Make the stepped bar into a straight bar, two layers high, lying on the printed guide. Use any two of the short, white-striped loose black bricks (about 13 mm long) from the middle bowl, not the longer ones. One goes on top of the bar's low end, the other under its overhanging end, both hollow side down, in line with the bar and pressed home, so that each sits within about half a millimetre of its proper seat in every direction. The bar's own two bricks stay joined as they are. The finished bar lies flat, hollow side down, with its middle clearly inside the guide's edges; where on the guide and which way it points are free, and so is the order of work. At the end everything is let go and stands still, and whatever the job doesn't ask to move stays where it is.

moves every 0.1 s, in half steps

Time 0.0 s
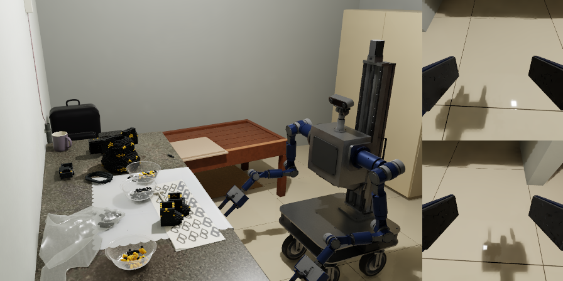C520 R517825804431567472463501593086e635776856 L593830625434569471462502592087e713776669 E500517

R506460502 L502474484501496498500 B500500498
R511422509 L502444468503492497500
R513410510 L503424454504490495500
R514410508 L505414444505488493500
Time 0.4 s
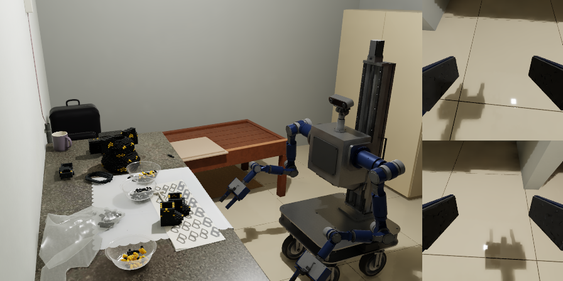C520 R519810805431567472463501593086e635776856 L595819617439573469456501590087e710775664 E500517

R514410508 L503408439505486493500
R513410510 L502410441505486493500
R513410510 L503408439505486493500
R512410507 L504408441507486494500
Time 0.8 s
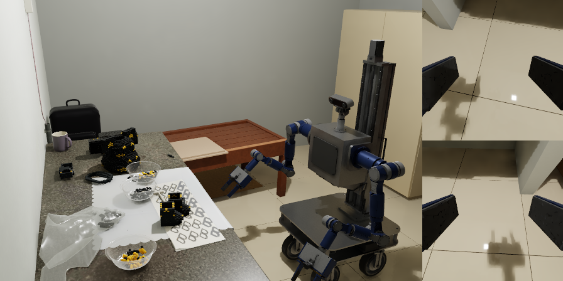C520 R522790806431567472463501593086e629775856 L597801604447578466447502585087e699771653 E500517

R512410507 L506408442507486494500
R513410510 L504406441505488493500
R513410510 L504408441506488496500
R512408507 L505406439506486496500
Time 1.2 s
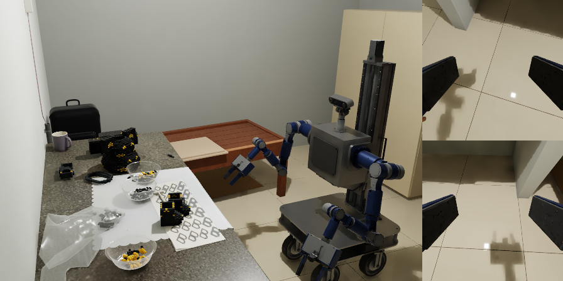C520 R524770808431567472463501593086e615772854 L600782591455582464439502579087e686762641 E500517

R512408507 L504408441507486494500
R513408510 L504406441507488494500
R512408509 L502404441506488496500
R512408509 L503406443506486496500
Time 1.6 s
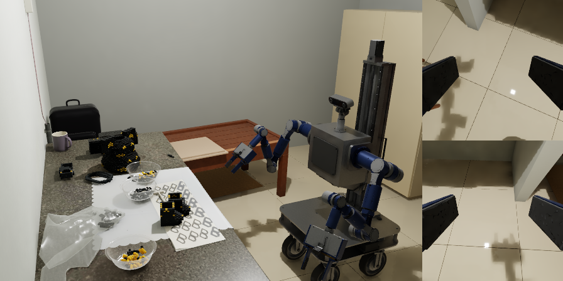C520 R527750809431567471462501593086e597763849 L602763578464586463431502572087e673748629 E500517

R513408510 L503406443508486497500
R512406507 L504404441508488497500
R512406507 L506410442508488497500
R513406510e418402495 L506414442508486497500
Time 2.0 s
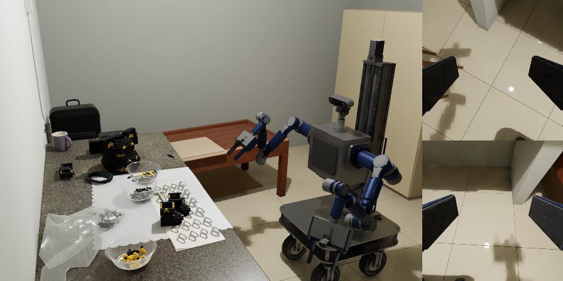C520 R530729810431567471462501593086e580748845 L604745565471589465424501564087e665729620 E500517

R508446507e452440511 L501440460505490498500
R501486507 L500464478
R501504503 L500476485502498501500
R500504504 L498476484504496500500
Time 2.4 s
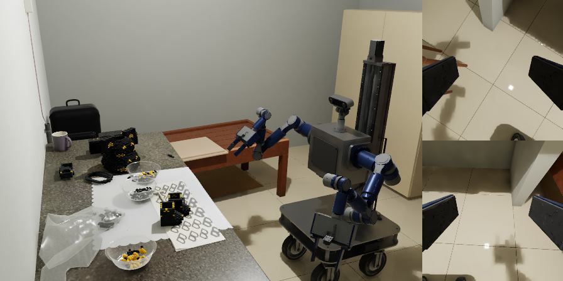C520 R530725810431566471462501593086e574741846 L605739559475590465421501561087e663720617 E500517

R502502505 L498474484
R502502505e495494524 L498476484503496499500
Re496494526 L497482490
L497482490502498501500
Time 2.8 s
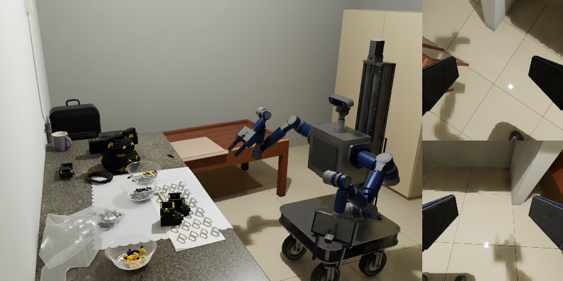C520 R531725811431567472462501593086e574741848 L605735556477591466419501559087e662713615 E500517

L500480485504496501500
L499476482504496501500
L499478482503496499500
Re496494526 L499476482503496499500
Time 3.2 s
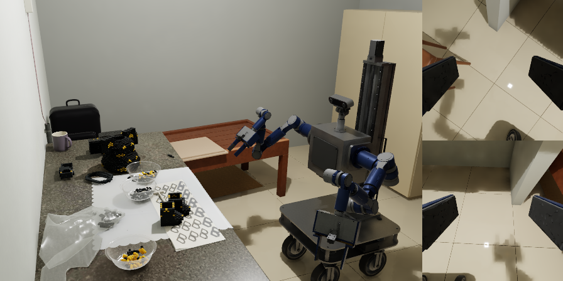C520 R531725811431567472463501593086e574740849 L607731551479592467417501556087e662705614 E500517

Re496492531 L497482490
L497482492502498501500e507470492
L496478488e507460492
L500474485504498501500
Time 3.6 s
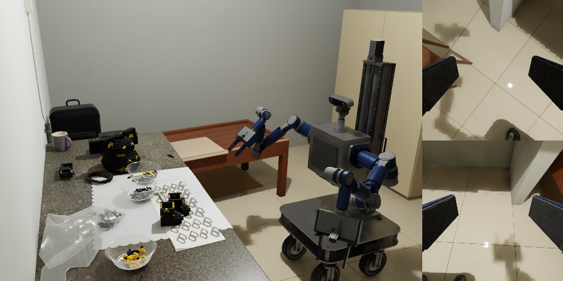C520 R531725811431567472462500593086e574740852 L607727547481593468416501554087e663698612 E500517

L499474487504496501500
Re514492534 L496476488
Re529492542 L497476490503498499500e497452501
L497468492
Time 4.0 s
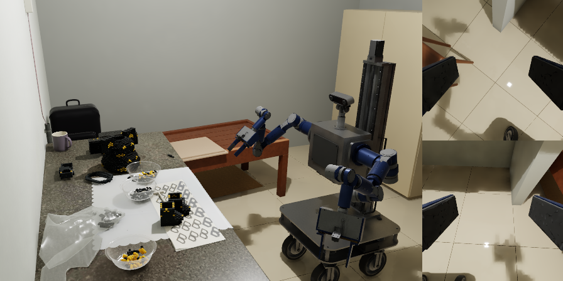C520 R531725810431567472462501593086e576738856 L608723544482593469414501552087e663689611 E500517

L497468492504498501500
R501506498 L497470492
R501512498 L496468494502498501500
R502516501 L495466496
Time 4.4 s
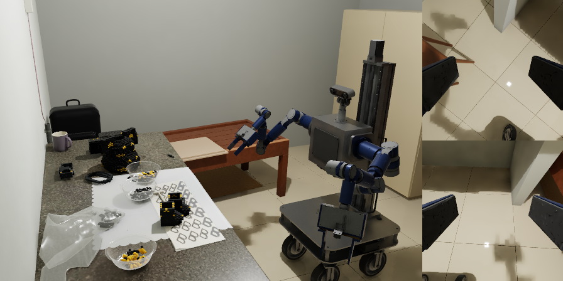C520 R530723810432567471462501593086e582736859 L608718542483594469414501550087e664680611 E500517

R504518501 L496466499
R503516499 L496470499
R500518500e554500537 L496474500e501456498
R502514501e552494536 L495466502
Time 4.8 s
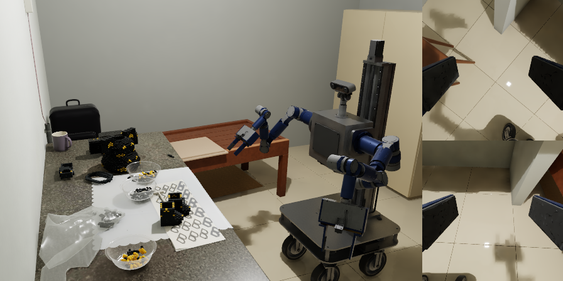C520 R530724811431567472463501593086e589734864 L608712541483594469414501550087e665673610 E500517

R502512501 L495466502
R500516500e539502520 L494474504e500470500
R502512501 L494472504
R503512499 L494470504
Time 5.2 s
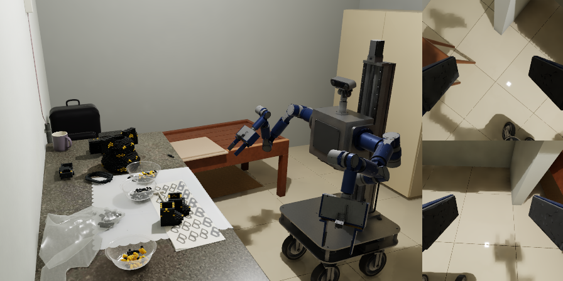C520 R531724810431567471462501593086e593733866 L608707541483594469414501550087e665667610 E500517

R502508501 L494464504
R500510500e535492520 L494472504
R500510500 L496472505
R500512500 L496470505
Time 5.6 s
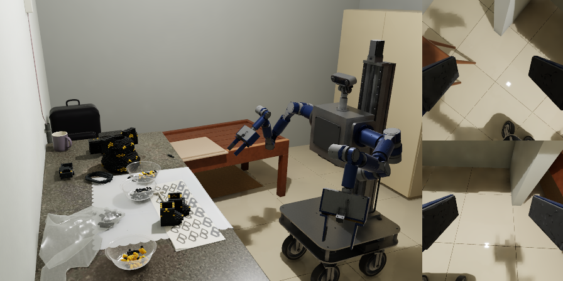C520 R530724810431567471463501593086e597731869 L608703541483594469414501550087e666663610 E500517

R502510501e549482522 L494466504
R502508501e536486519 L495474502e500470500
R502508501 L495472502
R500512500 L494468504
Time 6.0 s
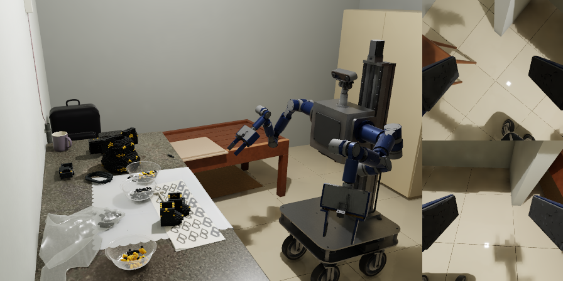C520 R531724810431567472463501593086e603728871 L608698541483594469414501550087e666657610 E500517

R502512501 L494466504
R500510500 L494474504
R500508500 L496472505
R500510500e546476519 L494470504
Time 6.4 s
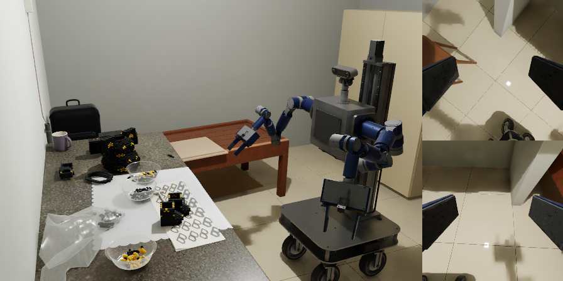C520 R530724810431567472463501593086e608725873 L608692541483594469414501550087e666652610 E500517

R502508501e546472519 L494466504
R502508501 L494470504
R500510500 L494474504
R500514500 L494470504
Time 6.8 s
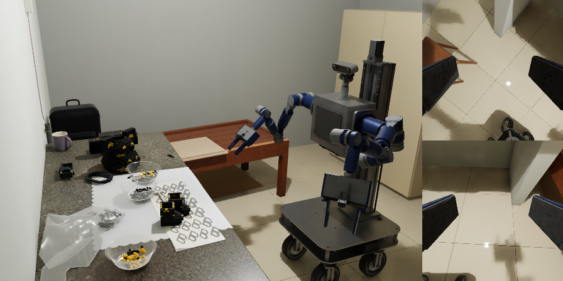C520 R530724811431567472463501593086e612721875 L608687541483594469414501550087e666647610 E500517

R500512500e548470515 L497468503e497456503
R502508501e532476513 L494470504
R500506500 L494470504
R500512500 L497470503
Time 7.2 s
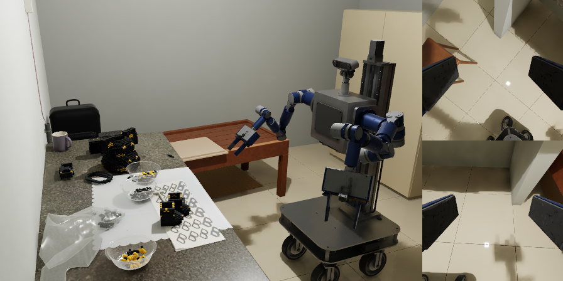C520 R530724810431567472463501593086e617717876 L608682541483594469414501550087e666642610 E500517

R500512500e548468510 L495468502e497454501
R502508501e533474509 L494470504
R502506501 L494472504502500501469
R500512500 L494470504502500501469
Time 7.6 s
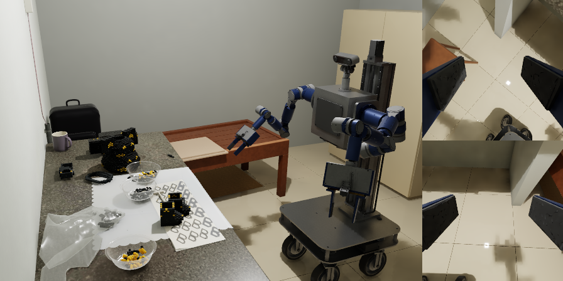C520 R530724810431567472463501593086e621712877 L609678541484594470413501550067e666636610 E500517

R502512501 L494464504502500501489
R502510501 L494472504
R502510501 L494472504
R500516500 L497470503
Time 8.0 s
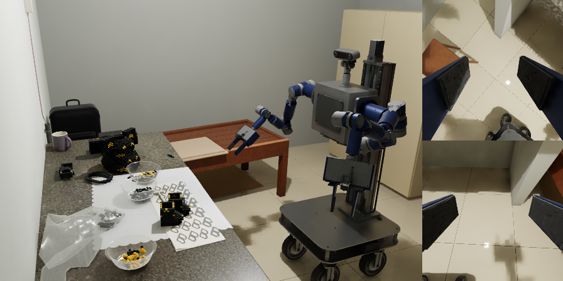C520 R530724810431567472463501593086e626707878 L609672541484594470413501550058e666630610 E500517

R502512501 L496466505
R500510500 L494474504
R500512500 L494474504
R502510501 L494466504
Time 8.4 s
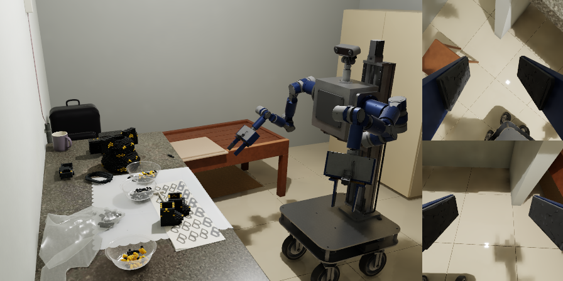C520 R530724810431567472463501593086e629702878 L609667541484594470413501549058e666625610 E500517

R500510500 L494468504
R500508500 L494472504
R500512500 L494476504
R502510501e512488503 L494472504e500484500
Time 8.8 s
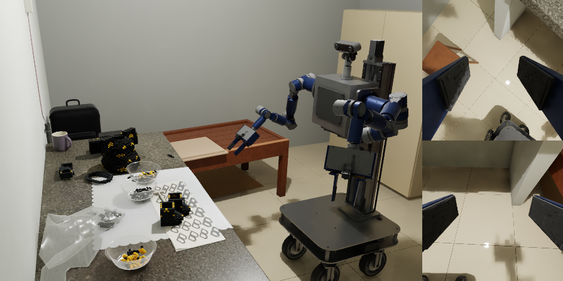C520 R530724810431567472463501593086e632698878 L608662541484594470413501550058e666620610 E500517

R500512500 L495476502
R501506503e511488500 L494476504e500486500
R500510500 L494480504
R501508498e508492501 L494482504e497490501
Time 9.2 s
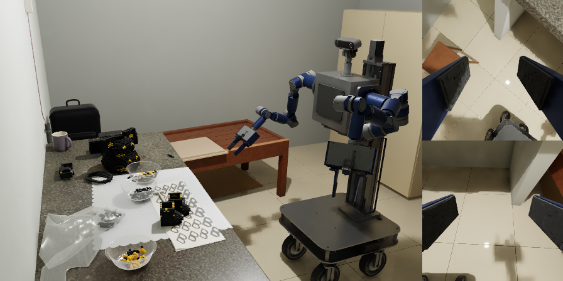C520 R530724810431567472463501593086e634694878 L608658541484594470413501550058e666616610 E500517

R500508500 L495486502
R500508500 L495486502
R502504501e506494500 L496482505e500492500
R500506500 L496486505
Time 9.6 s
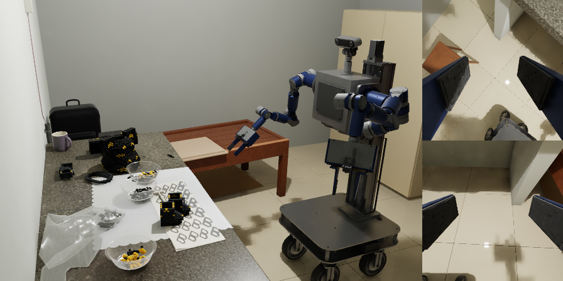C520 R530724811431567472463501593086e635693878 L608656541484594470413501550058e666615610 E500517

R500506500 L495486502
R500504500 L495488502
L494486504
R500504500 L494488504
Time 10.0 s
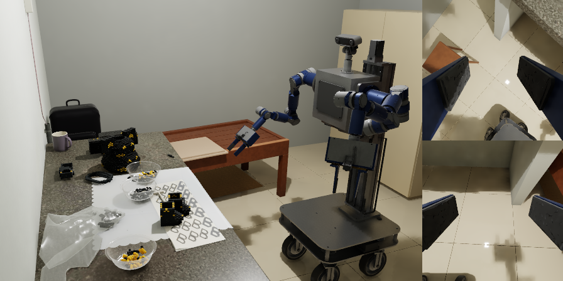C520 R530725811431567472463501593086e636691878 L609655541484594470413501549058e666613610 E500517

R500506500 L494490504
R500504500 L494490504
L494488504
L494484504
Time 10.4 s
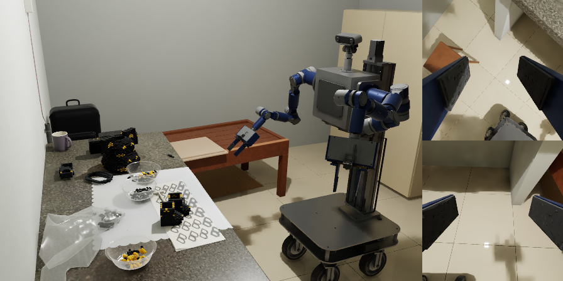C520 R530725811431567472463501593086e637689878 L609653541484594470413501549058e666611610 E500517

L497488503
R500504500 L495488502
L494488504
L494488504
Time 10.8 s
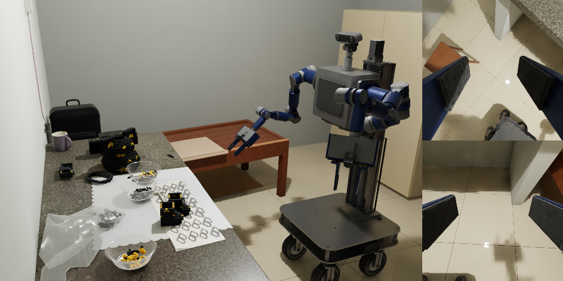C520 R530725811431567472463501593086e637687878 L609652541484594470413501549058e666609610 E500517

L494494504
R500506500 L494494504
R500504500 L494494504
L494496504
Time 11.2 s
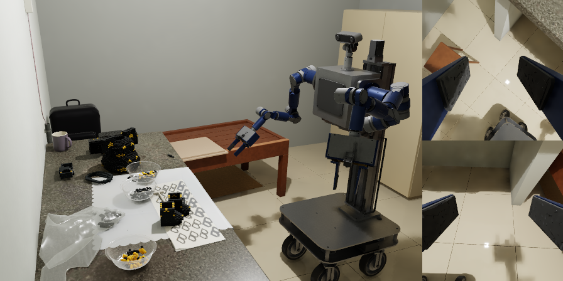C520 R530725811431567472463501593086e637687878 L608651541484594470413501550058e666609610 E500517

L497496501
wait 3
B504498498
B509495495
B513493493
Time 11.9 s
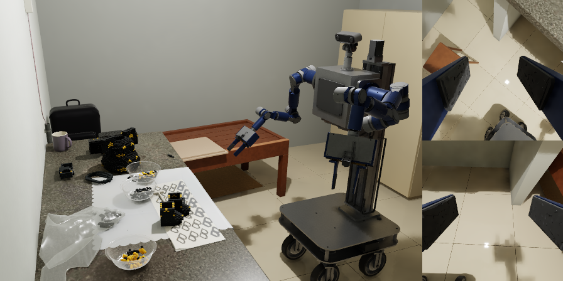C520 R530725811431567472463501593086e637687878 L607651541483594470413501550058e665609610 E500517

B516491492
B517491491
B517491491
B516491491
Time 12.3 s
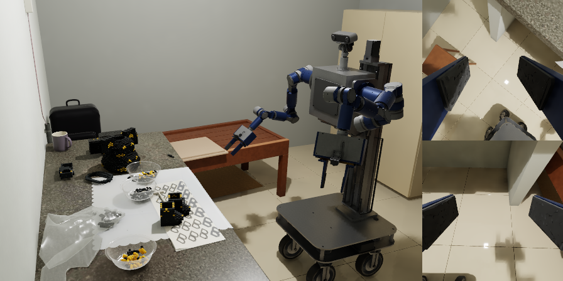C520 R526725814430567473465501594086e634687880 L598651543483594470414500552058e657609611 E500517

B516491491
B516491491
B517491491
B517491491
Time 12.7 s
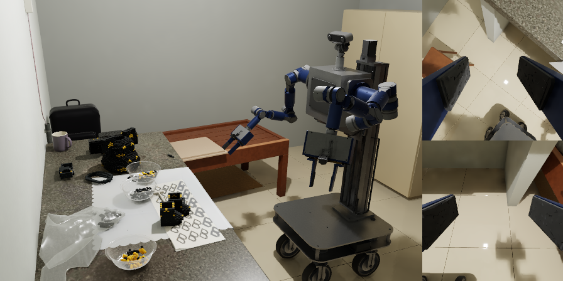C520 R522725818430567475466501594086e631687881 L589651546482594471415500553058e649609612 E500517

B517491491
B517491491
B516491491
B516491491
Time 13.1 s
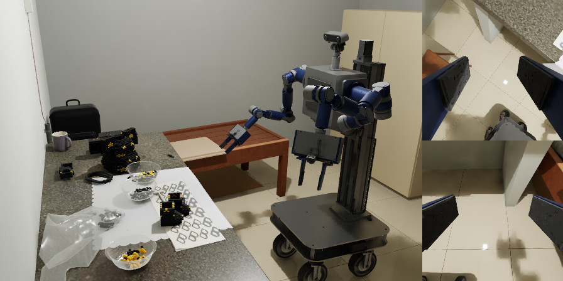C520 R518725821430567476468501595086e628687883 L580651548482594471416500555058e642609613 E500517

B516490491
B516490491
B517491491
B517491491
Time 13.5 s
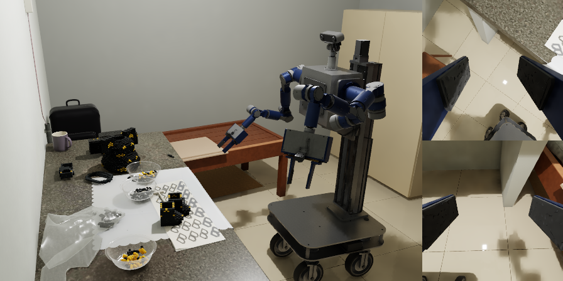C520 R514725825429567477470501595086e626687884 L572651550481594471417500556058e635609615 E500517

B517491491
B517491491
B517491491
B517491491
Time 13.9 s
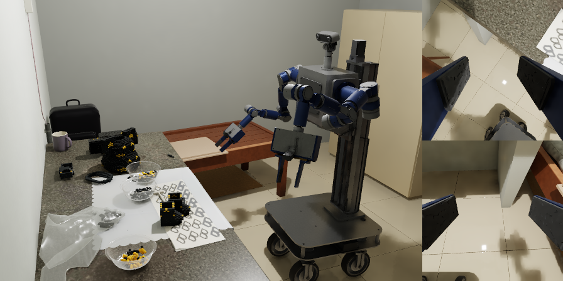C520 R510725829429567478472501596086e623687886 L562651553481594472418500558058e626609616 E500517

B516491491
B516491491
B516491491
B517491491
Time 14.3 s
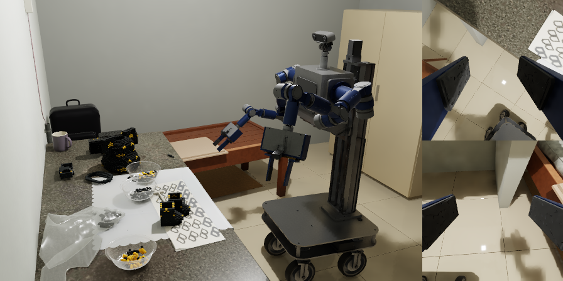C520 R506725833428567480473501596086e620687888 L554651556480594472419500559058e619609618 E500517

B517491491
B517491491
B517490491
B517490491
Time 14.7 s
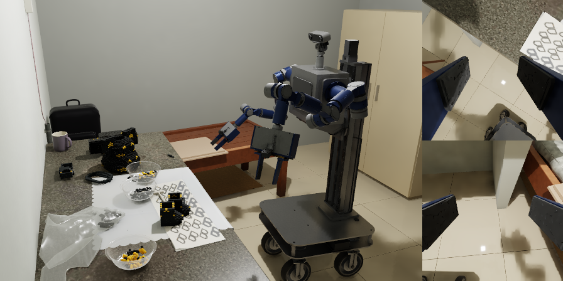C520 R502725836428567481475501597086e617687889 L545651559480594472420500560058e611609620 E500517

B517491491
B516491491
B516491490
B516491491
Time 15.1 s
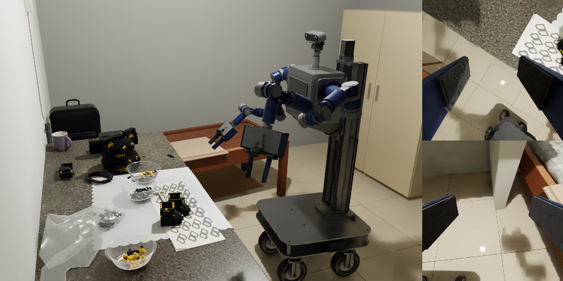C520 R499725840428567482477501597086e615687891 L537651562479594473421500562058e604609621 E500517

B516491491
B517491491
B517491491
B517491491
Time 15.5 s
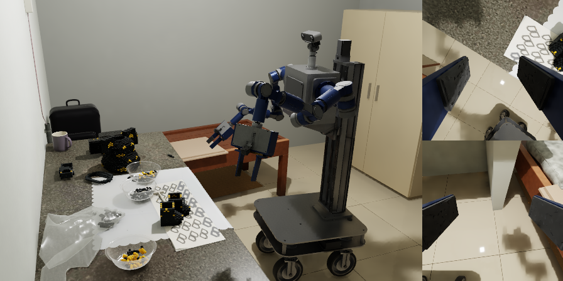C520 R496725844427567483478501598086e612687893 L529651565479594473422500563058e597609624 E500517

B517491491
B517491491
B517491491
B517491491
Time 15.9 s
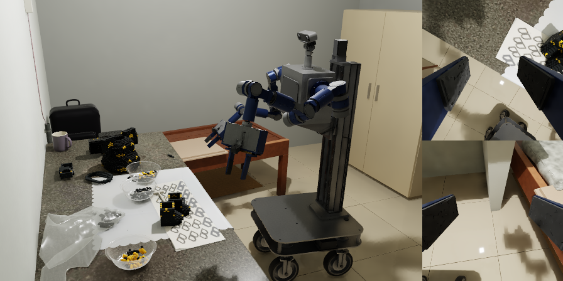C520 R492725848427567485480501598086e610687895 L520651569478594474424500565058e589609626 E500517

B516491491
B516491491
B516491491
B517491491
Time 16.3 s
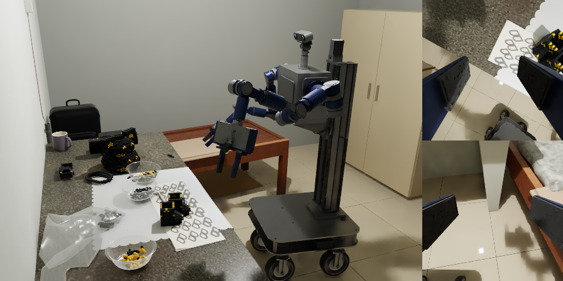C520 R489725852427567486482501598086e607687897 L511651573478594474425500566058e581609628 E500517

B517491491
B517491491
B517491491
B517491491
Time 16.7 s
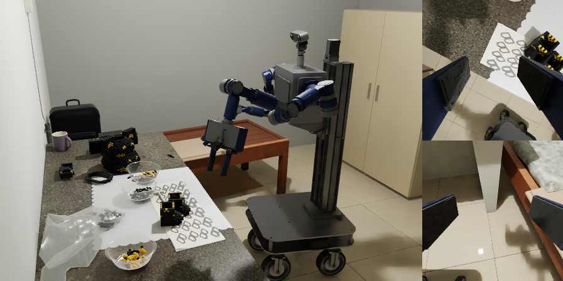C520 R485725857427567488484501599086e604687899 L502651577477594474426500567058e574609631 E500517

B517491491
B517491491
B516491491
B516491491
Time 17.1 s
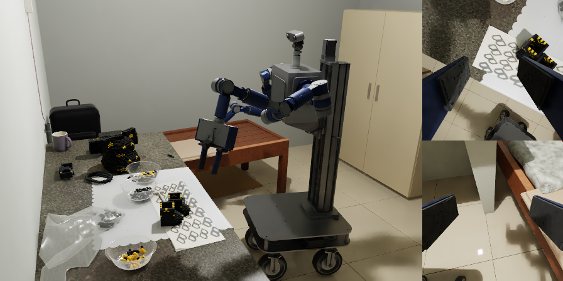C520 R482725861426567489486501599086e602687901 L494651581477594475427500569058e566609634 E500517

B516491491
B517491491
B517491491
B517491491
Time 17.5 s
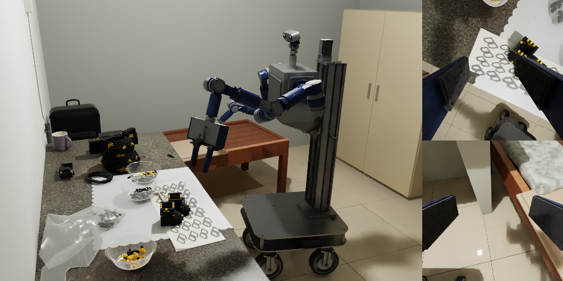C520 R479725865426567490487501599086e599687903 L486651585476594475429500570058e559609636 E500517

B517491491
B517491491
B517491491
B517491491
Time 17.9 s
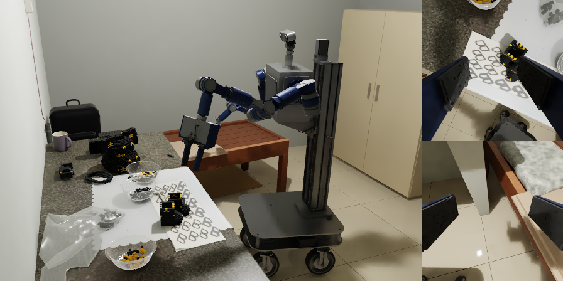C520 R476725869426567492489501599086e597687905 L478651589476594476430500571058e552609639 E500517

B517491491
B516491491
B516491491
B516491491
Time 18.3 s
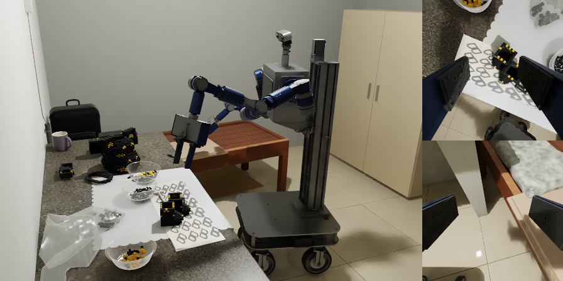C520 R473725874426567493491501600086e595687908 L470651593476594476431500573058e545609642 E500517

B517491491
B517491491
B517491491
B517491491
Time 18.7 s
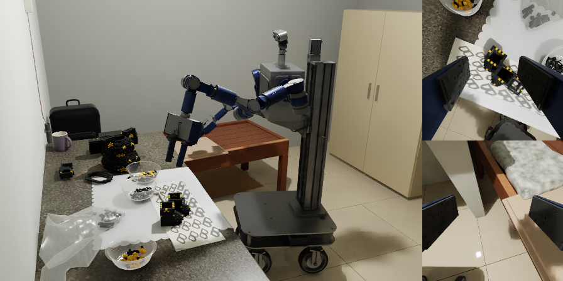C520 R470725878426567494493501600086e592687910 L463651597475594477432500574058e539609645 E500517

B517491491
B517491491
B517491491
B517491491
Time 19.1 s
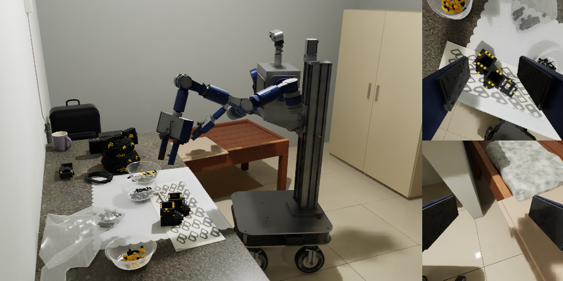C520 R467725883426567496495501600086e590687912 L454651603475594477434500575058e531609649 E500517

B517491491
B517491491
B517491491
B517491491
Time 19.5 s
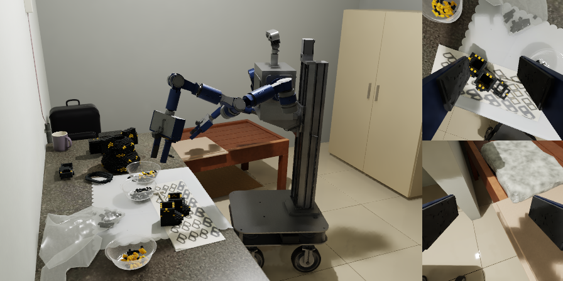C520 R464725887426567497496501600086e588687914 L447651607474594477435500576058e524609652 E500517

B516491491
B516491491
B516491491
B517491491
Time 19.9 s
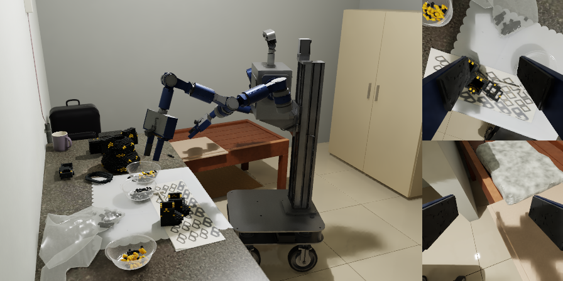C520 R461725892426567498498501600086e585687917 L438651612474594478437500577058e517609656 E500517

B517491491
B517491491
B517491491
B517491491
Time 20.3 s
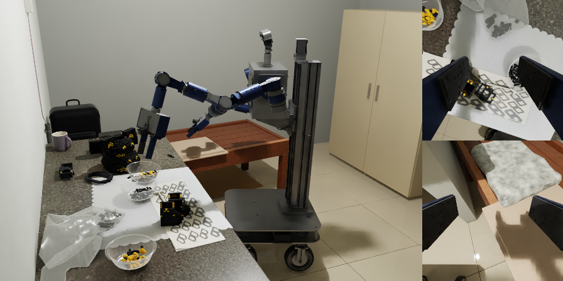C520 R459725897426567500500501600086e583687919 L431651618473594478438500578058e510609660 E500517

B517491491
B517491491
B517491491
B517491491
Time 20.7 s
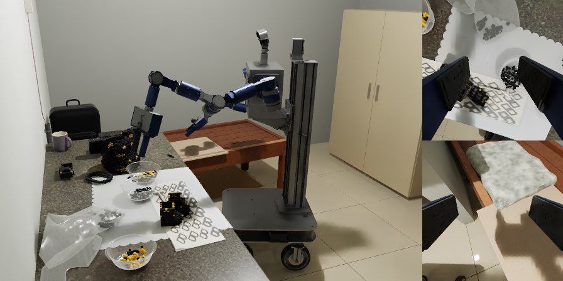C520 R456725901426567501502501600086e581687922 L423651623473594479439500579058e503609664 E500517

B517491491
B517491491
B517491491
B516491491
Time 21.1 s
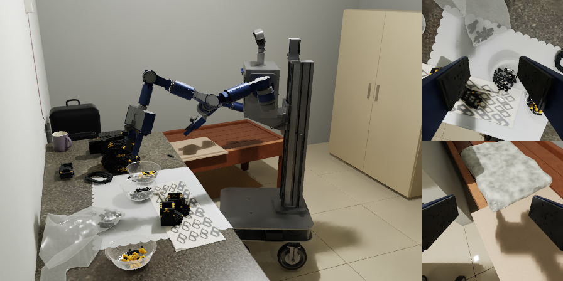C520 R454725906426567502504501600086e579687924 L416651628473594479441500581058e496609668 E500517

B516491491
B516491491
B517491491
B517492491
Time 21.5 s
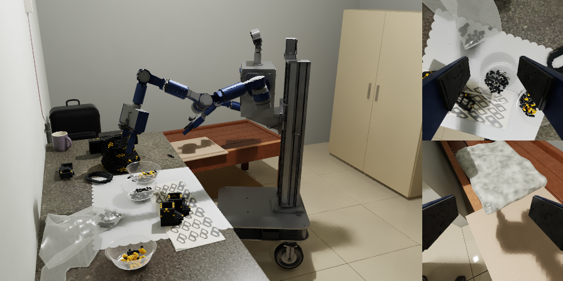C520 R451725911426567504505501600086e577687927 L408651634472594480442500582058e490609671 E500517

B513494493
B508496496
hold
hold
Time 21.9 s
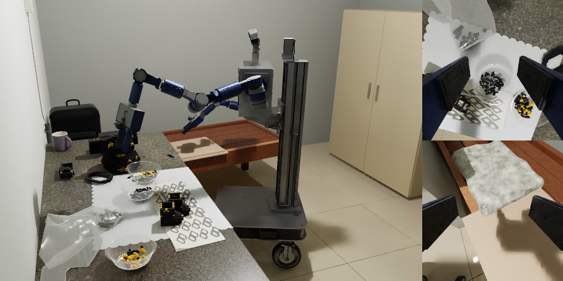C520 R450725913426567504506501600086e576687928 L404651637472594480443500582058e486609674 E500517

hold
hold
L498508504500502500500e500508498
L493530512504508502500e502526496
L487558523508516503500e506548494
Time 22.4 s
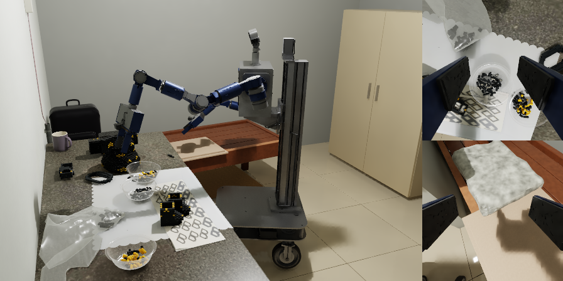C520 R450725914426567504506501600086e576687928 L403654639470594484447498585058e487613673 E500517

L488580531510522503500e511568491
L492596535512526505500e519584489
L500604532513528509500e531598484
L510602525511526511500e543604483
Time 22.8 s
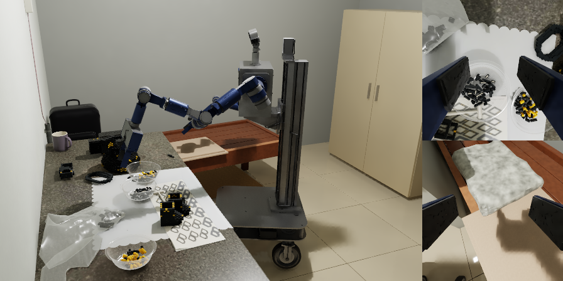C520 R450725914426567504506501600086e576687928 L401672646463593497463488592057e490628671 E500517

L521598519509524513500e555604482
L533588508505524518500e569602481
L542574499503522518500e575592481
L549558489499520516500e577576483
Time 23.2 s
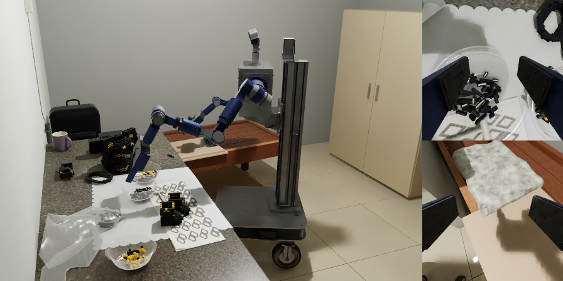C520 R450725914426567504506501600086e576687928 L406689649452587509483481597057e504650667 E500517

L551542485495516514500e577562485
L549528485493514514500e573550485
L543520487493512513500e563538490
L533512490493508509500e548524493
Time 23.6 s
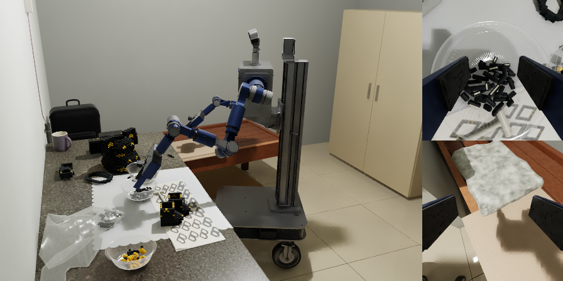C520 R450725914426567504506501600086e576687928 L417696645443582511497485599057e519661664 E500517

L520506493496504504500e526512494
L508502497e508502497
hold
hold
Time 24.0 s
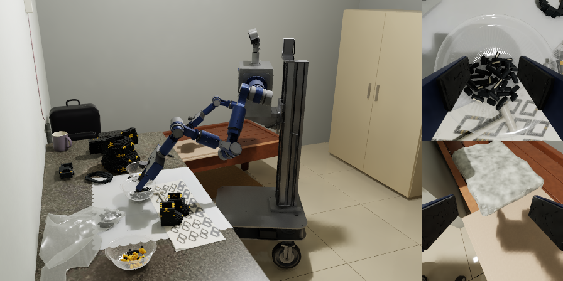C520 R450725914426567504506501600086e576687928 L419696645443581511499486599057e523663664 E500517

hold
hold
L500504500498500500460
L500510498500500500460
L502512498500500500475
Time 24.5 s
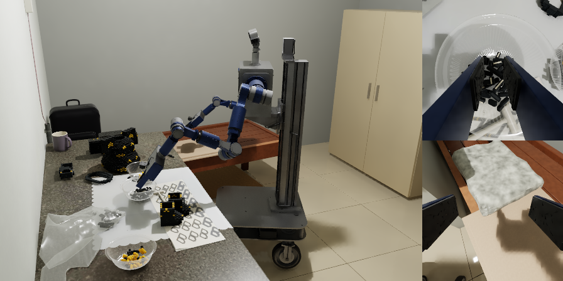C520 R450725914426567504506501600086e576687928 L419697644442581510499486599022e523663664 E500517

L502510500500500500488
L500508500500500500495
L500506500
L500506500
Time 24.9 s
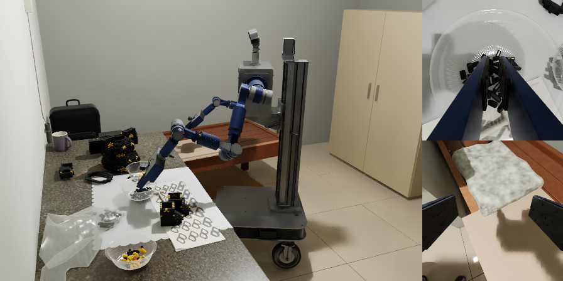C520 R450725914426567504506501600086e576687928 L419699645442581511499486599010e523664664 E500517

L500506500
L500506500
L500508500
L502508500
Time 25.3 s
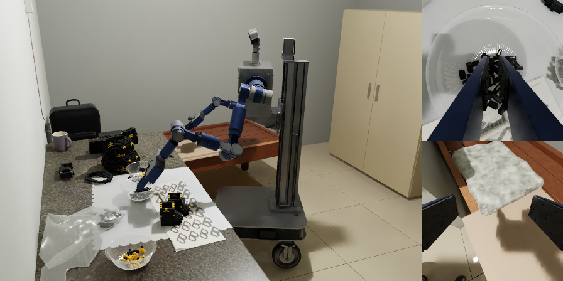C520 R450725914426567504506501600086e576687928 L419700644442581511499486599010e524664665 E500517

L502506500
L500508500
L500508500
L500506500
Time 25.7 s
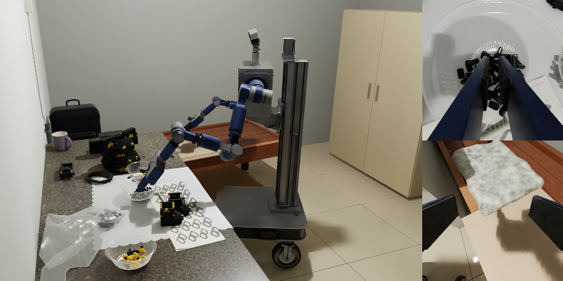C520 R450725914426567504506501600086e576687928 L419702645442581511499486599010e524665665 E500517

L500506500
hold
hold
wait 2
L500502498
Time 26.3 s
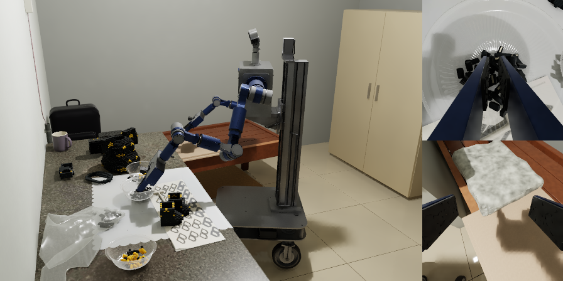C520 R450725914426567504506501600086e576687928 L419703644442581511499486599010e524665665 E500517

L502502498
L502504500
L500508500
L500508500
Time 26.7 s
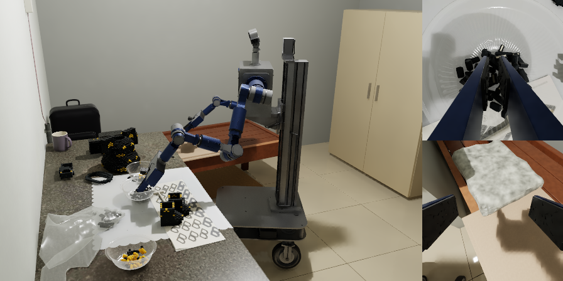C520 R450725914426567504506501600086e576687928 L419704644442581511499486599010e524665666 E500517

L500504500
hold
hold
hold
hold
L500502500
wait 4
L500500500500500500495
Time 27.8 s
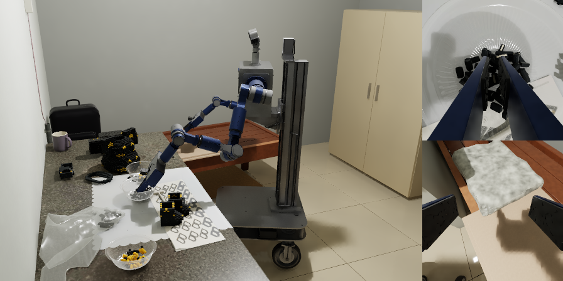C520 R450725914426567504506501600086e576687928 L419704644442581511499486599010e525666666 E500517

L500500500500500498495
L500500500500500498495
hold
hold
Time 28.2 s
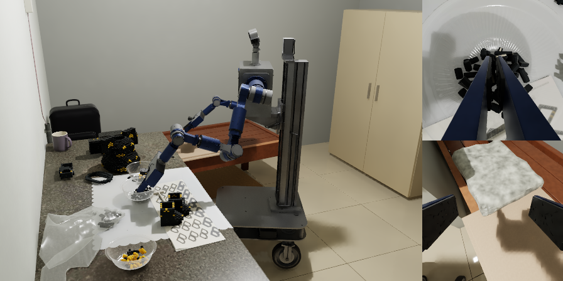C520 R450725914426567504506501600086e576687928 L419704644442581511499486599004e524665666 E500517

hold
L500498500500500500507
hold
hold
hold
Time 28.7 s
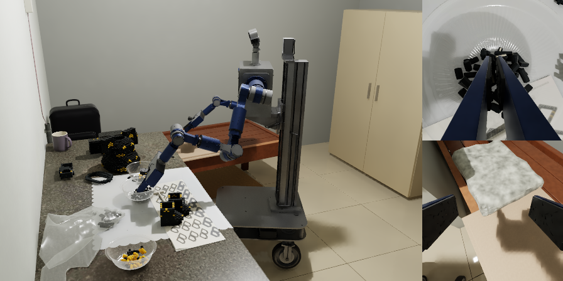C520 R450725914426567504506501600086e576687928 L419704644442581511499486599004e524665666 E500517

L498492500
L498484500
L500468500
L500454500
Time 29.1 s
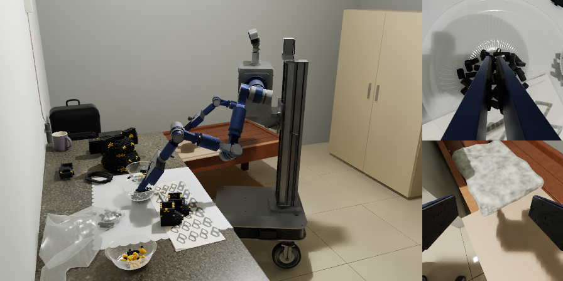C520 R450725914426567504506501600086e576687928 L419701644443582510499486599004e524664665 E500517

L502460504
L505470510
L511476513498500500500
L513476517496498500500
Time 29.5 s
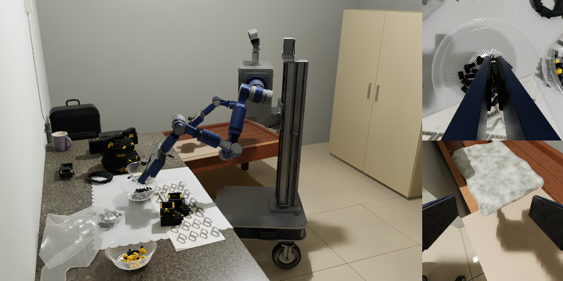C520 R450725914426567504506501600086e576687928 L420693647442581510499487599004e524663664 E500517

L526466534490494499500
L539456550486492497500
L544454553484492497500
L546452555482492497500
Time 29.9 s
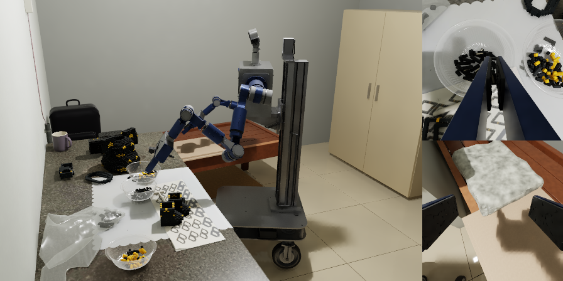C520 R450725914426567504506501600086e576687928 L429684657444583497492498600004e526666665 E500517

L526472532490496499500
L507494508
hold
hold
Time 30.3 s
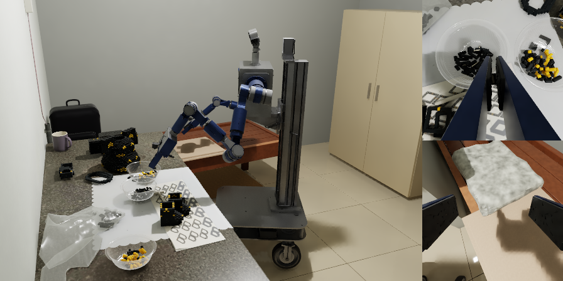C520 R450725914426567504506501600086e576687928 L431682660444583495491500600004e526667666 E500517

L504510504498498498500e502504504
L517538513494496494500e517520513
L534570526488496493500e538538524
L548586537486496493500e556550532
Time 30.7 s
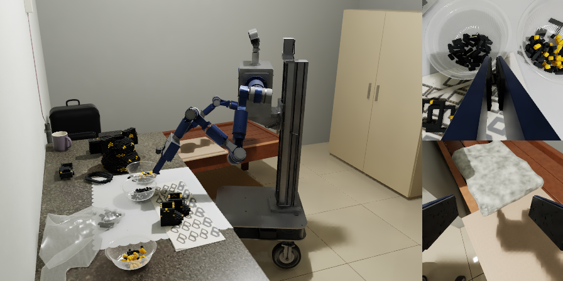C520 R450725914426567504506501600086e576687928 L434689662447584489489506599004e529670668 E500517

L559588544488494495500e569552538
L565576548490494499500e575548539
L565562550494496500500e573540537
L552542537496494500500e558528530
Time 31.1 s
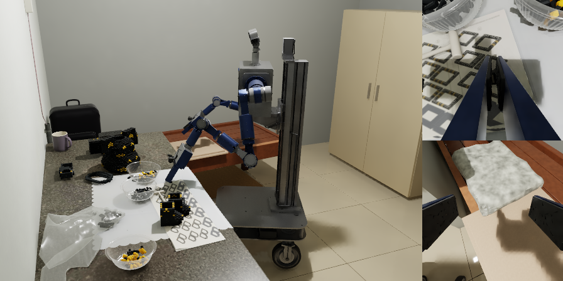C520 R450725914426567504506501600086e576687928 L449707673449583480484514598004e545681676 E500517

L533522522e535514520
L512506507e514506507
hold
hold
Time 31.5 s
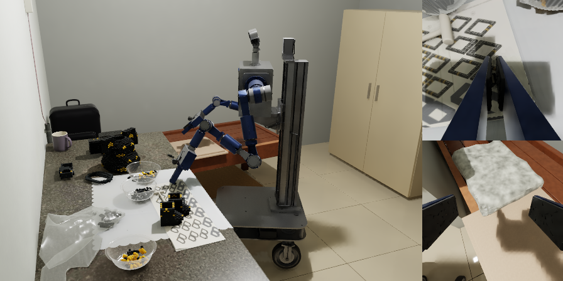C520 R450725914426567504506501600086e576687928 L452709675449584479484515598004e549683678 E500517

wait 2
L500502498
L500506498
L502504498
L502504498
L500506500
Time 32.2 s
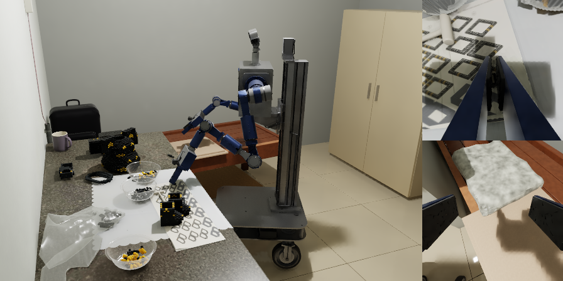C520 R450725914426567504506501600086e576687928 L451709675449583479483514598004e550683679 E500517

L500506500
L500506500
hold
L500502500
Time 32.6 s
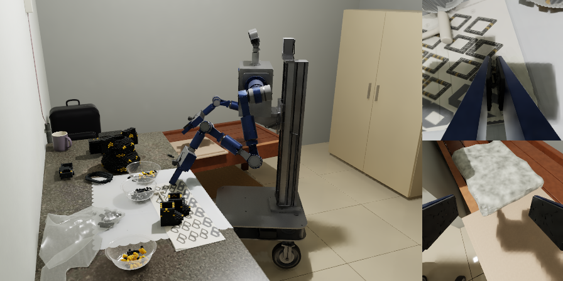C520 R450725914426567504506501600086e576687928 L451710675449583479483514597004e550683679 E500517

L500504500
L500500500
L500500500
hold
L500498500
L502496502
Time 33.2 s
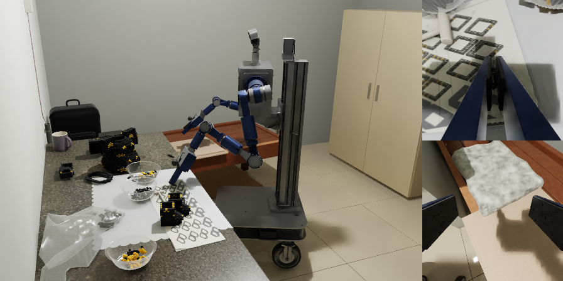C520 R450725914426567504506501600086e576687928 L451710674448583479483514597004e550683679 E500517

hold
hold
hold
L500500498500500500516
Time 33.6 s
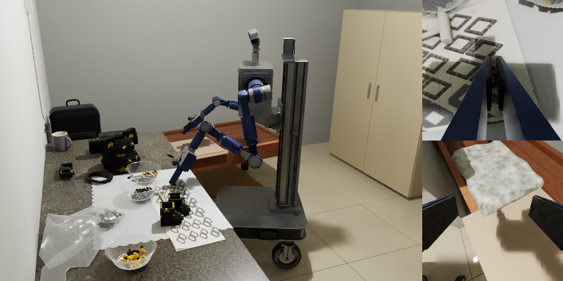C520 R450725914426567504506501600086e576687928 L451710675449583479483514597004e550683679 E500517

L500498498500500500516
L500498500500500500506
hold
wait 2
L500482502
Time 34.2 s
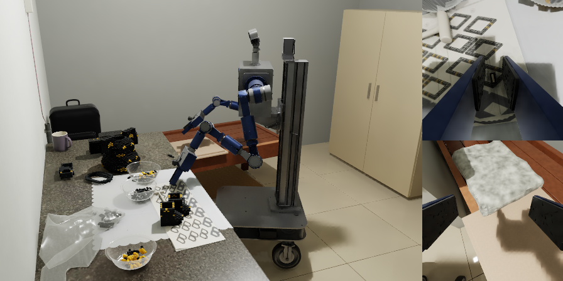C520 R450725914426567504506501600086e576687928 L451710675449583479483514598020e550683679 E500517

L500466504
L496470506
L497478510
L497478520
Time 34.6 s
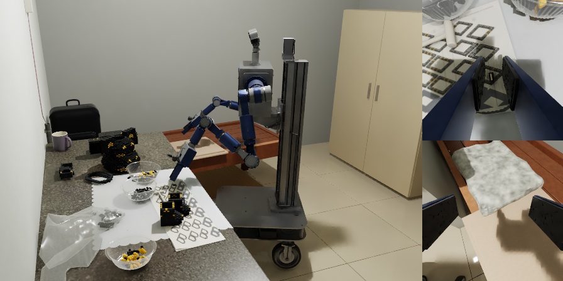C520 R450725914426567504506501600086e576687928 L452705677449584479483515598020e545682678 E500517

L498476528500496500500
L496480526500492500500
L496484524502492498500
L496486524502492498500
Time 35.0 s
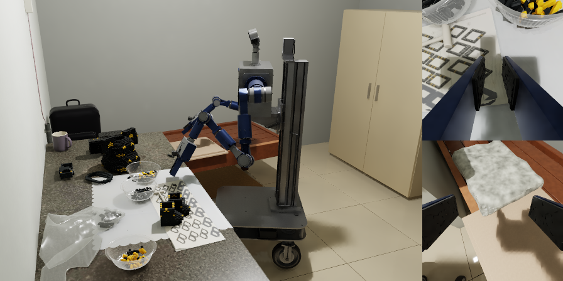C520 R450725914426567504506501600086e576687928 L451701682451584477479514597020e539683681 E500517

L496486524500490500500e462506531
L495486522500490498500e464506532
L495486522502492498500
L495486520502494500500
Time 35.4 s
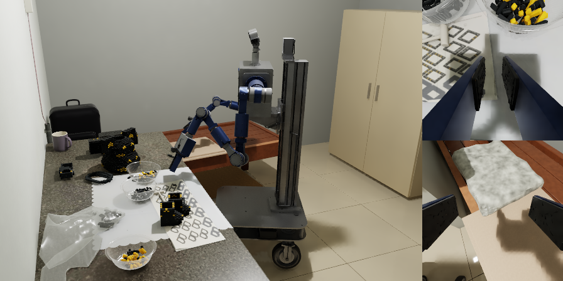C520 R450725914426567504506501600086e576687928 L450698687454585474472514595020e530683687 E500517

L499492514
L499492512500496500508
L499490514500494498508
L497490514500494498500
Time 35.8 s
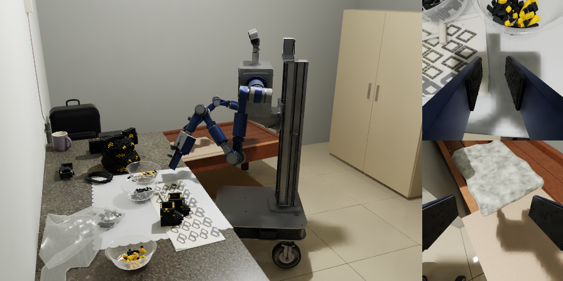C520 R450725914426567504506501600086e576687928 L450697690455585473470514594027e527683690 E500517

L497492512502494500500
L499492512
L499494510500496500500
L499494510e485500523
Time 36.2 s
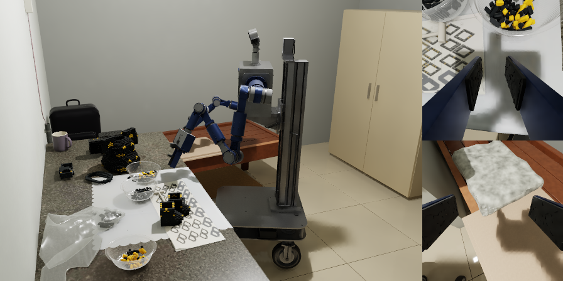C520 R450725914426567504506501600086e576687928 L450695693457586472466513593027e523683693 E500517

L499494508500496500500e487500523
L499494508
L499494508500498498500
L498496506
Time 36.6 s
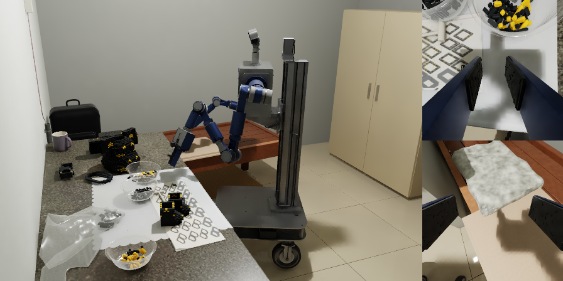C520 R450725914426567504506501600086e576687928 L450694695458586471464514592027e521683696 E500517

L498496506502496500500
L498496506
L498496506
L500496506500498500500
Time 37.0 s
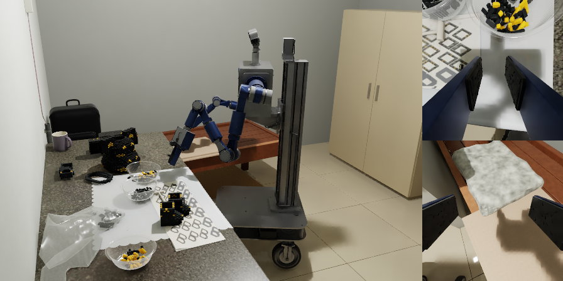C520 R450725914426567504506501600086e576687928 L450694696459586471462513592027e519682698 E500517

L500496506
L498496506500496500500
L498494506
L499494508
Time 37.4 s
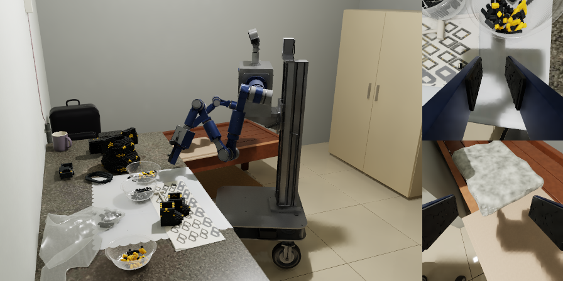C520 R450725914426567504506501600086e576687928 L449693697459586470461513591027e518682699 E500517

L500498504
hold
Le497500510
Le497500510
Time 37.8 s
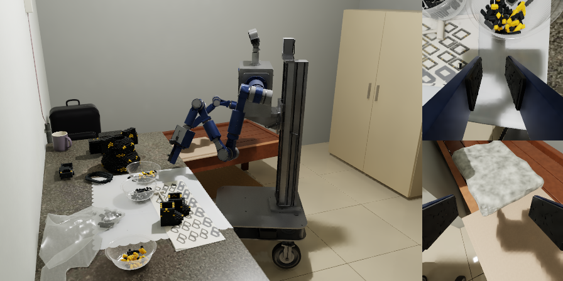C520 R450725914426567504506501600086e576687928 L449692698459586470460513591027e517682700 E500517

hold
hold
L498498500502496500500e494498506
L496500502504492500500e493498512
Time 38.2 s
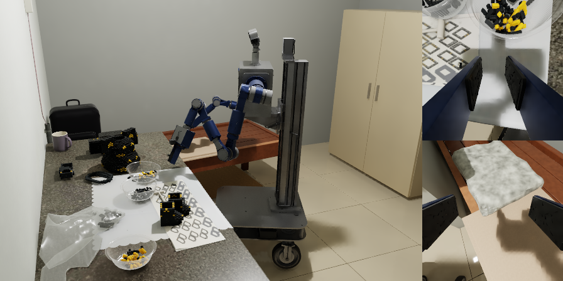C520 R450725914426567504506501600086e576687928 L449693698460586470459512590027e517682701 E500517

L492502507506486502500e495500516
L489504509510478505500e493500520
L487506511514472507500e494500526
L485508513516468507500e490498535
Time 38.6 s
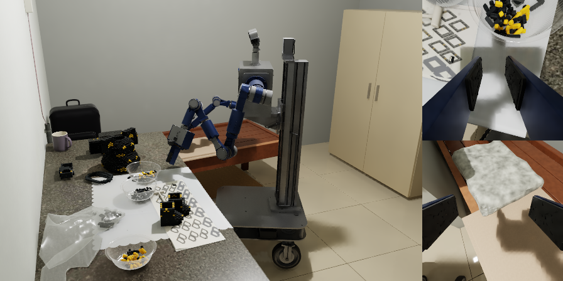C520 R450725914426567504506501600086e576687928 L447694700462588470443503582027e515682706 E500517

L483508517518462507500e487498541
L481510521520458507500e485494545
L480512525523454509500e485494549
L480514529525450508500e485492553
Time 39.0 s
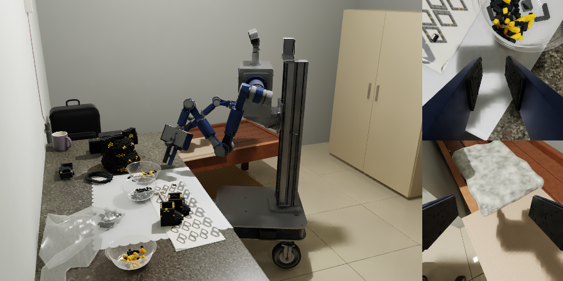C520 R450725914426567504506501600086e576687928 L443697704466590472419487558027e513681715 E500517

L480514533524450506500e484488557
L482516539526448504500e484484561
L483518545526446502500e484482561
L485516549524446502500e486480561
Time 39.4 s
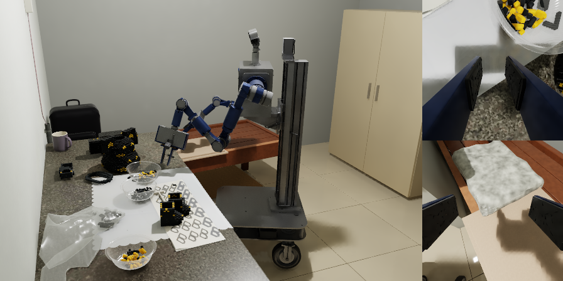C520 R450725914426567504506501600086e576687928 L440701713473594477404477517027e510678728 E500517

L488516555524446502500e488476565
L490518561524446500500e490474565
L492518567522448497500e490470565
L494516569520450497500e492468563
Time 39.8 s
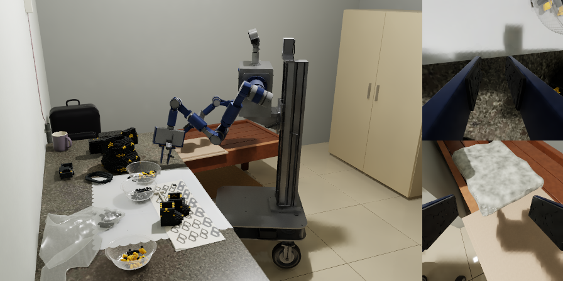C520 R450725914426567504506501600086e576687928 L438705725481597484406477473027e508673741 E500517

L497514574520452497500e494466563
L501512578518456495500e496464558
L505510576516458493500e497464554
L507506576514460493500e499464552
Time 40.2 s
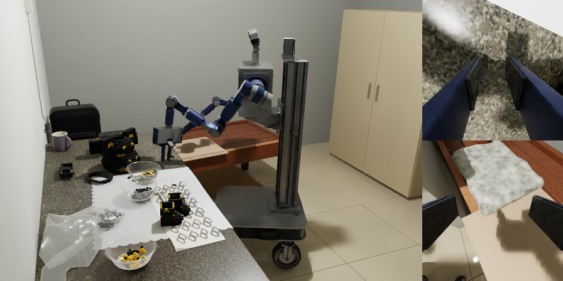C520 R450725914426567504506501600086e576687928 L438708741489599491421486441027e507666753 E500517

L507504576512464493500e501464548
L509504574511468491500e503464544
L513502571509472491500e505466540
L512498563508476493500e506472536
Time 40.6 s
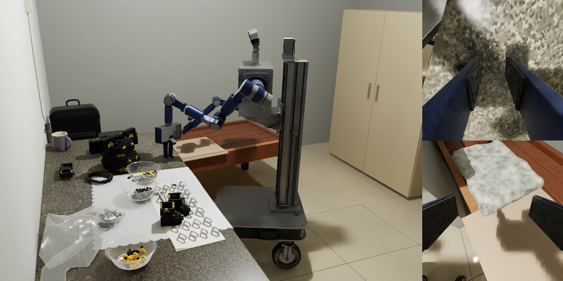C520 R450725914426567504506501600086e576687928 L440709756496600496437495422027e507659762 E500517

L512498555506480496500e506474532
L511498549504484496500e508478528
L511498541504486496500e505480520
L508496530504490496500e503486514
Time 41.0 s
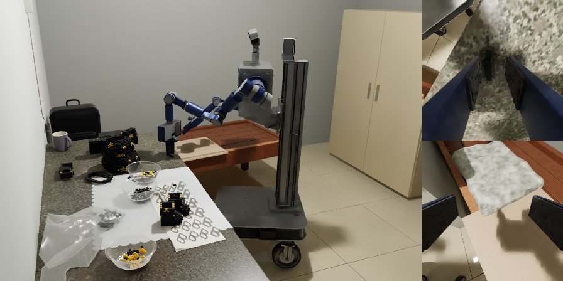C520 R450725914426567504506501600086e576687928 L442709765499600499447498415027e509656767 E500517

L505498518e501490508
L502498506e502496504
hold
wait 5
L498502502
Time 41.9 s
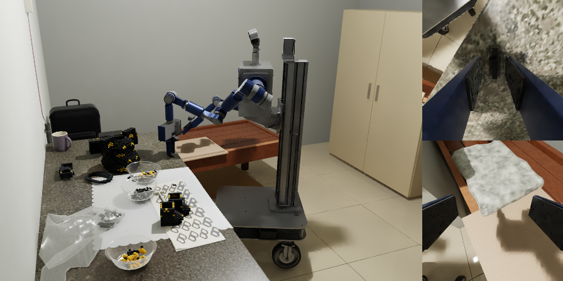C520 R450725914426567504506501600086e576687928 L442709767500600499448500414027e509654768 E500517

L496504502
L494504502
L494502502e503476518
L494502502e503472522
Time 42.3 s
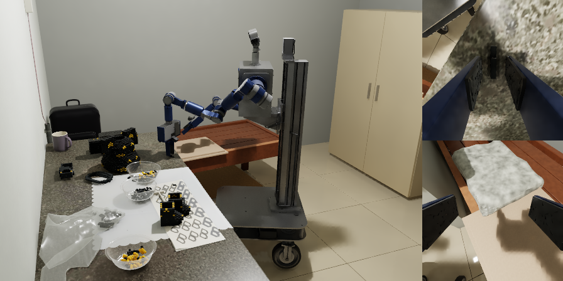C520 R450725913426567504506501600086e576687928 L441710767500600500449500414027e509652769 E500517

L494500504500502500500
L496504502
L498506500
L500506500e507488514
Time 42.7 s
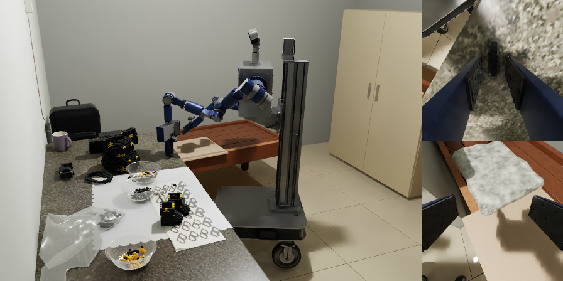C520 R450725914426567504506501600086e576687928 L441711767501600499448500415027e508651770 E500517

L500506500e509484515
L500504502
hold
hold
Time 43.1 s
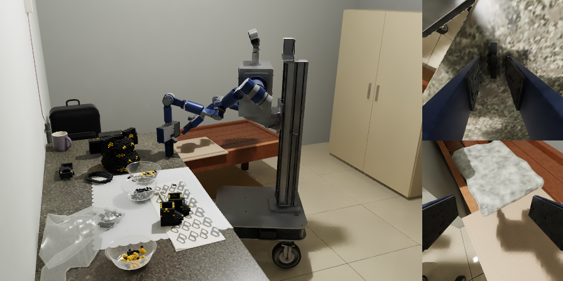C520 R450725914426567504506501600086e576687928 L441712767501600499448500414027e509649772 E500517

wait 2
L502500500500500500494
L502500500500500500494
L500500500500500500488
L500500500500500500488
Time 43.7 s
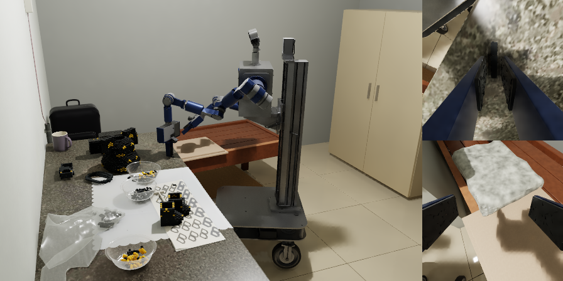C520 R450725914426567504506501600086e576687928 L441711768500600499448500415015e509649772 E500517

L500500500500500500491
L500498500500500500493
L500500500500500500495
L500500500500500500495
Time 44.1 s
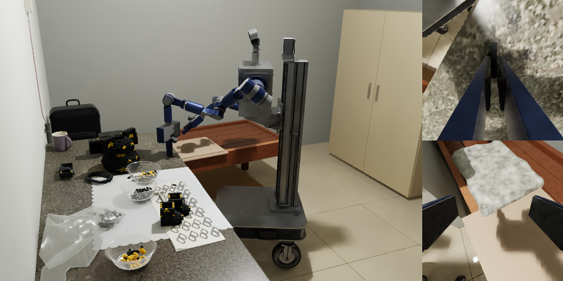C520 R450725914426567504506501600086e576687928 L441711768500600499448500415006e509649772 E500517

L500500500500500500495
L500500500500500500495
L500500500500500500504
hold
hold
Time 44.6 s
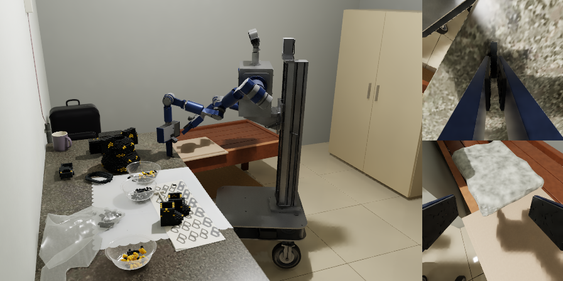C520 R450725914426567504506501600086e576687928 L441711768500600499448500415006e509649772 E500517

hold
hold
L500482498
L500466498
L499468492
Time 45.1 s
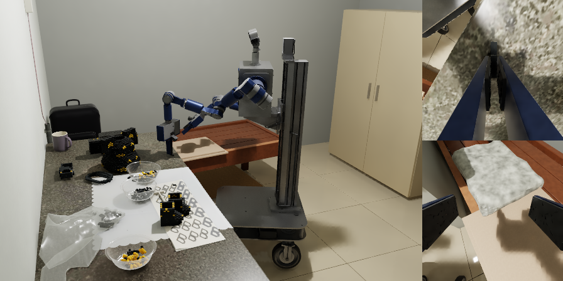C520 R450725914426567504506501600086e576687928 L441708767501600500448500415006e508648772 E500517

L501472486
L502466470500506500500e494486502
L501458456500512500500e488486497
L502448442500520500500
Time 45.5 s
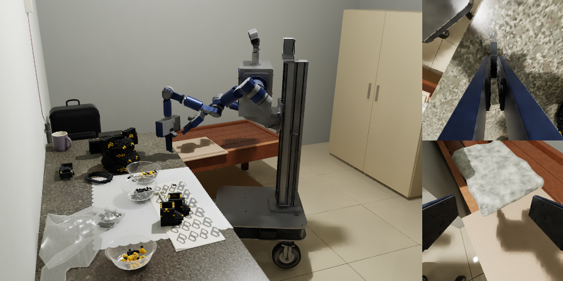C520 R450725914426567504506501600086e576687928 L441700760501600500441500419006e506645771 E500517

L503442430500528502500
L503440428500530502500
L503440426498530500500
L501466458498516500500
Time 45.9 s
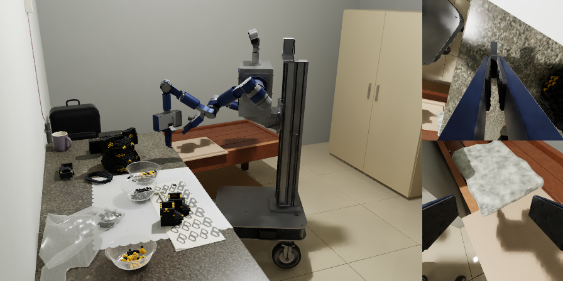C520 R450725914426567504506501600086e576687928 L442688745500600499426499433006e500645766 E500517

L499490488
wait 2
L502500500500502500500e500500498
L500502496500504500500e498502496
L499506492500508498500e496502494
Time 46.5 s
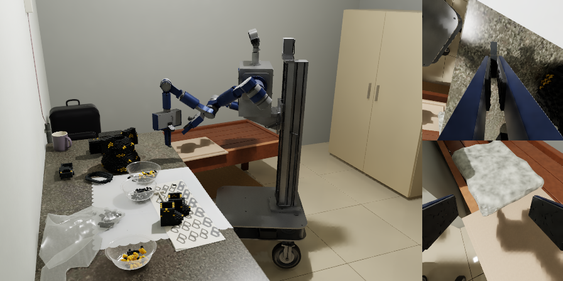C520 R450725913426567504506501600086e576687928 L442687744500600499424499435006e499645764 E500517

L499508486502512498500e495504490
L499510482502516500500e495506488
L499512478500520500500e495508486
L498514474500522498500e493510484
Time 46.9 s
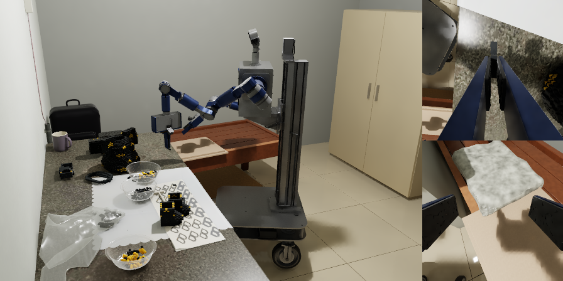C520 R450725913426567504506501600086e576687928 L442689740501600499416500446006e498646762 E500517

L498516468500524498500e491510481
L498516466500526498500e493512478
L500518464500530498500e492514476
L499520460502532500500e492514474
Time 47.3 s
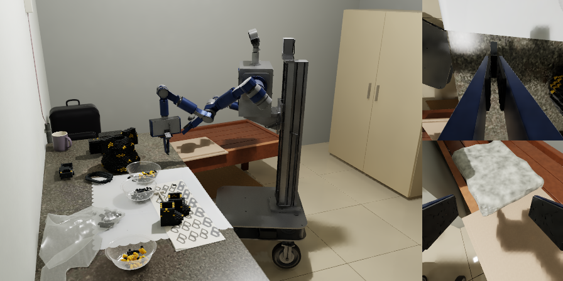C520 R450725914426567504506501600086e576687928 L441693732502600499406502466006e496649757 E500517

L499520456502534500500e492514472
L499520454500536498500e492514470
L501520452500536498500e492514468
L503520450502538500500e492514468
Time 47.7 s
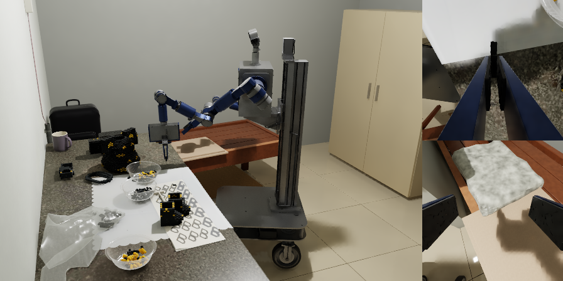C520 R450725914426567504506501600086e576687928 L441698722503600500400503493006e494652751 E500517

L503520450502538500500e492514468
L503518448502538500500e492514464
L505518446502540500500e494514464
L505518446500540500500e494512464
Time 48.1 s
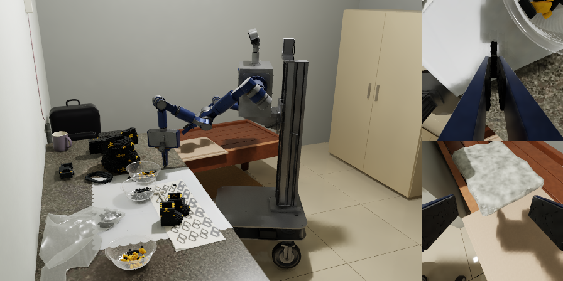C520 R450725914426567504506501600086e576687928 L442702710503600500403503524006e493655744 E500517

L504516444500540500500e496512464
L506514443502540500500e496512462
L506512445502538502500e496512462
L506512445502538502500e498510464
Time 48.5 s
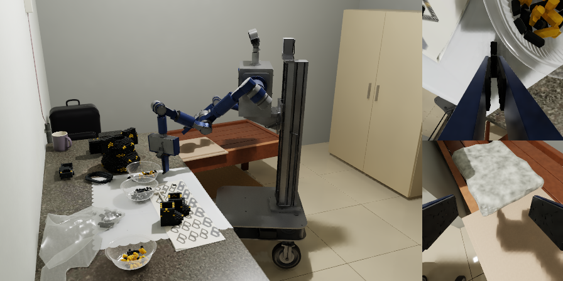C520 R450725914426567504506501600086e576687928 L443705699503600501415502553006e492658736 E500517

L509510447500538500500e498510466
L509508447500536502500e500510466
L507508451500534502500e500508468
L509508453500534502500e500508470
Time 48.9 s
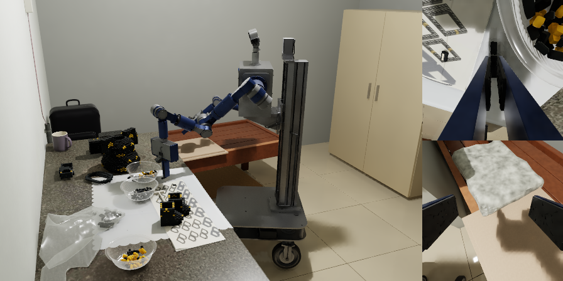C520 R450725914426567504506501600086e576687928 L445707688502600500433501574006e492660729 E500517

L509506453500532502500e500506470
L507504457500530502500e500504472
L508502461500528502500e500504474
L508502465498524502500e502504476
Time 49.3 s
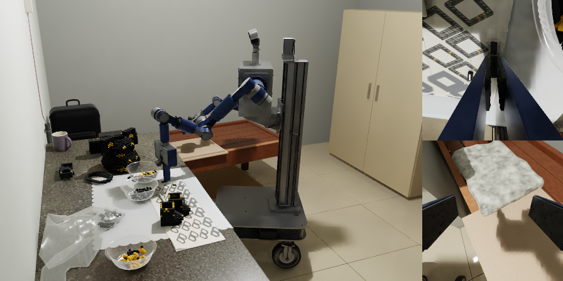C520 R450725914426567504506501600086e576687928 L446708679501600500451500587006e492661723 E500517

L506502468498522502500e503504480
L506500472500520500500e501502480
L507500478500516500500e501500484
L505500482500512502500e501502490
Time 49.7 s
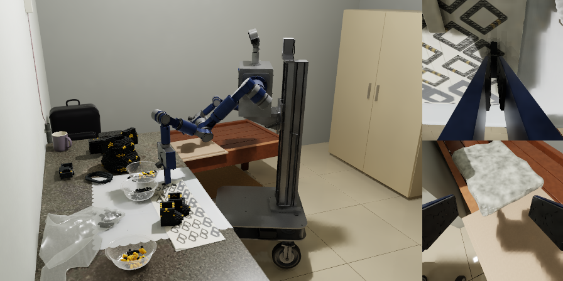C520 R450725914426567504506501600086e576687928 L447709674500600500464500593006e492661720 E500517

L501498488500508502500e501502492
L502498494e502500496
Le500500498
hold
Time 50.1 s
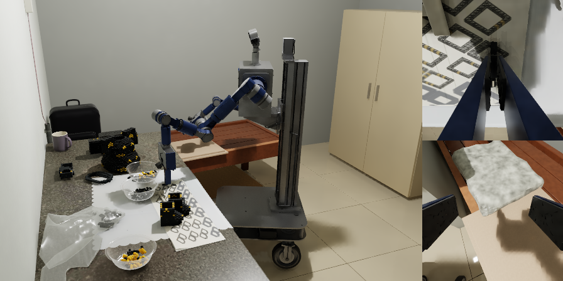C520 R450725914426567504506501600086e576687928 L448709672500600500466500594006e492662719 E500517

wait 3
L504500502498502500500
L508502503
L508502503
L508500501
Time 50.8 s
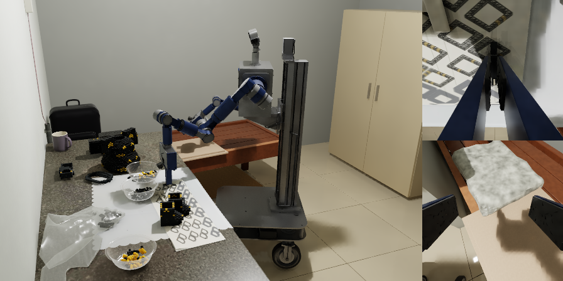C520 R450725914426567504506501600086e576687928 L449709673499600499467501594006e493663719 E500517

L508500503
L508502503
L508502503
L508500501
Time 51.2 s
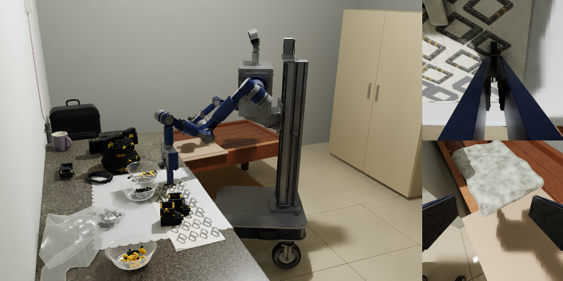C520 R450725914426567504506501600086e576687928 L450709673499600499467501594006e494664720 E500517

L506500502
L506500504
L508502503
L508502501
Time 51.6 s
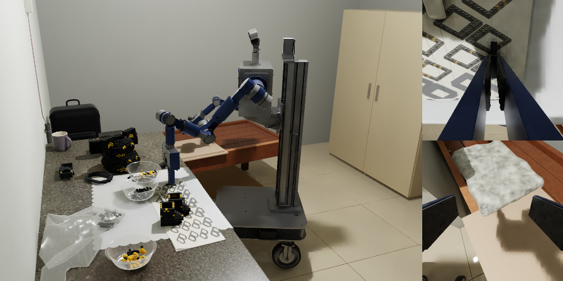C520 R450725914426567504506501600086e576687928 L452709674499600499467501594006e495665721 E500517

L506500504
L506500504
L506502502
hold
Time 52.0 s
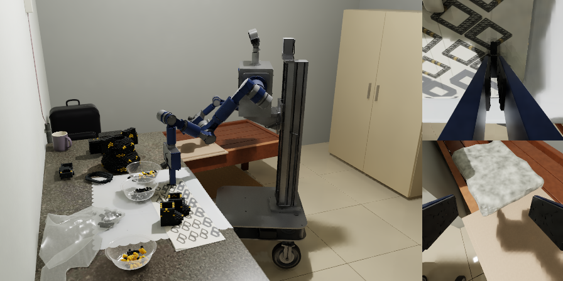C520 R450725914426567504506501600086e576687928 L453710674499600499467501594006e495665721 E500517

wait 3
L500502502
L502504502
hold
hold
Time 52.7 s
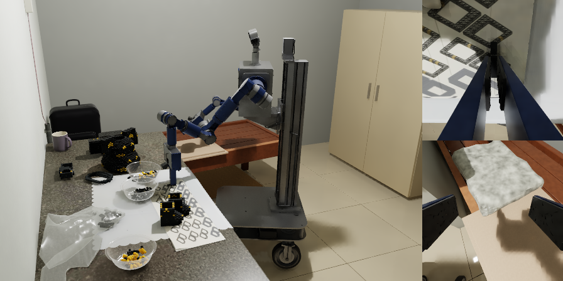C520 R450725914426567504506501600086e576687928 L454710674499600499467501594006e496666722 E500517

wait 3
L502502502
L502504502
L500506500
L500506500
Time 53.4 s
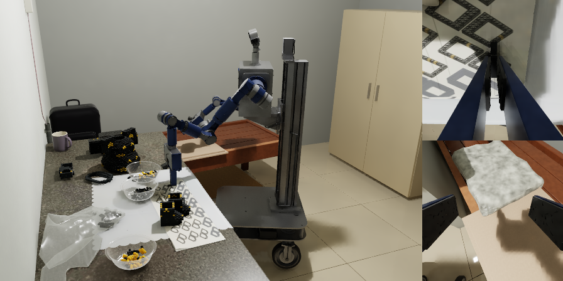C520 R450725914426567504506501600086e576687928 L454711675499600499467501594006e496666722 E500517

L500506500
hold
hold
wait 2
L500498500500502498514
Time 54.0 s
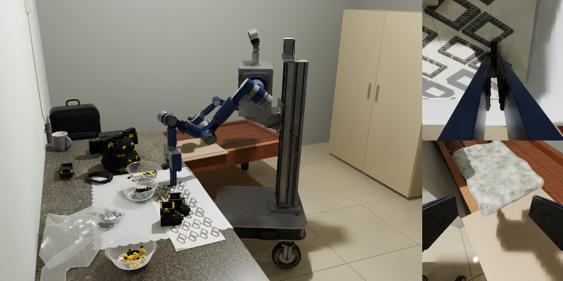C520 R450725914426567504506501600086e576687928 L454711675500600499467501594010e496666722 E500517

L500496500500502498514
L500496500500500500506
hold
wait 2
L500482500
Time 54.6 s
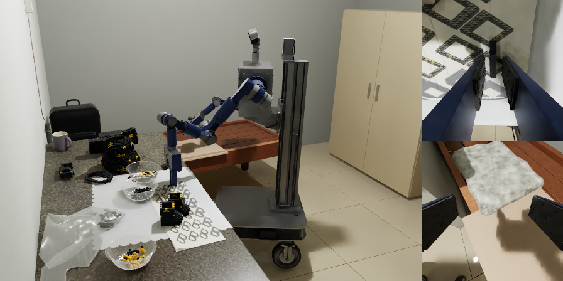C520 R450725914426567504506501600086e576687928 L454711675500600499467501594019e496666722 E500517

L498464498
L491462493
L485468489
L471464480498504506500
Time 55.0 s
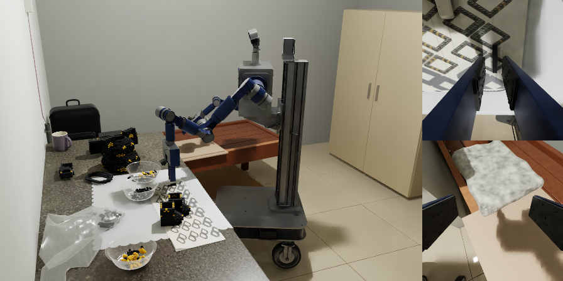C520 R450725914426567504506501600086e576687928 L452704673500600499468501595019e493662719 E500517

L460460473497508510500
L448450463495514518500
L439442458494518526500
L435440454494520528517
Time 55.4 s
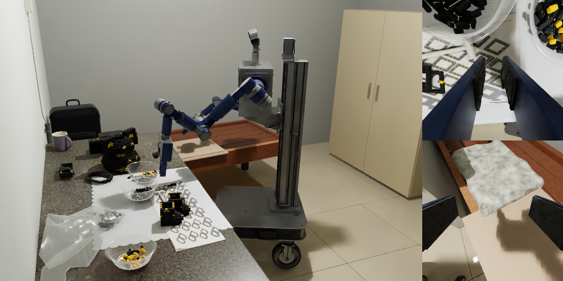C520 R450725914426567504506501600086e576687928 L442695666487599496477501597019e489658714 E500517

L437442456494520528517
L464464474497510516500
L494490494
hold
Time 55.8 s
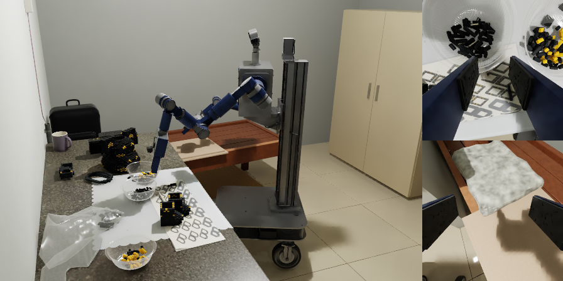C520 R450725914426567504506501600086e576687928 L433687660474596495486501599036e487654710 E500517

hold
L486506495500506504500e502502496
L453518481501518516500e505504484
L418526469502528530500e510506469
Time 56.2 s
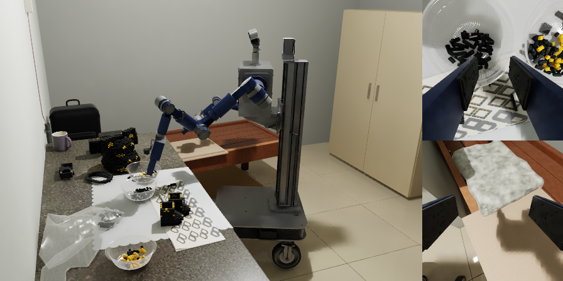C520 R450725914426567504506501600086e576687928 L426689658465594499496499600036e488655707 E500517

L397524463503530540500e513506459
L397516461501526544500e513506457
L417504461500518538500e514504463
L450498475502510524500e508500475
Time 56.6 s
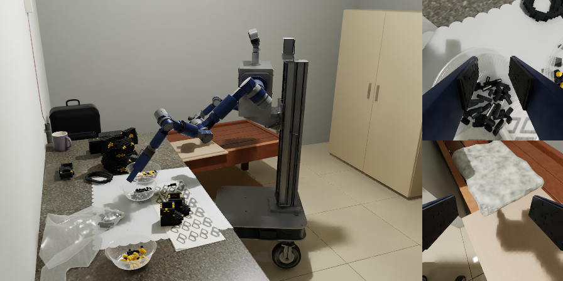C520 R450725914426567504506501600086e576687928 L407692650441581508513500599036e491656699 E500517

L481498489501502510500e503500492
L498498496
hold
hold
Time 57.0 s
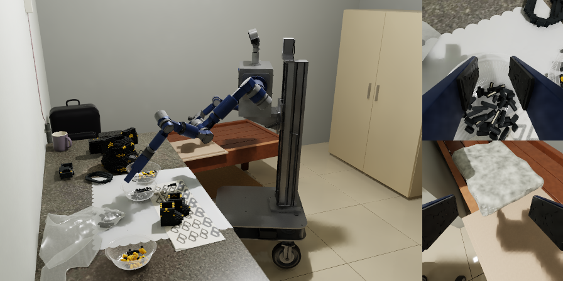C520 R450725914426567504506501600086e576687928 L406692649439579508514500599036e491656698 E500517

hold
L500512500500496496494
L502524498499492490494
L502526498499492488488
L502524496497492488488
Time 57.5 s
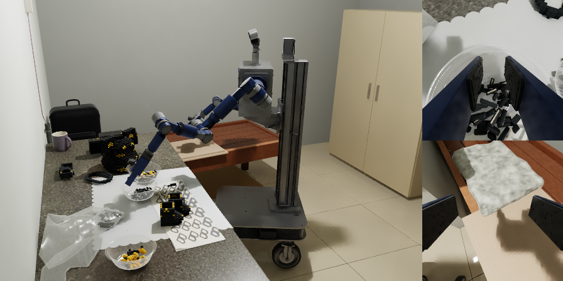C520 R450725914426567504506501600086e576687928 L406697649445583504508500600024e491656699 E500517

L502520496497494490488
L500518498500498496488
L500516500500498500493
L500514500
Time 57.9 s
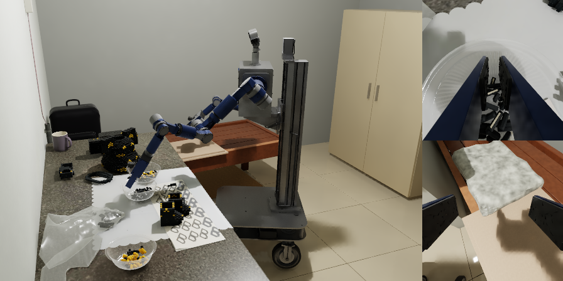C520 R450725914426567504506501600086e576687928 L406700648447585503506501600012e491656699 E500517

L500514500
L500512500
L502512500
L502510500
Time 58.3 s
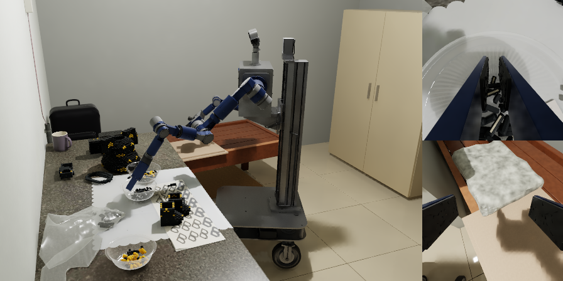C520 R450725914426567504506501600086e576687928 L406703648447585502505501600011e491657700 E500517

L500510500
L498508500
L500508500
L500506500
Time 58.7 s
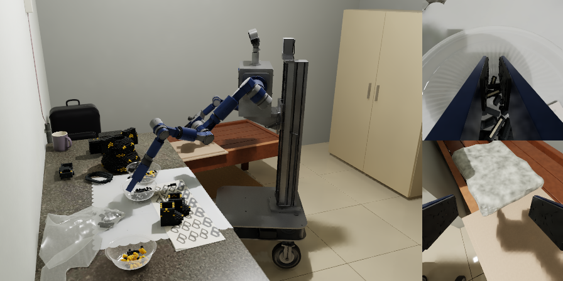C520 R450725914426567504506501600086e576687928 L406705648447585502505501600011e492658700 E500517

L500508502
L500506500
L500506500
L500506500
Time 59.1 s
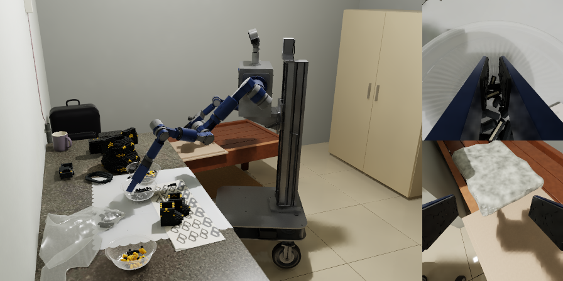C520 R450725914426567504506501600086e576687928 L406706648447585502505501600011e492658700 E500517

L500508500
L500508500
L500508500
L500506500
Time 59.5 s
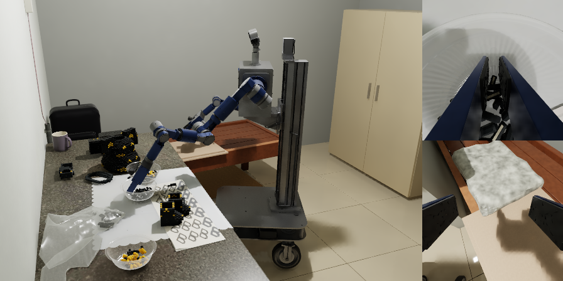C520 R450725914426567504506501600086e576687928 L406708648447585502505501600011e493659700 E500517

hold
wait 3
L500502500
L502504500
L502506500
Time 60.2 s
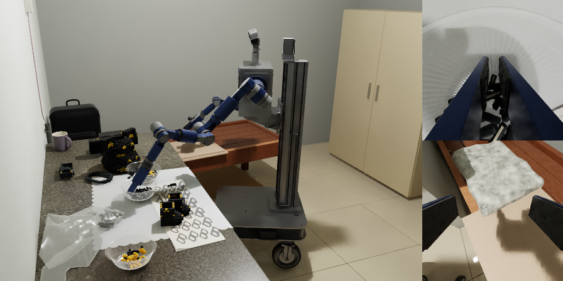C520 R450725914426567504506501600086e576687928 L406709648447585502505501600011e493659700 E500517

L500508500
L500508502
L500506502
hold
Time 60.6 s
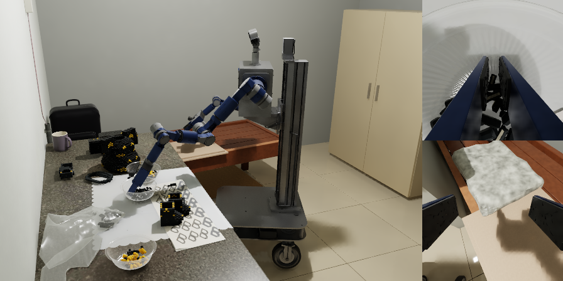C520 R450725914426567504506501600086e576687928 L406710648447585502505501600011e493660700 E500517

hold
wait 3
L500502498
hold
hold
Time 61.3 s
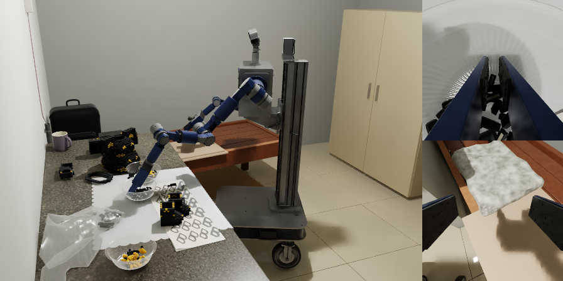C520 R450725914426567504506501600086e576687928 L406711648447585502505501600011e493660700 E500517

hold
hold
L500498500500500500495
L500498500500500500495
L500500500500500500495
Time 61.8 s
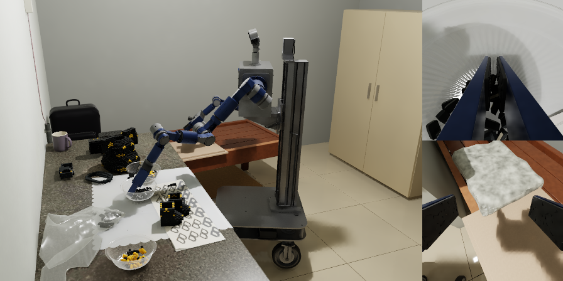C520 R450725914426567504506501600086e576687928 L406711648447585502505500600006e493660700 E500517

L500500500500500500495
L500498500500500500495
L500500500500500500506
hold
hold
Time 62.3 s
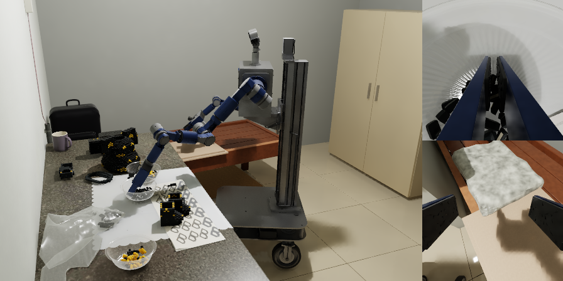C520 R450725914426567504506501600086e576687928 L406711648447585502505500600006e493660700 E500517

hold
L494494500
L488488501
L492458501
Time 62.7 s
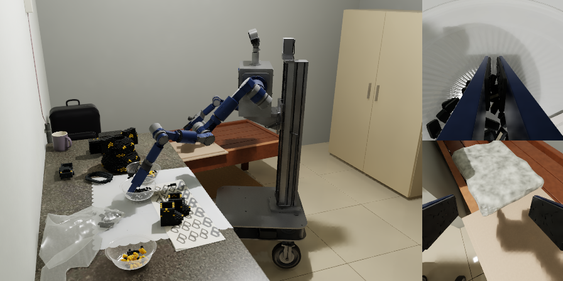C520 R450725914426567504506501600086e576687928 L406711649447585503506500600006e493659700 E500517

L496432500
L502444502
L506460504
L510470507
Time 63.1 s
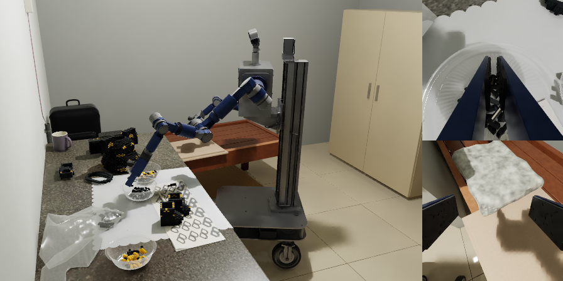C520 R450725914426567504506501600086e576687928 L406698649447585502506501600006e490656700 E500517

L517472509500496500500
L537466518500486498500
L554460525500478496500
L562452530500474496500
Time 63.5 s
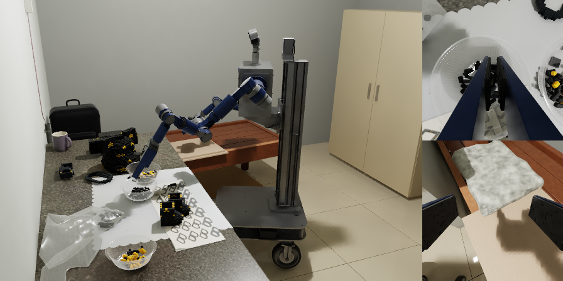C520 R450725914426567504506501600086e576687928 L415689653448586496493501600006e490657708 E500517

L570448534500470494500
L570448534500470496500
L570446534500470496500
L539470521500484496500
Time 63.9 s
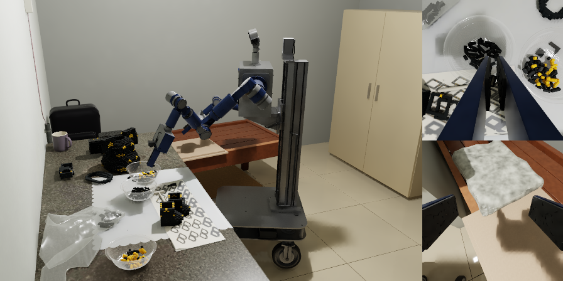C520 R450725914426567504506501600086e576687928 L429679659454587485472502596006e490658719 E500517

L508494507
hold
hold
L504518506500494500500e509512513
L517564521502480498500e533538550
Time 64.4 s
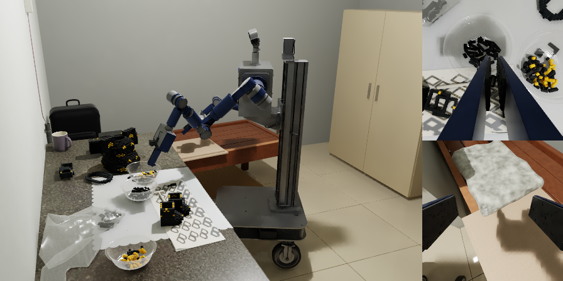C520 R450725914426567504506501600086e576687928 L430681661454587483468502595006e492660723 E500517

L539612538502464494500e562558584
L557628546501458492500e581560601
L565614542500464494500e580546591
L552576529500476496500e558526562
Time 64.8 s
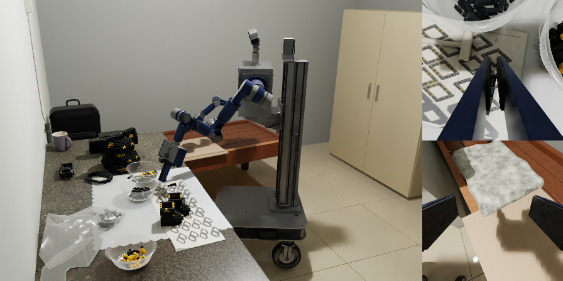C520 R450725914426567504506501600086e576687928 L441703668463589473445503583006e505670739 E500517

L525530510500490496500e523510521
L504504502
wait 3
L502502500500502500500
L504504502
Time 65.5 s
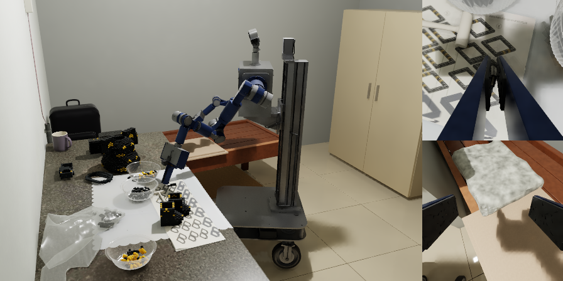C520 R450725914426567504506501600086e576687928 L444708670466589471441503581006e508672743 E500517

L504506502500502502500
L504506504
L504506504502502500500
L504504502
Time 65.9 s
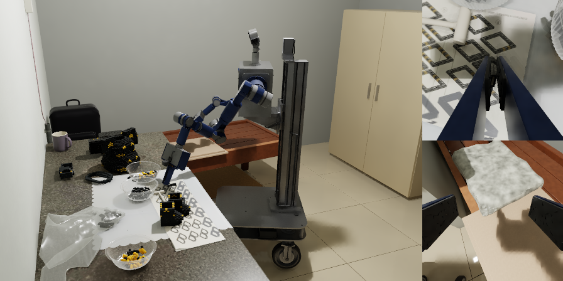C520 R450725914426567504506501600086e576687928 L444709670464589472443502582006e509673743 E500517

hold
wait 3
L502502500
L504504500
hold
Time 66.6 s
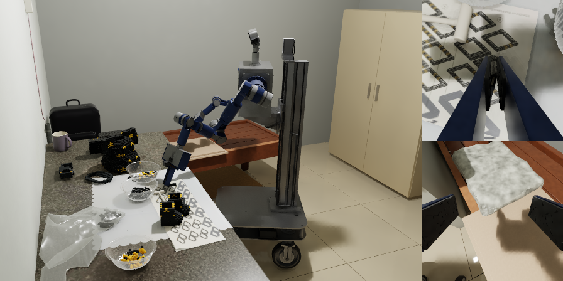C520 R450725914426567504506501600086e576687928 L445709670465589472443502582006e510673743 E500517

hold
hold
hold
L498498502
L494496502
L496498502
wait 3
L502500500
L506502500
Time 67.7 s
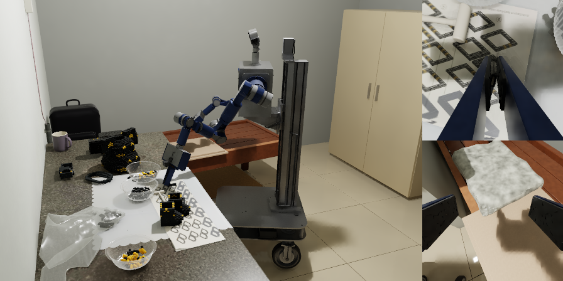C520 R450725914426567504506501600086e576687928 L445709671464589472443503582006e510673743 E500517

L504502500
hold
hold
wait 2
L500498500500512500490
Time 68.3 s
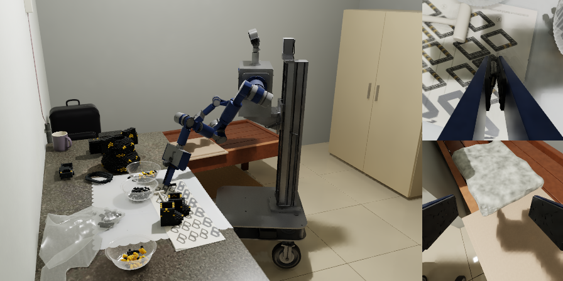C520 R450725914426567504506501600086e576687928 L445709671464589473444502583006e510673743 E500517

L498500500500522500494
L498500500502522502514
L498500500502522502495
L500498498502522500491
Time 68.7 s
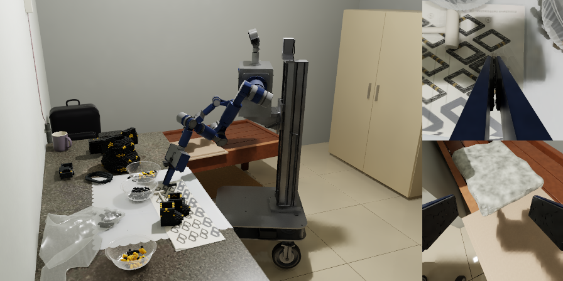C520 R450725914426567504506501600086e576687928 L445709671459589481460501591000e510675738 E500517

L500500500502524500500
L498500500500514502500
L500500500500500500500
L500500500500500500500
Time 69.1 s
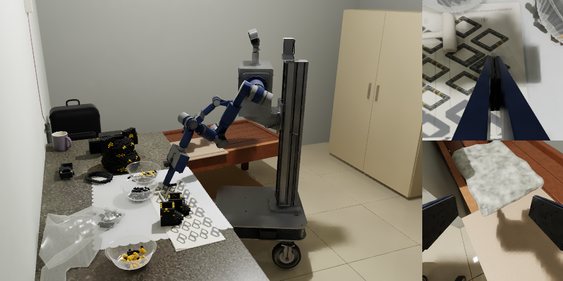C520 R450725914426567504506501600086e576687928 L445709671458589485467501594000e510676735 E500517

hold
hold
hold
hold
L500490500
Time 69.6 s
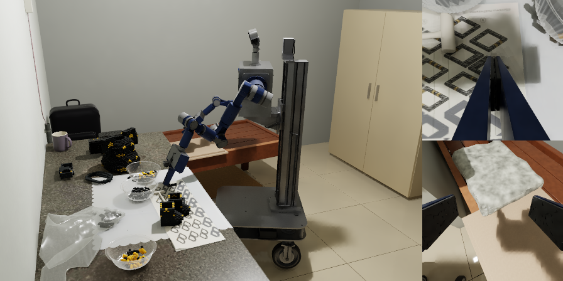C520 R450725914426567504506501600086e576687928 L445709671458589485467500595000e510676735 E500517

L500482500
L500478500500500500536
L500478500500500500536
L498488500500500500514
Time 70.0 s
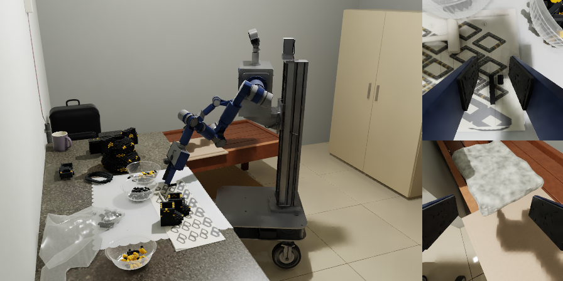C520 R450725914426567504506501600086e576687928 L445706671458590485467500594036e509675735 E500517

hold
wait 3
L504504500
L506508500
L506508502
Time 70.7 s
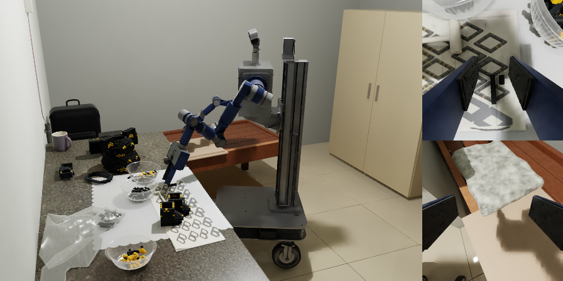C520 R450725914426567504506501600086e576687928 L445706671458589485467501594036e509675735 E500517

L506508502
L504508502
L504508500
L504506500
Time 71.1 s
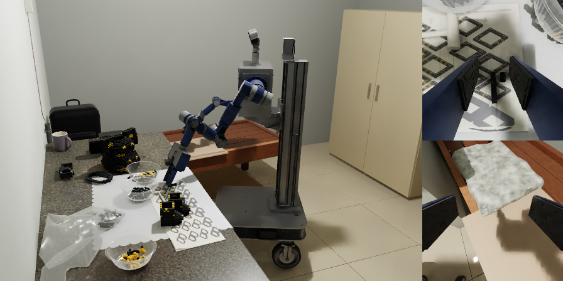C520 R450725914426567504506501600086e576687928 L446708671458589485467501594036e510676735 E500517

L502504502
L500504502
L500506500
L500508500
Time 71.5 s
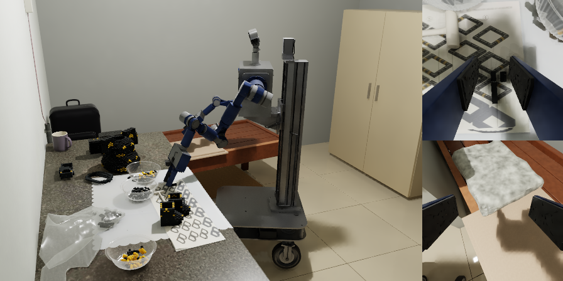C520 R450725914426567504506501600086e576687928 L446709671458589485467501594036e511676736 E500517

L500508500
L500508500
L502508500
L502508500
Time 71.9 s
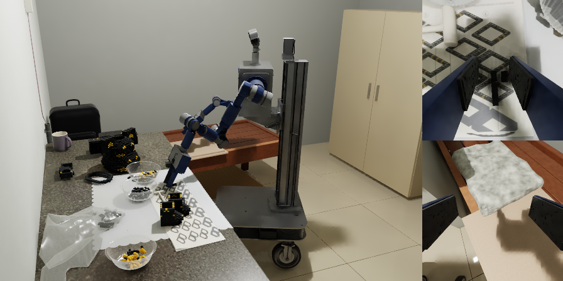C520 R450725914426567504506501600086e576687928 L447710671458589485467501594036e512677736 E500517

L500506500
hold
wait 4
L500500498
L502498496
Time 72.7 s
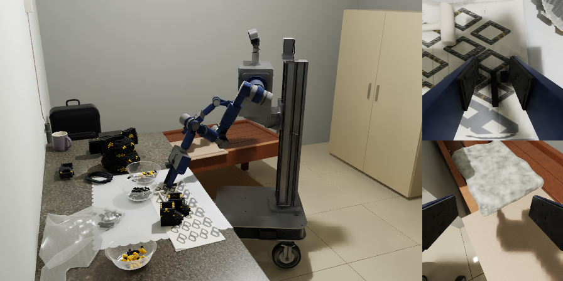C520 R450725914426567504506501600086e576687928 L446711671458589485467501594036e512677736 E500517

L502494496
L502494496
L502494496
L500486498500506498500
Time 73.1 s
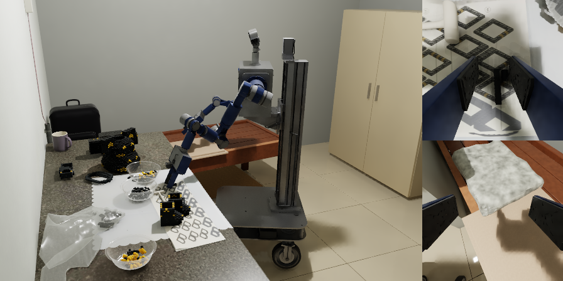C520 R450725914426567504506501600086e576687928 L447710670459590485468501595036e511677734 E500517

L498478502502512498500
L498486502502518496500
L498496502502524494500
L498498502501526492500
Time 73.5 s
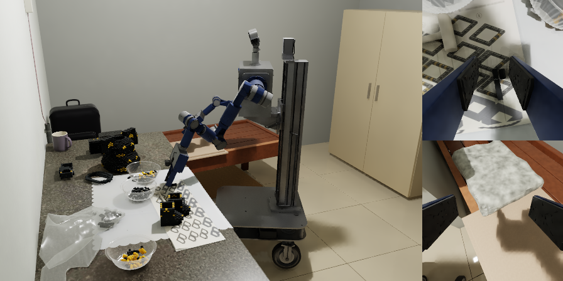C520 R450725914426567504506501600086e576687928 L447708671460592493483501598036e508676728 E500517

L498496500499524492500
L500498502499526492500
L500498502501528492500
L498498504501528492500
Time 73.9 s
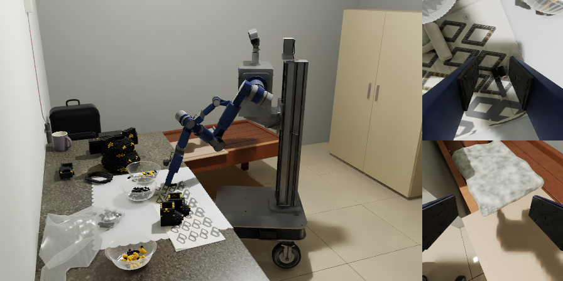C520 R450725914426567504506501600086e576687928 L447708672465594500500501600036e506675722 E500517

L498498504499528492500
L498498504497526492500
L498498502498524494500
L500498502500524494495
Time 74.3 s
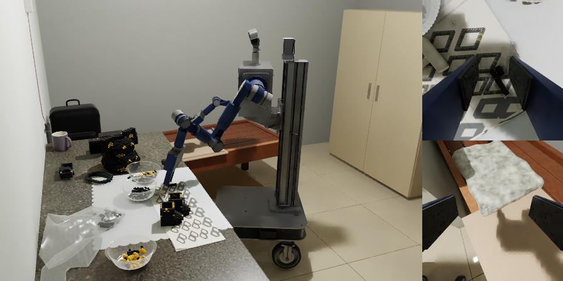C520 R450725914426567504506501600086e576687928 L447708673472596506523501597035e504674715 E500517

L500498504499526492495
L500500504497528492492
L500500504495528492492
L500500504495530492494
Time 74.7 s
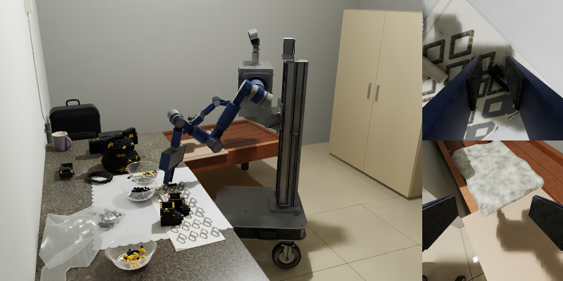C520 R450725914426567504506501600086e576687928 L447708674480597509544501590025e503673709 E500517

L500500506495534492500
L500500506495534490500
L502500504493534490500
L502498504493534492500
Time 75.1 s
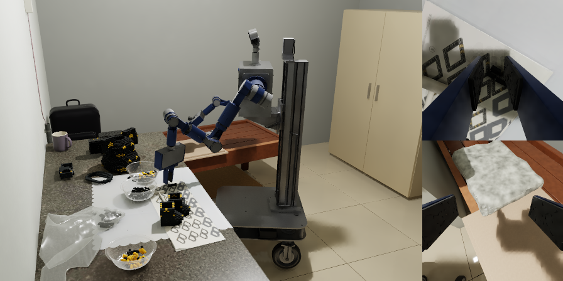C520 R450725914426567504506501600086e576687928 L447708676489599509566500575024e502671705 E500517

L502500504493534492500
L502502504491534493500
L502500504492534495500
L502500504492534495500
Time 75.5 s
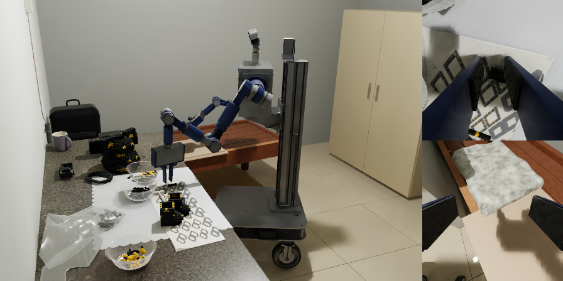C520 R450725914426567504506501600086e576687928 L446708677495600506583501555024e502670701 E500517

L502502504492534495500
L504502504492534495500
L504500504492534495500
L502500502494518498500
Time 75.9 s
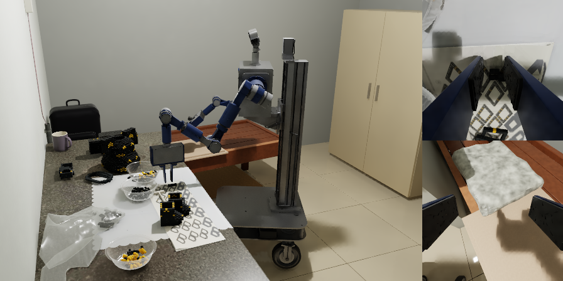C520 R450725914426567504506501600086e576687928 L447708678500600500594500533024e502670699 E500517

hold
hold
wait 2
L500502500
L500506502500502500500
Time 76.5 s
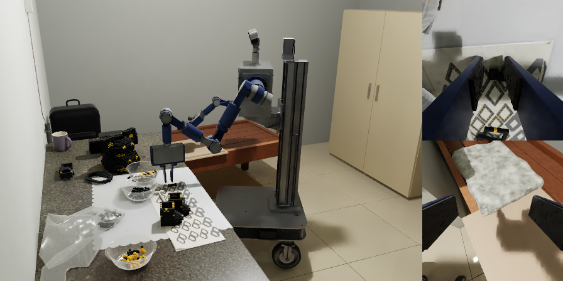C520 R450725914426567504506501600086e576687928 L447709678500600500595500532024e503671699 E500517

L500508502
L500508500
L500508500
L500506502
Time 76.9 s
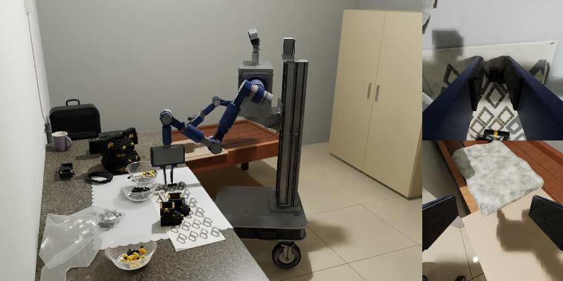C520 R450725914426567504506501600086e576687928 L447710678500600499595501532024e504671699 E500517

L500504500
L500506500
L500508500
L500508500
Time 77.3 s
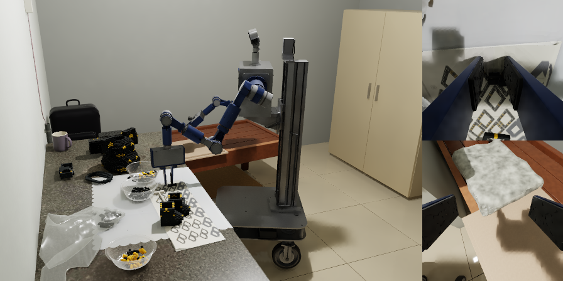C520 R450725914426567504506501600086e576687928 L447712678500600499595501532024e504672699 E500517

L500508500
L500506500
hold
hold
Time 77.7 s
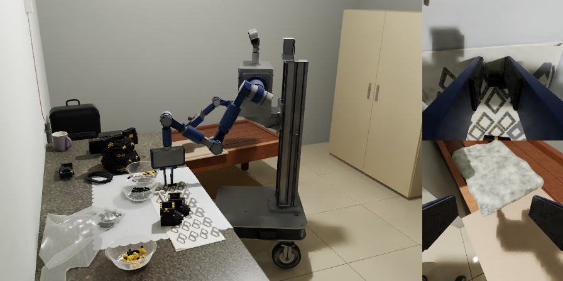C520 R450725914426567504506501600086e576687928 L447713678500600499595501532024e504672699 E500517

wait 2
L500500500500502500495
L500500500500502500495
L500500500500500500493
L500500500500500500493
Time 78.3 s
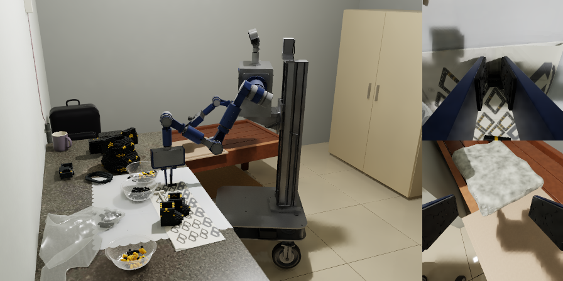C520 R450725914426567504506501600086e576687928 L447713678500600499595501532016e505672699 E500517

L500500500500500500493
L500500500500500500494
L500500500500500500495
L500500500500500500495
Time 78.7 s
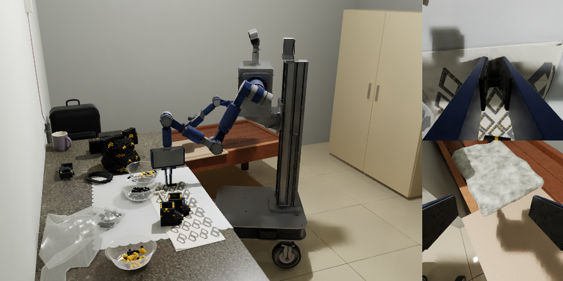C520 R450725914426567504506501600086e576687928 L447713678500600499595501532012e505672699 E500517

L502500500500500500495
L500500500500500500506
hold
hold
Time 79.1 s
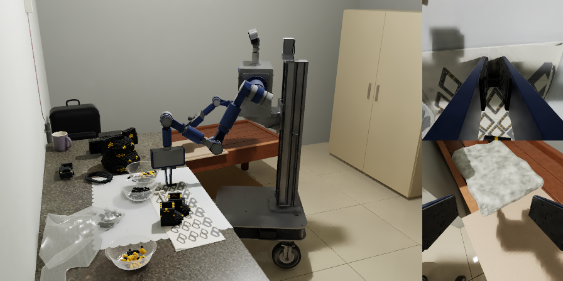C520 R450725914426567504506501600086e576687928 L447713678500600499595501532012e505672699 E500517

hold
L500488502
L498478504
L498482504508494501500
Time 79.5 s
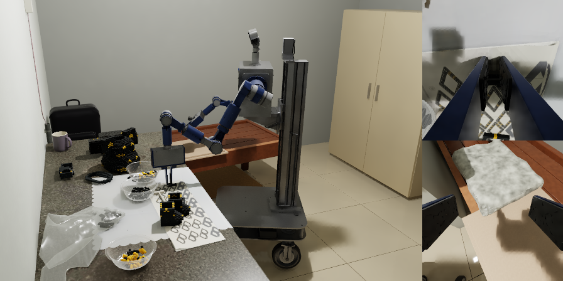C520 R450725914426567504506501600086e576687928 L448711678500600501595500532012e504672699 E500517

L496488504512488503500
L496492504512488505500
L496494504510490505500
L496494506512486505500
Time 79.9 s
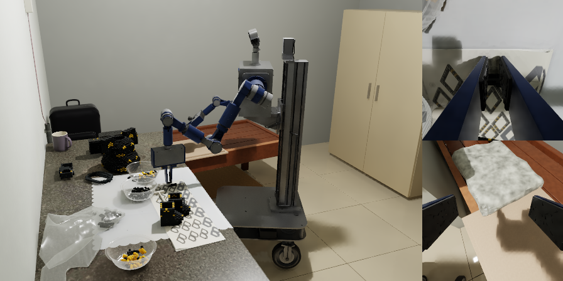C520 R450725914426567504506501600086e576687928 L447710679496600509591500541012e503671700 E500517

L497494510516484507500
L497496510519482509500
L495496510519480511500
L495496510519478513500
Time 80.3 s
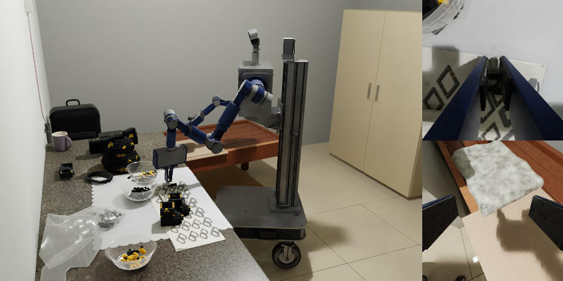C520 R450725914426567504506501600086e576687928 L446709681487597521584500553012e503672702 E500517

L495496512521476515500
L495496514521476517500
L497498512519476517500
L497498512519476517500
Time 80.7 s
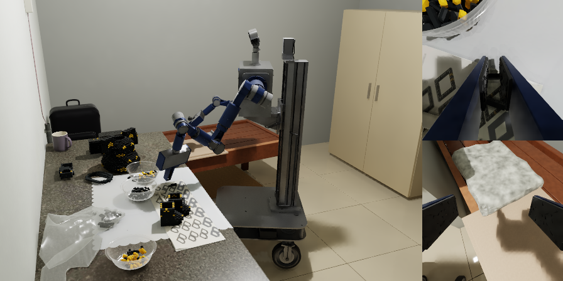C520 R450725914426567504506501600086e576687928 L445707684470590532573501568012e505674708 E500517

L497498512519476517500
L498498506511488509500
L498500506509488509500
L497500508513482515500
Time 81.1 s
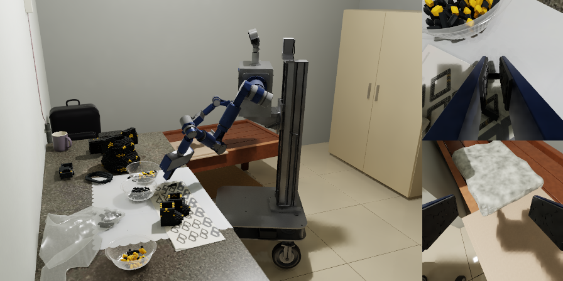C520 R450725914426567504506501600086e576687928 L444707685457583535564501577012e508676713 E500517

L498500506509490509500
L498500506507490508500
L497500508509484513500
L498500506507488510500
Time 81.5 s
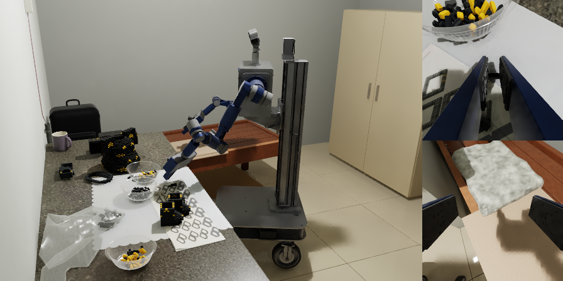C520 R450725914426567504506501600086e576687928 L444707687447577536557500582012e510678718 E500517

L498502506507488510500
L496502506509486513500
L500502506507490510500
L500504504504494506500
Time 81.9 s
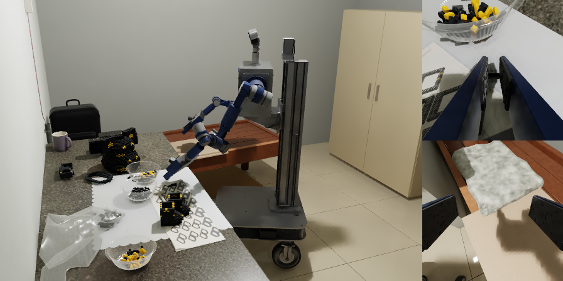C520 R450725914426567504506501600086e576687928 L443708688438571535549500587012e512679724 E500517

L496504504502494506500
L498504506502494506500
L498504506502494506500
L498504506502494506500
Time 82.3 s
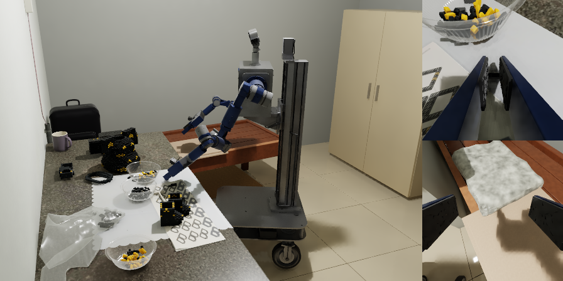C520 R450725914426567504506501600086e576687928 L443709689434567533544500590012e514680728 E500517

L498504506502496504500
L498502502
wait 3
L500500500
L500502502
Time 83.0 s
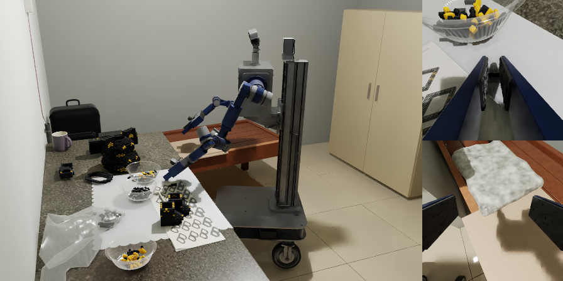C520 R450725914426567504506501600086e576687928 L443709689432566532543500590012e515680729 E500517

L500504500
L500504500
hold
L500502500
hold
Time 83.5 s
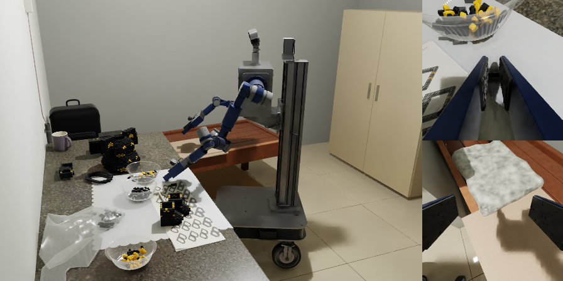C520 R450725914426567504506501600086e576687928 L443710689432566532543500590012e515680729 E500517

L500502500
L500502500
L500502500
L500502500
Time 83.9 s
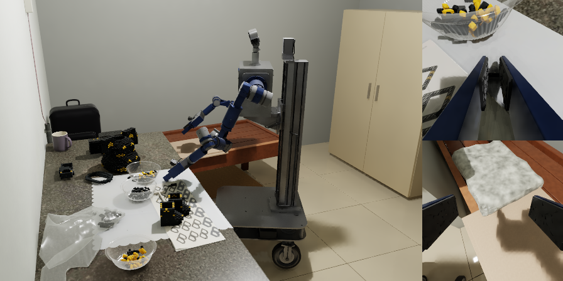C520 R450725914426567504506501600086e576687928 L443710689432566532543500590012e515680729 E500517

L500502500
L500502500
L500504500
hold
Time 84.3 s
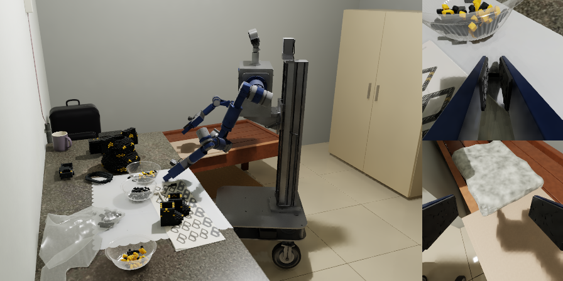C520 R450725914426567504506501600086e576687928 L442710689432566532543500590012e516680730 E500517

L502502500
L500500500
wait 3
L500500500500500500514
L500498500500500500512
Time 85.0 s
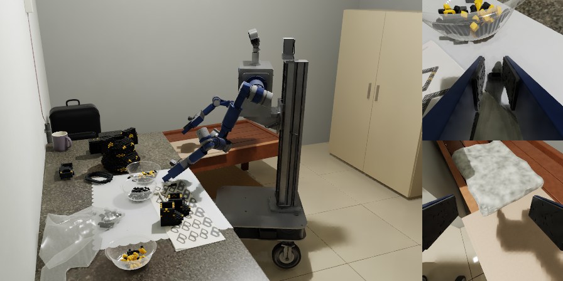C520 R450725914426567504506501600086e576687928 L442710689432566532543501590023e515680730 E500517

hold
hold
L500498500497500492500
L500498500493500486500
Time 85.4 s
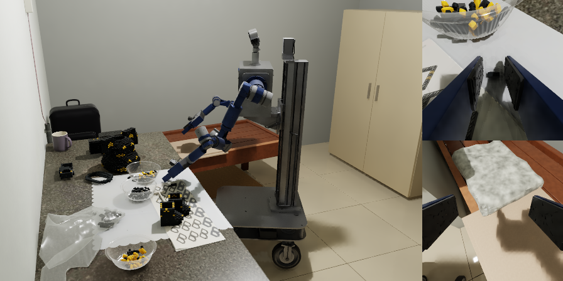C520 R450725914426567504506501600086e576687928 L442711689435569531543500590025e515680729 E500517

L498496500491500483500
L498498500491500481500
L498500500489500481500
L496498502491500483500
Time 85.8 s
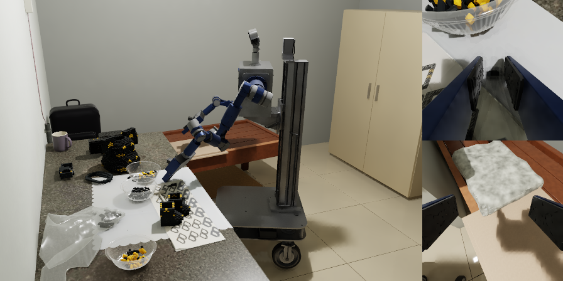C520 R450725914426567504506501600086e576687928 L443711689446580525543500590025e512678729 E500517

L498498500491500483500
L498498500491500483500
L500500500491500483500
L498500500491500485500
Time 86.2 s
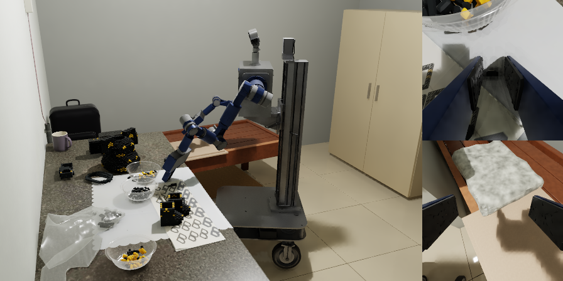C520 R450725914426567504506501600086e576687928 L442712690457588520543501590025e508676728 E500517

L500500498491500481500
L500500498491500481500
L498500500488500477500
L498500500486500473500
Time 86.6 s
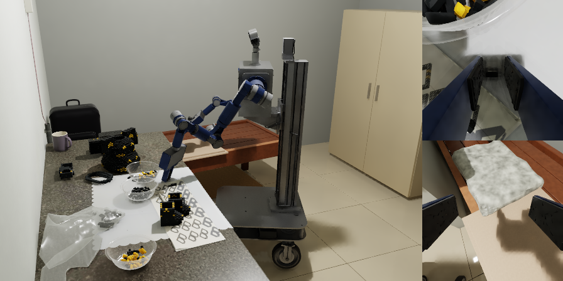C520 R450725914426567504506501600086e576687928 L442712690473595513543500590025e504673727 E500517

L498498498486500471500
L500500498486500471500
L500500498486500471500
L500500498486500471500
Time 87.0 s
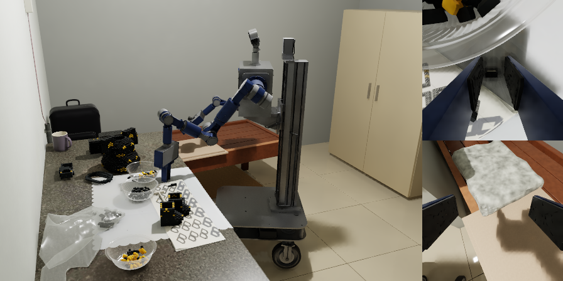C520 R450725914426567504506501600086e576687928 L443713690495600502543500590025e498668725 E500517

L498498498491500485500
hold
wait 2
L498502498
L498504498
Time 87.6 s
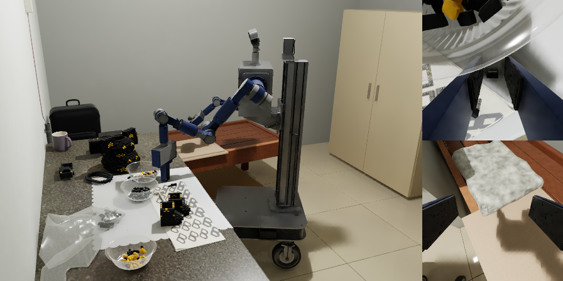C520 R450725914426567504506501600086e576687928 L442713690500600500543500590025e496667724 E500517

L498504498
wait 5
L498498500
hold
hold
hold
hold
L500500500500500500495
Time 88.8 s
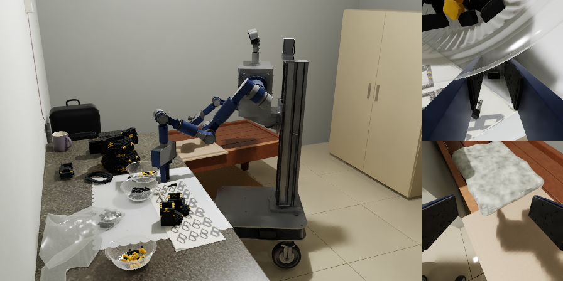C520 R450725914426567504506501600086e576687928 L442713689500600500543500590023e496666724 E500517

L500498500500500500495
L500498500500500500493
L500500500500500500493
L502500500500500500493
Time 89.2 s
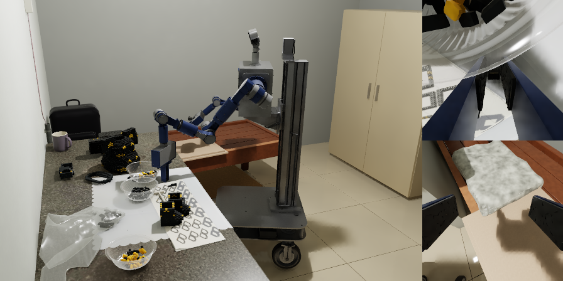C520 R450725914426567504506501600086e576687928 L442713689500600500543500590015e496666724 E500517

L502500500500500500493
L500500500500500500495
L500500500500500500495
L500500500500500500495
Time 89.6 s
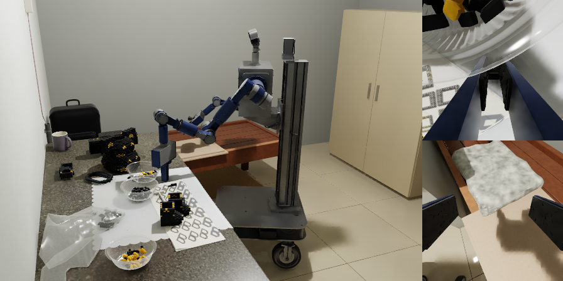C520 R450725914426567504506501600086e576687928 L442713689500600500543500590012e496667724 E500517

L500500500500500500495
L500500500500502500506
hold
hold
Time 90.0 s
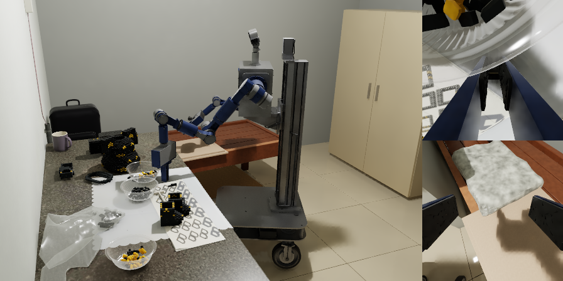C520 R450725914426567504506501600086e576687928 L442713689500600500543500590012e497667724 E500517

hold
L500496500507500514500
L500492500514500525500
L502492500514500529500
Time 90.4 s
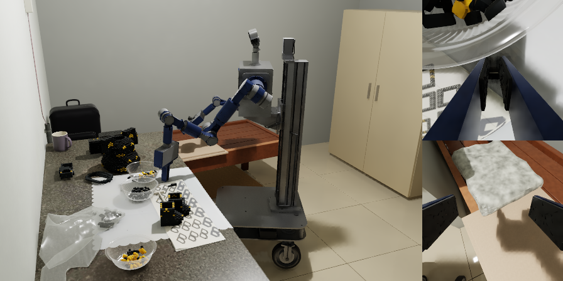C520 R450725914426567504507501600086e576687928 L442712689487599506543500590012e499669725 E500517

L502492500514500531500
L504496500516500531500
L502494498514500531500
L502494500514500531500
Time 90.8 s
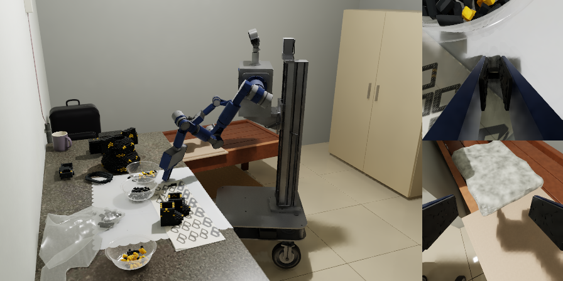C520 R450725914426567504507501600086e576687928 L442711689467593515543500590012e505674727 E500517

L502496500516500531500
L504496500514500527500
L504496502512500525500
L502496500511500521500
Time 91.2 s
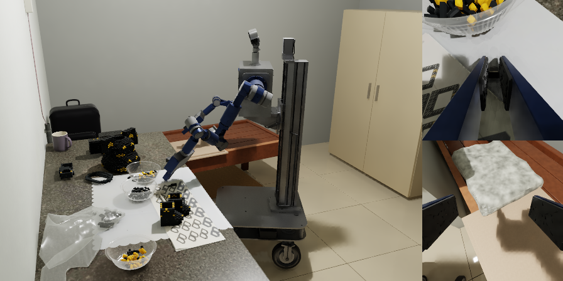C520 R450725914426567504507501600086e576687928 L443710689446580526543500590012e510677728 E500517

L502496500509500517500
L500496502505500512500
hold
L500500500502500504500
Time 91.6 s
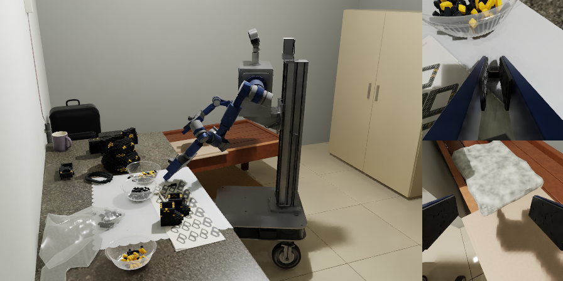C520 R450725914426567504506501600086e576687928 L443709689441575528543500590012e512678729 E500517

hold
L500500500500502502500
L500498500500502502500
L500498500502500504500
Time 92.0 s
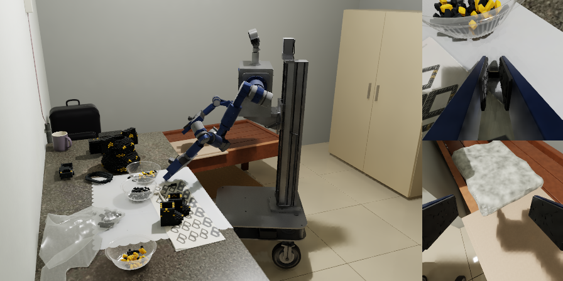C520 R450725914426567504506501600086e576687928 L443709689439574529543500590012e513679729 E500517

L500500500505500508500
L502500500507500514500
L502498498509500519500
L504498498512500525500
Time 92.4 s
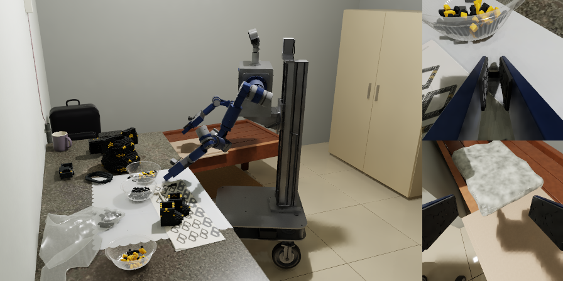C520 R450725914426567504507501600086e576687928 L443709689431565533543500590012e515680729 E500517

L504498498514500531500
L506498498516500531500
L506498496516500531500
L502498496507498520500
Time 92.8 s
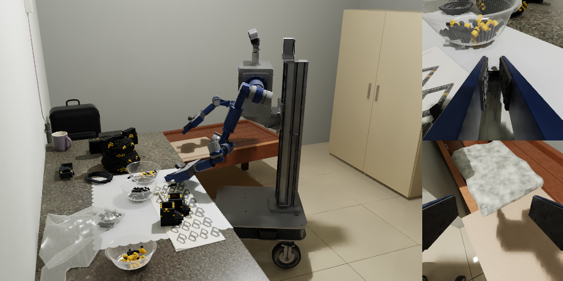C520 R450725914426567504507501600086e576687928 L444710689420546539544499590012e519682728 E500517

L502498498
L502498498
L500496498
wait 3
L500500498
L500504498
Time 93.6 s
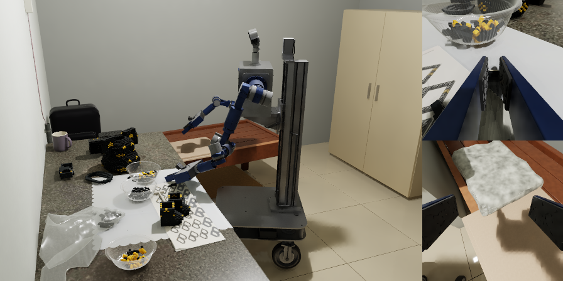C520 R450725914426567504506501600086e576687928 L444710689419544539543500590012e520683728 E500517

hold
L500502500
hold
L500502500
hold
L500502500
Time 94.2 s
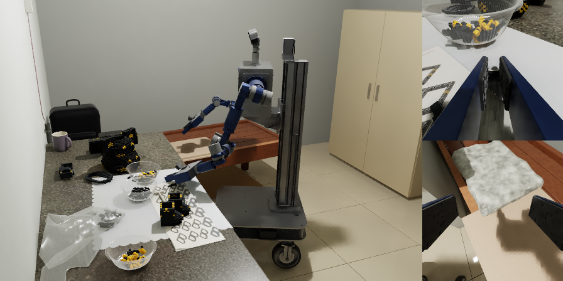C520 R450725914426567504506501600086e576687928 L444710688419544539543500590012e520683728 E500517

hold
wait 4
L500498500500500500514
L500498500500500500514
L500498500500500500505
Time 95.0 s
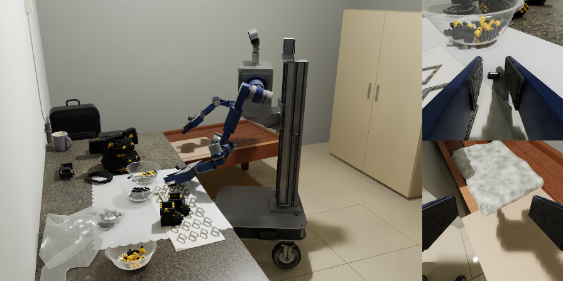C520 R450725914426567504506501600086e576687928 L444710688419544538543500590026e520683728 E500517

hold
hold
hold
L500492500498488496500
L500486500497474490500
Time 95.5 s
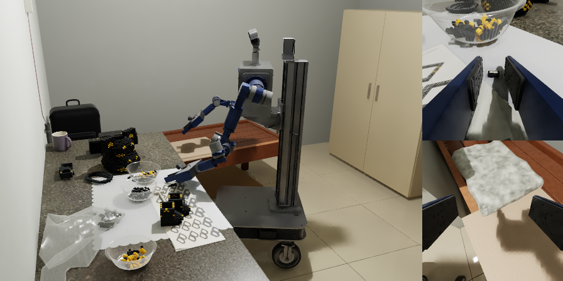C520 R450725914426567504506501600086e576687928 L445710688418547533537500593026e520681733 E500517

L498490502497468488500
L496496500497468488500
L498498502497468488500
L498498500497466488500
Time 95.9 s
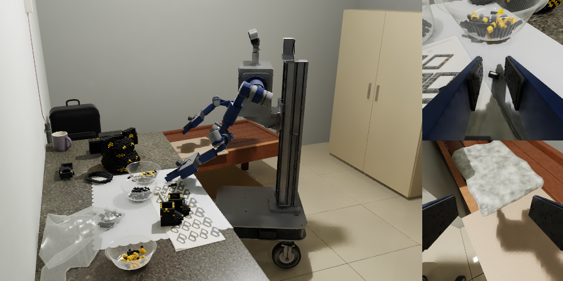C520 R450725914426567504506501600086e576687928 L444709687417555510512501599026e518674750 E500517

L498498502499466488495
L496498502501468488495
L496496500501468488494
L498496504501468488495
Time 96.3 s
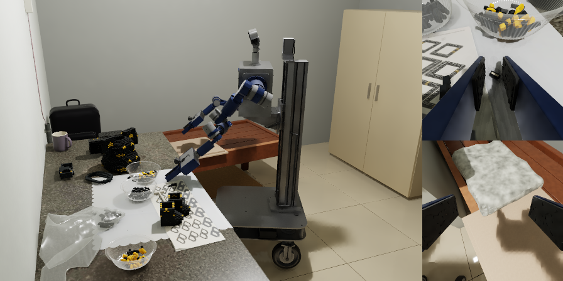C520 R450725914426567504506501600086e576687928 L444709687423563489487501599019e517661766 E500517

L498496504503468488500
L496496502503466490500
L496496500503466490500
L498496500505468488500
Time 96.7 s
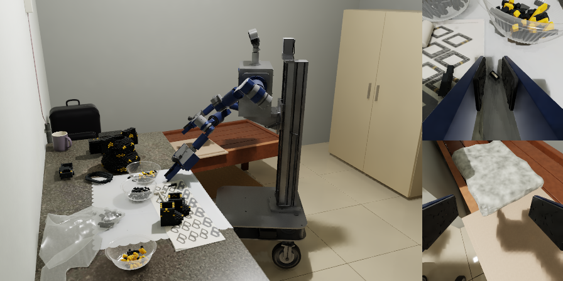C520 R450725914426567504506501600086e576687928 L444708686434570472461500592018e516646777 E500517

L498496500505468488500
L498496498505468490500
L498494498505468490500
L498494498505468490500
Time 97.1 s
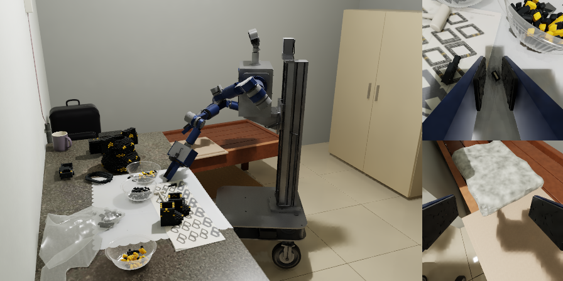C520 R450725914426567504506501600086e576687928 L445708685447576462441500581018e514636781 E500517

L498494498504478494500
L500496498502488496500
L500498500502494498500
hold
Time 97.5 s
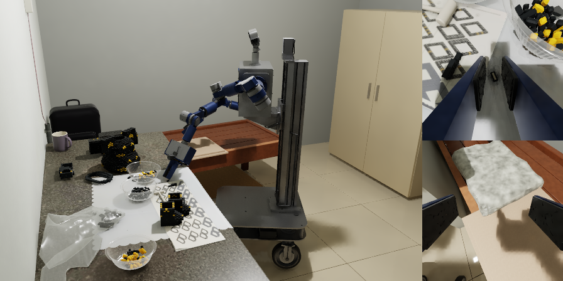C520 R450725914426567504506501600086e576687928 L444707685454578458432500574018e513632781 E500517

hold
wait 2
L500500498500498500500
hold
L500500500500496500500
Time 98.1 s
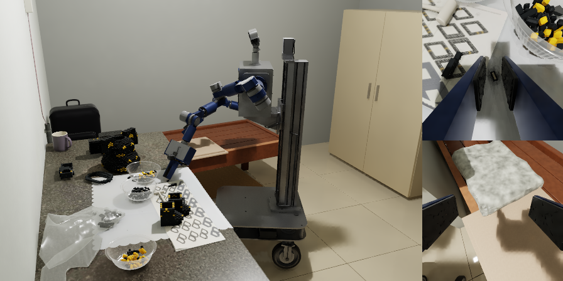C520 R450725914426567504506501600086e576687928 L445708685455578457431500573018e512632781 E500517

L500500498504484496500
L502502498507474491500
L500502498510468493500
L502500496510466493500e483514483
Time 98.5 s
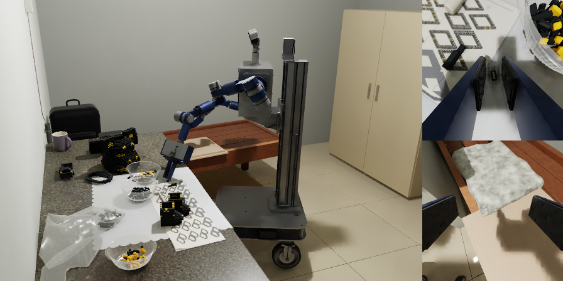C520 R450725914426567504506501600086e576687928 L444708685467583455418499557018e509630779 E500517

L502500494509466491500e481520479
L502500494508468493500
L502500496504482496500
L500498496
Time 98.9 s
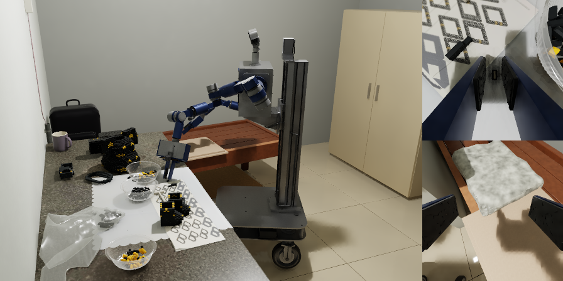C520 R450725914426567504506501600086e576687928 L445709685479586454409500542018e506633776 E500517

hold
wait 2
L498502498
L498506498500502502500
L500506498500504500500
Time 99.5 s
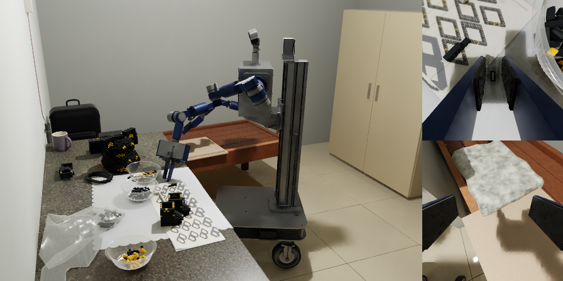C520 R450725914426567504506501600086e576687928 L445709685478586455410500543018e506633776 E500517

L502506498500504500500
L502506498e506518498
L500508500e506520498
L502510500
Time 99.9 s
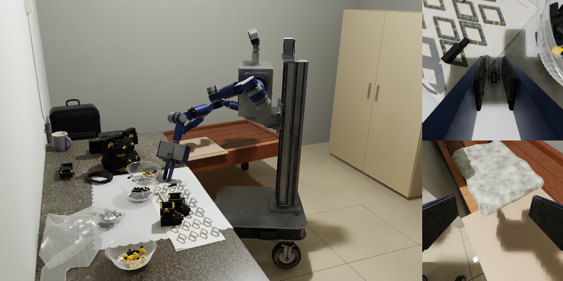C520 R450725914426567504506501600086e576687928 L445710684477586455411500545018e506635776 E500517

L500508498
hold
hold
hold
hold
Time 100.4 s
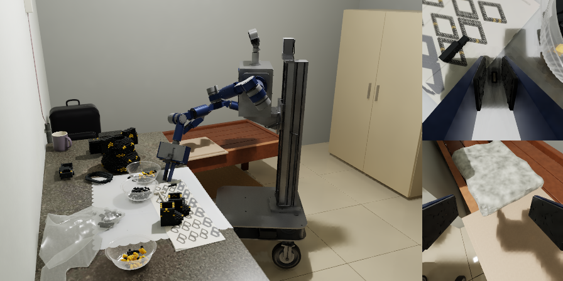C520 R450725914426567504506501600086e576687928 L445711684477586455411500545018e506636775 E500517

hold
L500498500500500500495
L500498500500500500495
L500500500500500500494
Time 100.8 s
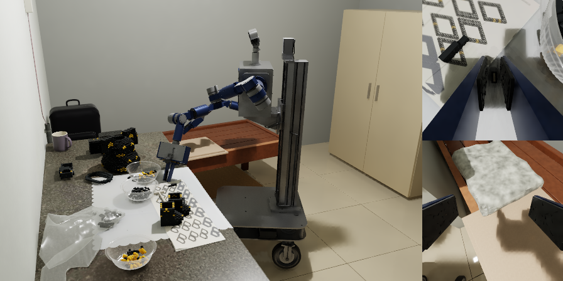C520 R450725914426567504506501600086e576687928 L445711684477586455411500545013e506636775 E500517

L500500502500500500495
L500500500500500500495
L500500500500500500495
L500498500500500500495
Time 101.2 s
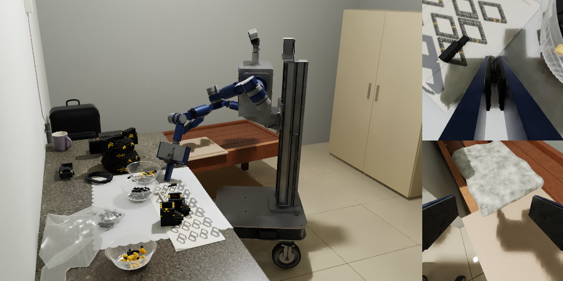C520 R450725914426567504506501600086e576687928 L445711684477586455411500545005e506636775 E500517

L500500500500500500495
L500500500500500500495
L500500500500500500495
L500500500500500500507
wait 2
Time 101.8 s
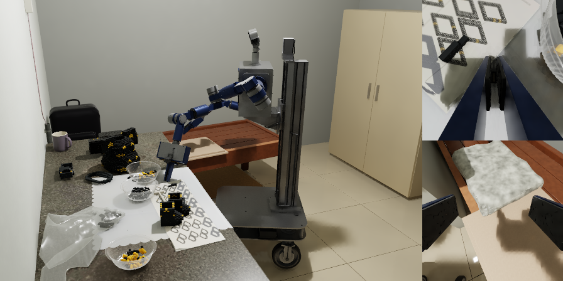C520 R450725914426567504506501600086e576687928 L445711684477586455411500545006e506636775 E500517

hold
L500486500500504500500
L500474498500508500500
L498480496500510500500
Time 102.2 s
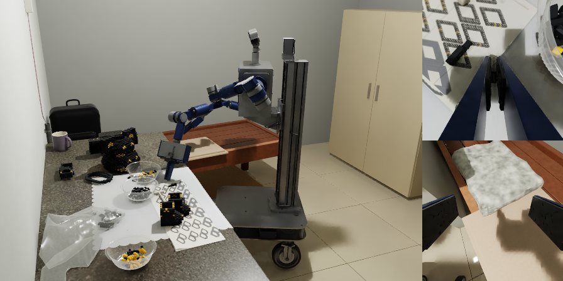C520 R450725914426567504506501600086e576687928 L446709684476586455412501547006e506635776 E500517

L498488496500512500500
L500492496500512500500
L500494494500510500500e502514496
L497496490500514500500e499518492
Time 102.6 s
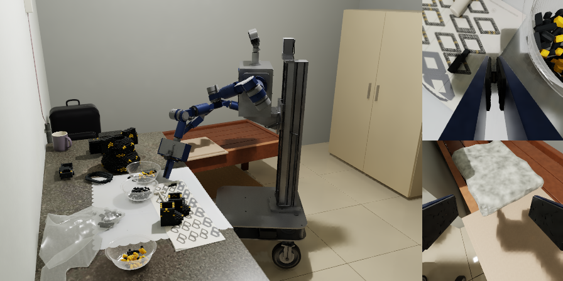C520 R450725914426567504506501600086e576687928 L444706683471586458418500557005e506636775 E500517

L499498490500516500500
L499498484500522502500
L497500480500528502500
L497500486500516500500
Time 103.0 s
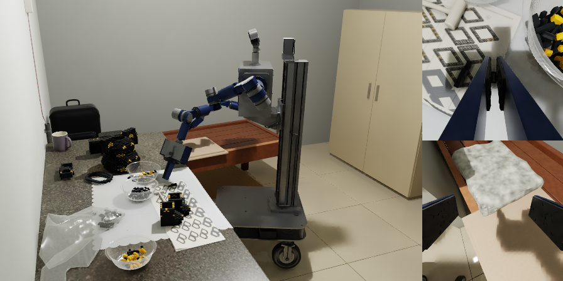C520 R450725914426567504506501600086e576687928 L444706680465586463428500569005e504638773 E500517

L499500488500514500500
L499498484500520500500
L499498484500520500500
L499500488500512502500e493520482
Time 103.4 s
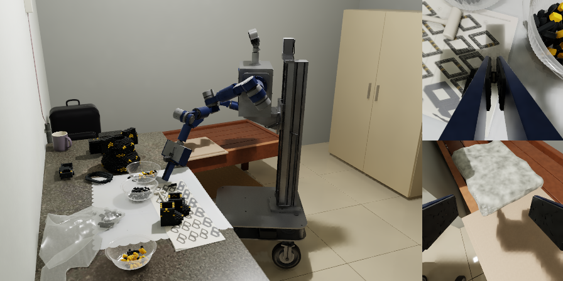C520 R450725914426567504506501600086e576687928 L443706677460586468439501579005e501640768 E500517

L499500490500512502500e493520480
L501500490500516500500
L501500488500514500500
L499500490500512500500
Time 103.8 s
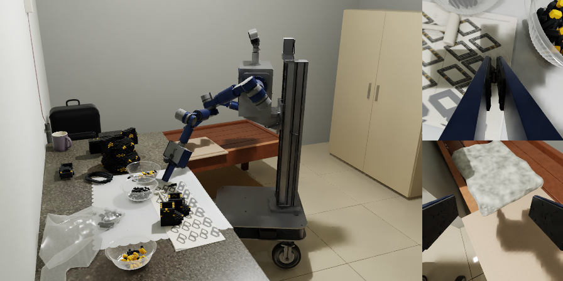C520 R450725914426567504506501600086e576687928 L443706675457586473447500585005e499644764 E500517

L500500494500508500500
L502500494500508500500
L502500494500510500500
L501500492500510500500
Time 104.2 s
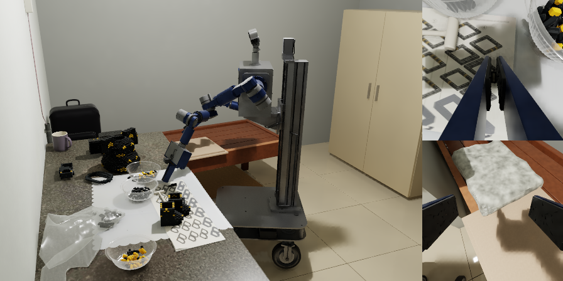C520 R450725914426567504506501600086e576687928 L443706674455586476454500589005e498645761 E500517

L501502492500510500500
L502502494500508500500
L502500494500506500500
L504500494500506500500
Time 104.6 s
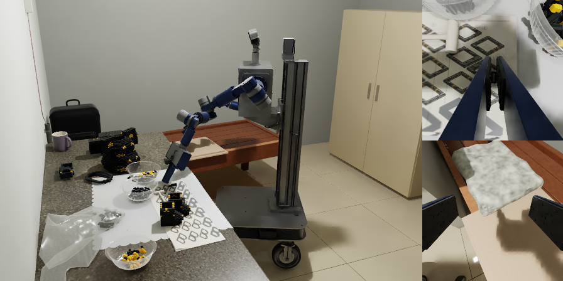C520 R450725914426567504506501600086e576687928 L444707672454586479459500591005e496647758 E500517

L504502494500506500500
L504504494500506500500
L504502494500506500500
L504502494500506500500
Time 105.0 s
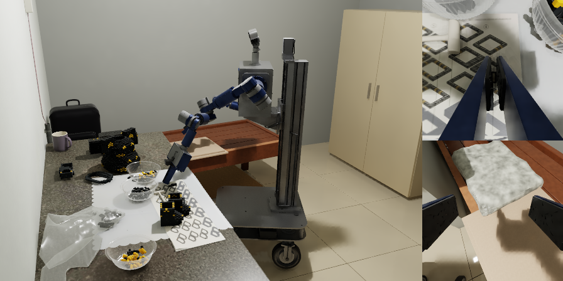C520 R450725914426567504506501600086e576687928 L444707671453586481463500593005e496648756 E500517

L502502496
hold
hold
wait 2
L504502500
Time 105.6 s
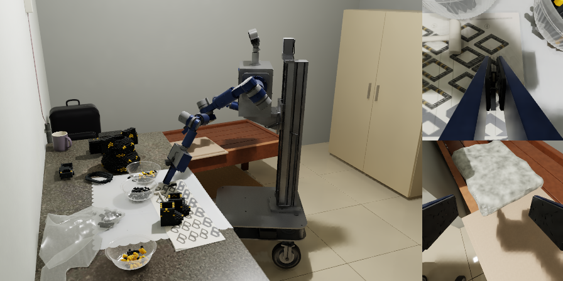C520 R450725914426567504506501600086e576687928 L445708671453586482464500593006e495649755 E500517

L506504502
L506504502
L506504502
L506504502502498500500
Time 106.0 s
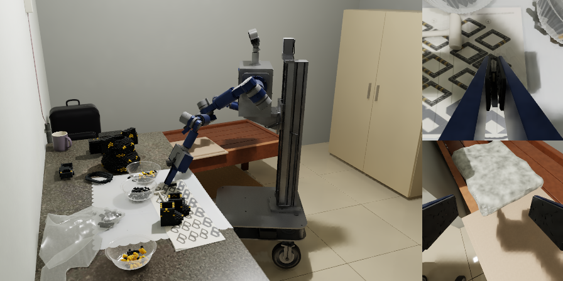C520 R450725914426567504506501600086e576687928 L446709671453586482464500593006e496649755 E500517

L504502502
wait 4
L496498500
L494496502
L496496502
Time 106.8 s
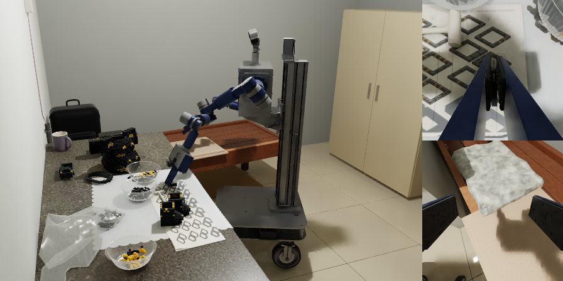C520 R450725914426567504506501600086e576687928 L447709671453587482464500593006e496649756 E500517

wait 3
L504502500
L506504500
L504502500
hold
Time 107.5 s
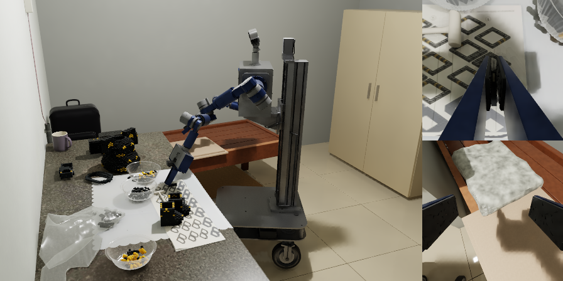C520 R450725914426567504506501600086e576687928 L447709671453586482463500593006e496649756 E500517

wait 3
L500504500
L502506500
L502506502
L502504502
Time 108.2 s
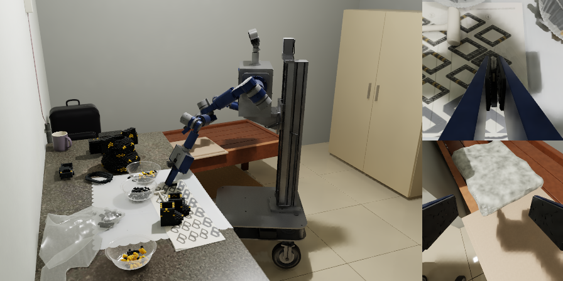C520 R450725914426567504506501600086e576687928 L447710671453586482463499593006e496650756 E500517

hold
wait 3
L500502500
L502504500
hold
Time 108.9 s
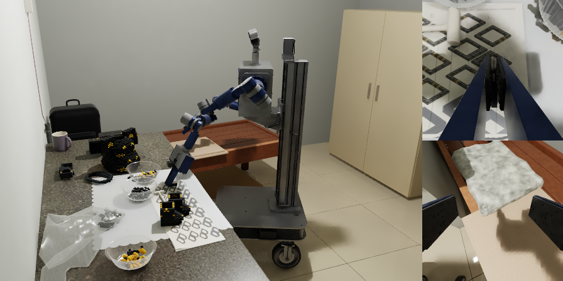C520 R450725914426567504506501600086e576687928 L447710671452586482463499593006e497650756 E500517

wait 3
L502502502
L504502504
hold
hold
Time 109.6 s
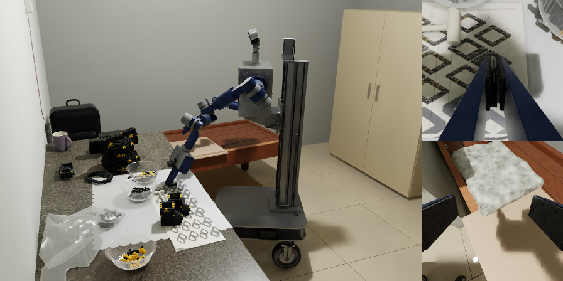C520 R450725914426567504506501600086e576687928 L447710671452586481463500593006e497650756 E500517

hold
hold
L500500500500500500519
L500498500500500500519
L500498500500500500506
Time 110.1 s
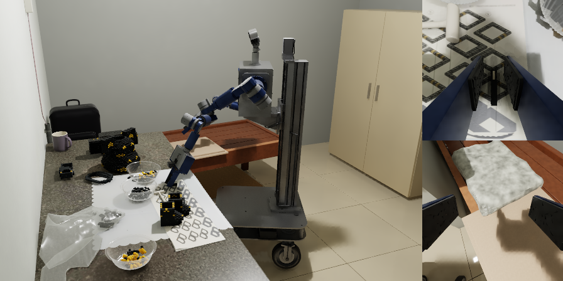C520 R450725914426567504506501600086e576687928 L448710671453586482463500593024e497650756 E500517

hold
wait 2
L502484502
L504470504
L504476506
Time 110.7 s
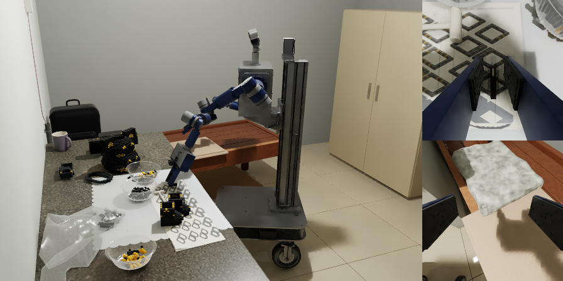C520 R450725914426567504507501600086e576687928 L449707672453586482463500593024e497649757 E500517

L503486508
L503490508
L503492510
L503496520
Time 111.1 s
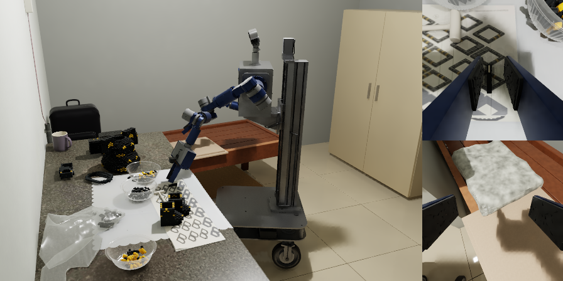C520 R450725914426567504507501600086e576687928 L449706674453586482463500593024e497647759 E500517

L504496526
L504498526
L504498524
L503498518
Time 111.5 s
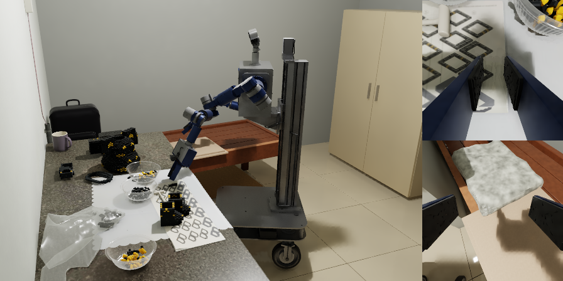C520 R450725914426567504507501600086e576687928 L450705680453586482464500593024e500645764 E500517

L503498516
L501498516
L501498516
L503498516
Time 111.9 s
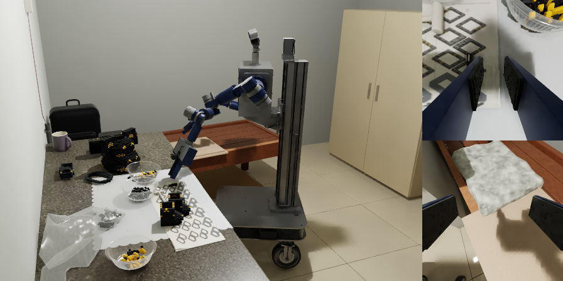C520 R450725914426567504506501600086e576687928 L451705683453586482464500593024e502644767 E500517

L503500514
L501500512
L501498510
L501498510
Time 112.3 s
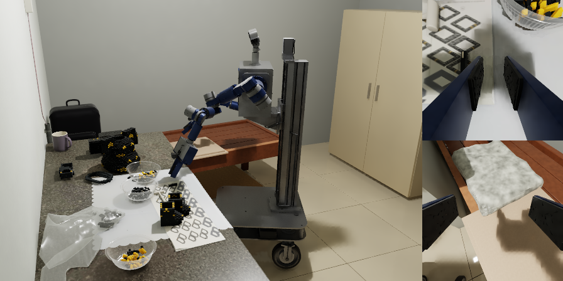C520 R450725914426567504506501600086e576687928 L451705685453586482464500593024e503643769 E500517

L501500510
L503500508
L503498508
L501498508
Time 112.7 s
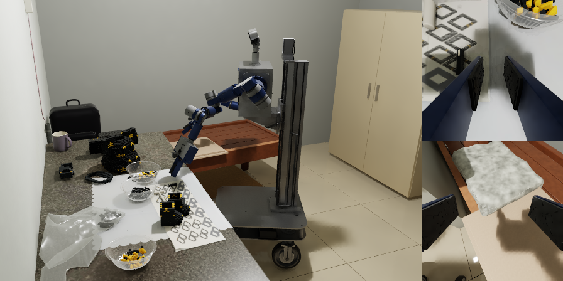C520 R450725914426567504506501600086e576687928 L451704687453586482464500593024e504642771 E500517

L500500506
L500500506
L501498508
L501498508
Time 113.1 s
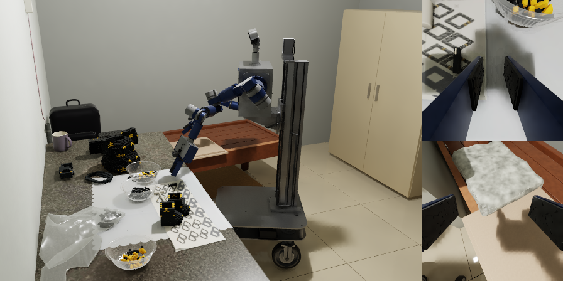C520 R450725914426567504506501600086e576687928 L451704689453586482464500593024e506641772 E500517

L501500508
L503500508
L502498506
hold
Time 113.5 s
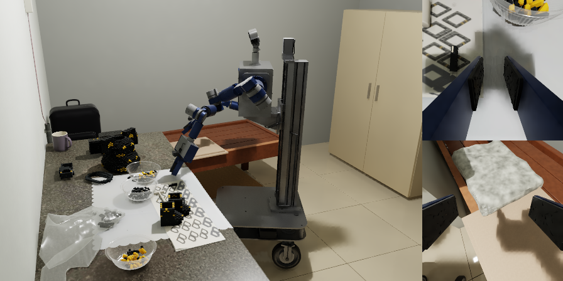C520 R450725914426567504506501600086e576687928 L452704690453586482464499593024e506640774 E500517

hold
hold
hold
hold
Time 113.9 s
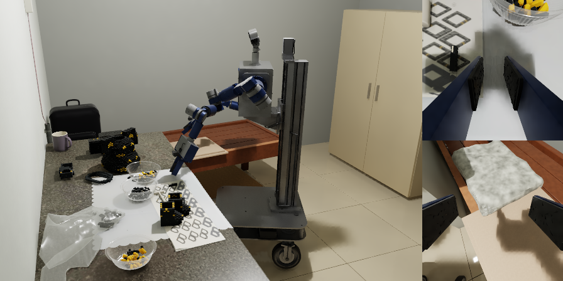C520 R450725914426567504506501600086e576687928 L452704690453586482464499593024e507640774 E500517

hold
hold
hold
hold
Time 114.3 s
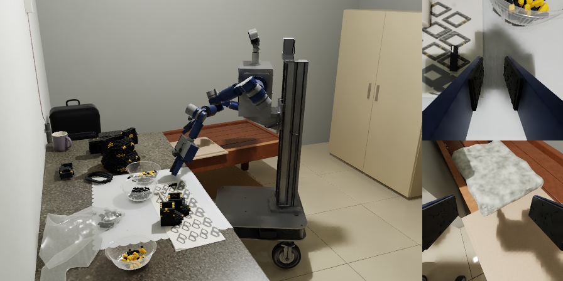C520 R450725914426567504506501600086e576687928 L452704690453586482464499593024e507640774 E500517

hold
hold
hold
hold
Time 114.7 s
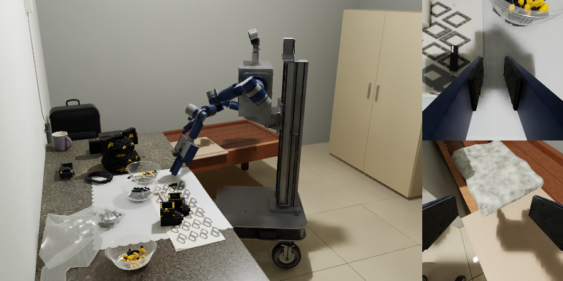C520 R450725914426567504506501600086e576687928 L452704690453586482464499593024e507640774 E500517

done
